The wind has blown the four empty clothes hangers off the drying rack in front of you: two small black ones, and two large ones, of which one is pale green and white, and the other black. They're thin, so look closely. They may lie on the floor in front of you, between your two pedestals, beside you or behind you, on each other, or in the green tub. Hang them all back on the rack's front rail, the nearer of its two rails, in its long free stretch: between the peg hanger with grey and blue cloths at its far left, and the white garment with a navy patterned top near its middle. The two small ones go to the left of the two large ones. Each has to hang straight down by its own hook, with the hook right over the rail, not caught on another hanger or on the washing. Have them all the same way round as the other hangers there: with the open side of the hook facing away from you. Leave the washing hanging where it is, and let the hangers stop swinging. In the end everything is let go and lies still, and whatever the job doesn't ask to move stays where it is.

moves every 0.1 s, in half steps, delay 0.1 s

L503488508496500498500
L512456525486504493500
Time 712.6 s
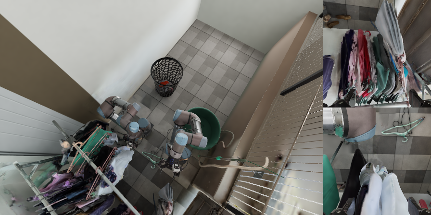C571 R426865280473589462583501444088 L509788221470555422590490457088

L526406560469506487500
L547348604449510479500
L571292657428510469500
L563324639439508474500
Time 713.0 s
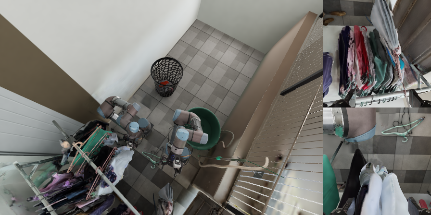C571 R426865280473589462583501444088 L512778227470548417588481457088

L584294687425506469500
L566348646444504475500
L592318706428502469500
L573364663444500475500
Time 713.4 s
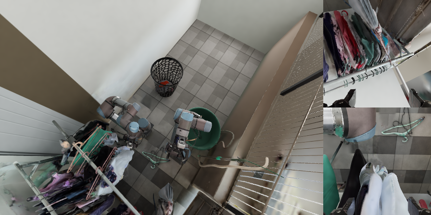C571 R426865280473589462583501444088 L520755247472526408583459463088

L607334735427494467500
L585374689443494476500
L622354765425488469500
L597392710443490476500
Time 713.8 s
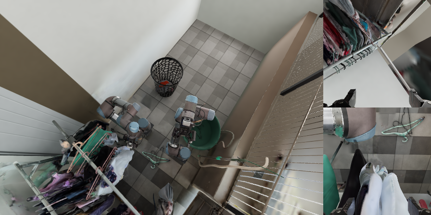C571 R426865280473589462583501444088 L531737270475504403577441478088

L635382788426482470500
L607416725444486478500
L645416798430476475500
L614442732446480481500
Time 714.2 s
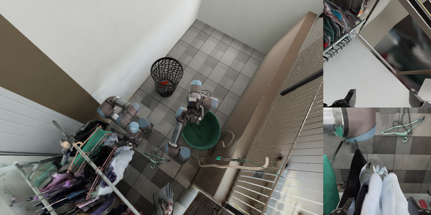C571 R426865280473589462583501444088 L545723300480480404571429500088

L651452799433472480500
L616472731449478486500
L649488786438470484500
L615498719454476490500
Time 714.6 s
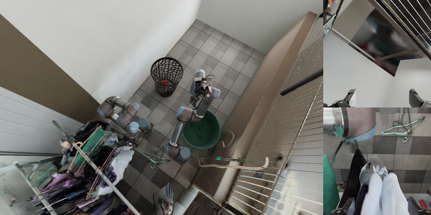C571 R426865280473589462583501444088 L560716331486458410563427525088

L642516762447470490500
L609518699461476493500
L628536730455472494500
L633552734455470494500
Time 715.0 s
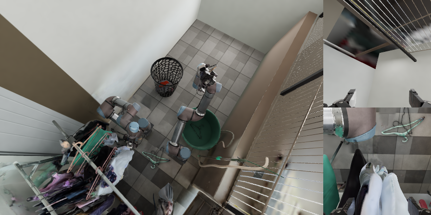C571 R426865280473589462583501444088 L575717360494441420556431546088

L607546686464476498500
L600550672467476498500
L577544631476482500500
L555532591483486500500
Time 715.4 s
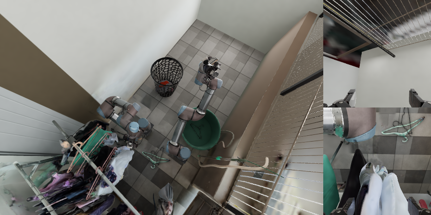C571 R426865280473589462583501444088 L589722383501429430549439562088

L535522558490492500500
L520512533494496499500
L511508517
L507504507
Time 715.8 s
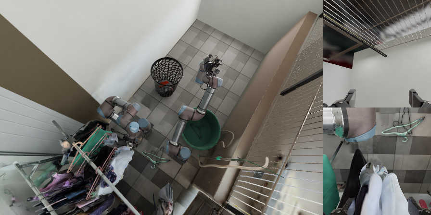C571 R426865280473589462583501444088 L594725392504425434546443568088

L504502502
hold
hold
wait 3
R501496502
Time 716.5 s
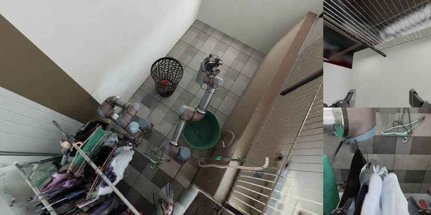C571 R426865280473589462583501444088 L595725393503425434546443568088

R501482509501504494500
R505462521503506486500
R508436533503512476500
R512410550506516467500
R515382565508520458500
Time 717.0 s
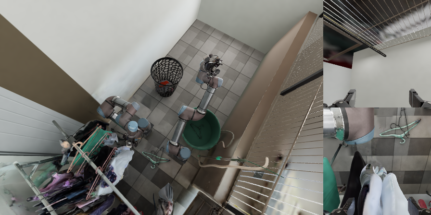C571 R427861282477590463581497442088 L595725393503425434546443568088

R516358581509524450500
R518338597511526444500
R519320613512528436500
R517308629513528433500
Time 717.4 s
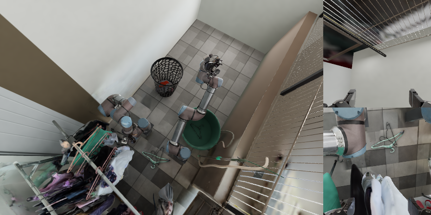C571 R429845291492594468574484434088 L595725393503425434546443568088

R516298641514526428500
R514294655515526427500
R512292666516524424500
R509342630514518442500
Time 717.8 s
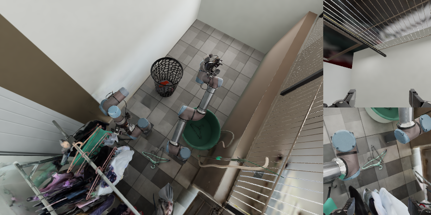C571 R431821308517595473558468425088 L595725393503425434546443568088

R506346636514514442500
R504350645514512442500
R503344660513512438500
R501342671515510437500
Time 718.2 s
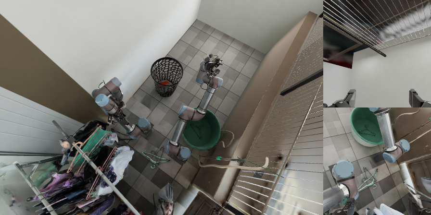C571 R431801325539589476543459420088 L595725393503425434546443568088

R498350675513508438500
R497364674513504441500
R497382662512502446500
R496400648510500454500
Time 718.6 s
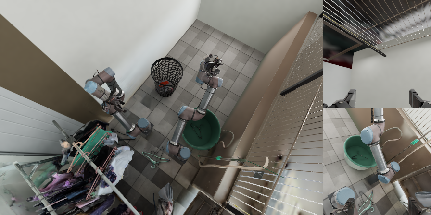C571 R431783346560577479529454416088 L594725393503425434546443568088

R497420628507500461500
R498438603506500469500
R499458576504500478500
R499474549503500486500
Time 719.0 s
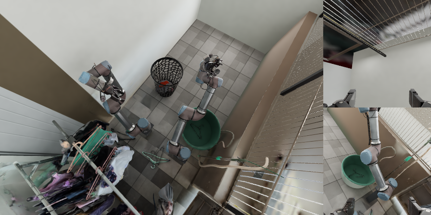C571 R430772362573566481521453414088 L594725393503425434546443568088

R501484526503500493500
R502492513
R502496506
hold
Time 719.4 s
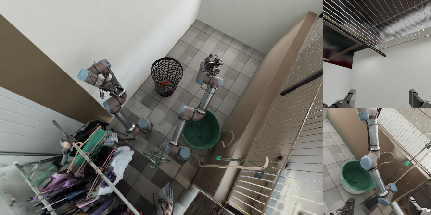C571 R430770366576563482519452414088 L594725393503425434546443568088

hold
hold
hold
hold
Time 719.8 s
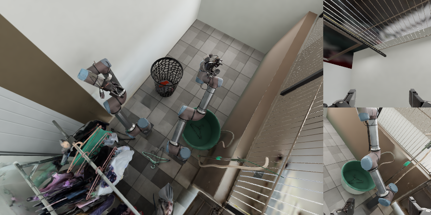C571 R430770367576563482519453414088 L594725393503425434546443568088

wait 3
R499498496497498499500
R497492492492498498500
R493480483484498498500
R488468475472498498500
R482452464460498498500
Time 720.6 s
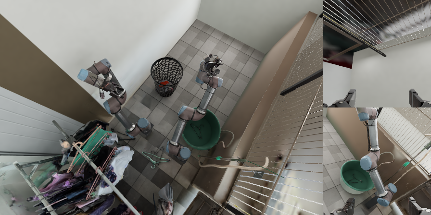C571 R430769366576562481519451415088 L594725393503425434546443568088

R478438450448498499500
R473424439437500500500
R467412430427500499500
R460400423418502500500
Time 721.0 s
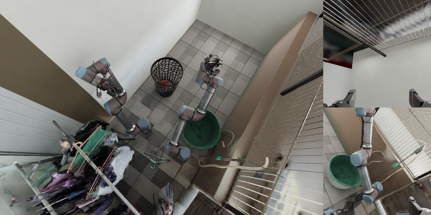C571 R428762360576557469519435427088 L594725393503425434546443568088

R451390417411506500500
R443382413405510502500
R435378411400514503500
R423378415397520505500
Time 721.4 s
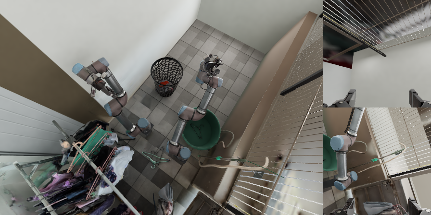C571 R423749350575542450518413454088 L594725393503425434546443568088

R413380419397526505500
R401388422397532505500
R393398428397538505500
R383412435401544504500
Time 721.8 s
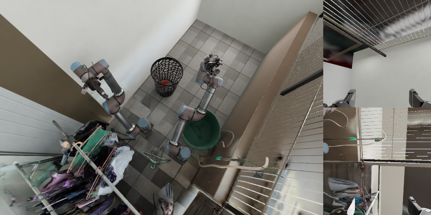C571 R414735340569517430518402493088 L594725393503425434546443568088

R374430443406550504500
R367452450412554502500
R361474459418558500500
R358498466426562497500
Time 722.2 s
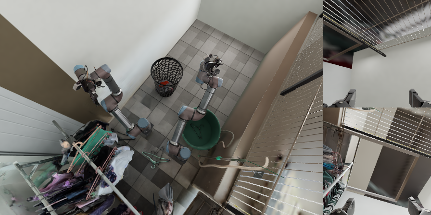C571 R400725332554487417522407529088 L594725393503425434546443568088

R357524471432564496500
R359548478442564493500
R364572481450562491500
R371590484456560489500
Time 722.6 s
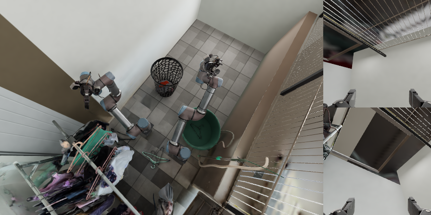C571 R383726328531461413531418548088 L594725393503425434546443568088

R379606486465558488500
R389616486471554486500
R402622487478550486500
R414622488483544485500
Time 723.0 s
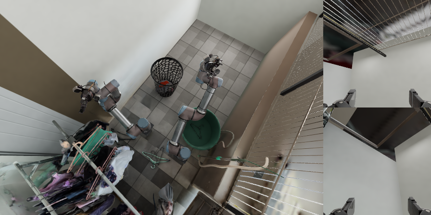C571 R369737325508446416540425552088 L594725393503425434546443568088

R427616489487538487500
R440604490489532488500
R453588491493524490500
R465566495495518493500
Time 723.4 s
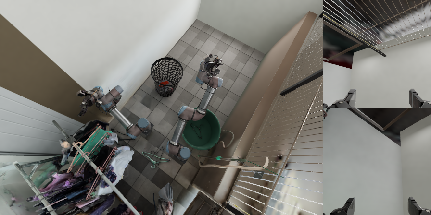C571 R360751324491441420544425550088 L594725393503425434546443568088

R476544497497512495500
R486526500498506497500
R491514501
R494506502
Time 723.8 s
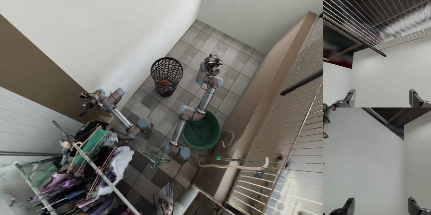C571 R357757323485440421546425548088 L594725393503425434546443568088

R494504502
R494502502
R497502502
hold
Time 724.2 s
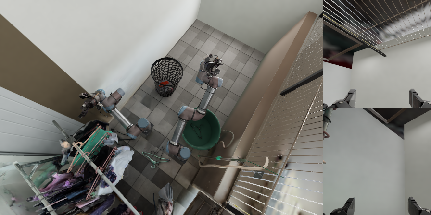C571 R357758323485440422545425548088 L594725393503425434546443568088

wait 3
R497498499502502499500
R493492497504506499500
R482482495509512496500
R473470492515520494500
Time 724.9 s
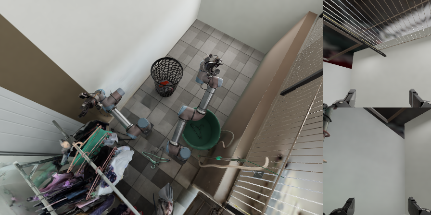C571 R356758323484440421545425548088 L594725393503425434546443568088

R463458489522528490500
R453450488528536488500
R446442488535544484500
R440438490540552480500
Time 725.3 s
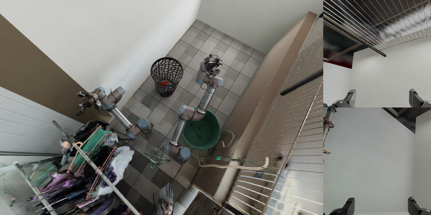C571 R351753322473448419547419537088 L594725393503425434546443568088

R437436497545558477500
R439436503548564475500
R444440509551570472500
R452444518552576470500
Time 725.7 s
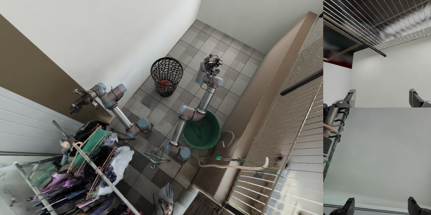C571 R343746322450466420544411511088 L594725393503425434546443568088

R463448528553580468500
R480456535554584466500
R499464544556586464500
R520472547556588462500
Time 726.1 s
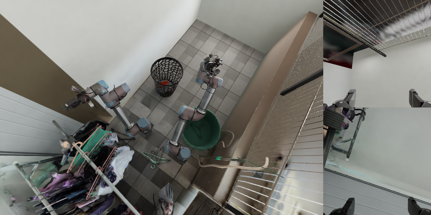C571 R338739325423490437530407478088 L594725393503425434546443568088

R540478552555590460500
R562486552552590460500
R583492550552590460500
R601500545548588460500
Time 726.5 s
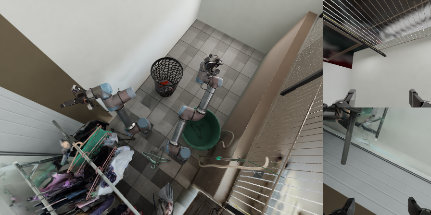C571 R341737332406516470501413451088 L594725393503425434546443568088

R615506538546586461500
R626510528543584461500
R634514520540580463500
R638514510534576465500
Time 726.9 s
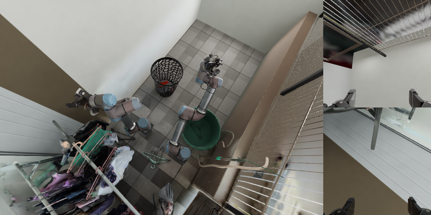C571 R354737337406534509467426441088 L594725393503425434546443568088

R636516501531570467500
R629518494527562469500
R619518489524556474500
R602516486520546479500
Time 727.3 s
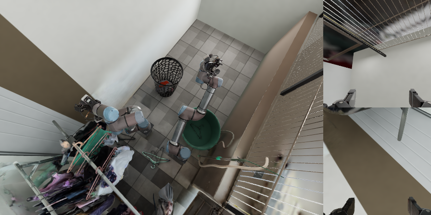C571 R370739338419543541441440446088 L594725393503425434546443568088

R583514487515538483500
R561510487511526488500
R539506490507516493500
R523504491504510495500
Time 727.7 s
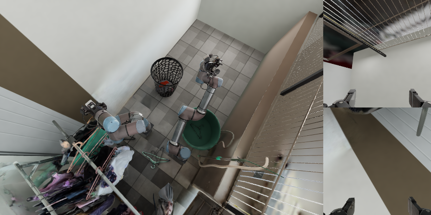C571 R380741337431546556428449453088 L594725393503425434546443568088

R513502494503504498500
R507500495
R503500498
hold
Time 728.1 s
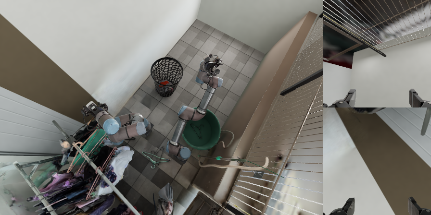C571 R382741336433546559426450455088 L594725393503425434546443568088

hold
hold
hold
R497502507497500499500
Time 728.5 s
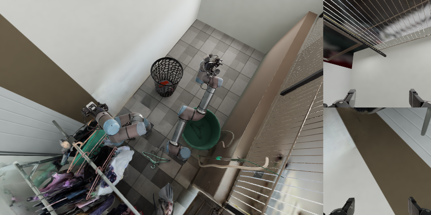C571 R382741336433545559426451454088 L594725393503425434546443568088

R492508524492502496500
R486518553484502494500
R476534589473502489500
R468550623461502485500
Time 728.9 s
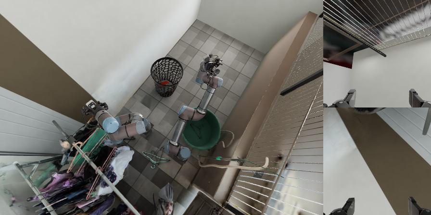C571 R382742339434548558425451456088 L594725393503425434546443568088

R461572662449502482500
R458596693437502478500
R458620715427502477500
R468600670442500482500
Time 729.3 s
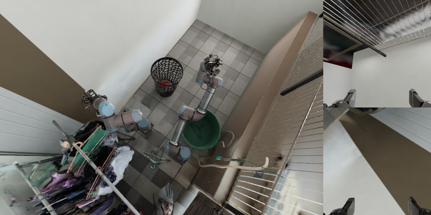C571 R377750357439563548421449466088 L594725393503425434546443568088

R473620678434500482500
R479642686424500481500
R485676702410500481500
R489646662428500486500
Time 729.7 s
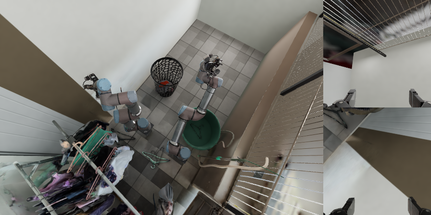C571 R373764380445579527417448481088 L594725393503425434546443568088

R497670662419500487500
R506692658411500490500
R515722657398500492500
R515680621415500495500
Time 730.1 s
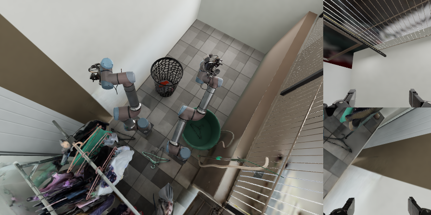C571 R373785401450587498413450499088 L594725393503425434546443568088

R522694611407502498500
R528702595402502502500
R534720586390504505500
R541730571381506511500
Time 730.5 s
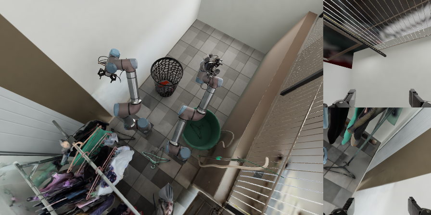C571 R375809415452580464413455518088 L594725393503425434546443568088

R545726552376508514500
R546714532377510518500
R545696513379514522500
R544674497383516524500
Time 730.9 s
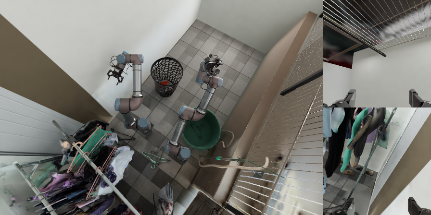C571 R380837423447550432415466541088 L594725393503425434546443568088

R539652486389518525500
R536630478394518526500
R531608474402518526500
R527590472410518525500
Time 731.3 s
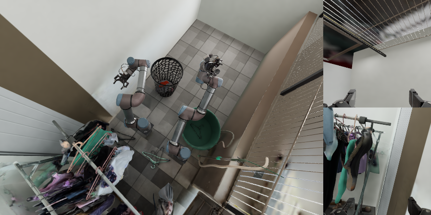C571 R385856422439509421421482559088 L594725393503425434546443568088

R522572473418518522500
R519556475429518520500
R517544479441516516500
R513532484453514513500
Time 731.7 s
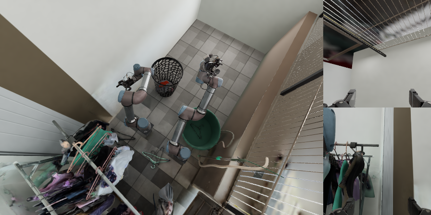C571 R388866418435476428427497568088 L594725393503425434546443568088

R509522489466510511500
R505514494478506507500
R502508496488504503500
R501504497494502502500
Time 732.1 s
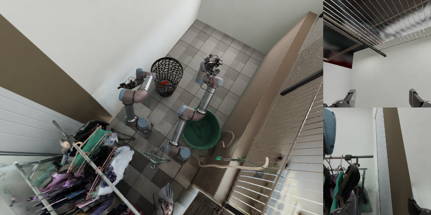C571 R389869417433462436430505571088 L594725393503425434546443568088

hold
hold
hold
hold
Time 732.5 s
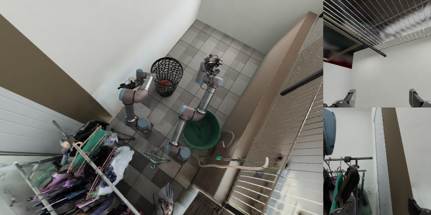C571 R389869417433461437430506571088 L594725393503425434546443568088

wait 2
R499504498
R494518495503500501500
R487538487507500500500
R477566477512498499500
R467594466516498499500
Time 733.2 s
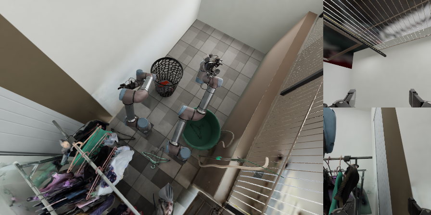C571 R389871416433461437430505572088 L594725393503425434546443568088

R458620453521496498500
R451644442525496498500
R444664429530496499500
R439682418536496500500
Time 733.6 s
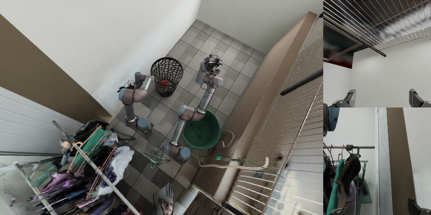C571 R384884411433467433429500571088 L594725393503425434546443568088

R436694406539494500500
R433702395542494501500
R434706385543494502500
R434706375545494506500
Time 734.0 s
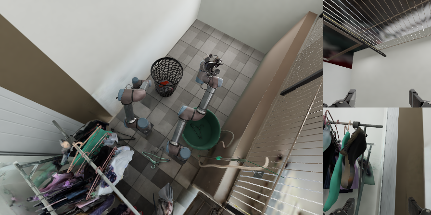C571 R377907400434478428428489569088 L594725393503425434546443568088

R439702367546492507500
R441696361547492509500
R448686356548492511500
R453674353547492512500
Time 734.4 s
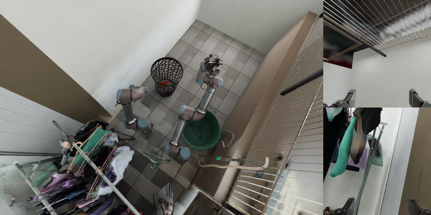C571 R369932385437491423427475563088 L594725393503425434546443568088

R460660353548492513500
R466644354546492515500
R472628357543490514500
R479612362542490515500
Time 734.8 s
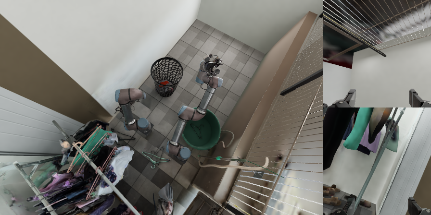C571 R364952367439503420427459554088 L594725393503425434546443568088

R484596370539490515500
R489580381535492515500
R493566394532492515500
R496552406529494514500
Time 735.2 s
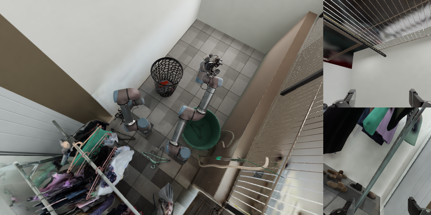C571 R361964351442512420428447544088 L594725393503425434546443568088

R498540422523494513500
R499530438518496509500
R500520454513496508500
R500512471508498504500
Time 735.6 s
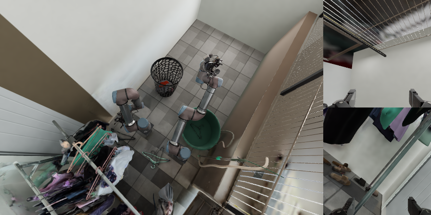C571 R361969342443518420430439537088 L594725393503425434546443568088

R500508483505498504500
R500504493
R499502496
hold
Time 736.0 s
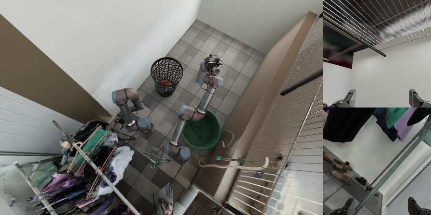C571 R361970339443519420431437535088 L594725393503425434546443568088

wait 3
R503506501502498499500
R506520501509490499500
R510544500518480498500
R514574503530468499500
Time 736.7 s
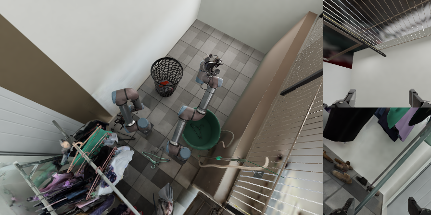C571 R361971338444520419430436532088 L594725393503425434546443568088

R518604509542456498500
R517632518553446500500
R513656533563438500500
R504674548573434501500
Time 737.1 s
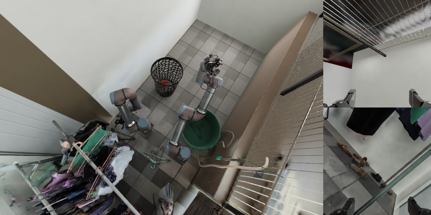C571 R363982339459533415426433510088 L594725393503425434546443568088

R488684564582430503500
R471688578587430506500
R450682590591432509500
R430670596590438511500
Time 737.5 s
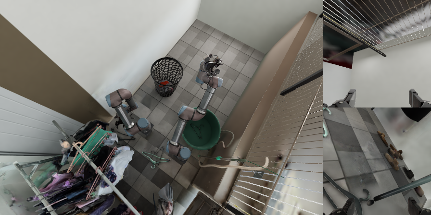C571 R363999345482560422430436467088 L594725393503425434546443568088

R413652596589444514500
R399630590584450517500
R394608579576458519500
R397584565566466518500
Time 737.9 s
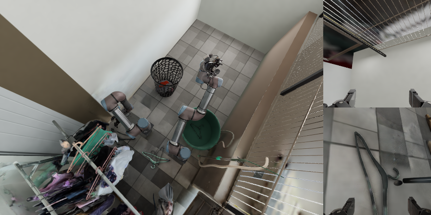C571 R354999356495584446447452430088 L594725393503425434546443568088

R410562552555474516500
R430542536541482513500
R454524524526488509500
R471514515515494504500
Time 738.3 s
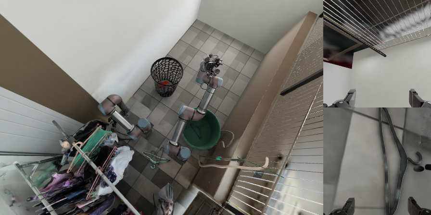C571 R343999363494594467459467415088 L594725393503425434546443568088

R484506508507498503500
R492504506
R498502504
R499500503
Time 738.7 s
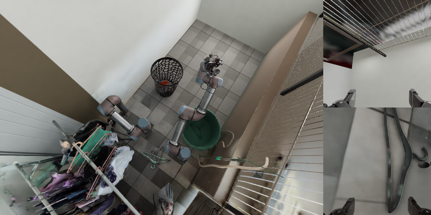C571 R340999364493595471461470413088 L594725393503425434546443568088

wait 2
R491510494499502498500
R469534475494510495500
R440570447488522489500
R414604413480532482500
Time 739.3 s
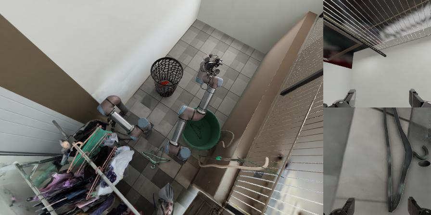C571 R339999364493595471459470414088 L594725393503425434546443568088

R403626389477540477500
R408630379478540474500
R427610393481534479500
R452578422487522485500
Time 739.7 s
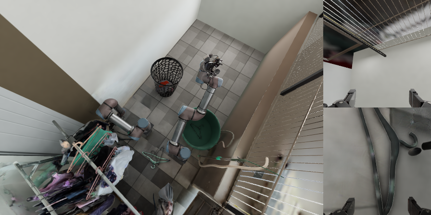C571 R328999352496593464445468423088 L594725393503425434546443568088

R473548450492514491500
R486526473495506493500
R494512485
R497506492
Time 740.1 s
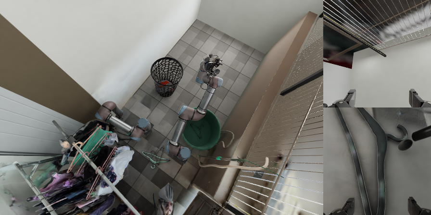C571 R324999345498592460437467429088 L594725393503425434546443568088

R499502496
hold
hold
hold
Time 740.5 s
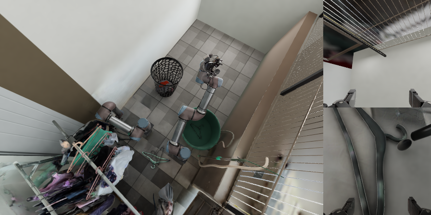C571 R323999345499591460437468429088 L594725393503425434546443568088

hold
R500498500501500502460
R500498500501500502460
R500498500501500502460
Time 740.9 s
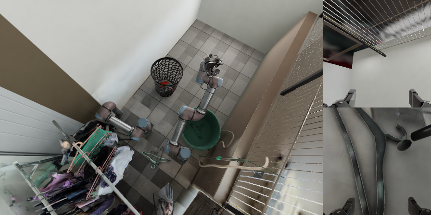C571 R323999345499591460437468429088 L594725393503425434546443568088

hold
R499504496500500500460
R500510493500500500466
R498514489500500500477
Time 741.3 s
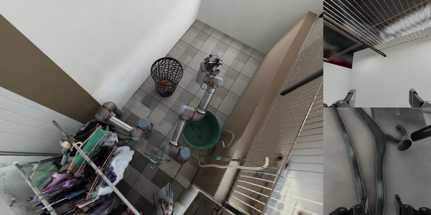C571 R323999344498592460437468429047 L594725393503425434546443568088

R499518488498502501477
R498518487498502501488
R499518488
R499518488
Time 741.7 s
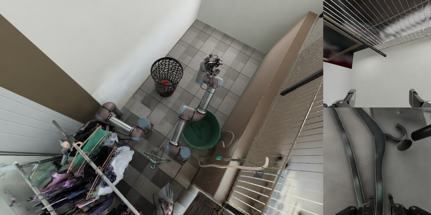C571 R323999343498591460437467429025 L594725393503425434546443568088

R500514490
R500514493
R501512494
R499512496
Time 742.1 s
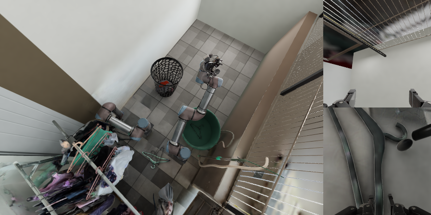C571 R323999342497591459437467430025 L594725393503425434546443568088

R499512496
R501512497
R501512497
R501512497
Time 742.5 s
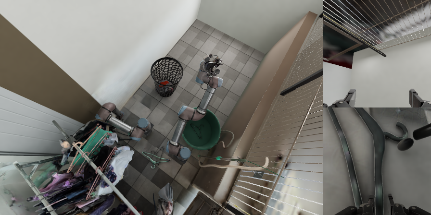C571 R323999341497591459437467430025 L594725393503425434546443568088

R499512498
R499510498
R499510498
R499510498
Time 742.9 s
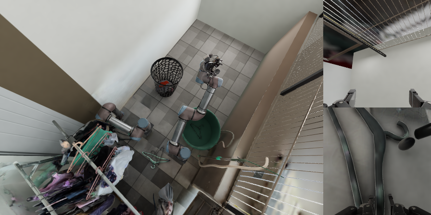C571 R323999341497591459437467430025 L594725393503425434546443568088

R501510497
R501510497
R501510497
R499510498
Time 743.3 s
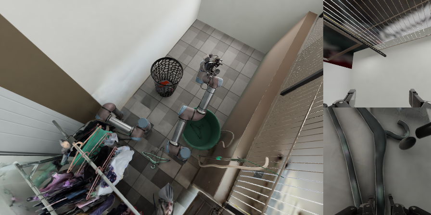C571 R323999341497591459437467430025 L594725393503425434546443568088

R499508498
R499506498
R500504500
hold
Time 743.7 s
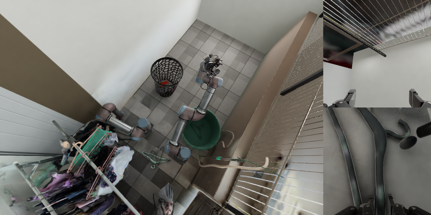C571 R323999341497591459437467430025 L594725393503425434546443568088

R500502500500500500476
R500502500500500500476
R500502500500500500476
hold
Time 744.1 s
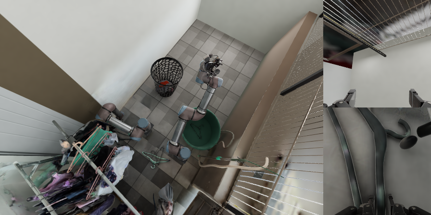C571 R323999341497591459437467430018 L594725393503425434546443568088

R500500500500500500489
R500500500500500500493
R500498500500500500493
R500498500500500500493
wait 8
R515464521
R553388563
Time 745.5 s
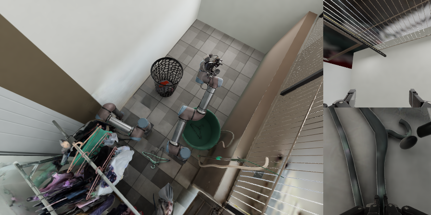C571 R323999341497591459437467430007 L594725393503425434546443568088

R600316597
R593332587
R599340575
R573394547
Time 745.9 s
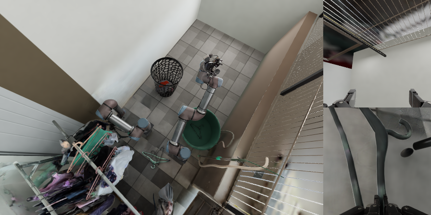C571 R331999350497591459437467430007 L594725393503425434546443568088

R548434528
R529464514
R514484507
R508492504
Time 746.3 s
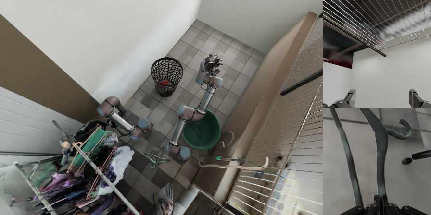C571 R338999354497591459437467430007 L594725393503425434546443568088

R504498502
hold
hold
hold
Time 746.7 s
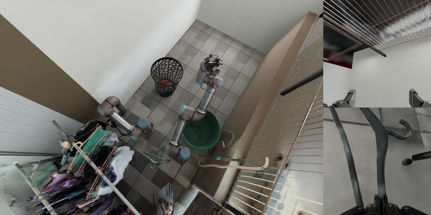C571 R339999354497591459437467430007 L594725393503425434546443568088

hold
R499494506
R497470524503498505493
R498434550508494509493
R502390581515490514493
R513350607520486518493
R529314628525484522493
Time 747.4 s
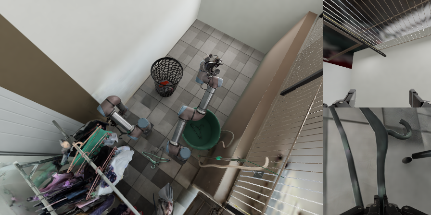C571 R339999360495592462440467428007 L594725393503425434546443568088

R550290638531480525493
R546334607525484519493
R564328604530482519493
R583328596531482517493
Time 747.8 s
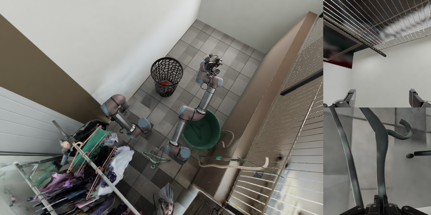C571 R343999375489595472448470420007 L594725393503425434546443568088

R603318594536480517493
R620320583539480515493
R628334568538480510493
R627358551537480509493
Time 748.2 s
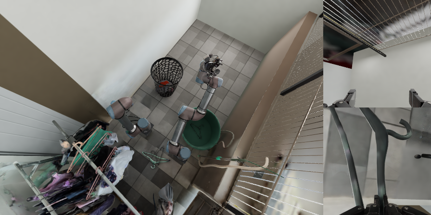C571 R354985387483597484457479412007 L594725393503425434546443568088

R617384534534482504493
R600412522528486502493
R574440513520490501493
R548464506513494501493
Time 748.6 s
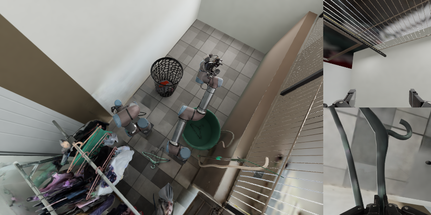C571 R368970392482598497464491407007 L594725393503425434546443568088

R528480502507496500493
R514490500
R507496500
hold
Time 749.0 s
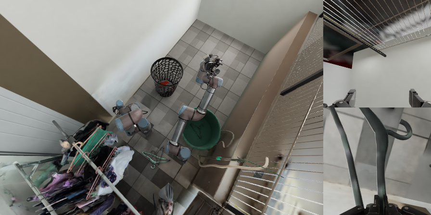C571 R372966393481598501466494406007 L594725393503425434546443568088

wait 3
R498496501
R495486511502504496493
R490466524502508492493
R484440540505514487493
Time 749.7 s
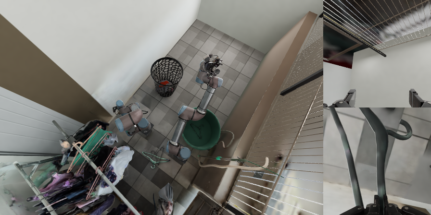C571 R373966393482598501466495406007 L594725393503425434546443568088

R479410551506520481493
R475378559510524476493
R473344560514528474493
R472312555520532472493
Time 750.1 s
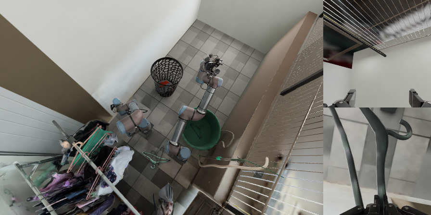C571 R371957398490599505459500409007 L594725393503425434546443568088

R477280545524534471493
R483252531528536474493
R493232514532538476493
R498288504525528483493
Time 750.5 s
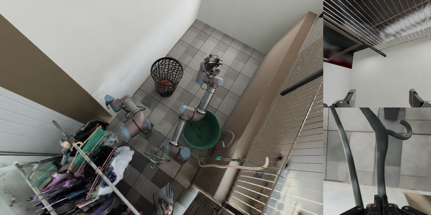C571 R368932404503599514447513416007 L594725393503425434546443568088

R508282490526528485493
R518280480528526488493
R529270471531526489493
R537270465532526490493
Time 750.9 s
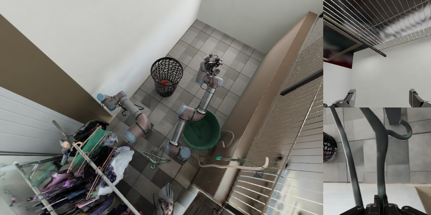C571 R368905404513596524439527425007 L594725393503425434546443568088

R542288462530522491493
R540320463525518495493
R533366470519514496493
R523412480513508498493
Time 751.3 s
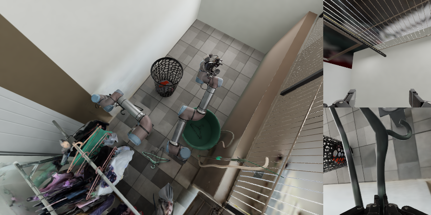C571 R373880400519592534433538436007 L594725393503425434546443568088

R514448488507506500493
R505472494
R502486496
R499492498
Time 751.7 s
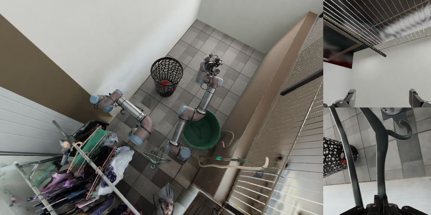C571 R375872398521590537432541439007 L594725393503425434546443568088

R499496498
hold
hold
hold
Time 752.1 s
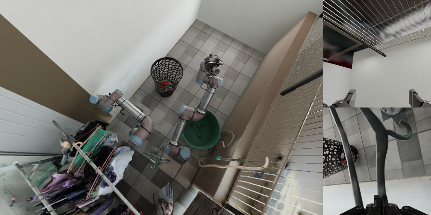C571 R375871398521590537431541440007 L594725393503425434546443568088

hold
R501494504502502499493
R502474511504508502493
R507444522508516504493
R513410533513528508493
R522372543520540511493
R532336551525552515493
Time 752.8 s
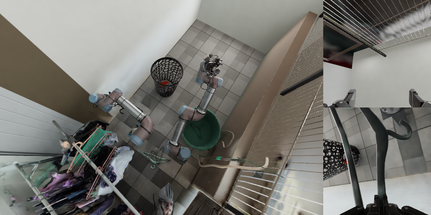C571 R376865400521590539427541445007 L594725393503425434546443568088

R545304556530564519493
R562278555535572522493
R578258551539580525493
R564312537532562519493
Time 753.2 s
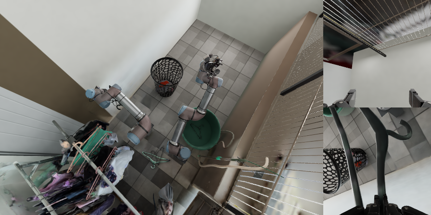C571 R381842406525586544413540470007 L594725393503425434546443568088

R577306528533566521493
R590300519537570523493
R610284509542578527493
R629274497547584531493
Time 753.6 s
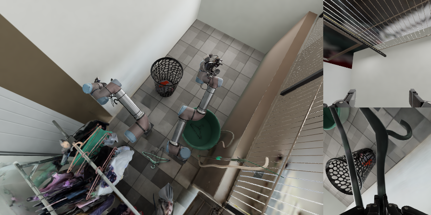C571 R390817410530582548406534502007 L594725393503425434546443568088

R602326493539564525493
R610334483541564525493
R615342473541564525493
R626344460545568527493
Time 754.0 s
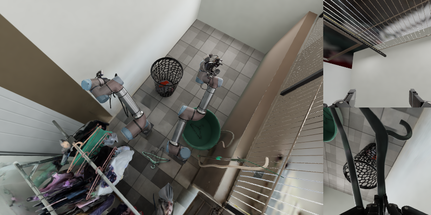C571 R404793409537577553409519536007 L594725393503425434546443568088

R632350452545570527493
R629364444545566527493
R619384443541560525493
R602406447536550521493
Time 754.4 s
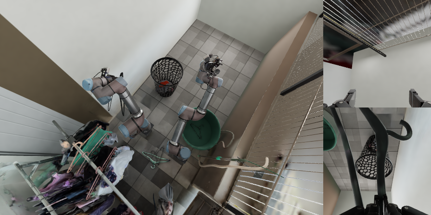C571 R419775404543571555421500562007 L594725393503425434546443568088

R583430455531540517493
R560452467522530511493
R539472479514520507493
R521484488508512504493
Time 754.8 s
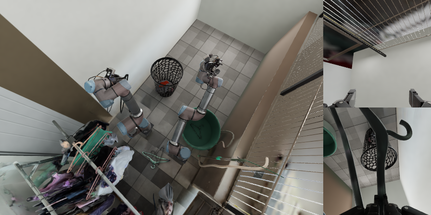C571 R430765398548567556434485574007 L594725393503425434546443568088

R511494495504506502493
R504498499
hold
hold
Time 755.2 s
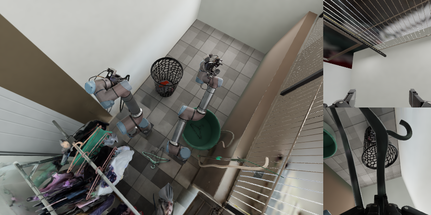C571 R432764397549566556437482576007 L594725393503425434546443568088

hold
R503496493501498502493
R512482465507494510493
R528462423515488521493
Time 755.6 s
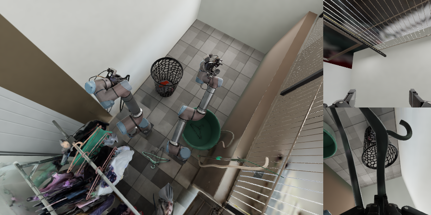C571 R432763397549566557437482576007 L594725393503425434546443568088

R549440372526482535493
R575420318537472547493
R604412269546464561493
R590430308538468549493
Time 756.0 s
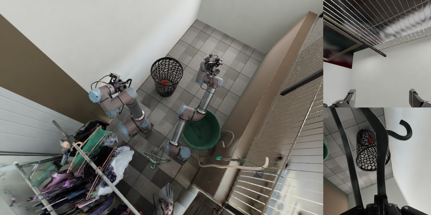C571 R437757384537566566436467569007 L594725393503425434546443568088

R616436276545462556493
R646446246553456563493
R624462292543462553493
R658474257553454560493
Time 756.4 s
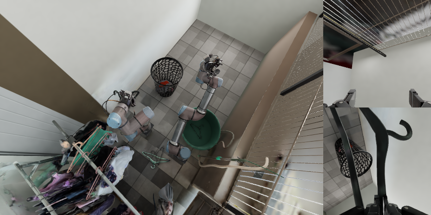C571 R451748356510557581438440550007 L594725393503425434546443568088

R622486320540466545493
R662504283552458554493
R628510336540468541493
R670530295551458550493
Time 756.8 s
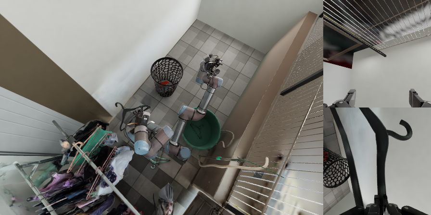C571 R468746331485540591447419527007 L594725393503425434546443568088

R633528344539468539493
R674552309550460548493
R637544356540470538493
R677570326552462547493
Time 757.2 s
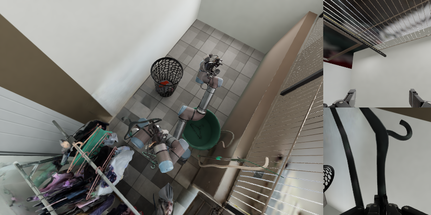C571 R486749309466518592461408504007 L594725393503425434546443568088

R636558369539472536493
R669586346549466544493
R691612336556464547493
R656596370546470539493
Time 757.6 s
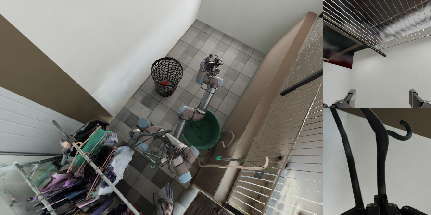C571 R504757291453493588479404482007 L594725393503425434546443568088

R666612370550470541493
R656616384548474538493
R643614398544476536493
R616596421535482530493
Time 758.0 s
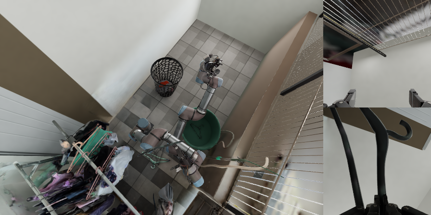C571 R524770275446467578499408461007 L594725393503425434546443568088

R578568447524486520493
R547542470515492511493
R526524485509496506493
R513512494
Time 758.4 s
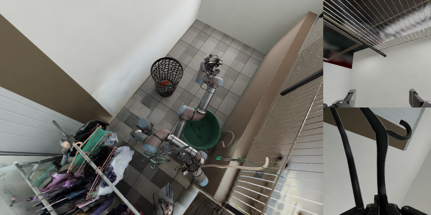C571 R535779267445454570510414451007 L594725393503425434546443568088

R507506495
R503504498
hold
hold
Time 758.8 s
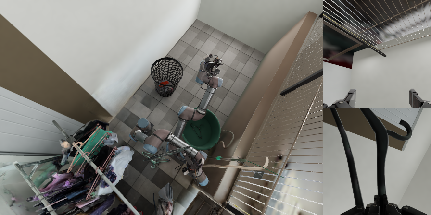C571 R536780266445452569511415449007 L594725393503425434546443568088

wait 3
R485500496497496499493
R446502481497488502493
R389508462493474505493
R321514440488458508493
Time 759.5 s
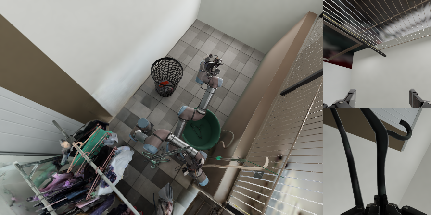C571 R535780265444452567513415450007 L594725393503425434546443568088

R257524424481444508493
R295522437483452507493
R261536433477446506493
R236550436472440505493
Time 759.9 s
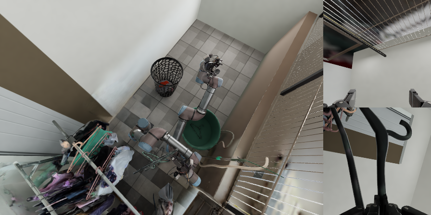C571 R512783257434453558525413458007 L594725393503425434546443568088

R285544451477452501493
R262556452471446500493
R258566457468444500493
R307554469473456499493
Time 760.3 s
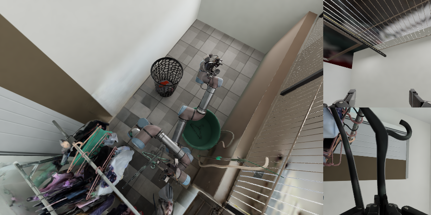C571 R484789250422457546534410474007 L594725393503425434546443568088

R308560474472456498493
R331558479473462496493
R360550486478468496493
R401536493483478497493
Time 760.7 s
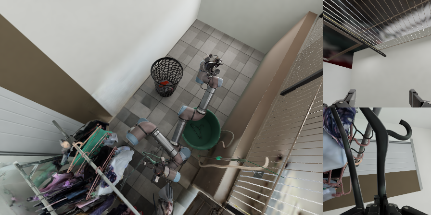C571 R461796246414462535537408491007 L594725393503425434546443568088

R437522497489486498493
R466510499494492499493
R482504502
R489500502
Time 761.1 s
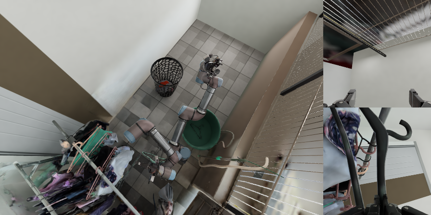C571 R451800245412465531536407498007 L594725393503425434546443568088

R495498503
R495498503
hold
hold
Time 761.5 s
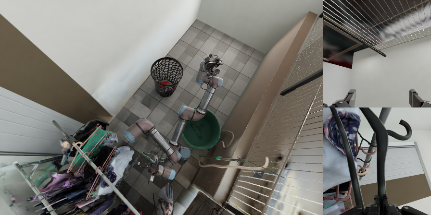C571 R451800245411465530536407499007 L594725393503425434546443568088

hold
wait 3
R497502488
R493506478
R489508469
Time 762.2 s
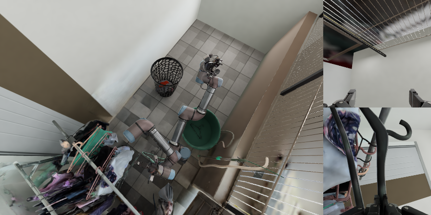C571 R450800245411465530536407499007 L594725393503425434546443568088

R489510462
R487510463
R488512465
R487514467501502502493
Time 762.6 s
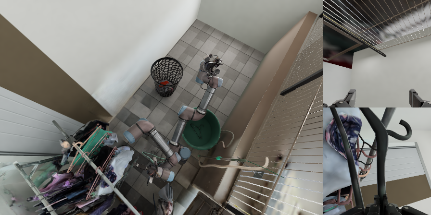C571 R448800242411465530536407499007 L594725393503425434546443568088

R488514472
R489516473
R491514477
R493514478
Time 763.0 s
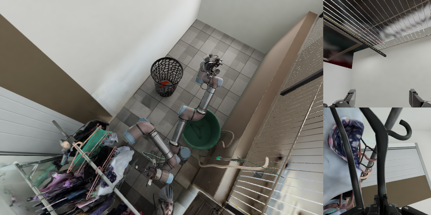C571 R447802238412465531537407499007 L594725393503425434546443568088

R492512481
R493512483
R494510485
R495512486
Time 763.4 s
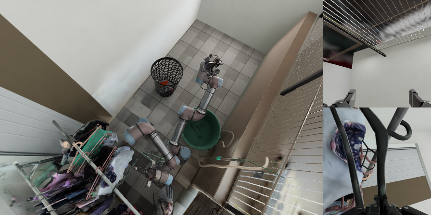C571 R446803236412465531537407498007 L594725393503425434546443568088

R497512488
R498512489
R499512491
R499510491
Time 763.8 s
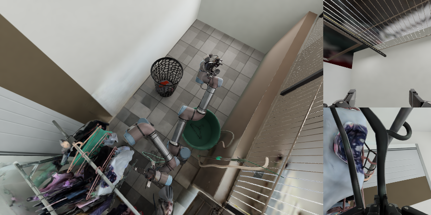C571 R445804235412465531537407498007 L594725393503425434546443568088

R497510492
R498510494
R498510494
R498510494
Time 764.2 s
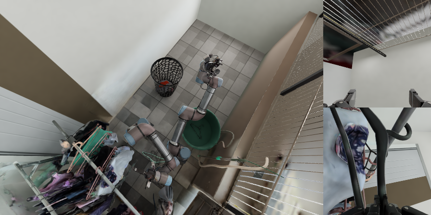C571 R445805235412465531537407499007 L594725393503425434546443568088

R500510493
R500510493
R500510493
R500510493
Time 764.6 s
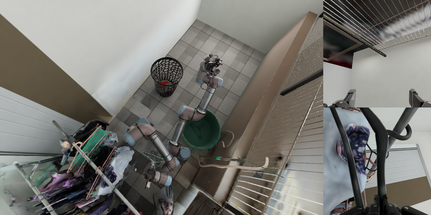C571 R445806234412465531537407499007 L594725393503425434546443568088

R500510493
R500510493
R499508496
R499506496
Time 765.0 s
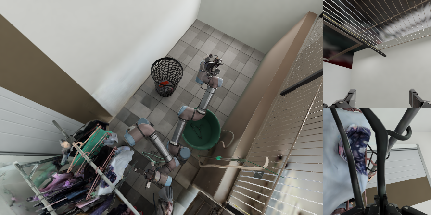C571 R444807234412465531537407499007 L594725393503425434546443568088

R501504497
R501504497
R501502497
R501502497
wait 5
R500502500500500500522
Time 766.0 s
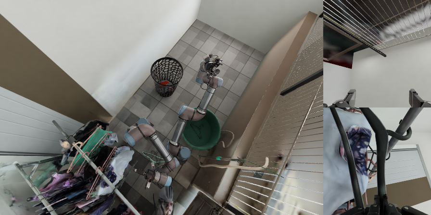C571 R444808233412465531537407498007 L594725393503425434546443568088

R500504500500500500522
R500506500500500500522
R500506500500500500522
R500508500500500500512
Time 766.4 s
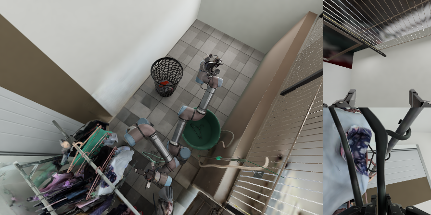C571 R444808233412464531537407498023 L594725393503425434546443568088

R500508500
R500508500
R500508500
R500506500
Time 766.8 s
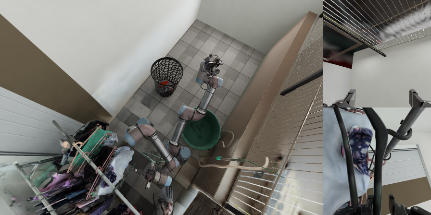C571 R444809233412464531537407498029 L594725393503425434546443568088

hold
hold
hold
R548514496
R640542492
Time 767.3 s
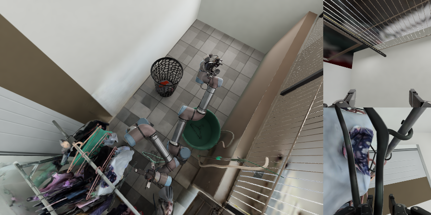C571 R444810233412464531537407498029 L594725393503425434546443568088

R687556494
R666550496
R621536500
R570522503
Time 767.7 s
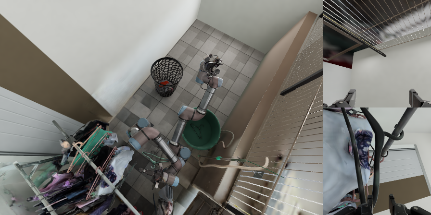C571 R462815232412464531537407498029 L594725393503425434546443568088

R536510502
R517504503
R507500503
R500498500
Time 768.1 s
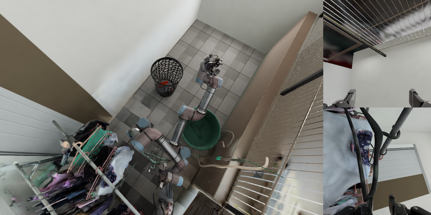C571 R468817232412464531537407498029 L594725393503425434546443568088

R496498501
R494498499
R494498499
R494498499
R494498499
R496498501
hold
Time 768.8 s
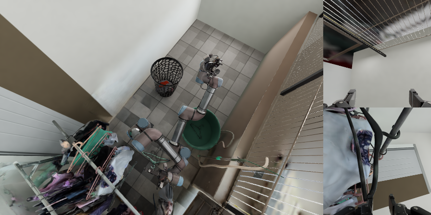C571 R468817232412464531537407498029 L594725393503425434546443568088

hold
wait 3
R498488504
R482454517497506499500
R455402538494512499500
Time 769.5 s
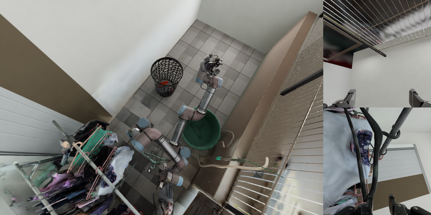C571 R468816232412464531537407498029 L594725393503425434546443568088

R422338570491518497500
R384274610488526496500
R399308598491522497500
R370270637489526495500
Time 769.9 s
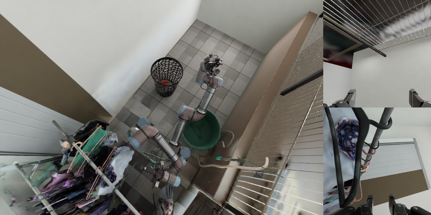C571 R460800239414466538536407499029 L594725393503425434546443568088

R402330608491520497500
R366286659489526495500
R395338630491522497500
R355292693488528496500
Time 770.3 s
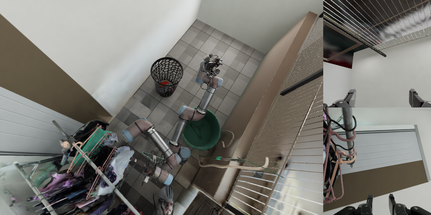C571 R446775254417469547535406499029 L594725393503425434546443568088

R387340657491522497500
R347300730488530496500
R380348686491524497500
R411390643493518497500
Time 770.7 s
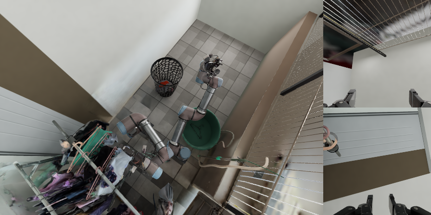C571 R430753275422473557533406500029 L594725393503425434546443568088

R378364711491524497500
R406396668493518497500
R361362769489528498500
R391394720492522498500
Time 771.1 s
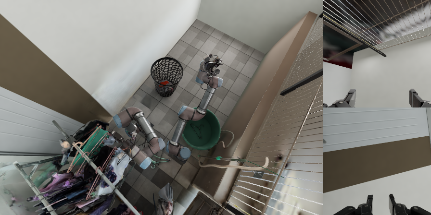C571 R417738297428476564532405500029 L594725393503425434546443568088

R419422669494518499500
R395412743491522497500
R420434692493518497500
R389422791489526498500
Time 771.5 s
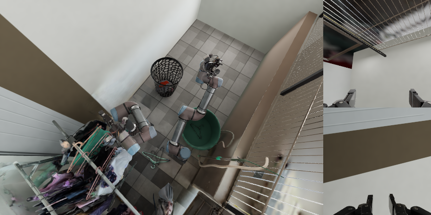C571 R405726323433478571531405501029 L594725393503425434546443568088

R412442734492522498500
R397444807489526498500
R423462739492520498500
R415470795491524497500
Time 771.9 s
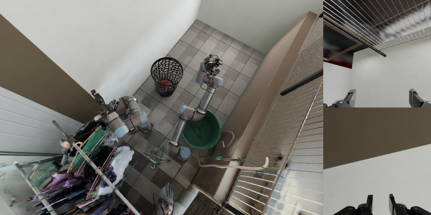C571 R393718354440482578531405501029 L594725393503425434546443568088

R437482724493518497500
R436492764492522498500
R454500699493516497500
R454508720493518497500
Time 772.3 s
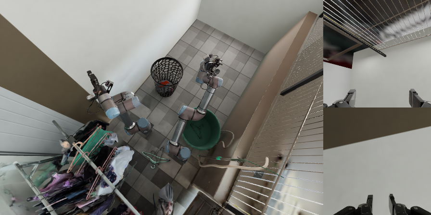C571 R384715385447485584530405502029 L594725393503425434546443568088

R460514711493516497500
R469514681494514499500
R480512630496512501500
R489508580497508499500
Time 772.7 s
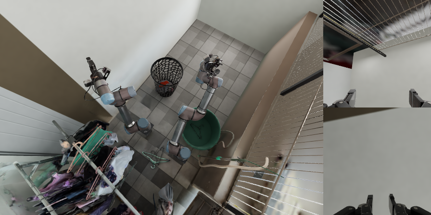C571 R379716409453488587529404503029 L594725393503425434546443568088

R495504542
R496502519
R498500508
R498500504
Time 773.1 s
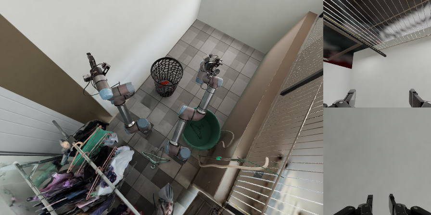C571 R378717416455489589529404503029 L594725393503425434546443568088

hold
hold
L509508520496500501500
L539532575483504504500
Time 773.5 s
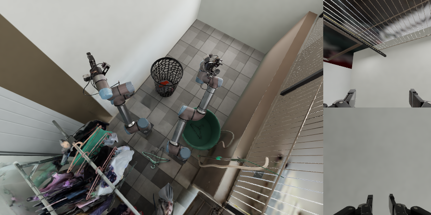C571 R377717417455489589529404503029 L594725393503425434546443568088

L586574659466508506500
L648638757444512509500
L633626727450510508500
L604602674461508507500
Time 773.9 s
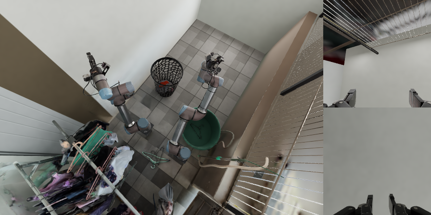C571 R377717417455489589529404503029 L603732408503418443549452573088

L643658717449508510500
L613628670460506508500
L683724748435510515500
L651688697447508512500
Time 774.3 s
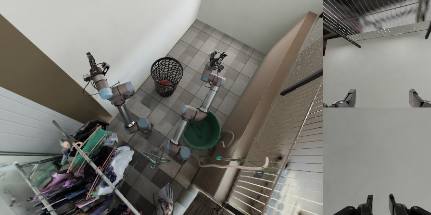C571 R377717417455489589529404503029 L618748433505408460553469579088

L617650650459506511500
L672744695442506515500
L638700653454504514500
L614666621463504510500
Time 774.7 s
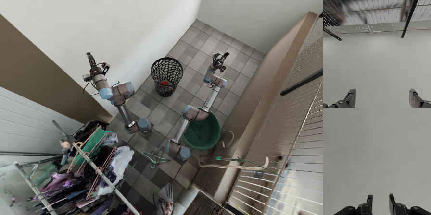C571 R377717417455489589529404503029 L635770455509402480557489582088

L672776661443506519500
L639728626452504515500
L614690599463504513500
L667808624443504522500
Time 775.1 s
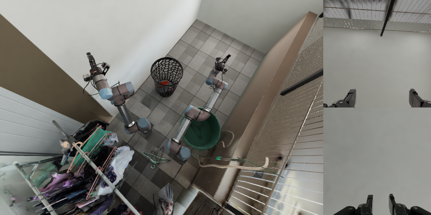C571 R377717417455489589529404503029 L653797473515401500558509581088

L628744589456502518500
L604696567464502515500
L653826582445502526500
L619766561457500522500
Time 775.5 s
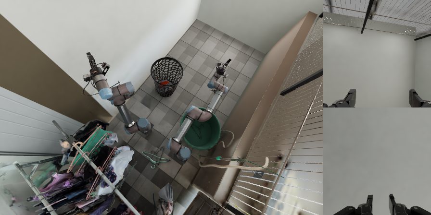C571 R377717417455489589529404503029 L668826484522404517558527577088

L596716546465500516500
L630826542450500527500
L601764531460500523500
L581714520469500519500
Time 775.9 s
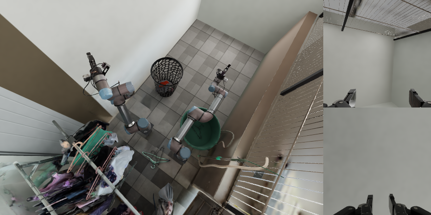C571 R377717417455489589529404503029 L682857491530411534555545570088

L602808508456500528500
L577746503464500522500
L562700499471500517500
L572774482462500526500
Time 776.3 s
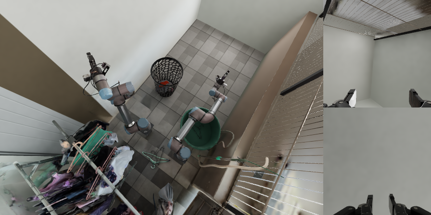C571 R377717417455489589529404503029 L693888493538421547550561561088

L554716483470500520500
L564786466463500528500
L547724470471500522500
L543738461469500526500
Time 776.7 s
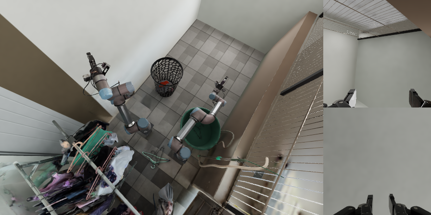C571 R377717417455489589529404503029 L701916491545432557544573552088

L535700462474500522500
L524648471481500515500
L515598480488500511500
L508556487495500506500
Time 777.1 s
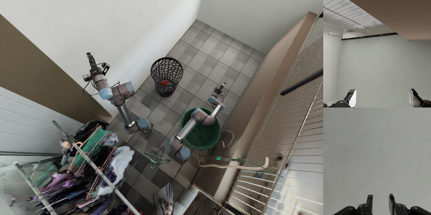C571 R377717417455489589529404503029 L705940487551442564537582544088

L504532492
L502518496
L501512497
L502508499
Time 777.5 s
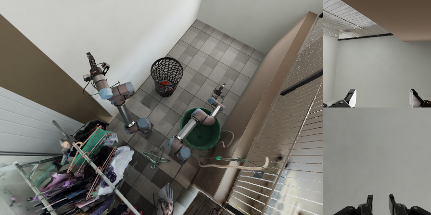C571 R377717417455489589529404503029 L706944486552444565536583543088

L502504499
hold
hold
hold
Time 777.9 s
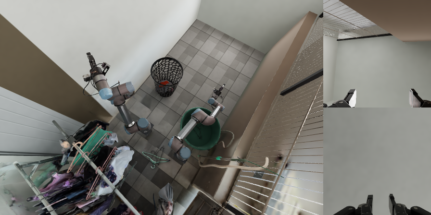C571 R377717417455489589529404503029 L706946486552445565535583543088

L500496500
L500496500
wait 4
L498500501497500502500
L498508501492502506500
L497520499481502515500
L492534496470506523500
L482550488459508533500
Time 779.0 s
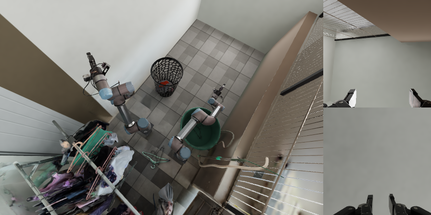C571 R377717417455489589529404503029 L706946486554448567533586540088

L466566472447510539500
L446580450437512546500
L422592418426512551500
L394600383418514554500
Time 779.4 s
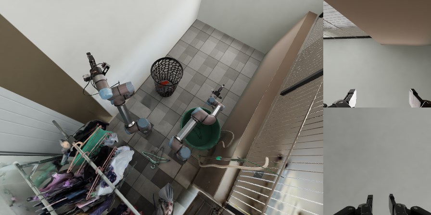C571 R377717417455489589529404503029 L703954483563472573520596520088

L366602347412512555500
L340598311407512556500
L369572343429508541500
L353564320426508541500
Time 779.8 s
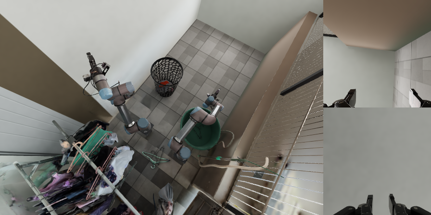C571 R377717417455489589529404503029 L690966467569513572498599484088

L341554299425506539500
L370540337441504531500
L356534313438502530500
L348526301438502530500
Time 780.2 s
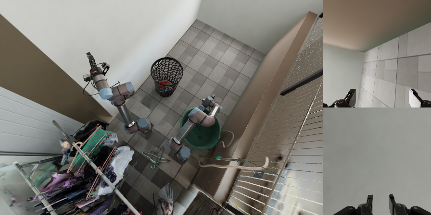C571 R377717417455489589529404503029 L673973445566543561482588457088

L340520287437500531500
L374514332449500525500
L382508341454500522500
L400502365462498519500
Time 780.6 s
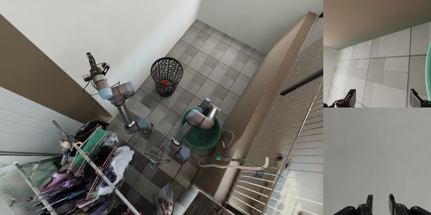C571 R377717417455489589529404503029 L655975422560565548472573437088

L420500390469498514500
L444500425478498510500
L464500454487500506500
L480500475492500503500
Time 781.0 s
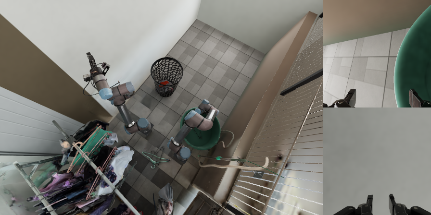C571 R377717417455489589529404503029 L646975409555574539468561428088

L489500488
L494500495
L496500498
hold
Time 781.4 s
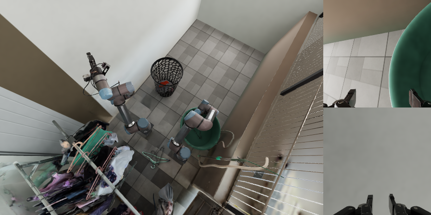C571 R377717417455489589529404503029 L644975406554575537467559427088

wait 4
L495532489495502506500
L476610458480506521500
L447710408459512543500
L450698413461512539500
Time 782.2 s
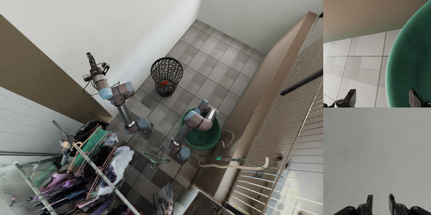C571 R377717417455489589529404503029 L643980405552578534465556425088

L420756365447516553500
L434696392458514541500
L406726356447518550500
L426668388458514538500
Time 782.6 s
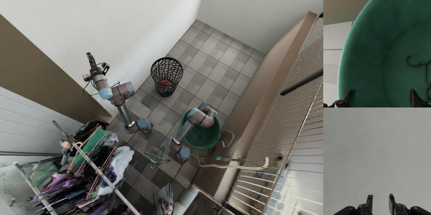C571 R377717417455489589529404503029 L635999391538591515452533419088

L412678367454516543500
L419648381460514537500
L438610409470510527500
L458572439481508518500
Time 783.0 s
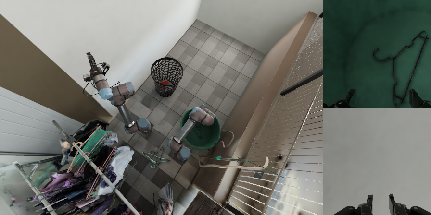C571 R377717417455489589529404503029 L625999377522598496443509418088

L476540465490504510500
L489520483495502506500
L494512492
L499506496
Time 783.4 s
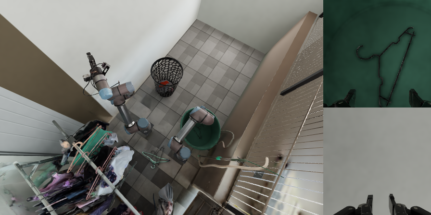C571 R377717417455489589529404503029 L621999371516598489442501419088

L501504497
hold
hold
hold
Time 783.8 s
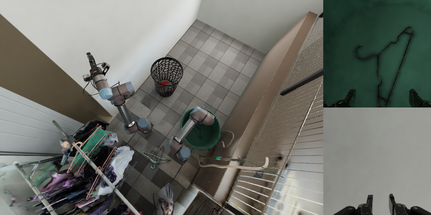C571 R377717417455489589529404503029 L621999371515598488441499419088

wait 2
L513528498498502497500
L540590485495502493500
L566652469492504488500
L571668462492504488500
L557636466493504490500
L536590475495502493500
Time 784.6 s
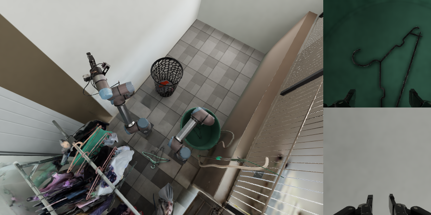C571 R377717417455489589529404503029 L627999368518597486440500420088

L519550485
L509526492
L504512495
L503506498
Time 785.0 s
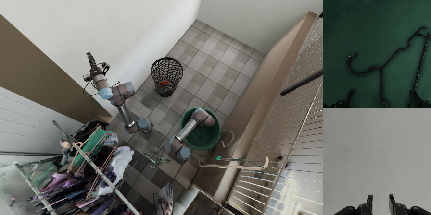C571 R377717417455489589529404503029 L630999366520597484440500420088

hold
hold
hold
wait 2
L498498501500500500460
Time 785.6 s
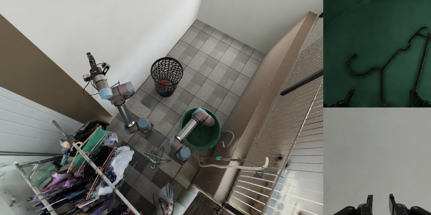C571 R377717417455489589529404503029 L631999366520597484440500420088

L498498501500500500460
L498498501500500500460
hold
L500504500501500502460
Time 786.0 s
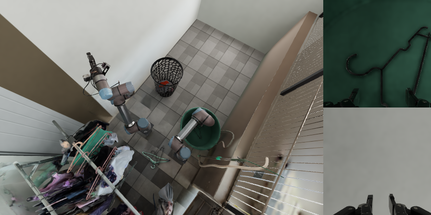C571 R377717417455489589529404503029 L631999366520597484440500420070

L500510500501500502460
L500514500502500503472
L502518499502500503472
L501520497502500503477
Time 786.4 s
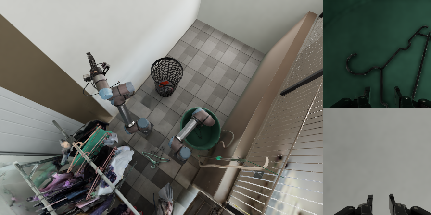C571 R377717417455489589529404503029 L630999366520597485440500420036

L501520497502500503490
L501516497
L502516499
L503514498
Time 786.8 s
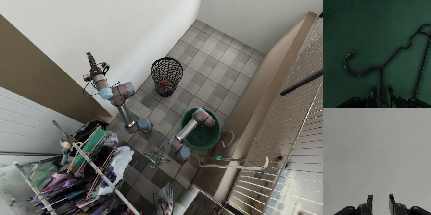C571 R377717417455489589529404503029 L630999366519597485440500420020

L503514498
L502514499
L502514499
L502514499
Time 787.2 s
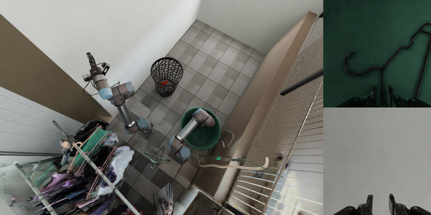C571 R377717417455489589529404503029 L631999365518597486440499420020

L502512499
L502512499
L501512497
L501512497
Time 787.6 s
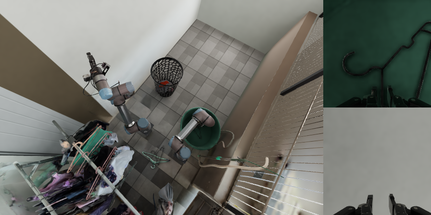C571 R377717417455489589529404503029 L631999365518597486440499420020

L501512497
L502512499
L502512499
L502510499
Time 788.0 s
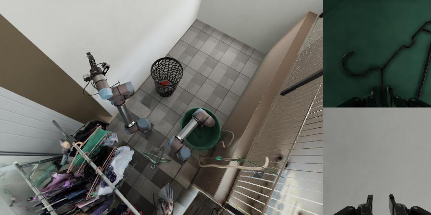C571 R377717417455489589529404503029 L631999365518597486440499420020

L502508499
L502508499
L502506499
L502504499
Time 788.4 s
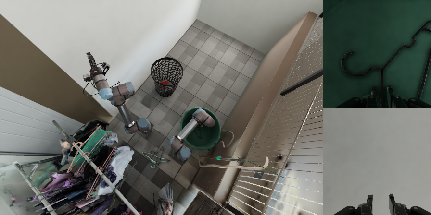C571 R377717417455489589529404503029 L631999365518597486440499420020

L502502499500500500481
L500502500500500500481
L500500500500500500481
hold
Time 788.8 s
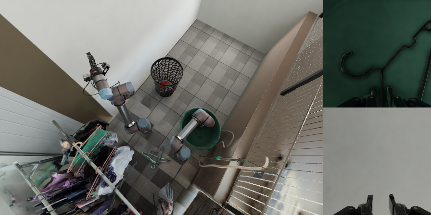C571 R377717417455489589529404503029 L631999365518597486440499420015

L500500500500500500491
hold
hold
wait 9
L500498500500500500516
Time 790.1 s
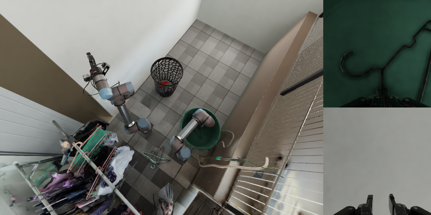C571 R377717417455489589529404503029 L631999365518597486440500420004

L500498500500500500516
L499500498499500498516
L499502498499500498516
L499502498499500498509
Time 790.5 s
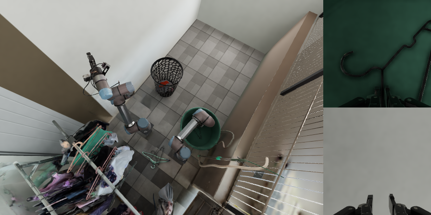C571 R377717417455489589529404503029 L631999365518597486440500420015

hold
hold
hold
L497502499500500500481
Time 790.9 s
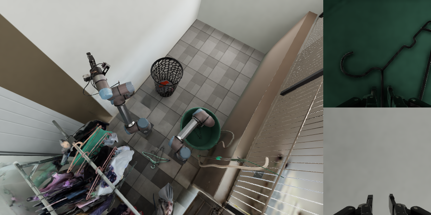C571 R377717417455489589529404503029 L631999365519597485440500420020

L500502500500500500481
L500500500500500500481
hold
L498498501500500500490
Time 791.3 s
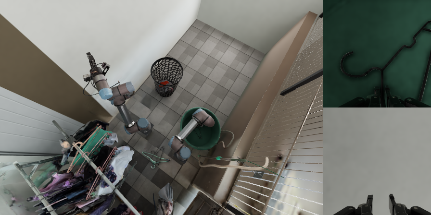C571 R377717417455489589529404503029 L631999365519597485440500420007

L498494501
L499496503
L501496502
L501496502
L501496502
L501496502
L501496502
L502496503
L502496503
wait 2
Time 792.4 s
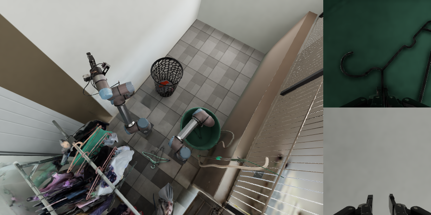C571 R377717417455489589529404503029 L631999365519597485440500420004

hold
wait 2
L502500499500500500516
L500500500500500500516
L502502499500500500516
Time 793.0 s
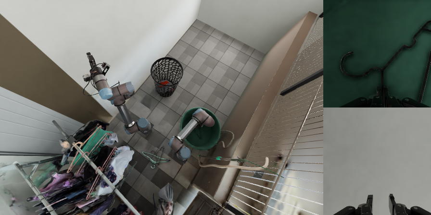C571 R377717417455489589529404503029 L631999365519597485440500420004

L502504499501500502516
L502506499501500502509
L502508499
L502510499
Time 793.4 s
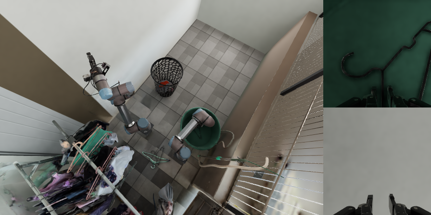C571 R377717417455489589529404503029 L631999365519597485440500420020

L499508498
L498508497
L498506497
L498506497
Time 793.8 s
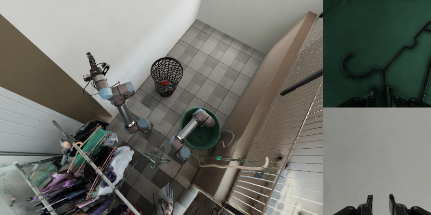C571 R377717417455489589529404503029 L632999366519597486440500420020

L498504497500500500481
L498504497500500500481
L498504497500500500481
L498504497
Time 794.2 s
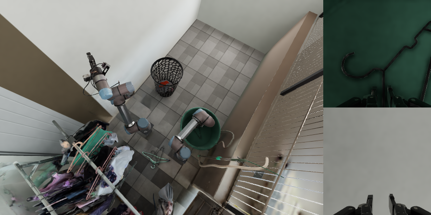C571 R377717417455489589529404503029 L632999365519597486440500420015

L500500500500500500490
hold
hold
hold
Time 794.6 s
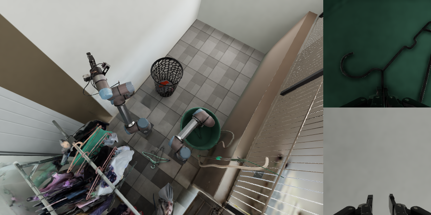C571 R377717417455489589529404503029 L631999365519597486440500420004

hold
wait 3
L501472502
L507404507
L510318510
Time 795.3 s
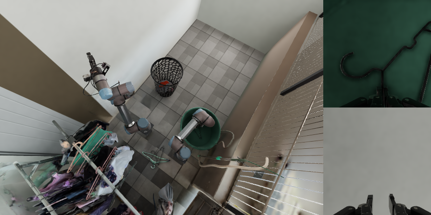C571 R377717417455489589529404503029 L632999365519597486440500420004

L508240509
L503276505
L495270496
L490312490
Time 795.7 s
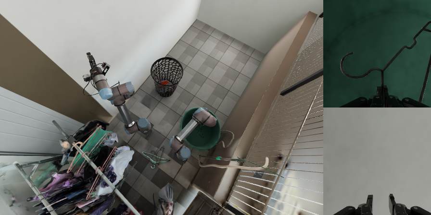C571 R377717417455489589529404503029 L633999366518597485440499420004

L492362491
L493410493
L497450495
L499474498
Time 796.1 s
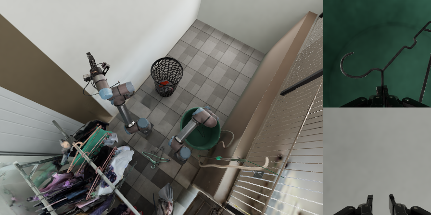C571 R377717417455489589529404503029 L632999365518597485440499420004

L500486500
L500492500
L500494500
hold
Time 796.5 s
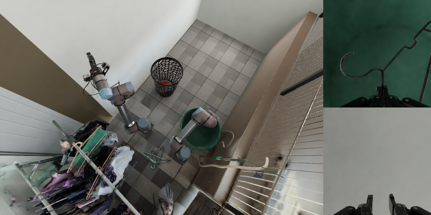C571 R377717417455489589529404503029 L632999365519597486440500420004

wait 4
L497498502
L485488506503498505497
L465470512509498513497
L439446517515494521497
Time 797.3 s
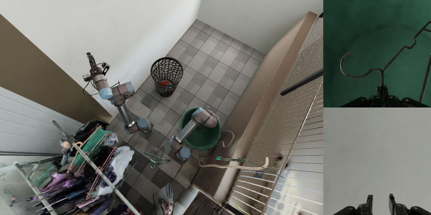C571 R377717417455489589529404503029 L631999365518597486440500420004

L412420524522492529497
L384394526528490537497
L356368530535490544497
L330342531541488550497
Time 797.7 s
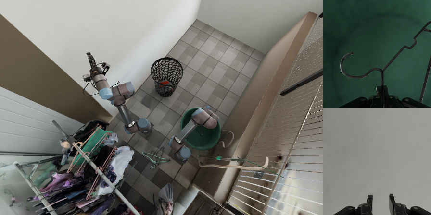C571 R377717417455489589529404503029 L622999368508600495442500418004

L307318530547488555497
L346354523538490545497
L332338520542490547497
L317320516545490549497
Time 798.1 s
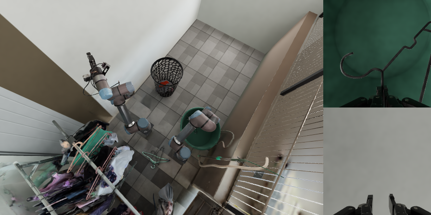C571 R377717417455489589529404503029 L601991372487598512446503416004

L353354511536492538497
L330330507544492543497
L315310502549492547497
L350346500539494536497
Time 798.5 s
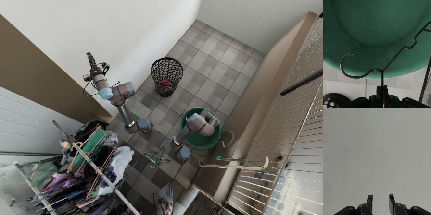C571 R377717417455489589529404503029 L582972373469591527448508415004

L332322496545494542497
L323308490549494544497
L358344490541494535497
L346328484545496537497
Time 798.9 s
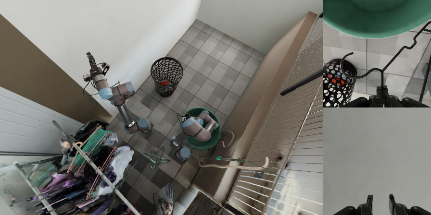C571 R377717417455489589529404503029 L561950373453577542448515416004

L344320478549496539497
L337308471553498542497
L340304464555500542497
L352314460554500541497
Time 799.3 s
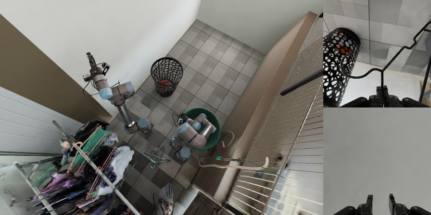C571 R377717417455489589529404503029 L543929371441559555447523419004

L371332460549502537497
L393358464543502531497
L418388469534502525497
L443420476524502518497
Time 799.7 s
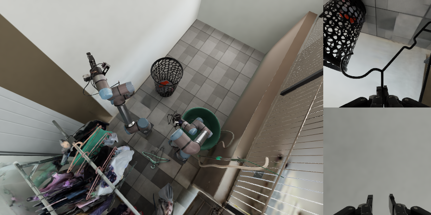C571 R377717417455489589529404503029 L526908366434536566442531425004

L463448484515502511497
L479470490509500506497
L489484495
L493492497
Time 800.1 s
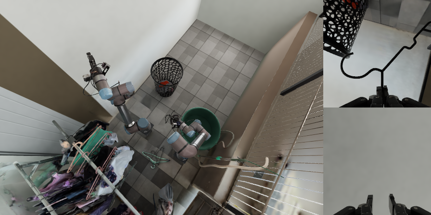C571 R377717417455489589529404503029 L521901364432527569440534428004

L497496499
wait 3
L496494501501498502497
L482476502508494502497
L463446503519486504497
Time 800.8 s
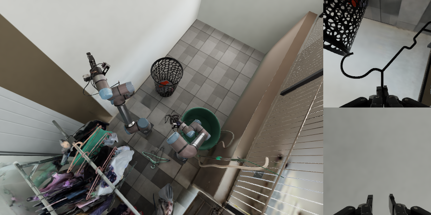C571 R377717417455489589529404503029 L520900364432526569440534428004

L437406504533476506497
L410364496548466511497
L380322480562456516497
L353282455572444524497
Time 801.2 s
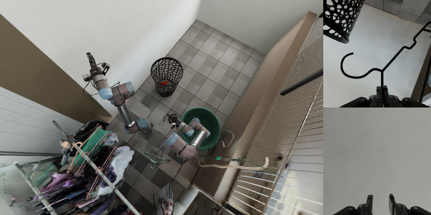C571 R377717417455489589529404503029 L513890364425516565446542427004

L380322456557454519497
L366298424564446527497
L358274384570438535497
L387316398556448529497
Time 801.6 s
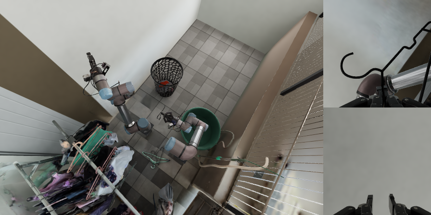C571 R377717417455489589529404503029 L497866359413493549456556430004

L379288355563438539497
L415344386546454529497
L412312339553442539497
L420284291558428550497
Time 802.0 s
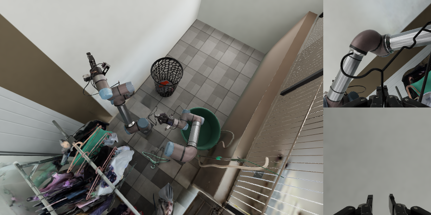C571 R377717417455489589529404503029 L483842344407471523463568436004

L441322320548440542497
L457304277552428554497
L479358330537446540497
L500342294541434550497
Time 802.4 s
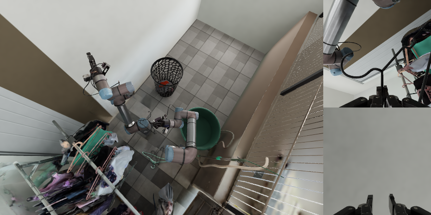C571 R377717417455489589529404503029 L475819322413452489466574442004

L527332266542422558497
L531366307533436548497
L557362289533428555497
L583368288529424557497
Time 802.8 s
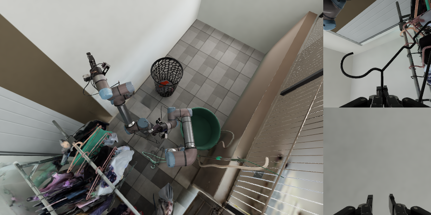C571 R377717417455489589529404503029 L475800297432439458466576444004

L573400334524438546497
L593402338521434549497
L603414353517436546497
L609422365516436545497
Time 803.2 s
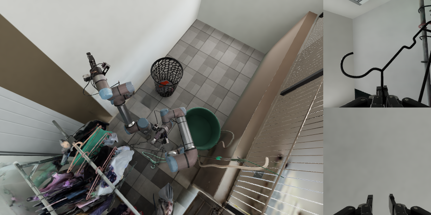C571 R377717417455489589529404503029 L484787275461434436466575443004

L604436386513444540497
L583452417510456532497
L556470447506470520497
L533484470503482512497
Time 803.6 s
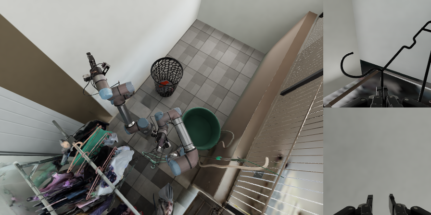C571 R377717417455489589529404503029 L496778260489433427468572439004

L517492486502492506497
L507496493
L503498498
hold
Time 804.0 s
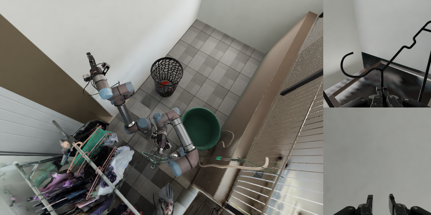C571 R377717417455489589529404503029 L499777258495433426468572438004

hold
L496502491502498499497
L485506471508492494497
L468512439518484488497
L451522403530474480497
L437530364541464475497
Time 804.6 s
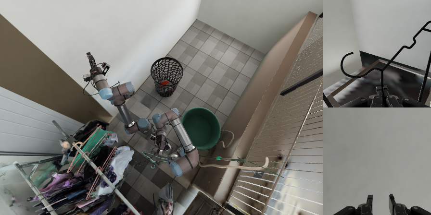C571 R377717417455489589529404503029 L498777254497436423472574439004

L431540327551458472497
L431546293559456472497
L441552267564454476497
L454552248566456479497
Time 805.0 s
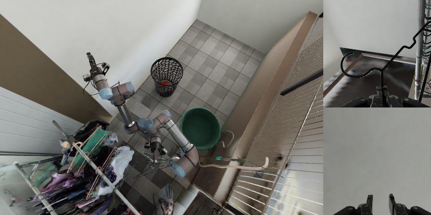C571 R377717417455489589529404503029 L490781235504453412490587452004

L470540303550468488497
L484536298548472492497
L496530295544474497497
L509524283542476501497
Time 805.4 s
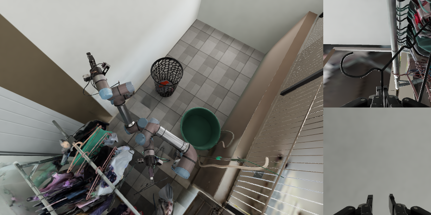C571 R377717417455489589529404503029 L486786208517474405502597474004

L520516281538478503497
L528508297531480506497
L533502328523486506497
L526500371515490504497
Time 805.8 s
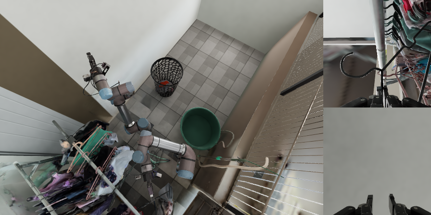C571 R377717417455489589529404503029 L488789182526490404503600490004

L517498416508494502497
L509500453
L503500476
L499502488
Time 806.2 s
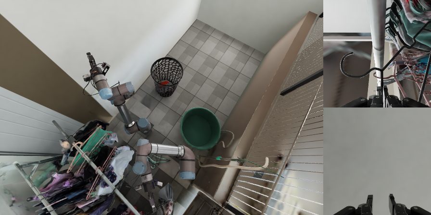C571 R377717417455489589529404503029 L491788170530495405501600495004

L497502495
L496502498
L494502499
L496502501
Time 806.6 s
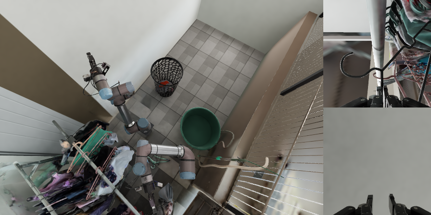C571 R377717417455489589529404503029 L492788169530495405501600495004

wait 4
L493506497
L487510492
L480516489
L478518486
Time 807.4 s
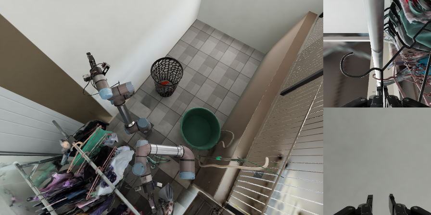C571 R377717417455489589529404503029 L490789169530495405502600495004

L479518487
L482518488
L485516489
L486516490
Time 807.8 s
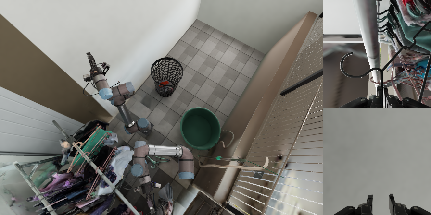C571 R377717417455489589529404503029 L488791167530495405502600495004

L488516489
L489514491
L490514492
L491512494
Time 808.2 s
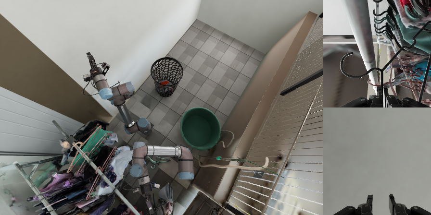C571 R377717417455489589529404503029 L486793166530495405502600495004

L493510493
L494510495
L494508495
L495508496
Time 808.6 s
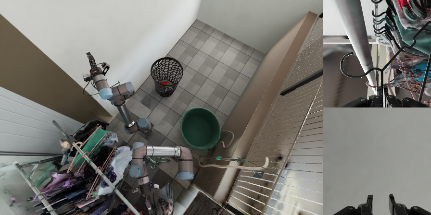C571 R377717417455489589529404503029 L485794166530495405502600495004

L497508495
L497508495
L497508495
L497508495
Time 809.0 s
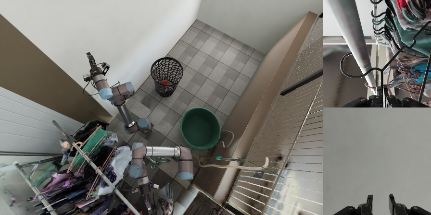C571 R377717417455489589529404503029 L484795165530495405502600495004

L497508495
L498508497
L498508497
L498508497
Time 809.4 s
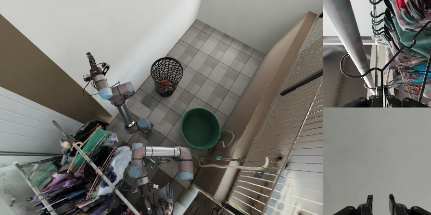C571 R377717417455489589529404503029 L484796165530495405502600495004

L498508497
L498506497
L498504497
L498504497
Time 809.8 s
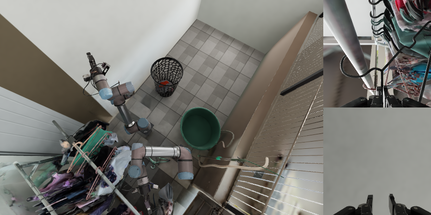C571 R377717417455489589529404503029 L484797165530495405502600495004

hold
hold
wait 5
L501500502500500500520
L501502502500500500520
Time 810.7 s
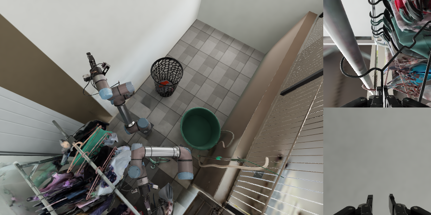C571 R377717417455489589529404503029 L483797164530495405502600495004

L501504502500500500520
L501504502500500500520
L503506501500500500512
L503506501
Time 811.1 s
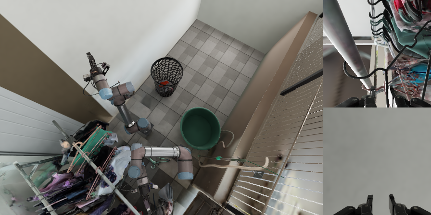C571 R377717417455489589529404503029 L483798164530495405502600495024

L503506501
L503506501
hold
hold
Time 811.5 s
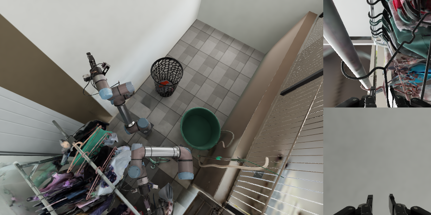C571 R377717417455489589529404503029 L483799164530495405502600495024

hold
hold
L489498530
L465500594
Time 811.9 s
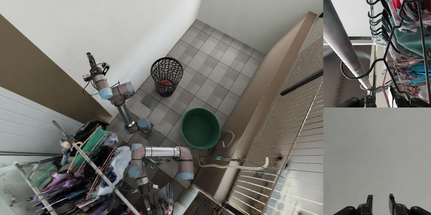C571 R377717417455489589529404503029 L483799164530495405502600495024

L447504660
L446508677
L460508644
L475506599
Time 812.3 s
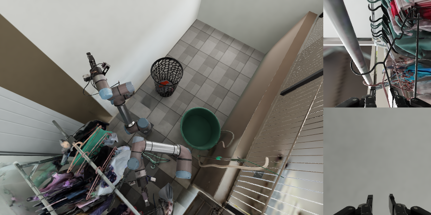C571 R377717417455489589529404503029 L478799179530495405502600495024

L487504555
L495502528
L496500512
L499500506
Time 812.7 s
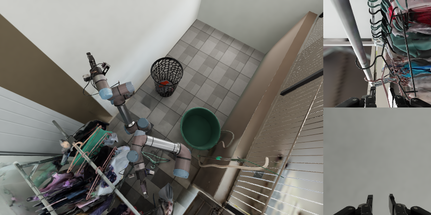C571 R377717417455489589529404503029 L476800188530495405502600495024

hold
hold
hold
hold
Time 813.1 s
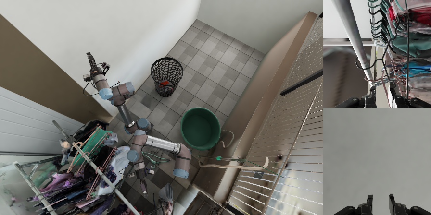C571 R377717417455489589529404503029 L476800189530495405502600495024

hold
hold
hold
hold
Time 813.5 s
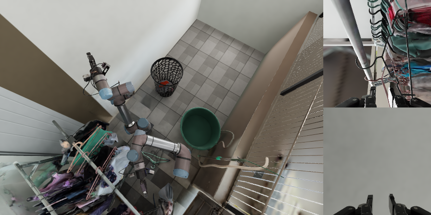C571 R377717417455489589529404503029 L476800189530495405502600495024

hold
hold
hold
hold
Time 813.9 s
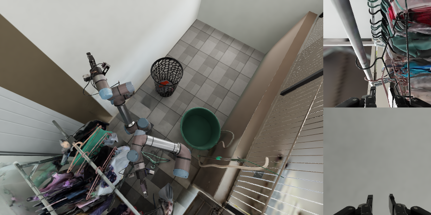C571 R377717417455489589529404503029 L476800188530495405502600495024

hold
hold
hold
hold
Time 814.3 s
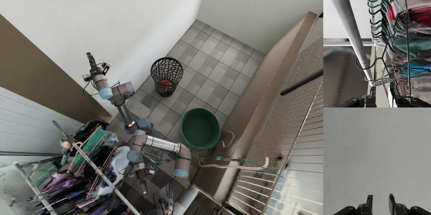C571 R377717417455489589529404503029 L476800188530495405502600495024

hold
hold
hold
hold
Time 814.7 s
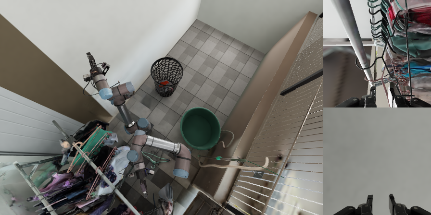C571 R377717417455489589529404503029 L476800188530495405502600495024

hold
hold
hold
hold
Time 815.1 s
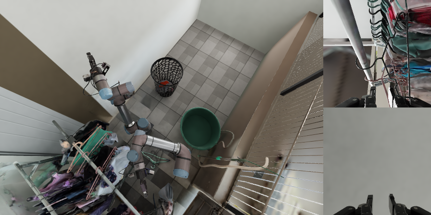C571 R377717417455489589529404503029 L476800188530495405502600495024

hold
hold
hold
hold
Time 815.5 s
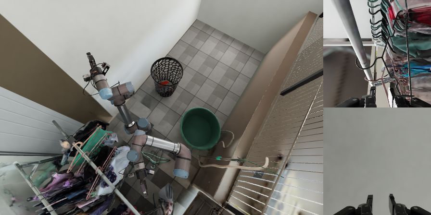C571 R377717417455489589529404503029 L476800188530495405502600495024

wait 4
L505504511501502504500
L520512540503508512500
L542530576510514525500
L567556609518522536500
L587588627528528544500
L596620631537534547500
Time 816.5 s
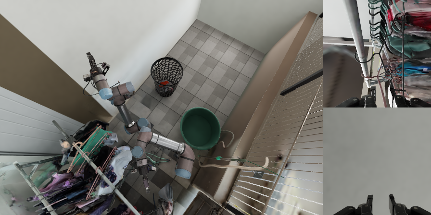C571 R377717417455489589529404503029 L480803197525501403493600499024

L594644620545536544500
L582648599546534539500
L561628572538528527500
L539592546527518518500
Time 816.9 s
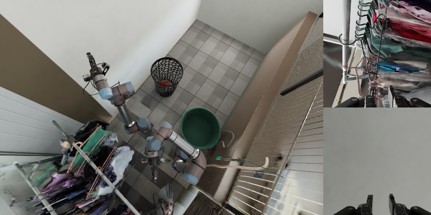C571 R377717417455489589529404503029 L491818211509520402475595517024

L521556524517510510500
L511530512508506504500
L506514505
L504508502
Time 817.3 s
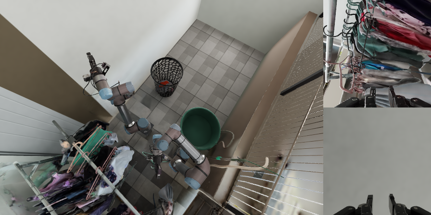C571 R377717417455489589529404503029 L494826216502529404471592527024

L503504501
hold
hold
L491504504495502493500
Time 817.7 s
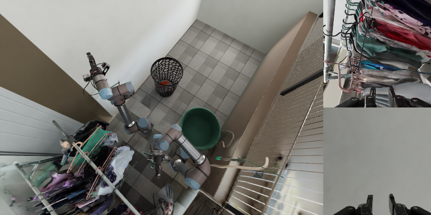C571 R377717417455489589529404503029 L495827216501529404471592527024

L470520520485506474500
L439544542464512444500
L404576568443518408500
L377612589421524370500
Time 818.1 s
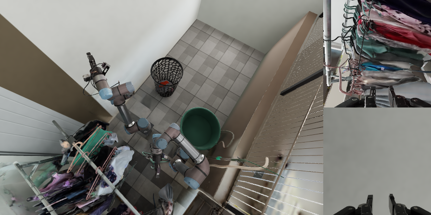C571 R377717417455489589529404503029 L492829218502523403481596522024

L360646603401524337500
L355678606386520311500
L389646583406514348500
L398664574397508338500
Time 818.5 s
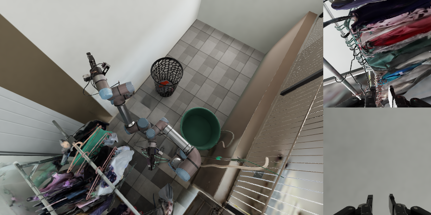C571 R377717417455489589529404503029 L476845230494486401541590485024

L411676565388500329500
L422692556374492315500
L436696541363486310500
L455684526362480318500
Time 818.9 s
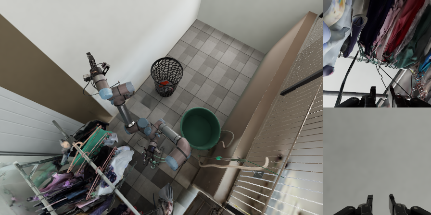C571 R377717417455489589529404503029 L465866238470455416585527455024

L471660510371480339500
L484628501387480366500
L492592496414484402500
L497558495443490437500
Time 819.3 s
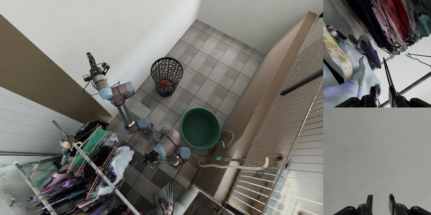C571 R377717417455489589529404503029 L460886241440447440578445470024

L498534497466494465500
L499518498482496481500
L499510498492498491500
L498506501497500495500
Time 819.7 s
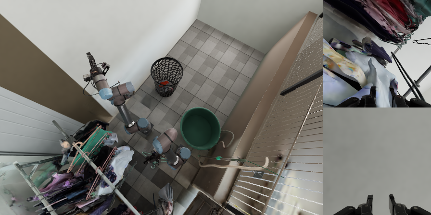C571 R377717417455489589529404503029 L460891240431449448566427484024

hold
hold
hold
L496504501499500498500
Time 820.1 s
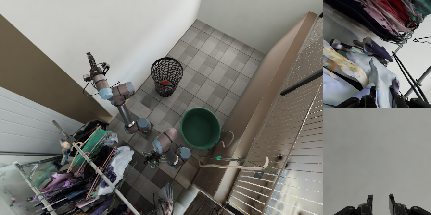C571 R377717417455489589529404503029 L460892240430450449565425485024

L491518504500498493500
L481538508500496483500
L470566513500494471500
L461596521499492460500
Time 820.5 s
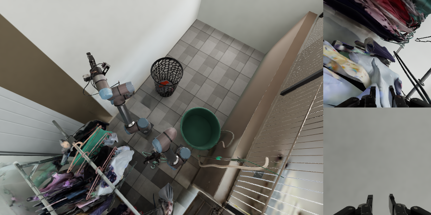C571 R377717417455489589529404503029 L459894240429452448562423486024

L453628530497492446500
L449658539495492436500
L450688551491494424500
L455714562489498413500
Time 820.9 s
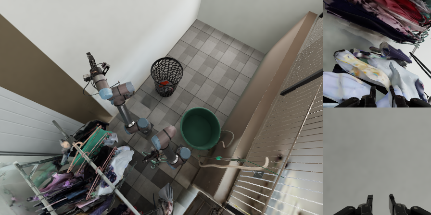C571 R377717417455489589529404503029 L454908244422467446545411489024

L466738574485500404500
L480758584481506394500
L492702566484506419500
L508714572480510414500
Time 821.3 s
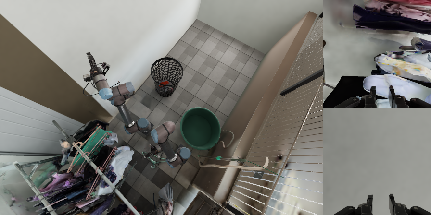C571 R377717417455489589529404503029 L449935252415497447508400494024

L525726580480516410500
L545750591475520399500
L541700574480518417500
L560710578478524414500
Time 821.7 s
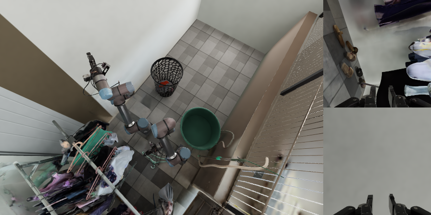C571 R377717417455489589529404503029 L451962261417524450470405504024

L578714580477528409500
L602730586474534402500
L588682568480528421500
L604682567480534417500
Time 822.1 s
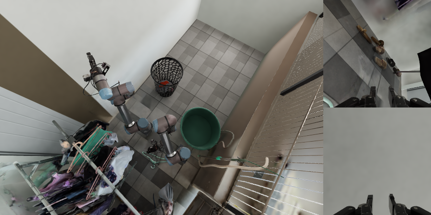C571 R377717417455489589529404503029 L459988270426550455438424518024

L616676564480536417500
L633680564481542411500
L645676561481544411500
L649664556482546413500
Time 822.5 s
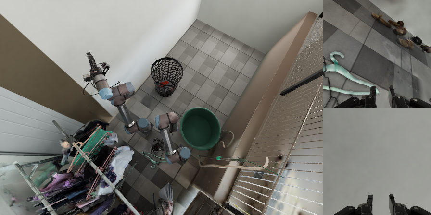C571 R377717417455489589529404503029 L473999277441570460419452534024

L644644547485544421500
L634622540488540429500
L616600532491534441500
L596578524493528451500
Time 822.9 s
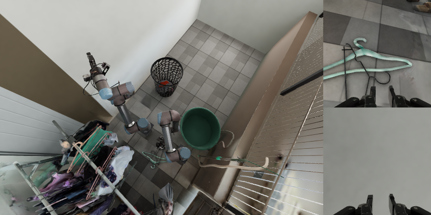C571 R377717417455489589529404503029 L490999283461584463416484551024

L570554518496520466500
L544534511497512478500
L523520509499508488500
L512510507501504494500
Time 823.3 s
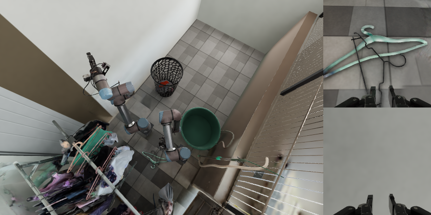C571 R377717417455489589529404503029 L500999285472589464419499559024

L505506507
L502504506
L501502504
hold
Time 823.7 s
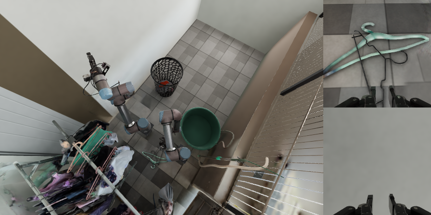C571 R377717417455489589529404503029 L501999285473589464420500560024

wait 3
L486500497494498499500
L475502495492498498500
L463504491487498499500
L457506490484496498500
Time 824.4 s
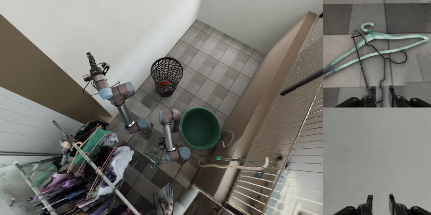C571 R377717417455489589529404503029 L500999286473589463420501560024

L453506488484496498500
L460506488486498497500
L462510487484498498500
L464514486483498497500
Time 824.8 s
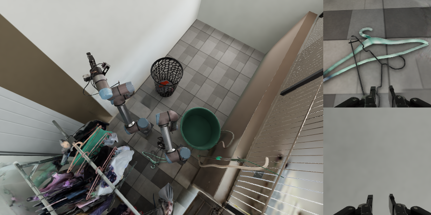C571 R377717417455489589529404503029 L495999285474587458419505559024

L463518484482498498500
L462522483479500497500
L460524484479500497500
L468520485482500498500
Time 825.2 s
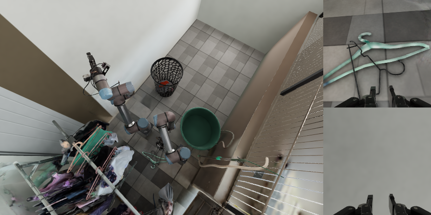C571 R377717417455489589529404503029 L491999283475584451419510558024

L478524486484500498491
L487530485484502498491
L493534483484502498491
L498536482484504498490
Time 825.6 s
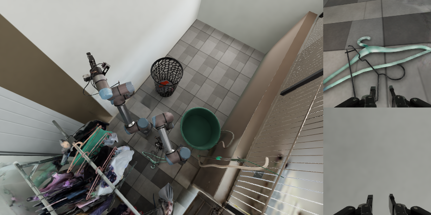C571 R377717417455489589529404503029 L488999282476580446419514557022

L498536482484504498500
L499534484486504500500
L500528486487504499500
L501526487490504500500
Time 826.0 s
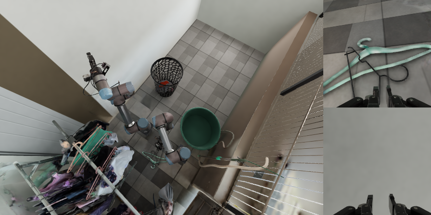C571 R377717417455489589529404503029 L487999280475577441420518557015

L502524489490502500500
L503522491492502498500
L502520492493502500500
L502520492493502500500
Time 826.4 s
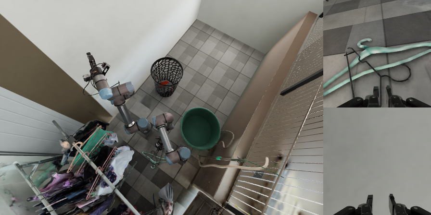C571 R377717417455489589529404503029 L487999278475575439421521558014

L502518492493502500500
L502516492493502500500
L501514494494502499500
L501512494
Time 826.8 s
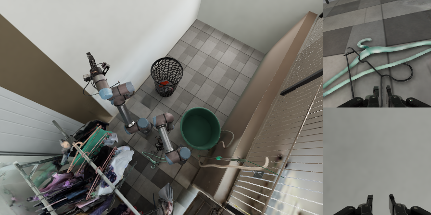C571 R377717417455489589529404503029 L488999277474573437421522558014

L501512494494502499500
L501510494
L501510494
L501508494
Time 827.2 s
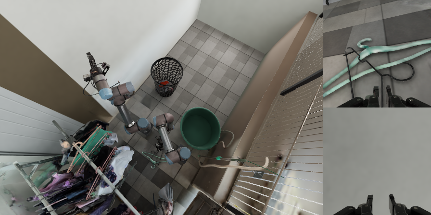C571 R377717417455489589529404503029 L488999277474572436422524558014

L502508496496502501500
L501508497
L501508497
L501508497
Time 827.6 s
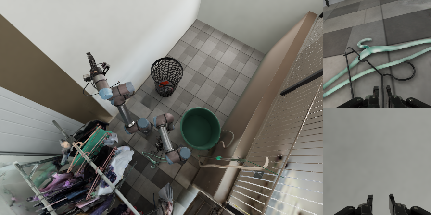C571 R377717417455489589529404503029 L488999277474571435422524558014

L499506496497500499500
L501506494
L501506494496500501500
L501508494
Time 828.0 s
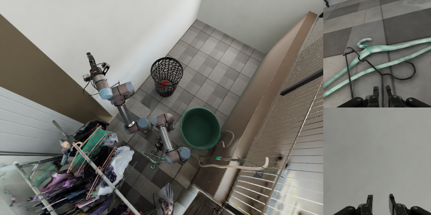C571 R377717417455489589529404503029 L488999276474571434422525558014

L501506497
L501504497
hold
hold
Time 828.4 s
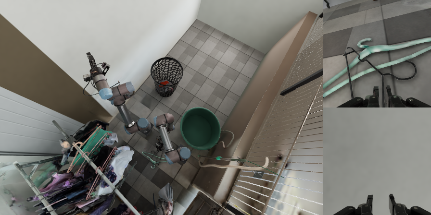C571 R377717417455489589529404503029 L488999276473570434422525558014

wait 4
L499506498
L498510497499500498500
L497514495
L497516492497502499500
L497516492
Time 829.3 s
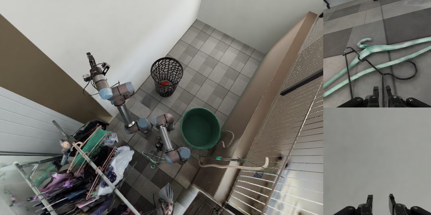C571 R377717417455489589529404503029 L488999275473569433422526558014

L497516492
L498514494
L498512494
L499512496
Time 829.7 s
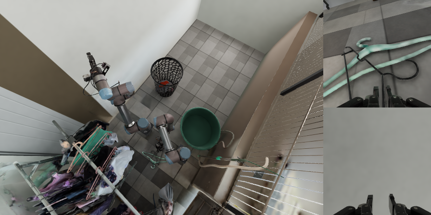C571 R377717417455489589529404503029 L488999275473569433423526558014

L499510496
L498510497
L498510497
L498510497
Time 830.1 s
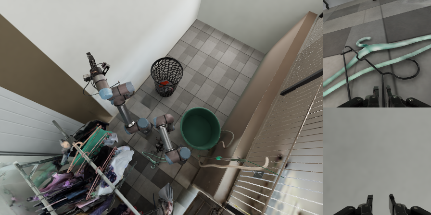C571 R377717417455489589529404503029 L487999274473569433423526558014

L498510497
L498510497
L498508497
L498508497
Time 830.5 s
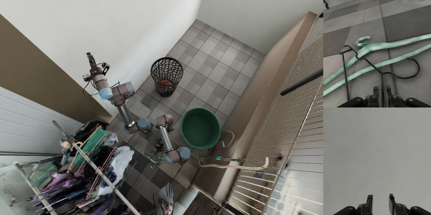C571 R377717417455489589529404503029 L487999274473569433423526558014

L499508496
L499508496
L499508496
L498508497
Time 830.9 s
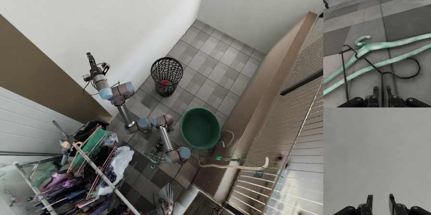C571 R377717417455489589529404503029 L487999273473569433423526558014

L499506498
L499506498
hold
hold
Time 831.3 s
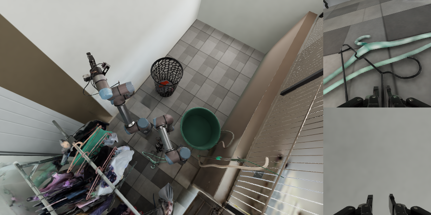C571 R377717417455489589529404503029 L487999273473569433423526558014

L500502500500500500486
L500500500500500500486
L500500500500500500486
hold
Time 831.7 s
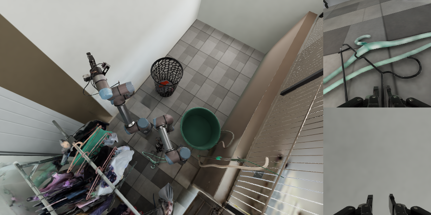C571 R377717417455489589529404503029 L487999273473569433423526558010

L500500500500500500494
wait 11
L497480499498498501496
L491428497493498505496
L483352490487498509496
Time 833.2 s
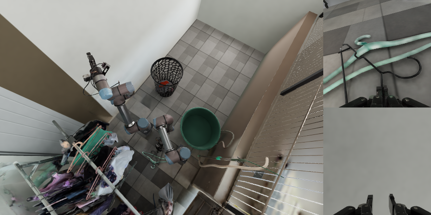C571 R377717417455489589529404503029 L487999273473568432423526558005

L475270481480498514496
L478296481482498512496
L476252468479500515496
L477224455475500517496
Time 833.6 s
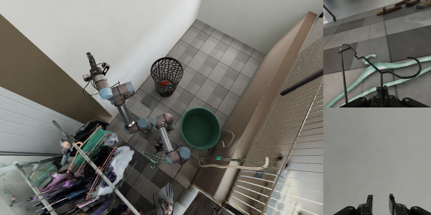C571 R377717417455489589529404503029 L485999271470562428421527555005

L483276461480500514496
L485262452480502514496
L490280449482502512496
L491312455485502513496
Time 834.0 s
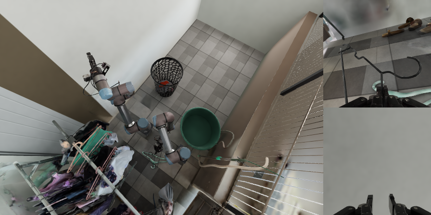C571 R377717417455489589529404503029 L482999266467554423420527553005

L495366465490502510496
L497416478495502506496
L499454488
L499476496
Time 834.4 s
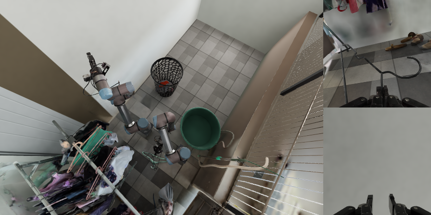C571 R377717417455489589529404503029 L481995262464548420419526552005

L499488498
L500494500
hold
hold
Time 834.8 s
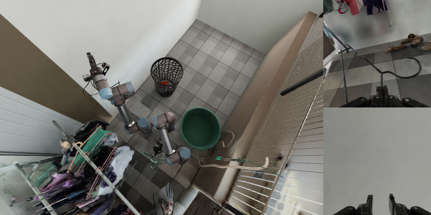C571 R377717417455489589529404503029 L481992261464548420419526553005

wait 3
L495492496
L490482490504502499496
L484474484507504500496
L481468479510504500496
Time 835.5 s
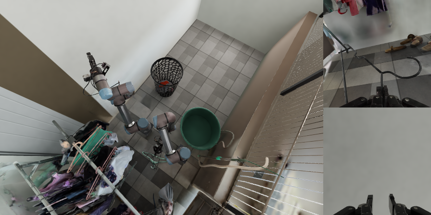C571 R377717417455489589529404503029 L481991261463548421419526553005

L480464477512504499496
L485472481510504500496
L486470480510504500496
L488470479510504500496
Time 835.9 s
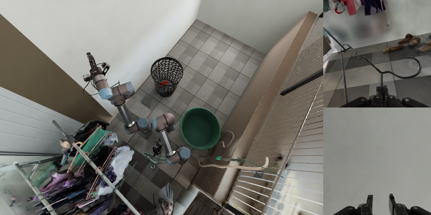C571 R377717417455489589529404503029 L479987259462552424420524556005

L488468475510504500496
L486466473511504502496
L487464470511504502496
L487464470511504502496
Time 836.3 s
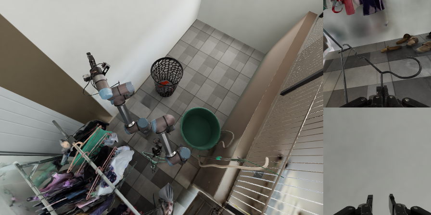C571 R377717417455489589529404503029 L477984256460555426421521558005

L487462470511504502496
L486466473508502502496
L490468471508502502496
L491468470508502502496
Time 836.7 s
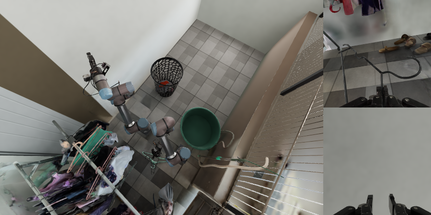C571 R377717417455489589529404503029 L476979253459558430422518560005

L493468468509502503496
L494466466509502503496
L495466465509500503496
L495466465509500503496
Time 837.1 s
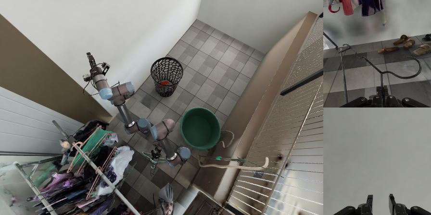C571 R377717417455489589529404503029 L475975249458560432422515561005

L495466465509500503496
L496470469508500504496
L497472468508500504496
L499472467508500504496
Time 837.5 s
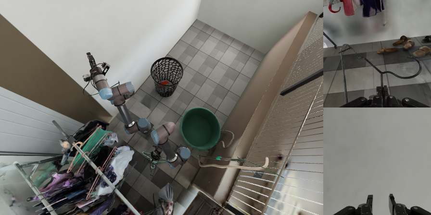C571 R377717417455489589529404503029 L474971245457562435422511562004

L500472464509500503496
L501470463509498503496
L500470461509498503496
L502468460509498503496
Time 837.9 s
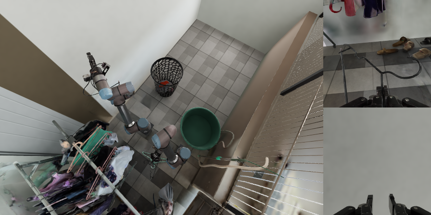C571 R377717417455489589529404503029 L474968241456564437422508562004

L502468460509498503496
L503468462509498503496
L504468463509496503496
L504468463511496502496
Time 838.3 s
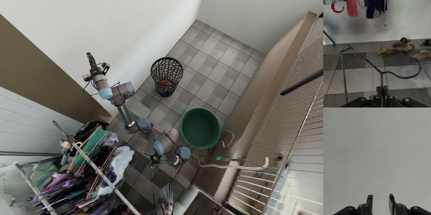C571 R377717417455489589529404503029 L474964237455566439421504562004

L506468462511496502496
L506468462511496502496
L507468464512496504496
L506474469509496503496
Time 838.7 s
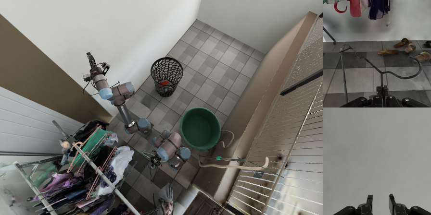C571 R377717417455489589529404503029 L475960232456568441420501561004

L505472472511496502496
L503468476513496501496
L503464476514494500496
L501460480516494499496
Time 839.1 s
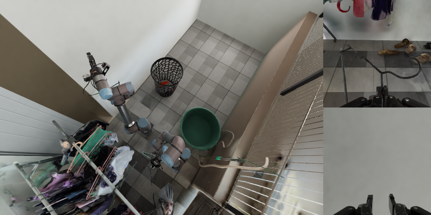C571 R377717417455489589529404503029 L475956229456570444419497559004

L501458480517494500496
L501456480517494500496
L501460480514496500496
L500458483514496500496
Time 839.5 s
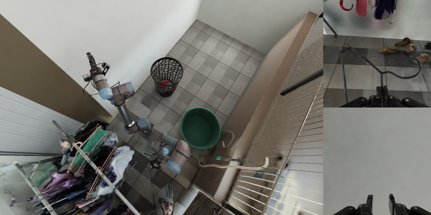C571 R377717417455489589529404503029 L476952226457574448418493557004

L498456487514496500496
L497454488514498500496
L498454489514498500496
L498452489513498501496
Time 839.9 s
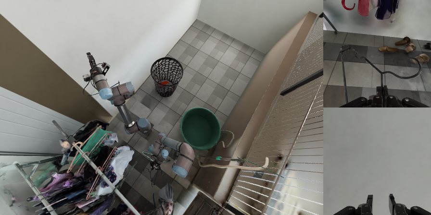C571 R377717417455489589529404503029 L476947225458577451417490555004

L498452489513498501496
L498452489513498501496
L496452491513498501496
L499452491513498501496
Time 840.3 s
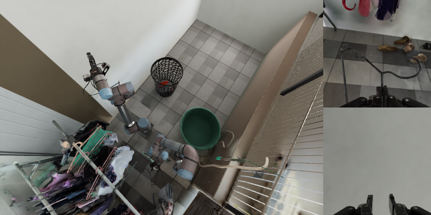C571 R377717417455489589529404503029 L475941223459579455417487554004

L499450491513498501496
L500450490511498502496
L500450490511498502496
L500450490511498502496
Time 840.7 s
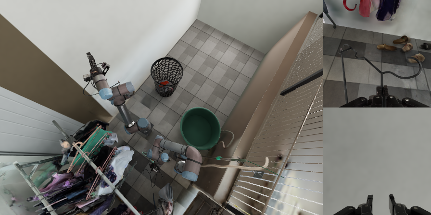C571 R377717417455489589529404503029 L475935222459581459416484552004

L500450490511500502496
L502450492509500503496
L502452492509500503496
L502452492509500503496
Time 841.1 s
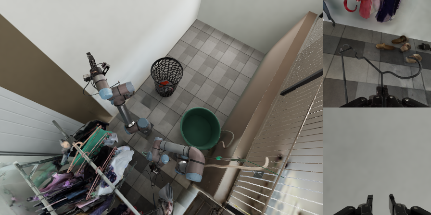C571 R377717417455489589529404503029 L476929221458583463416481551004

L503452491509500503496
L503450491509500503496
L503450491509498503496
L503450491509498503496
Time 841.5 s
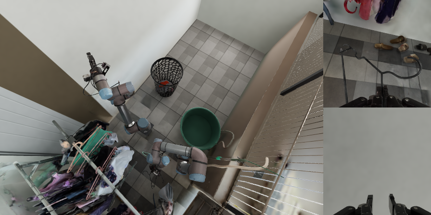C571 R377717417455489589529404503029 L476924220457584466417478550004

L504450492509498503496
L504450492507500503496
L504450492507500503496
L504450492507500503496
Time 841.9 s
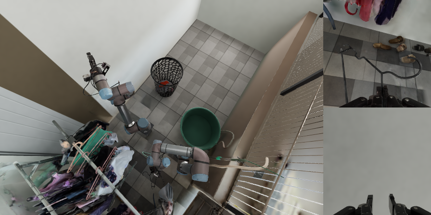C571 R377717417455489589529404503029 L477918219456584469417475549004

L504450492507500503496
L504450492508500502496
L504450492508500502496
L505450494508498502496
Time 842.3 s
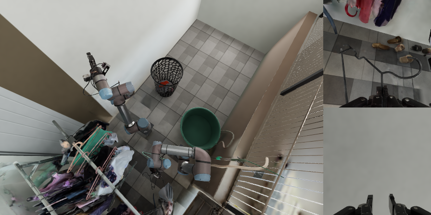C571 R377717417455489589529404503029 L477912219455585471417473548004

L505450494509498503496
L505450494509498503496
L504450495508500504496
L504450495508500502496
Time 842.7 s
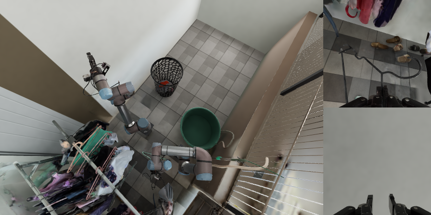C571 R377717417455489589529404503029 L478906218455585474417470547004

L502450496508498502496
L502450496508498502496
L501448497510498500496
L501450497510498500496
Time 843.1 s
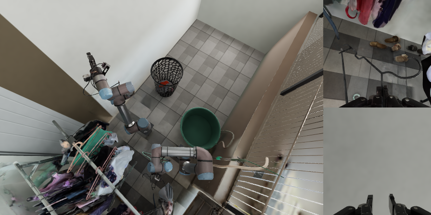C571 R377717417455489589529404503029 L478900217454586477417468545004

L501450497510498500496
L501450497509498499496
L501450497509498499496
L498450497508498502496
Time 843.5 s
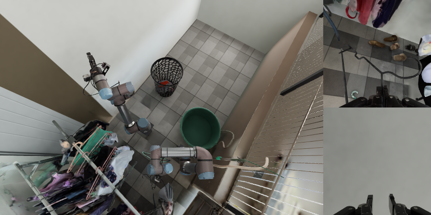C571 R377717417455489589529404503029 L479894217454587480416466543004

L496452498508498502496
L495452496508498502496
L493452497508498502496
L493452497509500503496
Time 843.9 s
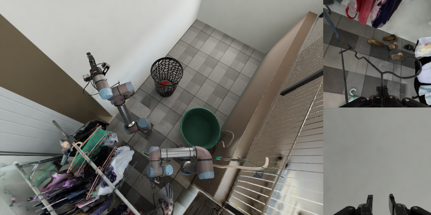C571 R377717417455489589529404503029 L478888217454587483416464541004

L493450497509500503496
L493450497509500503496
L493450497509500503496
L492452496508500504496
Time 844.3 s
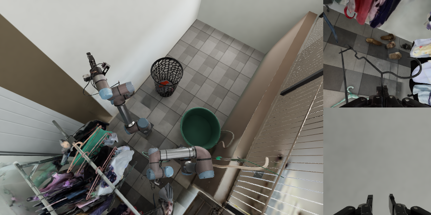C571 R377717417455489589529404503029 L478882217453587486417461540004

L491452497506500505496
L489452495505500507496
L489450495505500507496
L489450495505500507496
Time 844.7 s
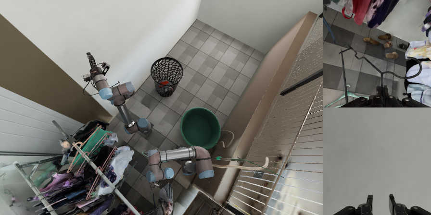C571 R377717417455489589529404503029 L477876217451586488417459538004

L489450495505502507496
L491450494505502507496
L491452494505502507496
L491452494506502508496
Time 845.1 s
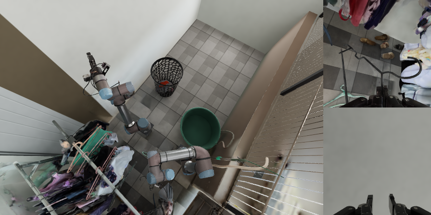C571 R377717417455489589529404503029 L476870216449585490419456538004

L491452494504502509496
L491452494504502509496
L491450494502502511496
L490450492502502511496
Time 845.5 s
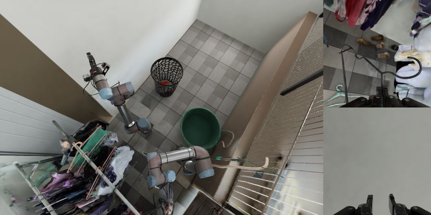C571 R377717417455489589529404503029 L475864215446584492421452538004

L490450492502504511496
L490450492501504509496
L490452492501504509496
L493452493501504509496
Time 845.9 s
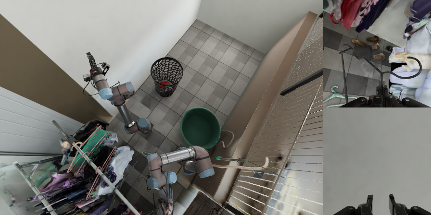C571 R377717417455489589529404503029 L474858215442581494423448538004

L493452493501504512496
L493452493501504512496
L493450493499504513496
L492450491498502511496
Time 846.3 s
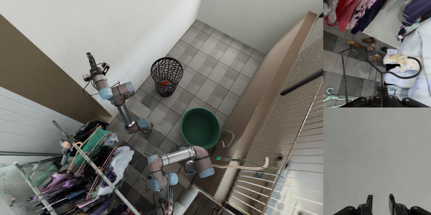C571 R377717417455489589529404503029 L473853214438579495426445539004

L492450491498502511496
L493450490498502511496
L494450492500504510496
L494450492498504511496
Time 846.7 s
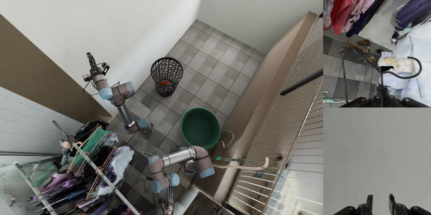C571 R377717417455489589529404503029 L472847213435575495430442541004

L494450492498504511496
L494452492496504512496
L496452491496504512496
L497450492496504512496
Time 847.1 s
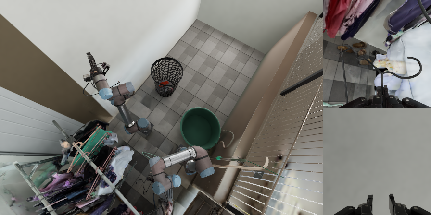C571 R377717417455489589529404503029 L472841213431572496433439542004

L496450491496504512496
L496450491496504512496
L496450491496504512496
L497450492496504512496
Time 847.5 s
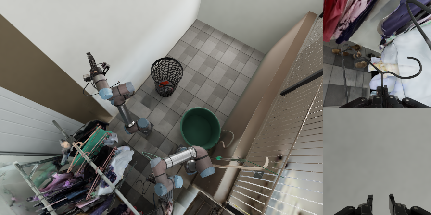C571 R377717417455489589529404503029 L472835212427569496437436544004

L497450492495504513496
L499450491495504513496
L499450491495504513496
L499450491495504513496
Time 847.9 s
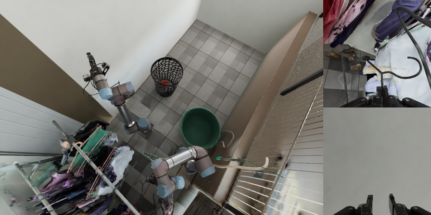C571 R377717417455489589529404503029 L472829211424565496441434546004

L499450491495504513496
L499450491495504513496
L499450491495504513496
L499450491495504513496
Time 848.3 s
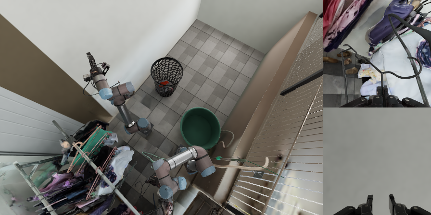C571 R377717417455489589529404503029 L472823210420560496446432549004

L499450491495504513496
L499450491495504513496
L500450490496502515496
L500450490496502515496
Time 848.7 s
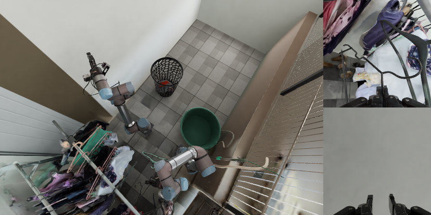C571 R377717417455489589529404503029 L472817209417556496450430551004

L500450490496502515496
L500450490496502515496
L500450490495502513496
L500450490496502515496
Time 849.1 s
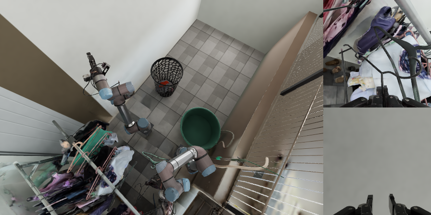C571 R377717417455489589529404503029 L472811208414550496455428553004

L499450488497500517496
L498450487498500518496
L497450485500500517496
L497450485500500517496
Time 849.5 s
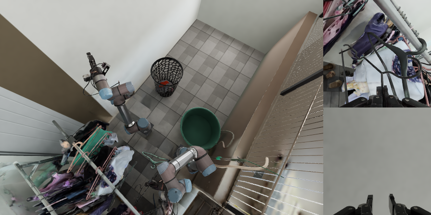C571 R377717417455489589529404503029 L472805207411544495460426554004

L497450485500500517496
L497450485500500517496
L497454485501500516496
L495458482504498517496
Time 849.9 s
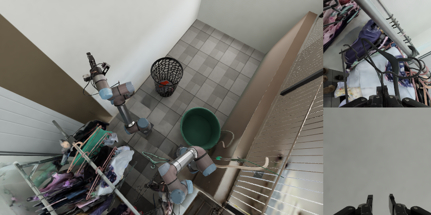C571 R377717417455489589529404503029 L472799206408538495466423554004

L491460477510498518496
L490462471514498520496
L487462467516496520496
L487464467516496520496
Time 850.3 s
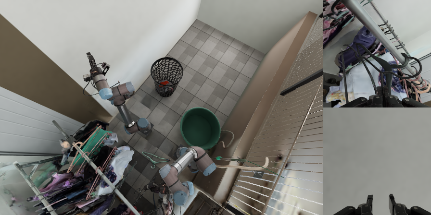C571 R377717417455489589529404503029 L472794204405531496471419551004

L487474470517496518496
L486482473515498514496
L488490475515498511496
L486498476516498509496
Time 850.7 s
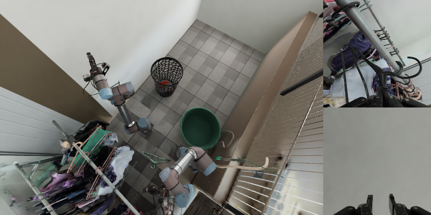C571 R377717417455489589529404503029 L470790200403524496477414545004

L487500477514498507496
L488502479513498505496
L489502481512498507496
L490502482511500505496
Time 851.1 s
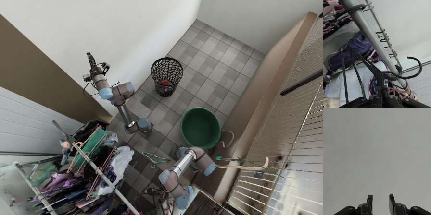C571 R377717417455489589529404503029 L469790198402521497480410540004

L492502484511500505496
L494502487507500503496
L494504487507500503496
L495504489507500503496
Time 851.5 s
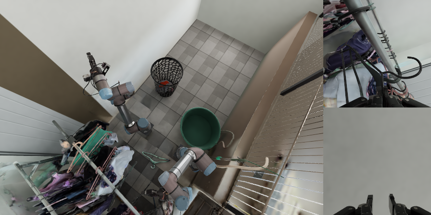C571 R377717417455489589529404503029 L468790197402519498481409536004

L493506490507498503496
L493506490506498501496
L493506490506498501496
L496504491
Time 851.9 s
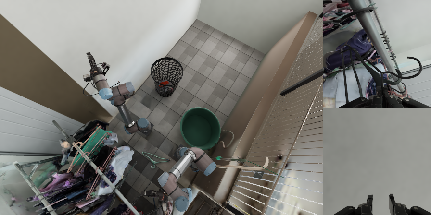C571 R377717417455489589529404503029 L467790196402518498482407533004

L496504491506500501496
L495504489506500501496
L495506489507500503496
L495506489507500503496
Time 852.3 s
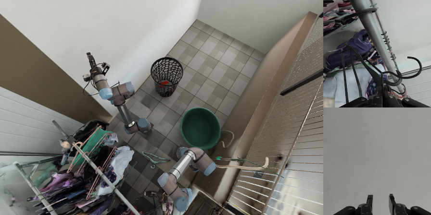C571 R377717417455489589529404503029 L467790195402518498482407532004

L495506489507500503496
L493506490506500501496
L494504492
L495504493
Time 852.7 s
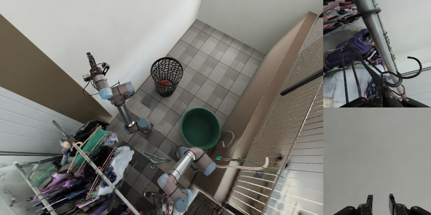C571 R377717417455489589529404503029 L467791194401517499483406529004

L497502495
L499502496
hold
hold
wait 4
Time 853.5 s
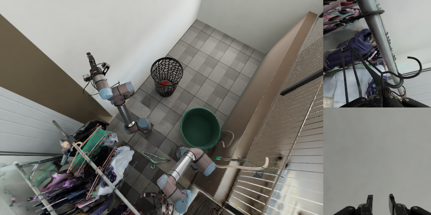C571 R377717417455489589529404503029 L466791193401517499483406528004

hold
L493504493498502501496
L488508486498504501496
L484512480498506501496
L483514478498508501496
L483512478497508502496
L484512480498508501496
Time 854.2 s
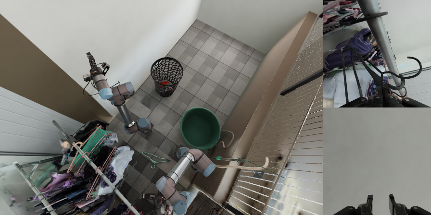C571 R377717417455489589529404503029 L465792191401517501484406529004

L485512481498506501496
L487512485
L488512486498504501496
L489512488
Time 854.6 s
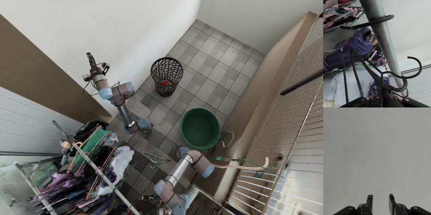C571 R377717417455489589529404503029 L463794189401516503486406530004

L489512488
L490512490
L490512490499502498496
L492510491
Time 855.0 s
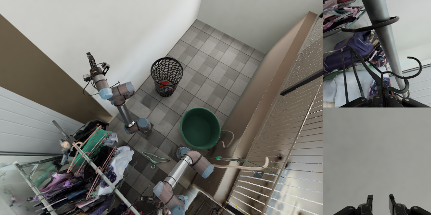C571 R377717417455489589529404503029 L462795187401516504487406531004

L494510492
L495508493
L497508495
L497508495
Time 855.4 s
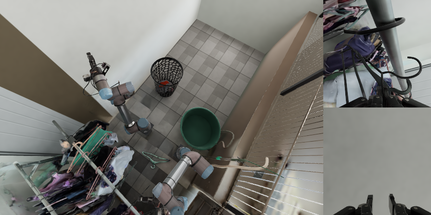C571 R377717417455489589529404503029 L461796186401516505486406531004

L495508496
L495508496
L495508496
L495508496
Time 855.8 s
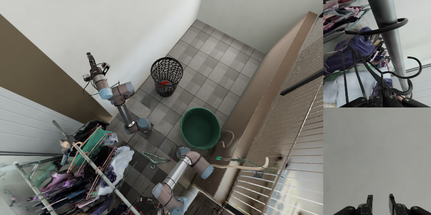C571 R377717417455489589529404503029 L460797186401516505486406532004

L495508496
L495510496
L495510496
L495510496
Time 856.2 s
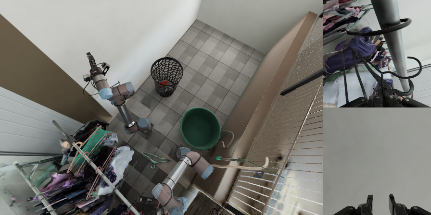C571 R377717417455489589529404503029 L460797185401516505486406532004

L495508496
L498506497
L499504498
hold
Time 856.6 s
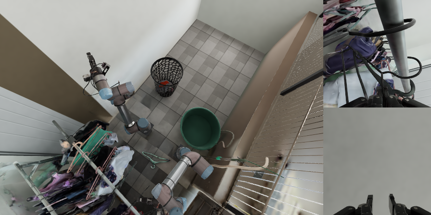C571 R377717417455489589529404503029 L459798185401516505486406532004

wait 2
L500504500500502500520
L500506500500502500520
L500506500500500500520
L500506500500500500520
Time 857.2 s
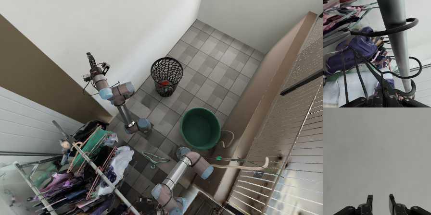C571 R377717417455489589529404503029 L459799185401516505486406532008

L500506500500500500512
hold
hold
hold
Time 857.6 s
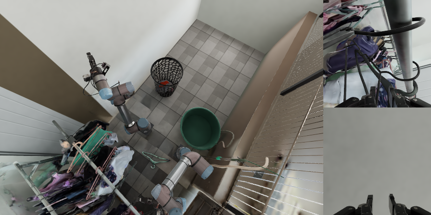C571 R377717417455489589529404503029 L459800185402517505486406531024

hold
hold
L523492499498492501500
L567486495500478500500
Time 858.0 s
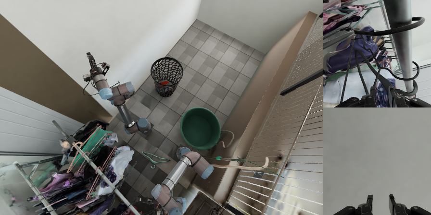C571 R377717417455489589529404503029 L459800185401516505486406531024

L589484492500470500500
L578486493500474500500
L555492496500482500500
L532496497500490500500
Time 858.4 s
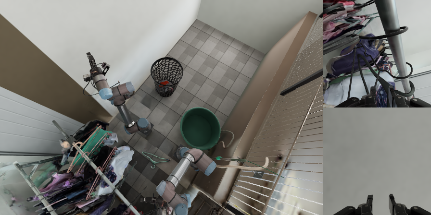C571 R377717417455489589529404503029 L468798184401516496483406531024

L515500497
L508500497
hold
hold
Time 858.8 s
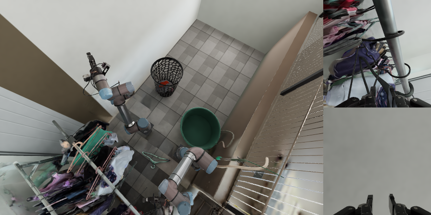C571 R377717417455489589529404503029 L470798184402516493483406530024

hold
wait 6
L498502501503498498500
L502504506508494494500
L508508512519486489500
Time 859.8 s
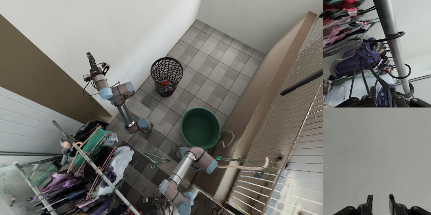C571 R377717417455489589529404503029 L471798184402516493482406529024

L518514519528478481500
L534518528538470474500
L552524537544462465500
L575532543550456459500
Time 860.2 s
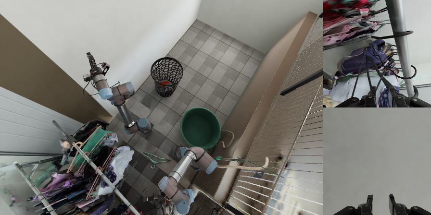C571 R377717417455489589529404503029 L472800186404525487473405517024

L599536546548450453500
L626538547546446450500
L646534543537446448500
L660528539530446448500
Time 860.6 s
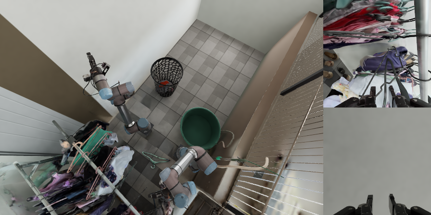C571 R377717417455489589529404503029 L482804191414546476455411491024

L664520531522450451500
L657510524514456457500
L638502515510464464500
L606498510505474475500
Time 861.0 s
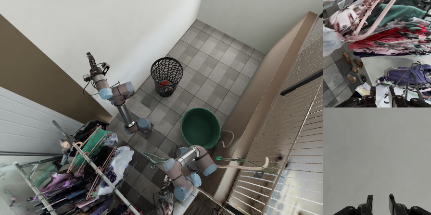C571 R377717417455489589529404503029 L501807195432565466442424470024

L571496505502482484500
L543498502500490490500
L523498501499494496500
L511498502
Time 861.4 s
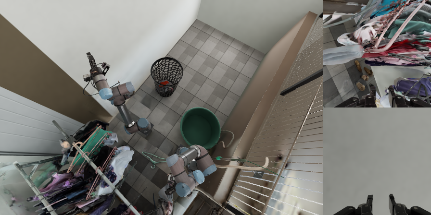C571 R377717417455489589529404503029 L511807196442571461438430464024

L506498501
L504498502
hold
L501502502
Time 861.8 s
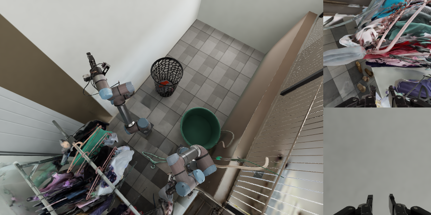C571 R377717417455489589529404503029 L512807196442572460438430463024

L494506502503500501500
L485514503508498502500
L473524506512494504500
L462534509518490505500
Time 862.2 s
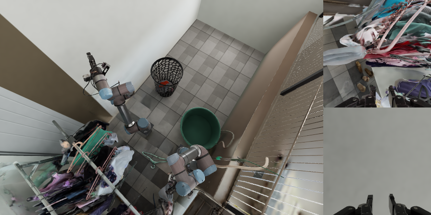C571 R377717417455489589529404503029 L512807196442572461439430463024

L450546512523486506500
L444556517527484508500
L435566522533480509500
L430576528537478509500
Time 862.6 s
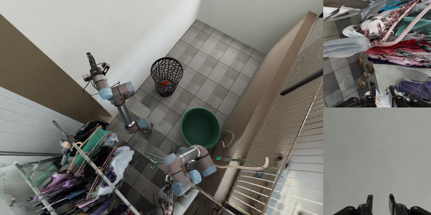C571 R377717417455489589529404503029 L507812198442574464443433453024

L425586536540474509500
L422598541543472507500
L420608550546468507500
L419616555548466506500
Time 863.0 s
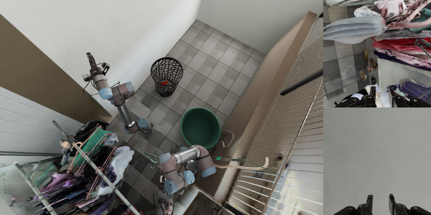C571 R377717417455489589529404503029 L498822201443577471451440437024

L422626563548462503500
L425632568550460502500
L431640573550458499500
L438646579550456499500
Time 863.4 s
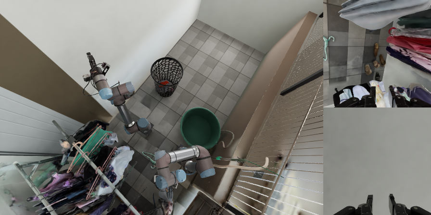C571 R377717417455489589529404503029 L488837209445581478463453420024

L445652583549454498500
L455656586548452496500
L464658590547450495500
L474660590545450491500
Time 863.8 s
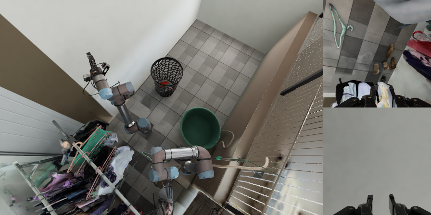C571 R377717417455489589529404503029 L481855218449585486479472406024

L485660588542450491500
L495660585539450490500
L505656581537450490500
L512652579535450488500
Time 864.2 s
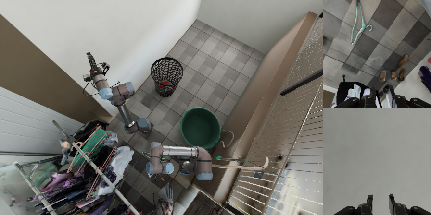C571 R377717417455489589529404503029 L479874229455589491499490401024

L521648573533452487500
L526640567530454487500
L532634561525456488500
L536624556524458489500
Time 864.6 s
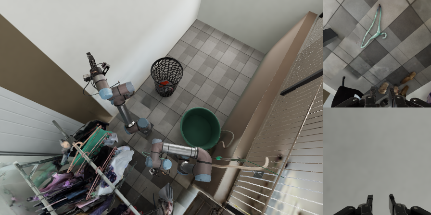C571 R377717417455489589529404503029 L481892238461592495519503402024

L537614547519460489500
L537604540518464490500
L535592534515468490500
L532580526512472492500
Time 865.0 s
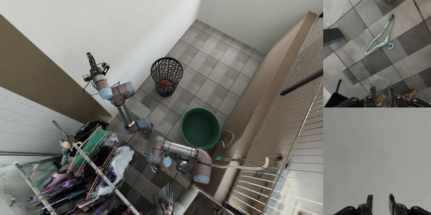C571 R377717417455489589529404503029 L485906244466594497536510407024

L529566521510476493500
L524552518508482494500
L518538512505486497500
L510524508503492498500
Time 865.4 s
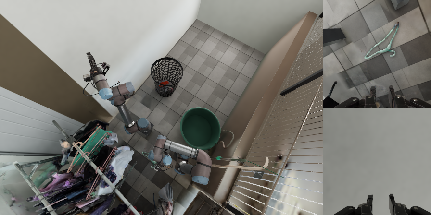C571 R377717417455489589529404503029 L489914247469595498546513412024

L505514504
L501508502
L501504502
hold
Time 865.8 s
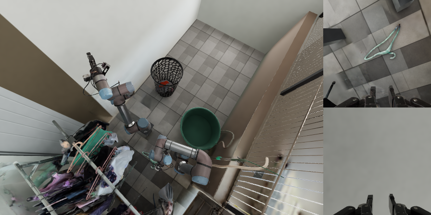C571 R377717417455489589529404503029 L490916247469595498548514413024

hold
L498504501502498499500
L491512504503494501500
L478526507507488500500
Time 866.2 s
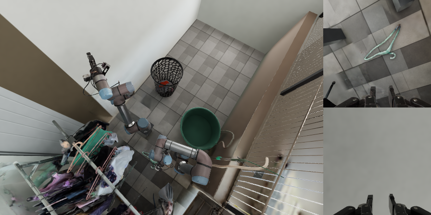C571 R377717417455489589529404503029 L490916248469595498548514414024

L465544512510478500500
L452564515514470500500
L440586522520460501500
L431608523524450500500
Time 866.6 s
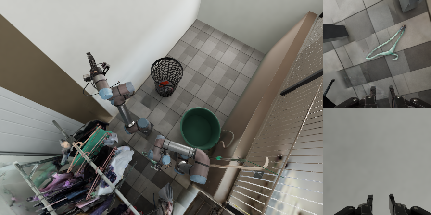C571 R377717417455489589529404503029 L486921249469595499555517418024

L424628523529442500500
L418648522533434499500
L418668517536428500500
L420686514539422497500
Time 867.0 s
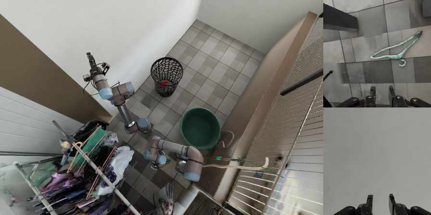C571 R377717417455489589529404503029 L477936252469595503572526435024

L426702509542418498500
L436714502545414496500
L447724497547410495500
L463732491550408495500
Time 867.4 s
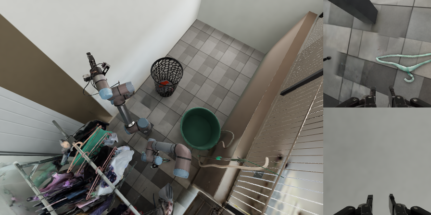C571 R377717417455489589529404503029 L468959254467594509589534468024

L479736487552406494500
L499738484553404493500
L518736480552404491500
L537730480554404490500
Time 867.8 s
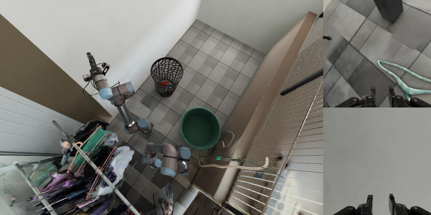C571 R377717417455489589529404503029 L464987252465592515593534512024

L554720480555406489500
L570708482554408487500
L582694483554410487500
L593678487553414488500
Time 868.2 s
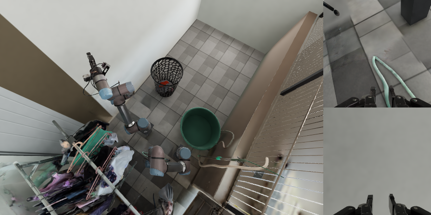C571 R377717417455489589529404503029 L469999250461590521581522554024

L603662491551418487500
L608644494550424488500
L608628499547428487500
L608610502545434488500
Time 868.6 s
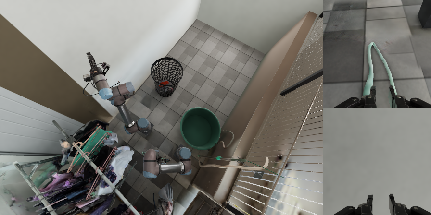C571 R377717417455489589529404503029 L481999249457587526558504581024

L603594505541440489500
L597578507537446490500
L586564509533454492500
L574550510529462493500
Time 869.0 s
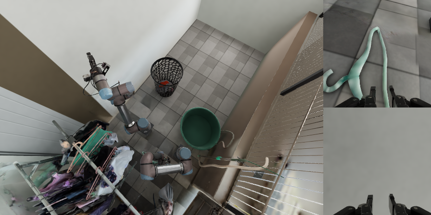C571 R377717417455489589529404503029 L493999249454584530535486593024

L562538509523470494500
L545526506517478496500
L529516504509486496500
L518508502506492498500
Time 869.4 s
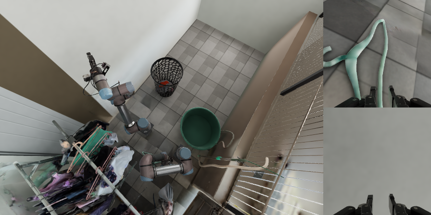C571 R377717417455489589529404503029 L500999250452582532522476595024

L510504500
L506502501
hold
hold
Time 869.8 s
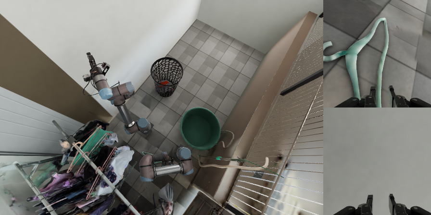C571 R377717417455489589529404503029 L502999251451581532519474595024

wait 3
L498510501
L497518502
L495524503
L491528504
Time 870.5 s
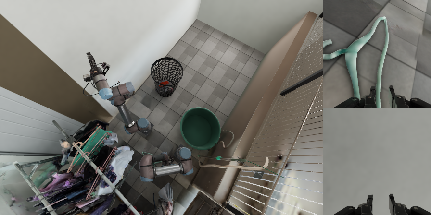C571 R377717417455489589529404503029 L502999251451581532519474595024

L491528504
L491526504
L492524506
L493522505
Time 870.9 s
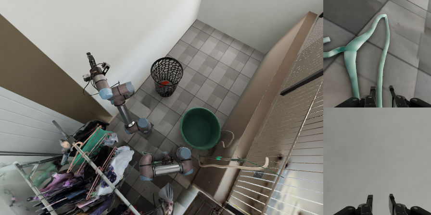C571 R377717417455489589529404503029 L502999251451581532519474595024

L493520505
L494518502
L494516502
L494514502
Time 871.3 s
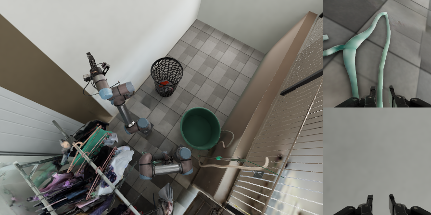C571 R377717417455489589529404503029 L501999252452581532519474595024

L494514502
L494512502
L494512502
L494510502
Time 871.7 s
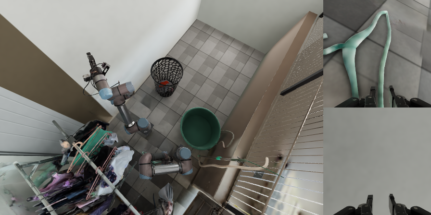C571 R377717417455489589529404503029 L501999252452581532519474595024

L494510502
L494508502
L494508502
L493508500
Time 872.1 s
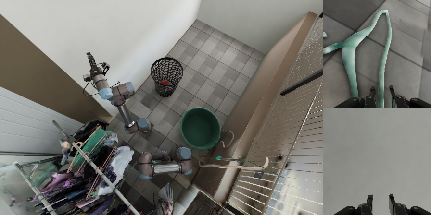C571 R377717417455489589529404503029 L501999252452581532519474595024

L493508500
L493510500
L494510502
L496510501
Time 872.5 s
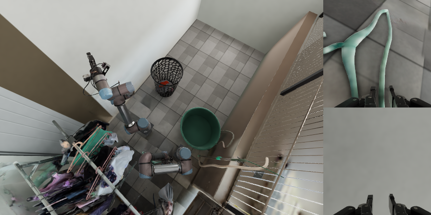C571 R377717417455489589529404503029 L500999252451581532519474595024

L496508501
L496506501
L496504501
L496502501
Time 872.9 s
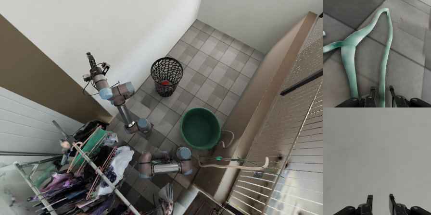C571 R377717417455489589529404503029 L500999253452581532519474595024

hold
L497500499500500500476
L498500501500500500476
L500500500500500500476
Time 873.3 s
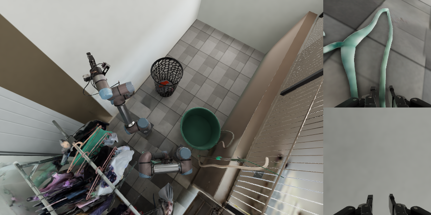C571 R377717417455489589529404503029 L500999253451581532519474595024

hold
L500500500500500500486
L502500499500500500493
L500500500500500500493
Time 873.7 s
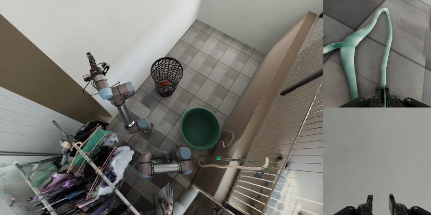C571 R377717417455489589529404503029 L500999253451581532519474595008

L500500500500500500493
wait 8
L495486496
L479448487
L466394475
L458338463
L463302453
L476296454
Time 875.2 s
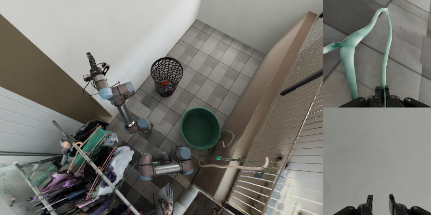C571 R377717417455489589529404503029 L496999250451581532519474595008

L490326461
L498376472
L502424484
L502460492
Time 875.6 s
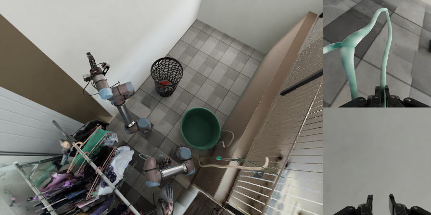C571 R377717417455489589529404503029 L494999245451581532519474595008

L501480497
L500490500
L500494500
hold
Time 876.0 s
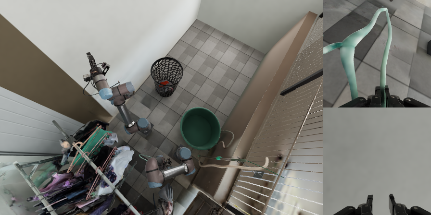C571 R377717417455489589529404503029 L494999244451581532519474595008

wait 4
L499502498
L496504491496500501493
L492506481488500501493
L486508466481500501493
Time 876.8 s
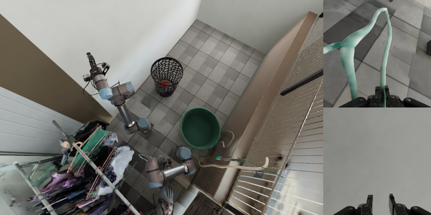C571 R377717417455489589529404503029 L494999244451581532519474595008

L478508450471498500493
L471506435462498501493
L466502422456498503493
L460498409449496503493
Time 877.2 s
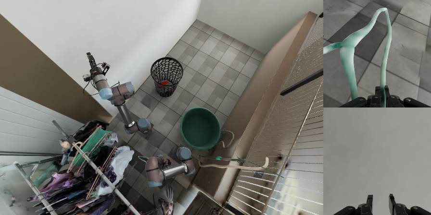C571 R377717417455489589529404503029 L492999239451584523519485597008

L455490395443496505493
L450478384436494505493
L447464376431494506493
L443448370427492506493
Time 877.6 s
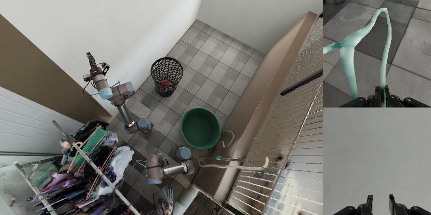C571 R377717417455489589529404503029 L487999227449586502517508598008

L443432367424490509493
L442414365422488510493
L446396367420484511493
L449378372419482512493
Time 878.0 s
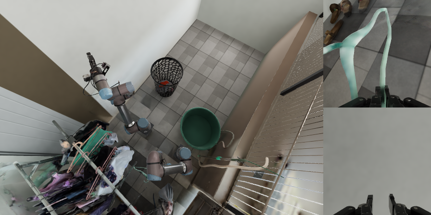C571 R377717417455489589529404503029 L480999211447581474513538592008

L455362381419480512493
L463348389420478514493
L471336401421476515493
L482326413424472516493
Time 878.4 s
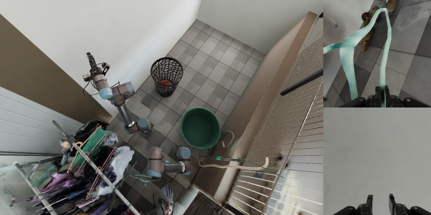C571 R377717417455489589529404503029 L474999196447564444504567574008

L494322427426470516493
L504318442429468517493
L516320455432468517493
L527324469437466518493
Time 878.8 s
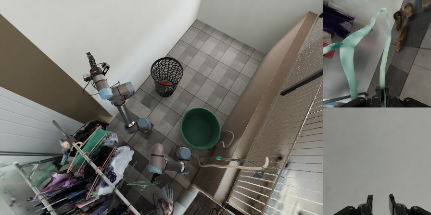C571 R377717417455489589529404503029 L473985186452539422491587549008

L536332482442466518493
L545340491446466517493
L549352501451466517493
L553366507458466517493
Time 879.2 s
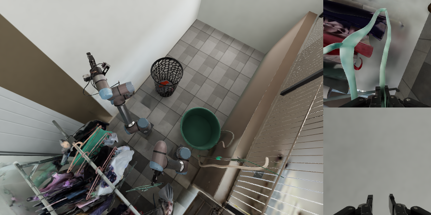C571 R377717417455489589529404503029 L476965183462515409479595524008

L555380513462468516493
L555396516469470514493
L551412518472474512493
L544426518478478510493
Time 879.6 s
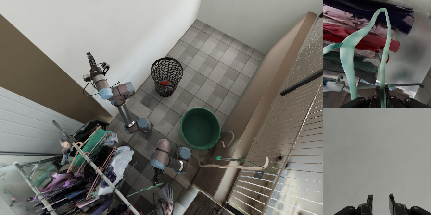C571 R377717417455489589529404503029 L483950183474497403472596505008

L536442517482484510493
L523458513487488506493
L516474509493492505493
L509484506497496502493
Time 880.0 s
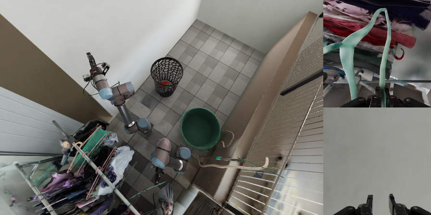C571 R377717417455489589529404503029 L487943185482488402468595495008

L505492504
L502496503
hold
hold
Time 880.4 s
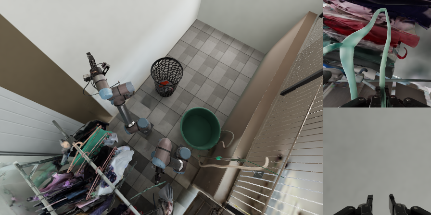C571 R377717417455489589529404503029 L488941186483487402467594493008

hold
L495494506498500501493
L482478520496496505493
L463452545494492509493
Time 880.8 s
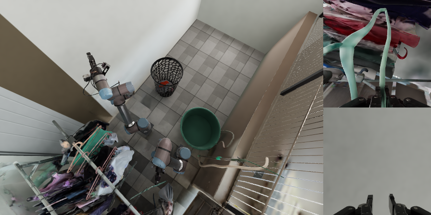C571 R377717417455489589529404503029 L488941186483487402467594493008

L445418579492488517493
L434384613493482522493
L434352649496474527493
L449324680502468528493
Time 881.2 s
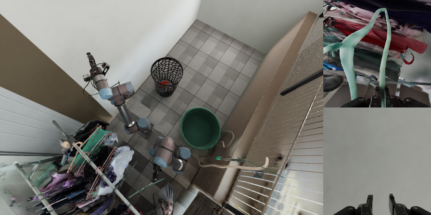C571 R377717417455489589529404503029 L482932194489483402462592489008

L467356646505474521493
L491342664513470523493
L518328676524466520493
L524362641520472515493
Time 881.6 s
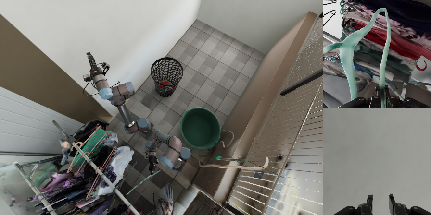C571 R377717417455489589529404503029 L477913214502484401454588485008

L551346656531470513493
L579336662541468511493
L610320669552466506493
L597356632544474504493
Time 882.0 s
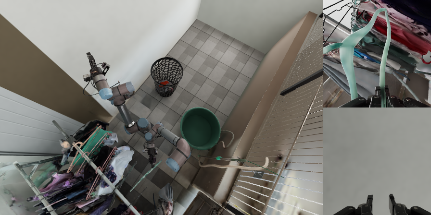C571 R377717417455489589529404503029 L482894233516496401450586489008

L617356621550476499493
L630362605554478494493
L641362593559480491493
L641370578558484489493
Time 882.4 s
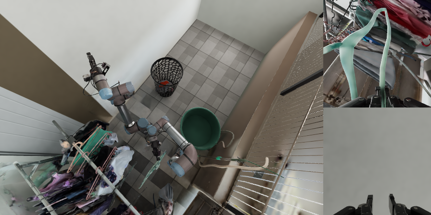C571 R377717417455489589529404503029 L496877249527517405450587502008

L627390559553488488493
L599418539539492490493
L566446523526496492493
L537468511514498495493
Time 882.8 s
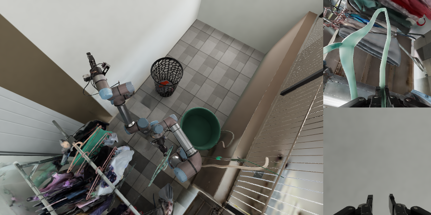C571 R377717417455489589529404503029 L511863257534536413454587518008

L518482505508498497493
L508490502
L503494501
L500496500
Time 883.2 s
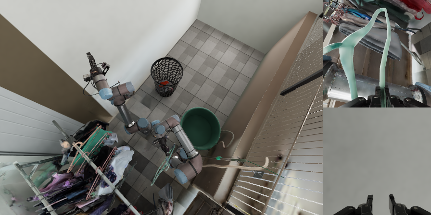C571 R377717417455489589529404503029 L515860258535540415455587522008

hold
hold
hold
hold
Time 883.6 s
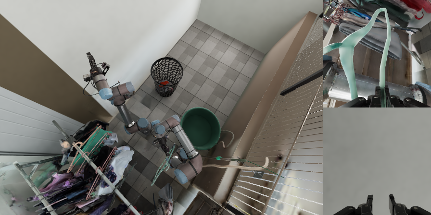C571 R377717417455489589529404503029 L515860258535540415455586522008

L494494499
L481478496501504497493
L457450490504508492493
L430418480507514486493
L404386466510518479493
L382358447511522473493
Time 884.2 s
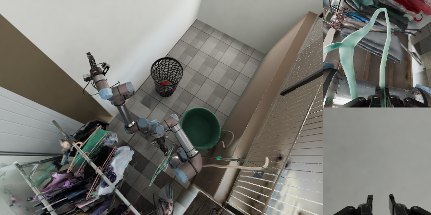C571 R377717417455489589529404503029 L511855257534540415458587524008

L366336427510524469493
L358322405510526464493
L359314385509528463493
L393358406507522471493
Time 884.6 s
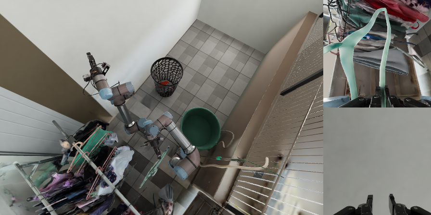C571 R377717417455489589529404503029 L495836250531540414472590532008

L401360393504522471493
L410364382503522469493
L414360367502522467493
L423364362499522467493
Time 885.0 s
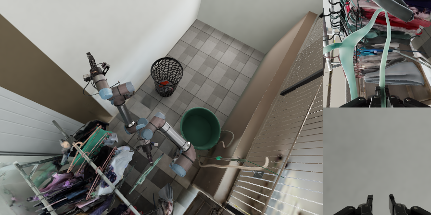C571 R377717417455489589529404503029 L482818237527538412487592536008

L438376366499520470493
L453398385498516472493
L469426412498512479493
L481452443500506486493
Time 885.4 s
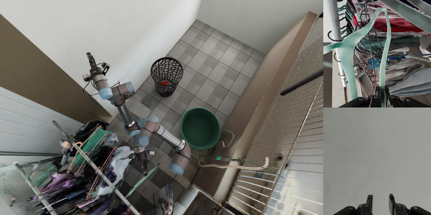C571 R377717417455489589529404503029 L474803221525535410502593536008

L490474468499504491493
L494486485
L497494492
L498498497
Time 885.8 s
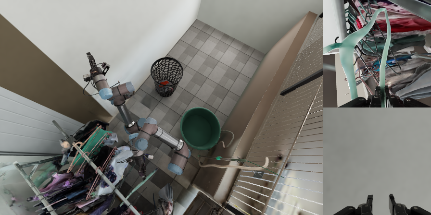C571 R377717417455489589529404503029 L472798216525533409507593536008

hold
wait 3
L492506496
L485512489
L479518483503500501493
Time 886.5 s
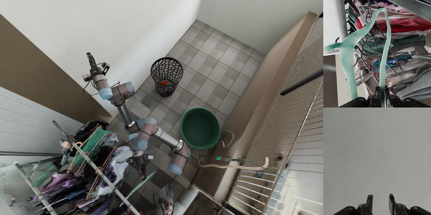C571 R377717417455489589529404503029 L472798215524533409508593536008

L476520480
L476520480
L479520480
L482520484
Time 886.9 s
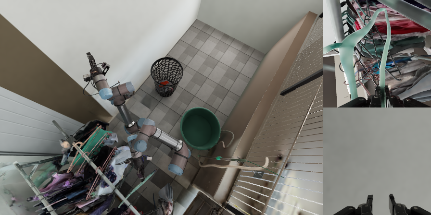C571 R377717417455489589529404503029 L469800213524534409508593536008

L484520487
L487520487
L489518488
L492516488
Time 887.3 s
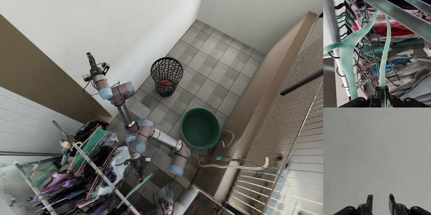C571 R377717417455489589529404503029 L467803211524534409508593537008

L493514490
L493512490
L494512492
L497510492
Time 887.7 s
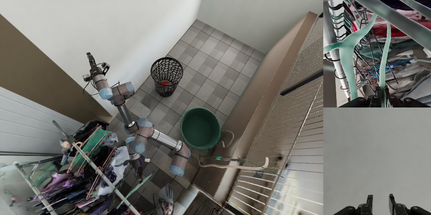C571 R377717417455489589529404503029 L465805210524534409508593537008

L498510494
L498510494
L499508496
L499508496
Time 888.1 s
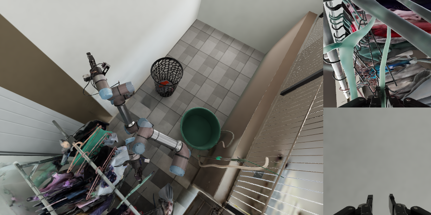C571 R377717417455489589529404503029 L465806209524534409508593537008

L499508496
L499506496
L499506496
L501506497
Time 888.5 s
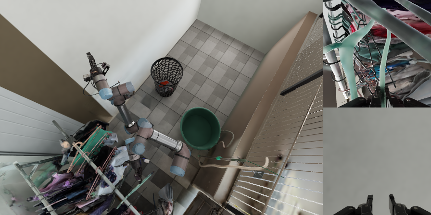C571 R377717417455489589529404503029 L464807209524534409508593537008

L501506497
L501506497
L501506497
L499506496
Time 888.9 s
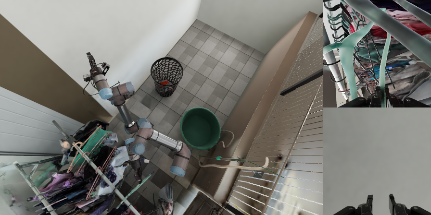C571 R377717417455489589529404503029 L464808209524534409508593537008

L499506496
L501504497
L501504497
hold
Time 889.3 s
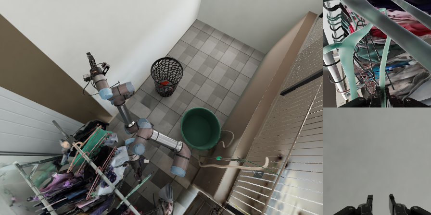C571 R377717417455489589529404503029 L464809208524534409508593537008

hold
hold
hold
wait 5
L500500500502500499514
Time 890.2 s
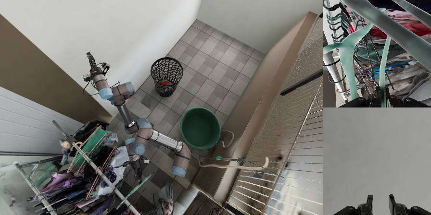C571 R377717417455489589529404503029 L464809208524534409508593537008

L500502500502500499510
L500502500502500499510
L501502502500500500510
L501502502500500500506
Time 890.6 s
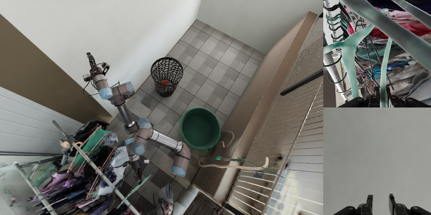C571 R377717417455489589529404503029 L464809208524534409508593537016

hold
hold
hold
L501494519
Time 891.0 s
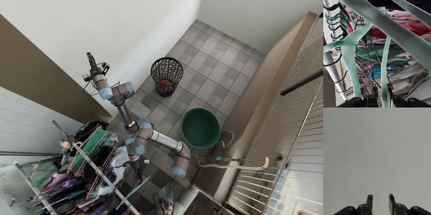C571 R377717417455489589529404503029 L464809208524534409508593537018

L508476565
L525452621
L543432667
L558422681
L560430655
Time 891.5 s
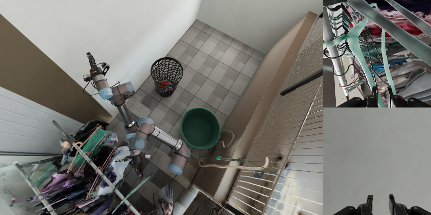C571 R377717417455489589529404503029 L467804220524535409508592537018

L547450608
L531468566
L516484535
L507492517
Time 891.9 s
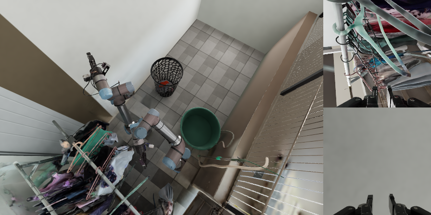C571 R377717417455489589529404503029 L473798235524534409508593537018

L503496508
L501498504
hold
hold
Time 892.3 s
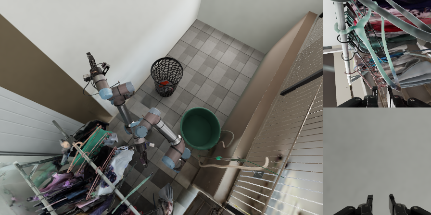C571 R377717417455489589529404503029 L474797237524534409508593537018

hold
hold
hold
hold
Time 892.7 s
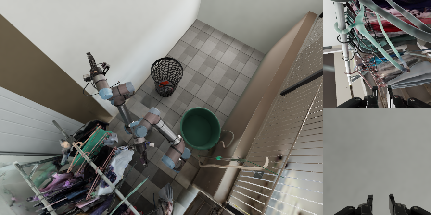C571 R377717417455489589529404503029 L473797237524534409508593537018

hold
hold
hold
hold
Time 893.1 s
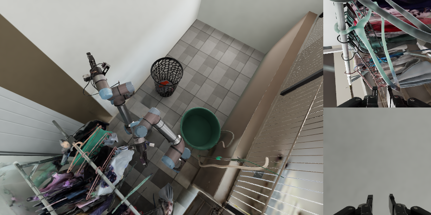C571 R377717417455489589529404503029 L473797237524534409508593537018

hold
hold
hold
hold
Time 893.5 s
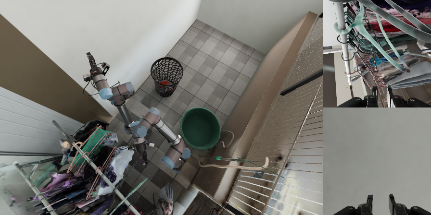C571 R377717417455489589529404503029 L473797237524534409508593537018

hold
hold
hold
hold
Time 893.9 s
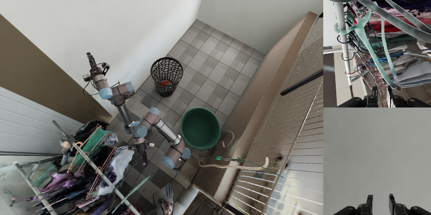C571 R377717417455489589529404503029 L473797237524534409508593537018

hold
hold
hold
hold
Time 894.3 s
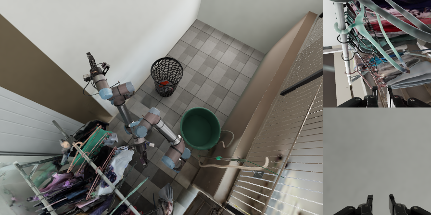C571 R377717417455489589529404503029 L473797237524534409508593537018

hold
hold
hold
hold
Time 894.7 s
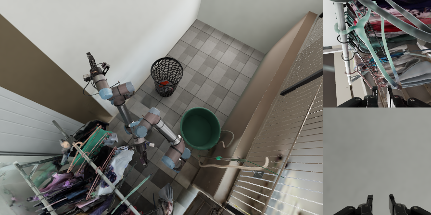C571 R377717417455489589529404503029 L473797237524534409508593537018

hold
hold
hold
hold
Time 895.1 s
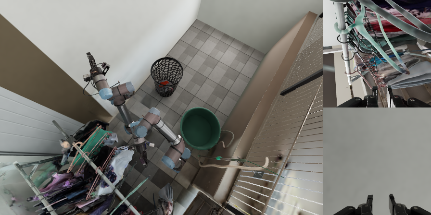C571 R377717417455489589529404503029 L473797237524534409508593537018

hold
hold
hold
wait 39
R500500500500500500540 L500500500498500501540
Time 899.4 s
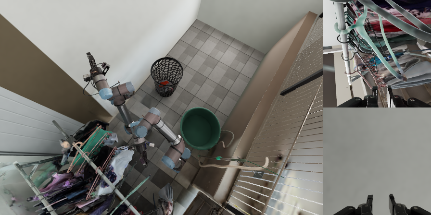C571 R377717417455489589529404503029 L473797237524534409508593537018

R501500502500500500540 L500500500498500501540
R500500500500500500540 L500500500500500500540
R500500500500500500540 L500500500500500500540
R500500500500500500540 L499500498500500500540
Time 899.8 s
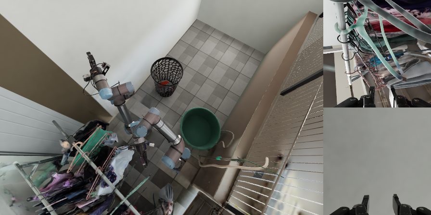C571 R377717417455489589529404503050 L473797237524534409508593537035

R500500500500500500530 L501500497500500500540
R500500500500500500518 L499500498500500500531
R500500500500500500518 L500500500500500500530
R500500500500500500508 L502500499500500500525
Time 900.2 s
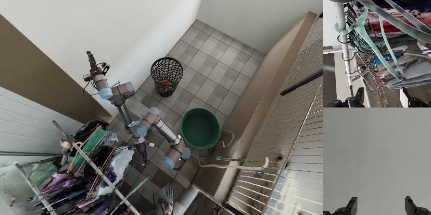C571 R377717417455489589529404503083 L473797237524534409508593537069

L502500499500500500512
hold
hold
hold
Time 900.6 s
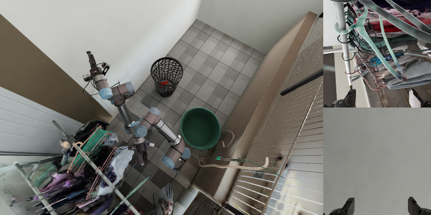C571 R377717417455489589529404503088 L473797237524534409508593537088

hold
hold
hold
hold
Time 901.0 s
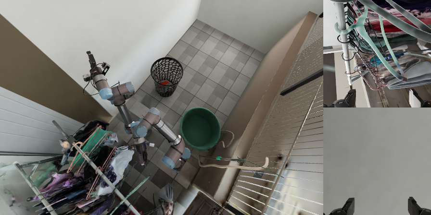C571 R377717417455489589529404503088 L473797237524534409508593537088

hold
hold
hold
hold
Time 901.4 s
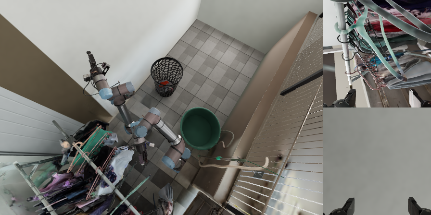C571 R377717417455489589529404503088 L473797237524534409508593537088

hold
hold
hold
hold
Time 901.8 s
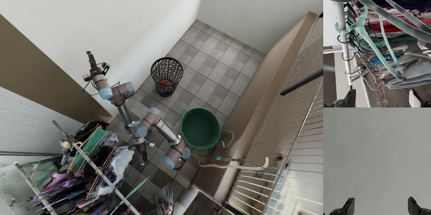C571 R377717417455489589529404503088 L473797237524534409508593537088

done
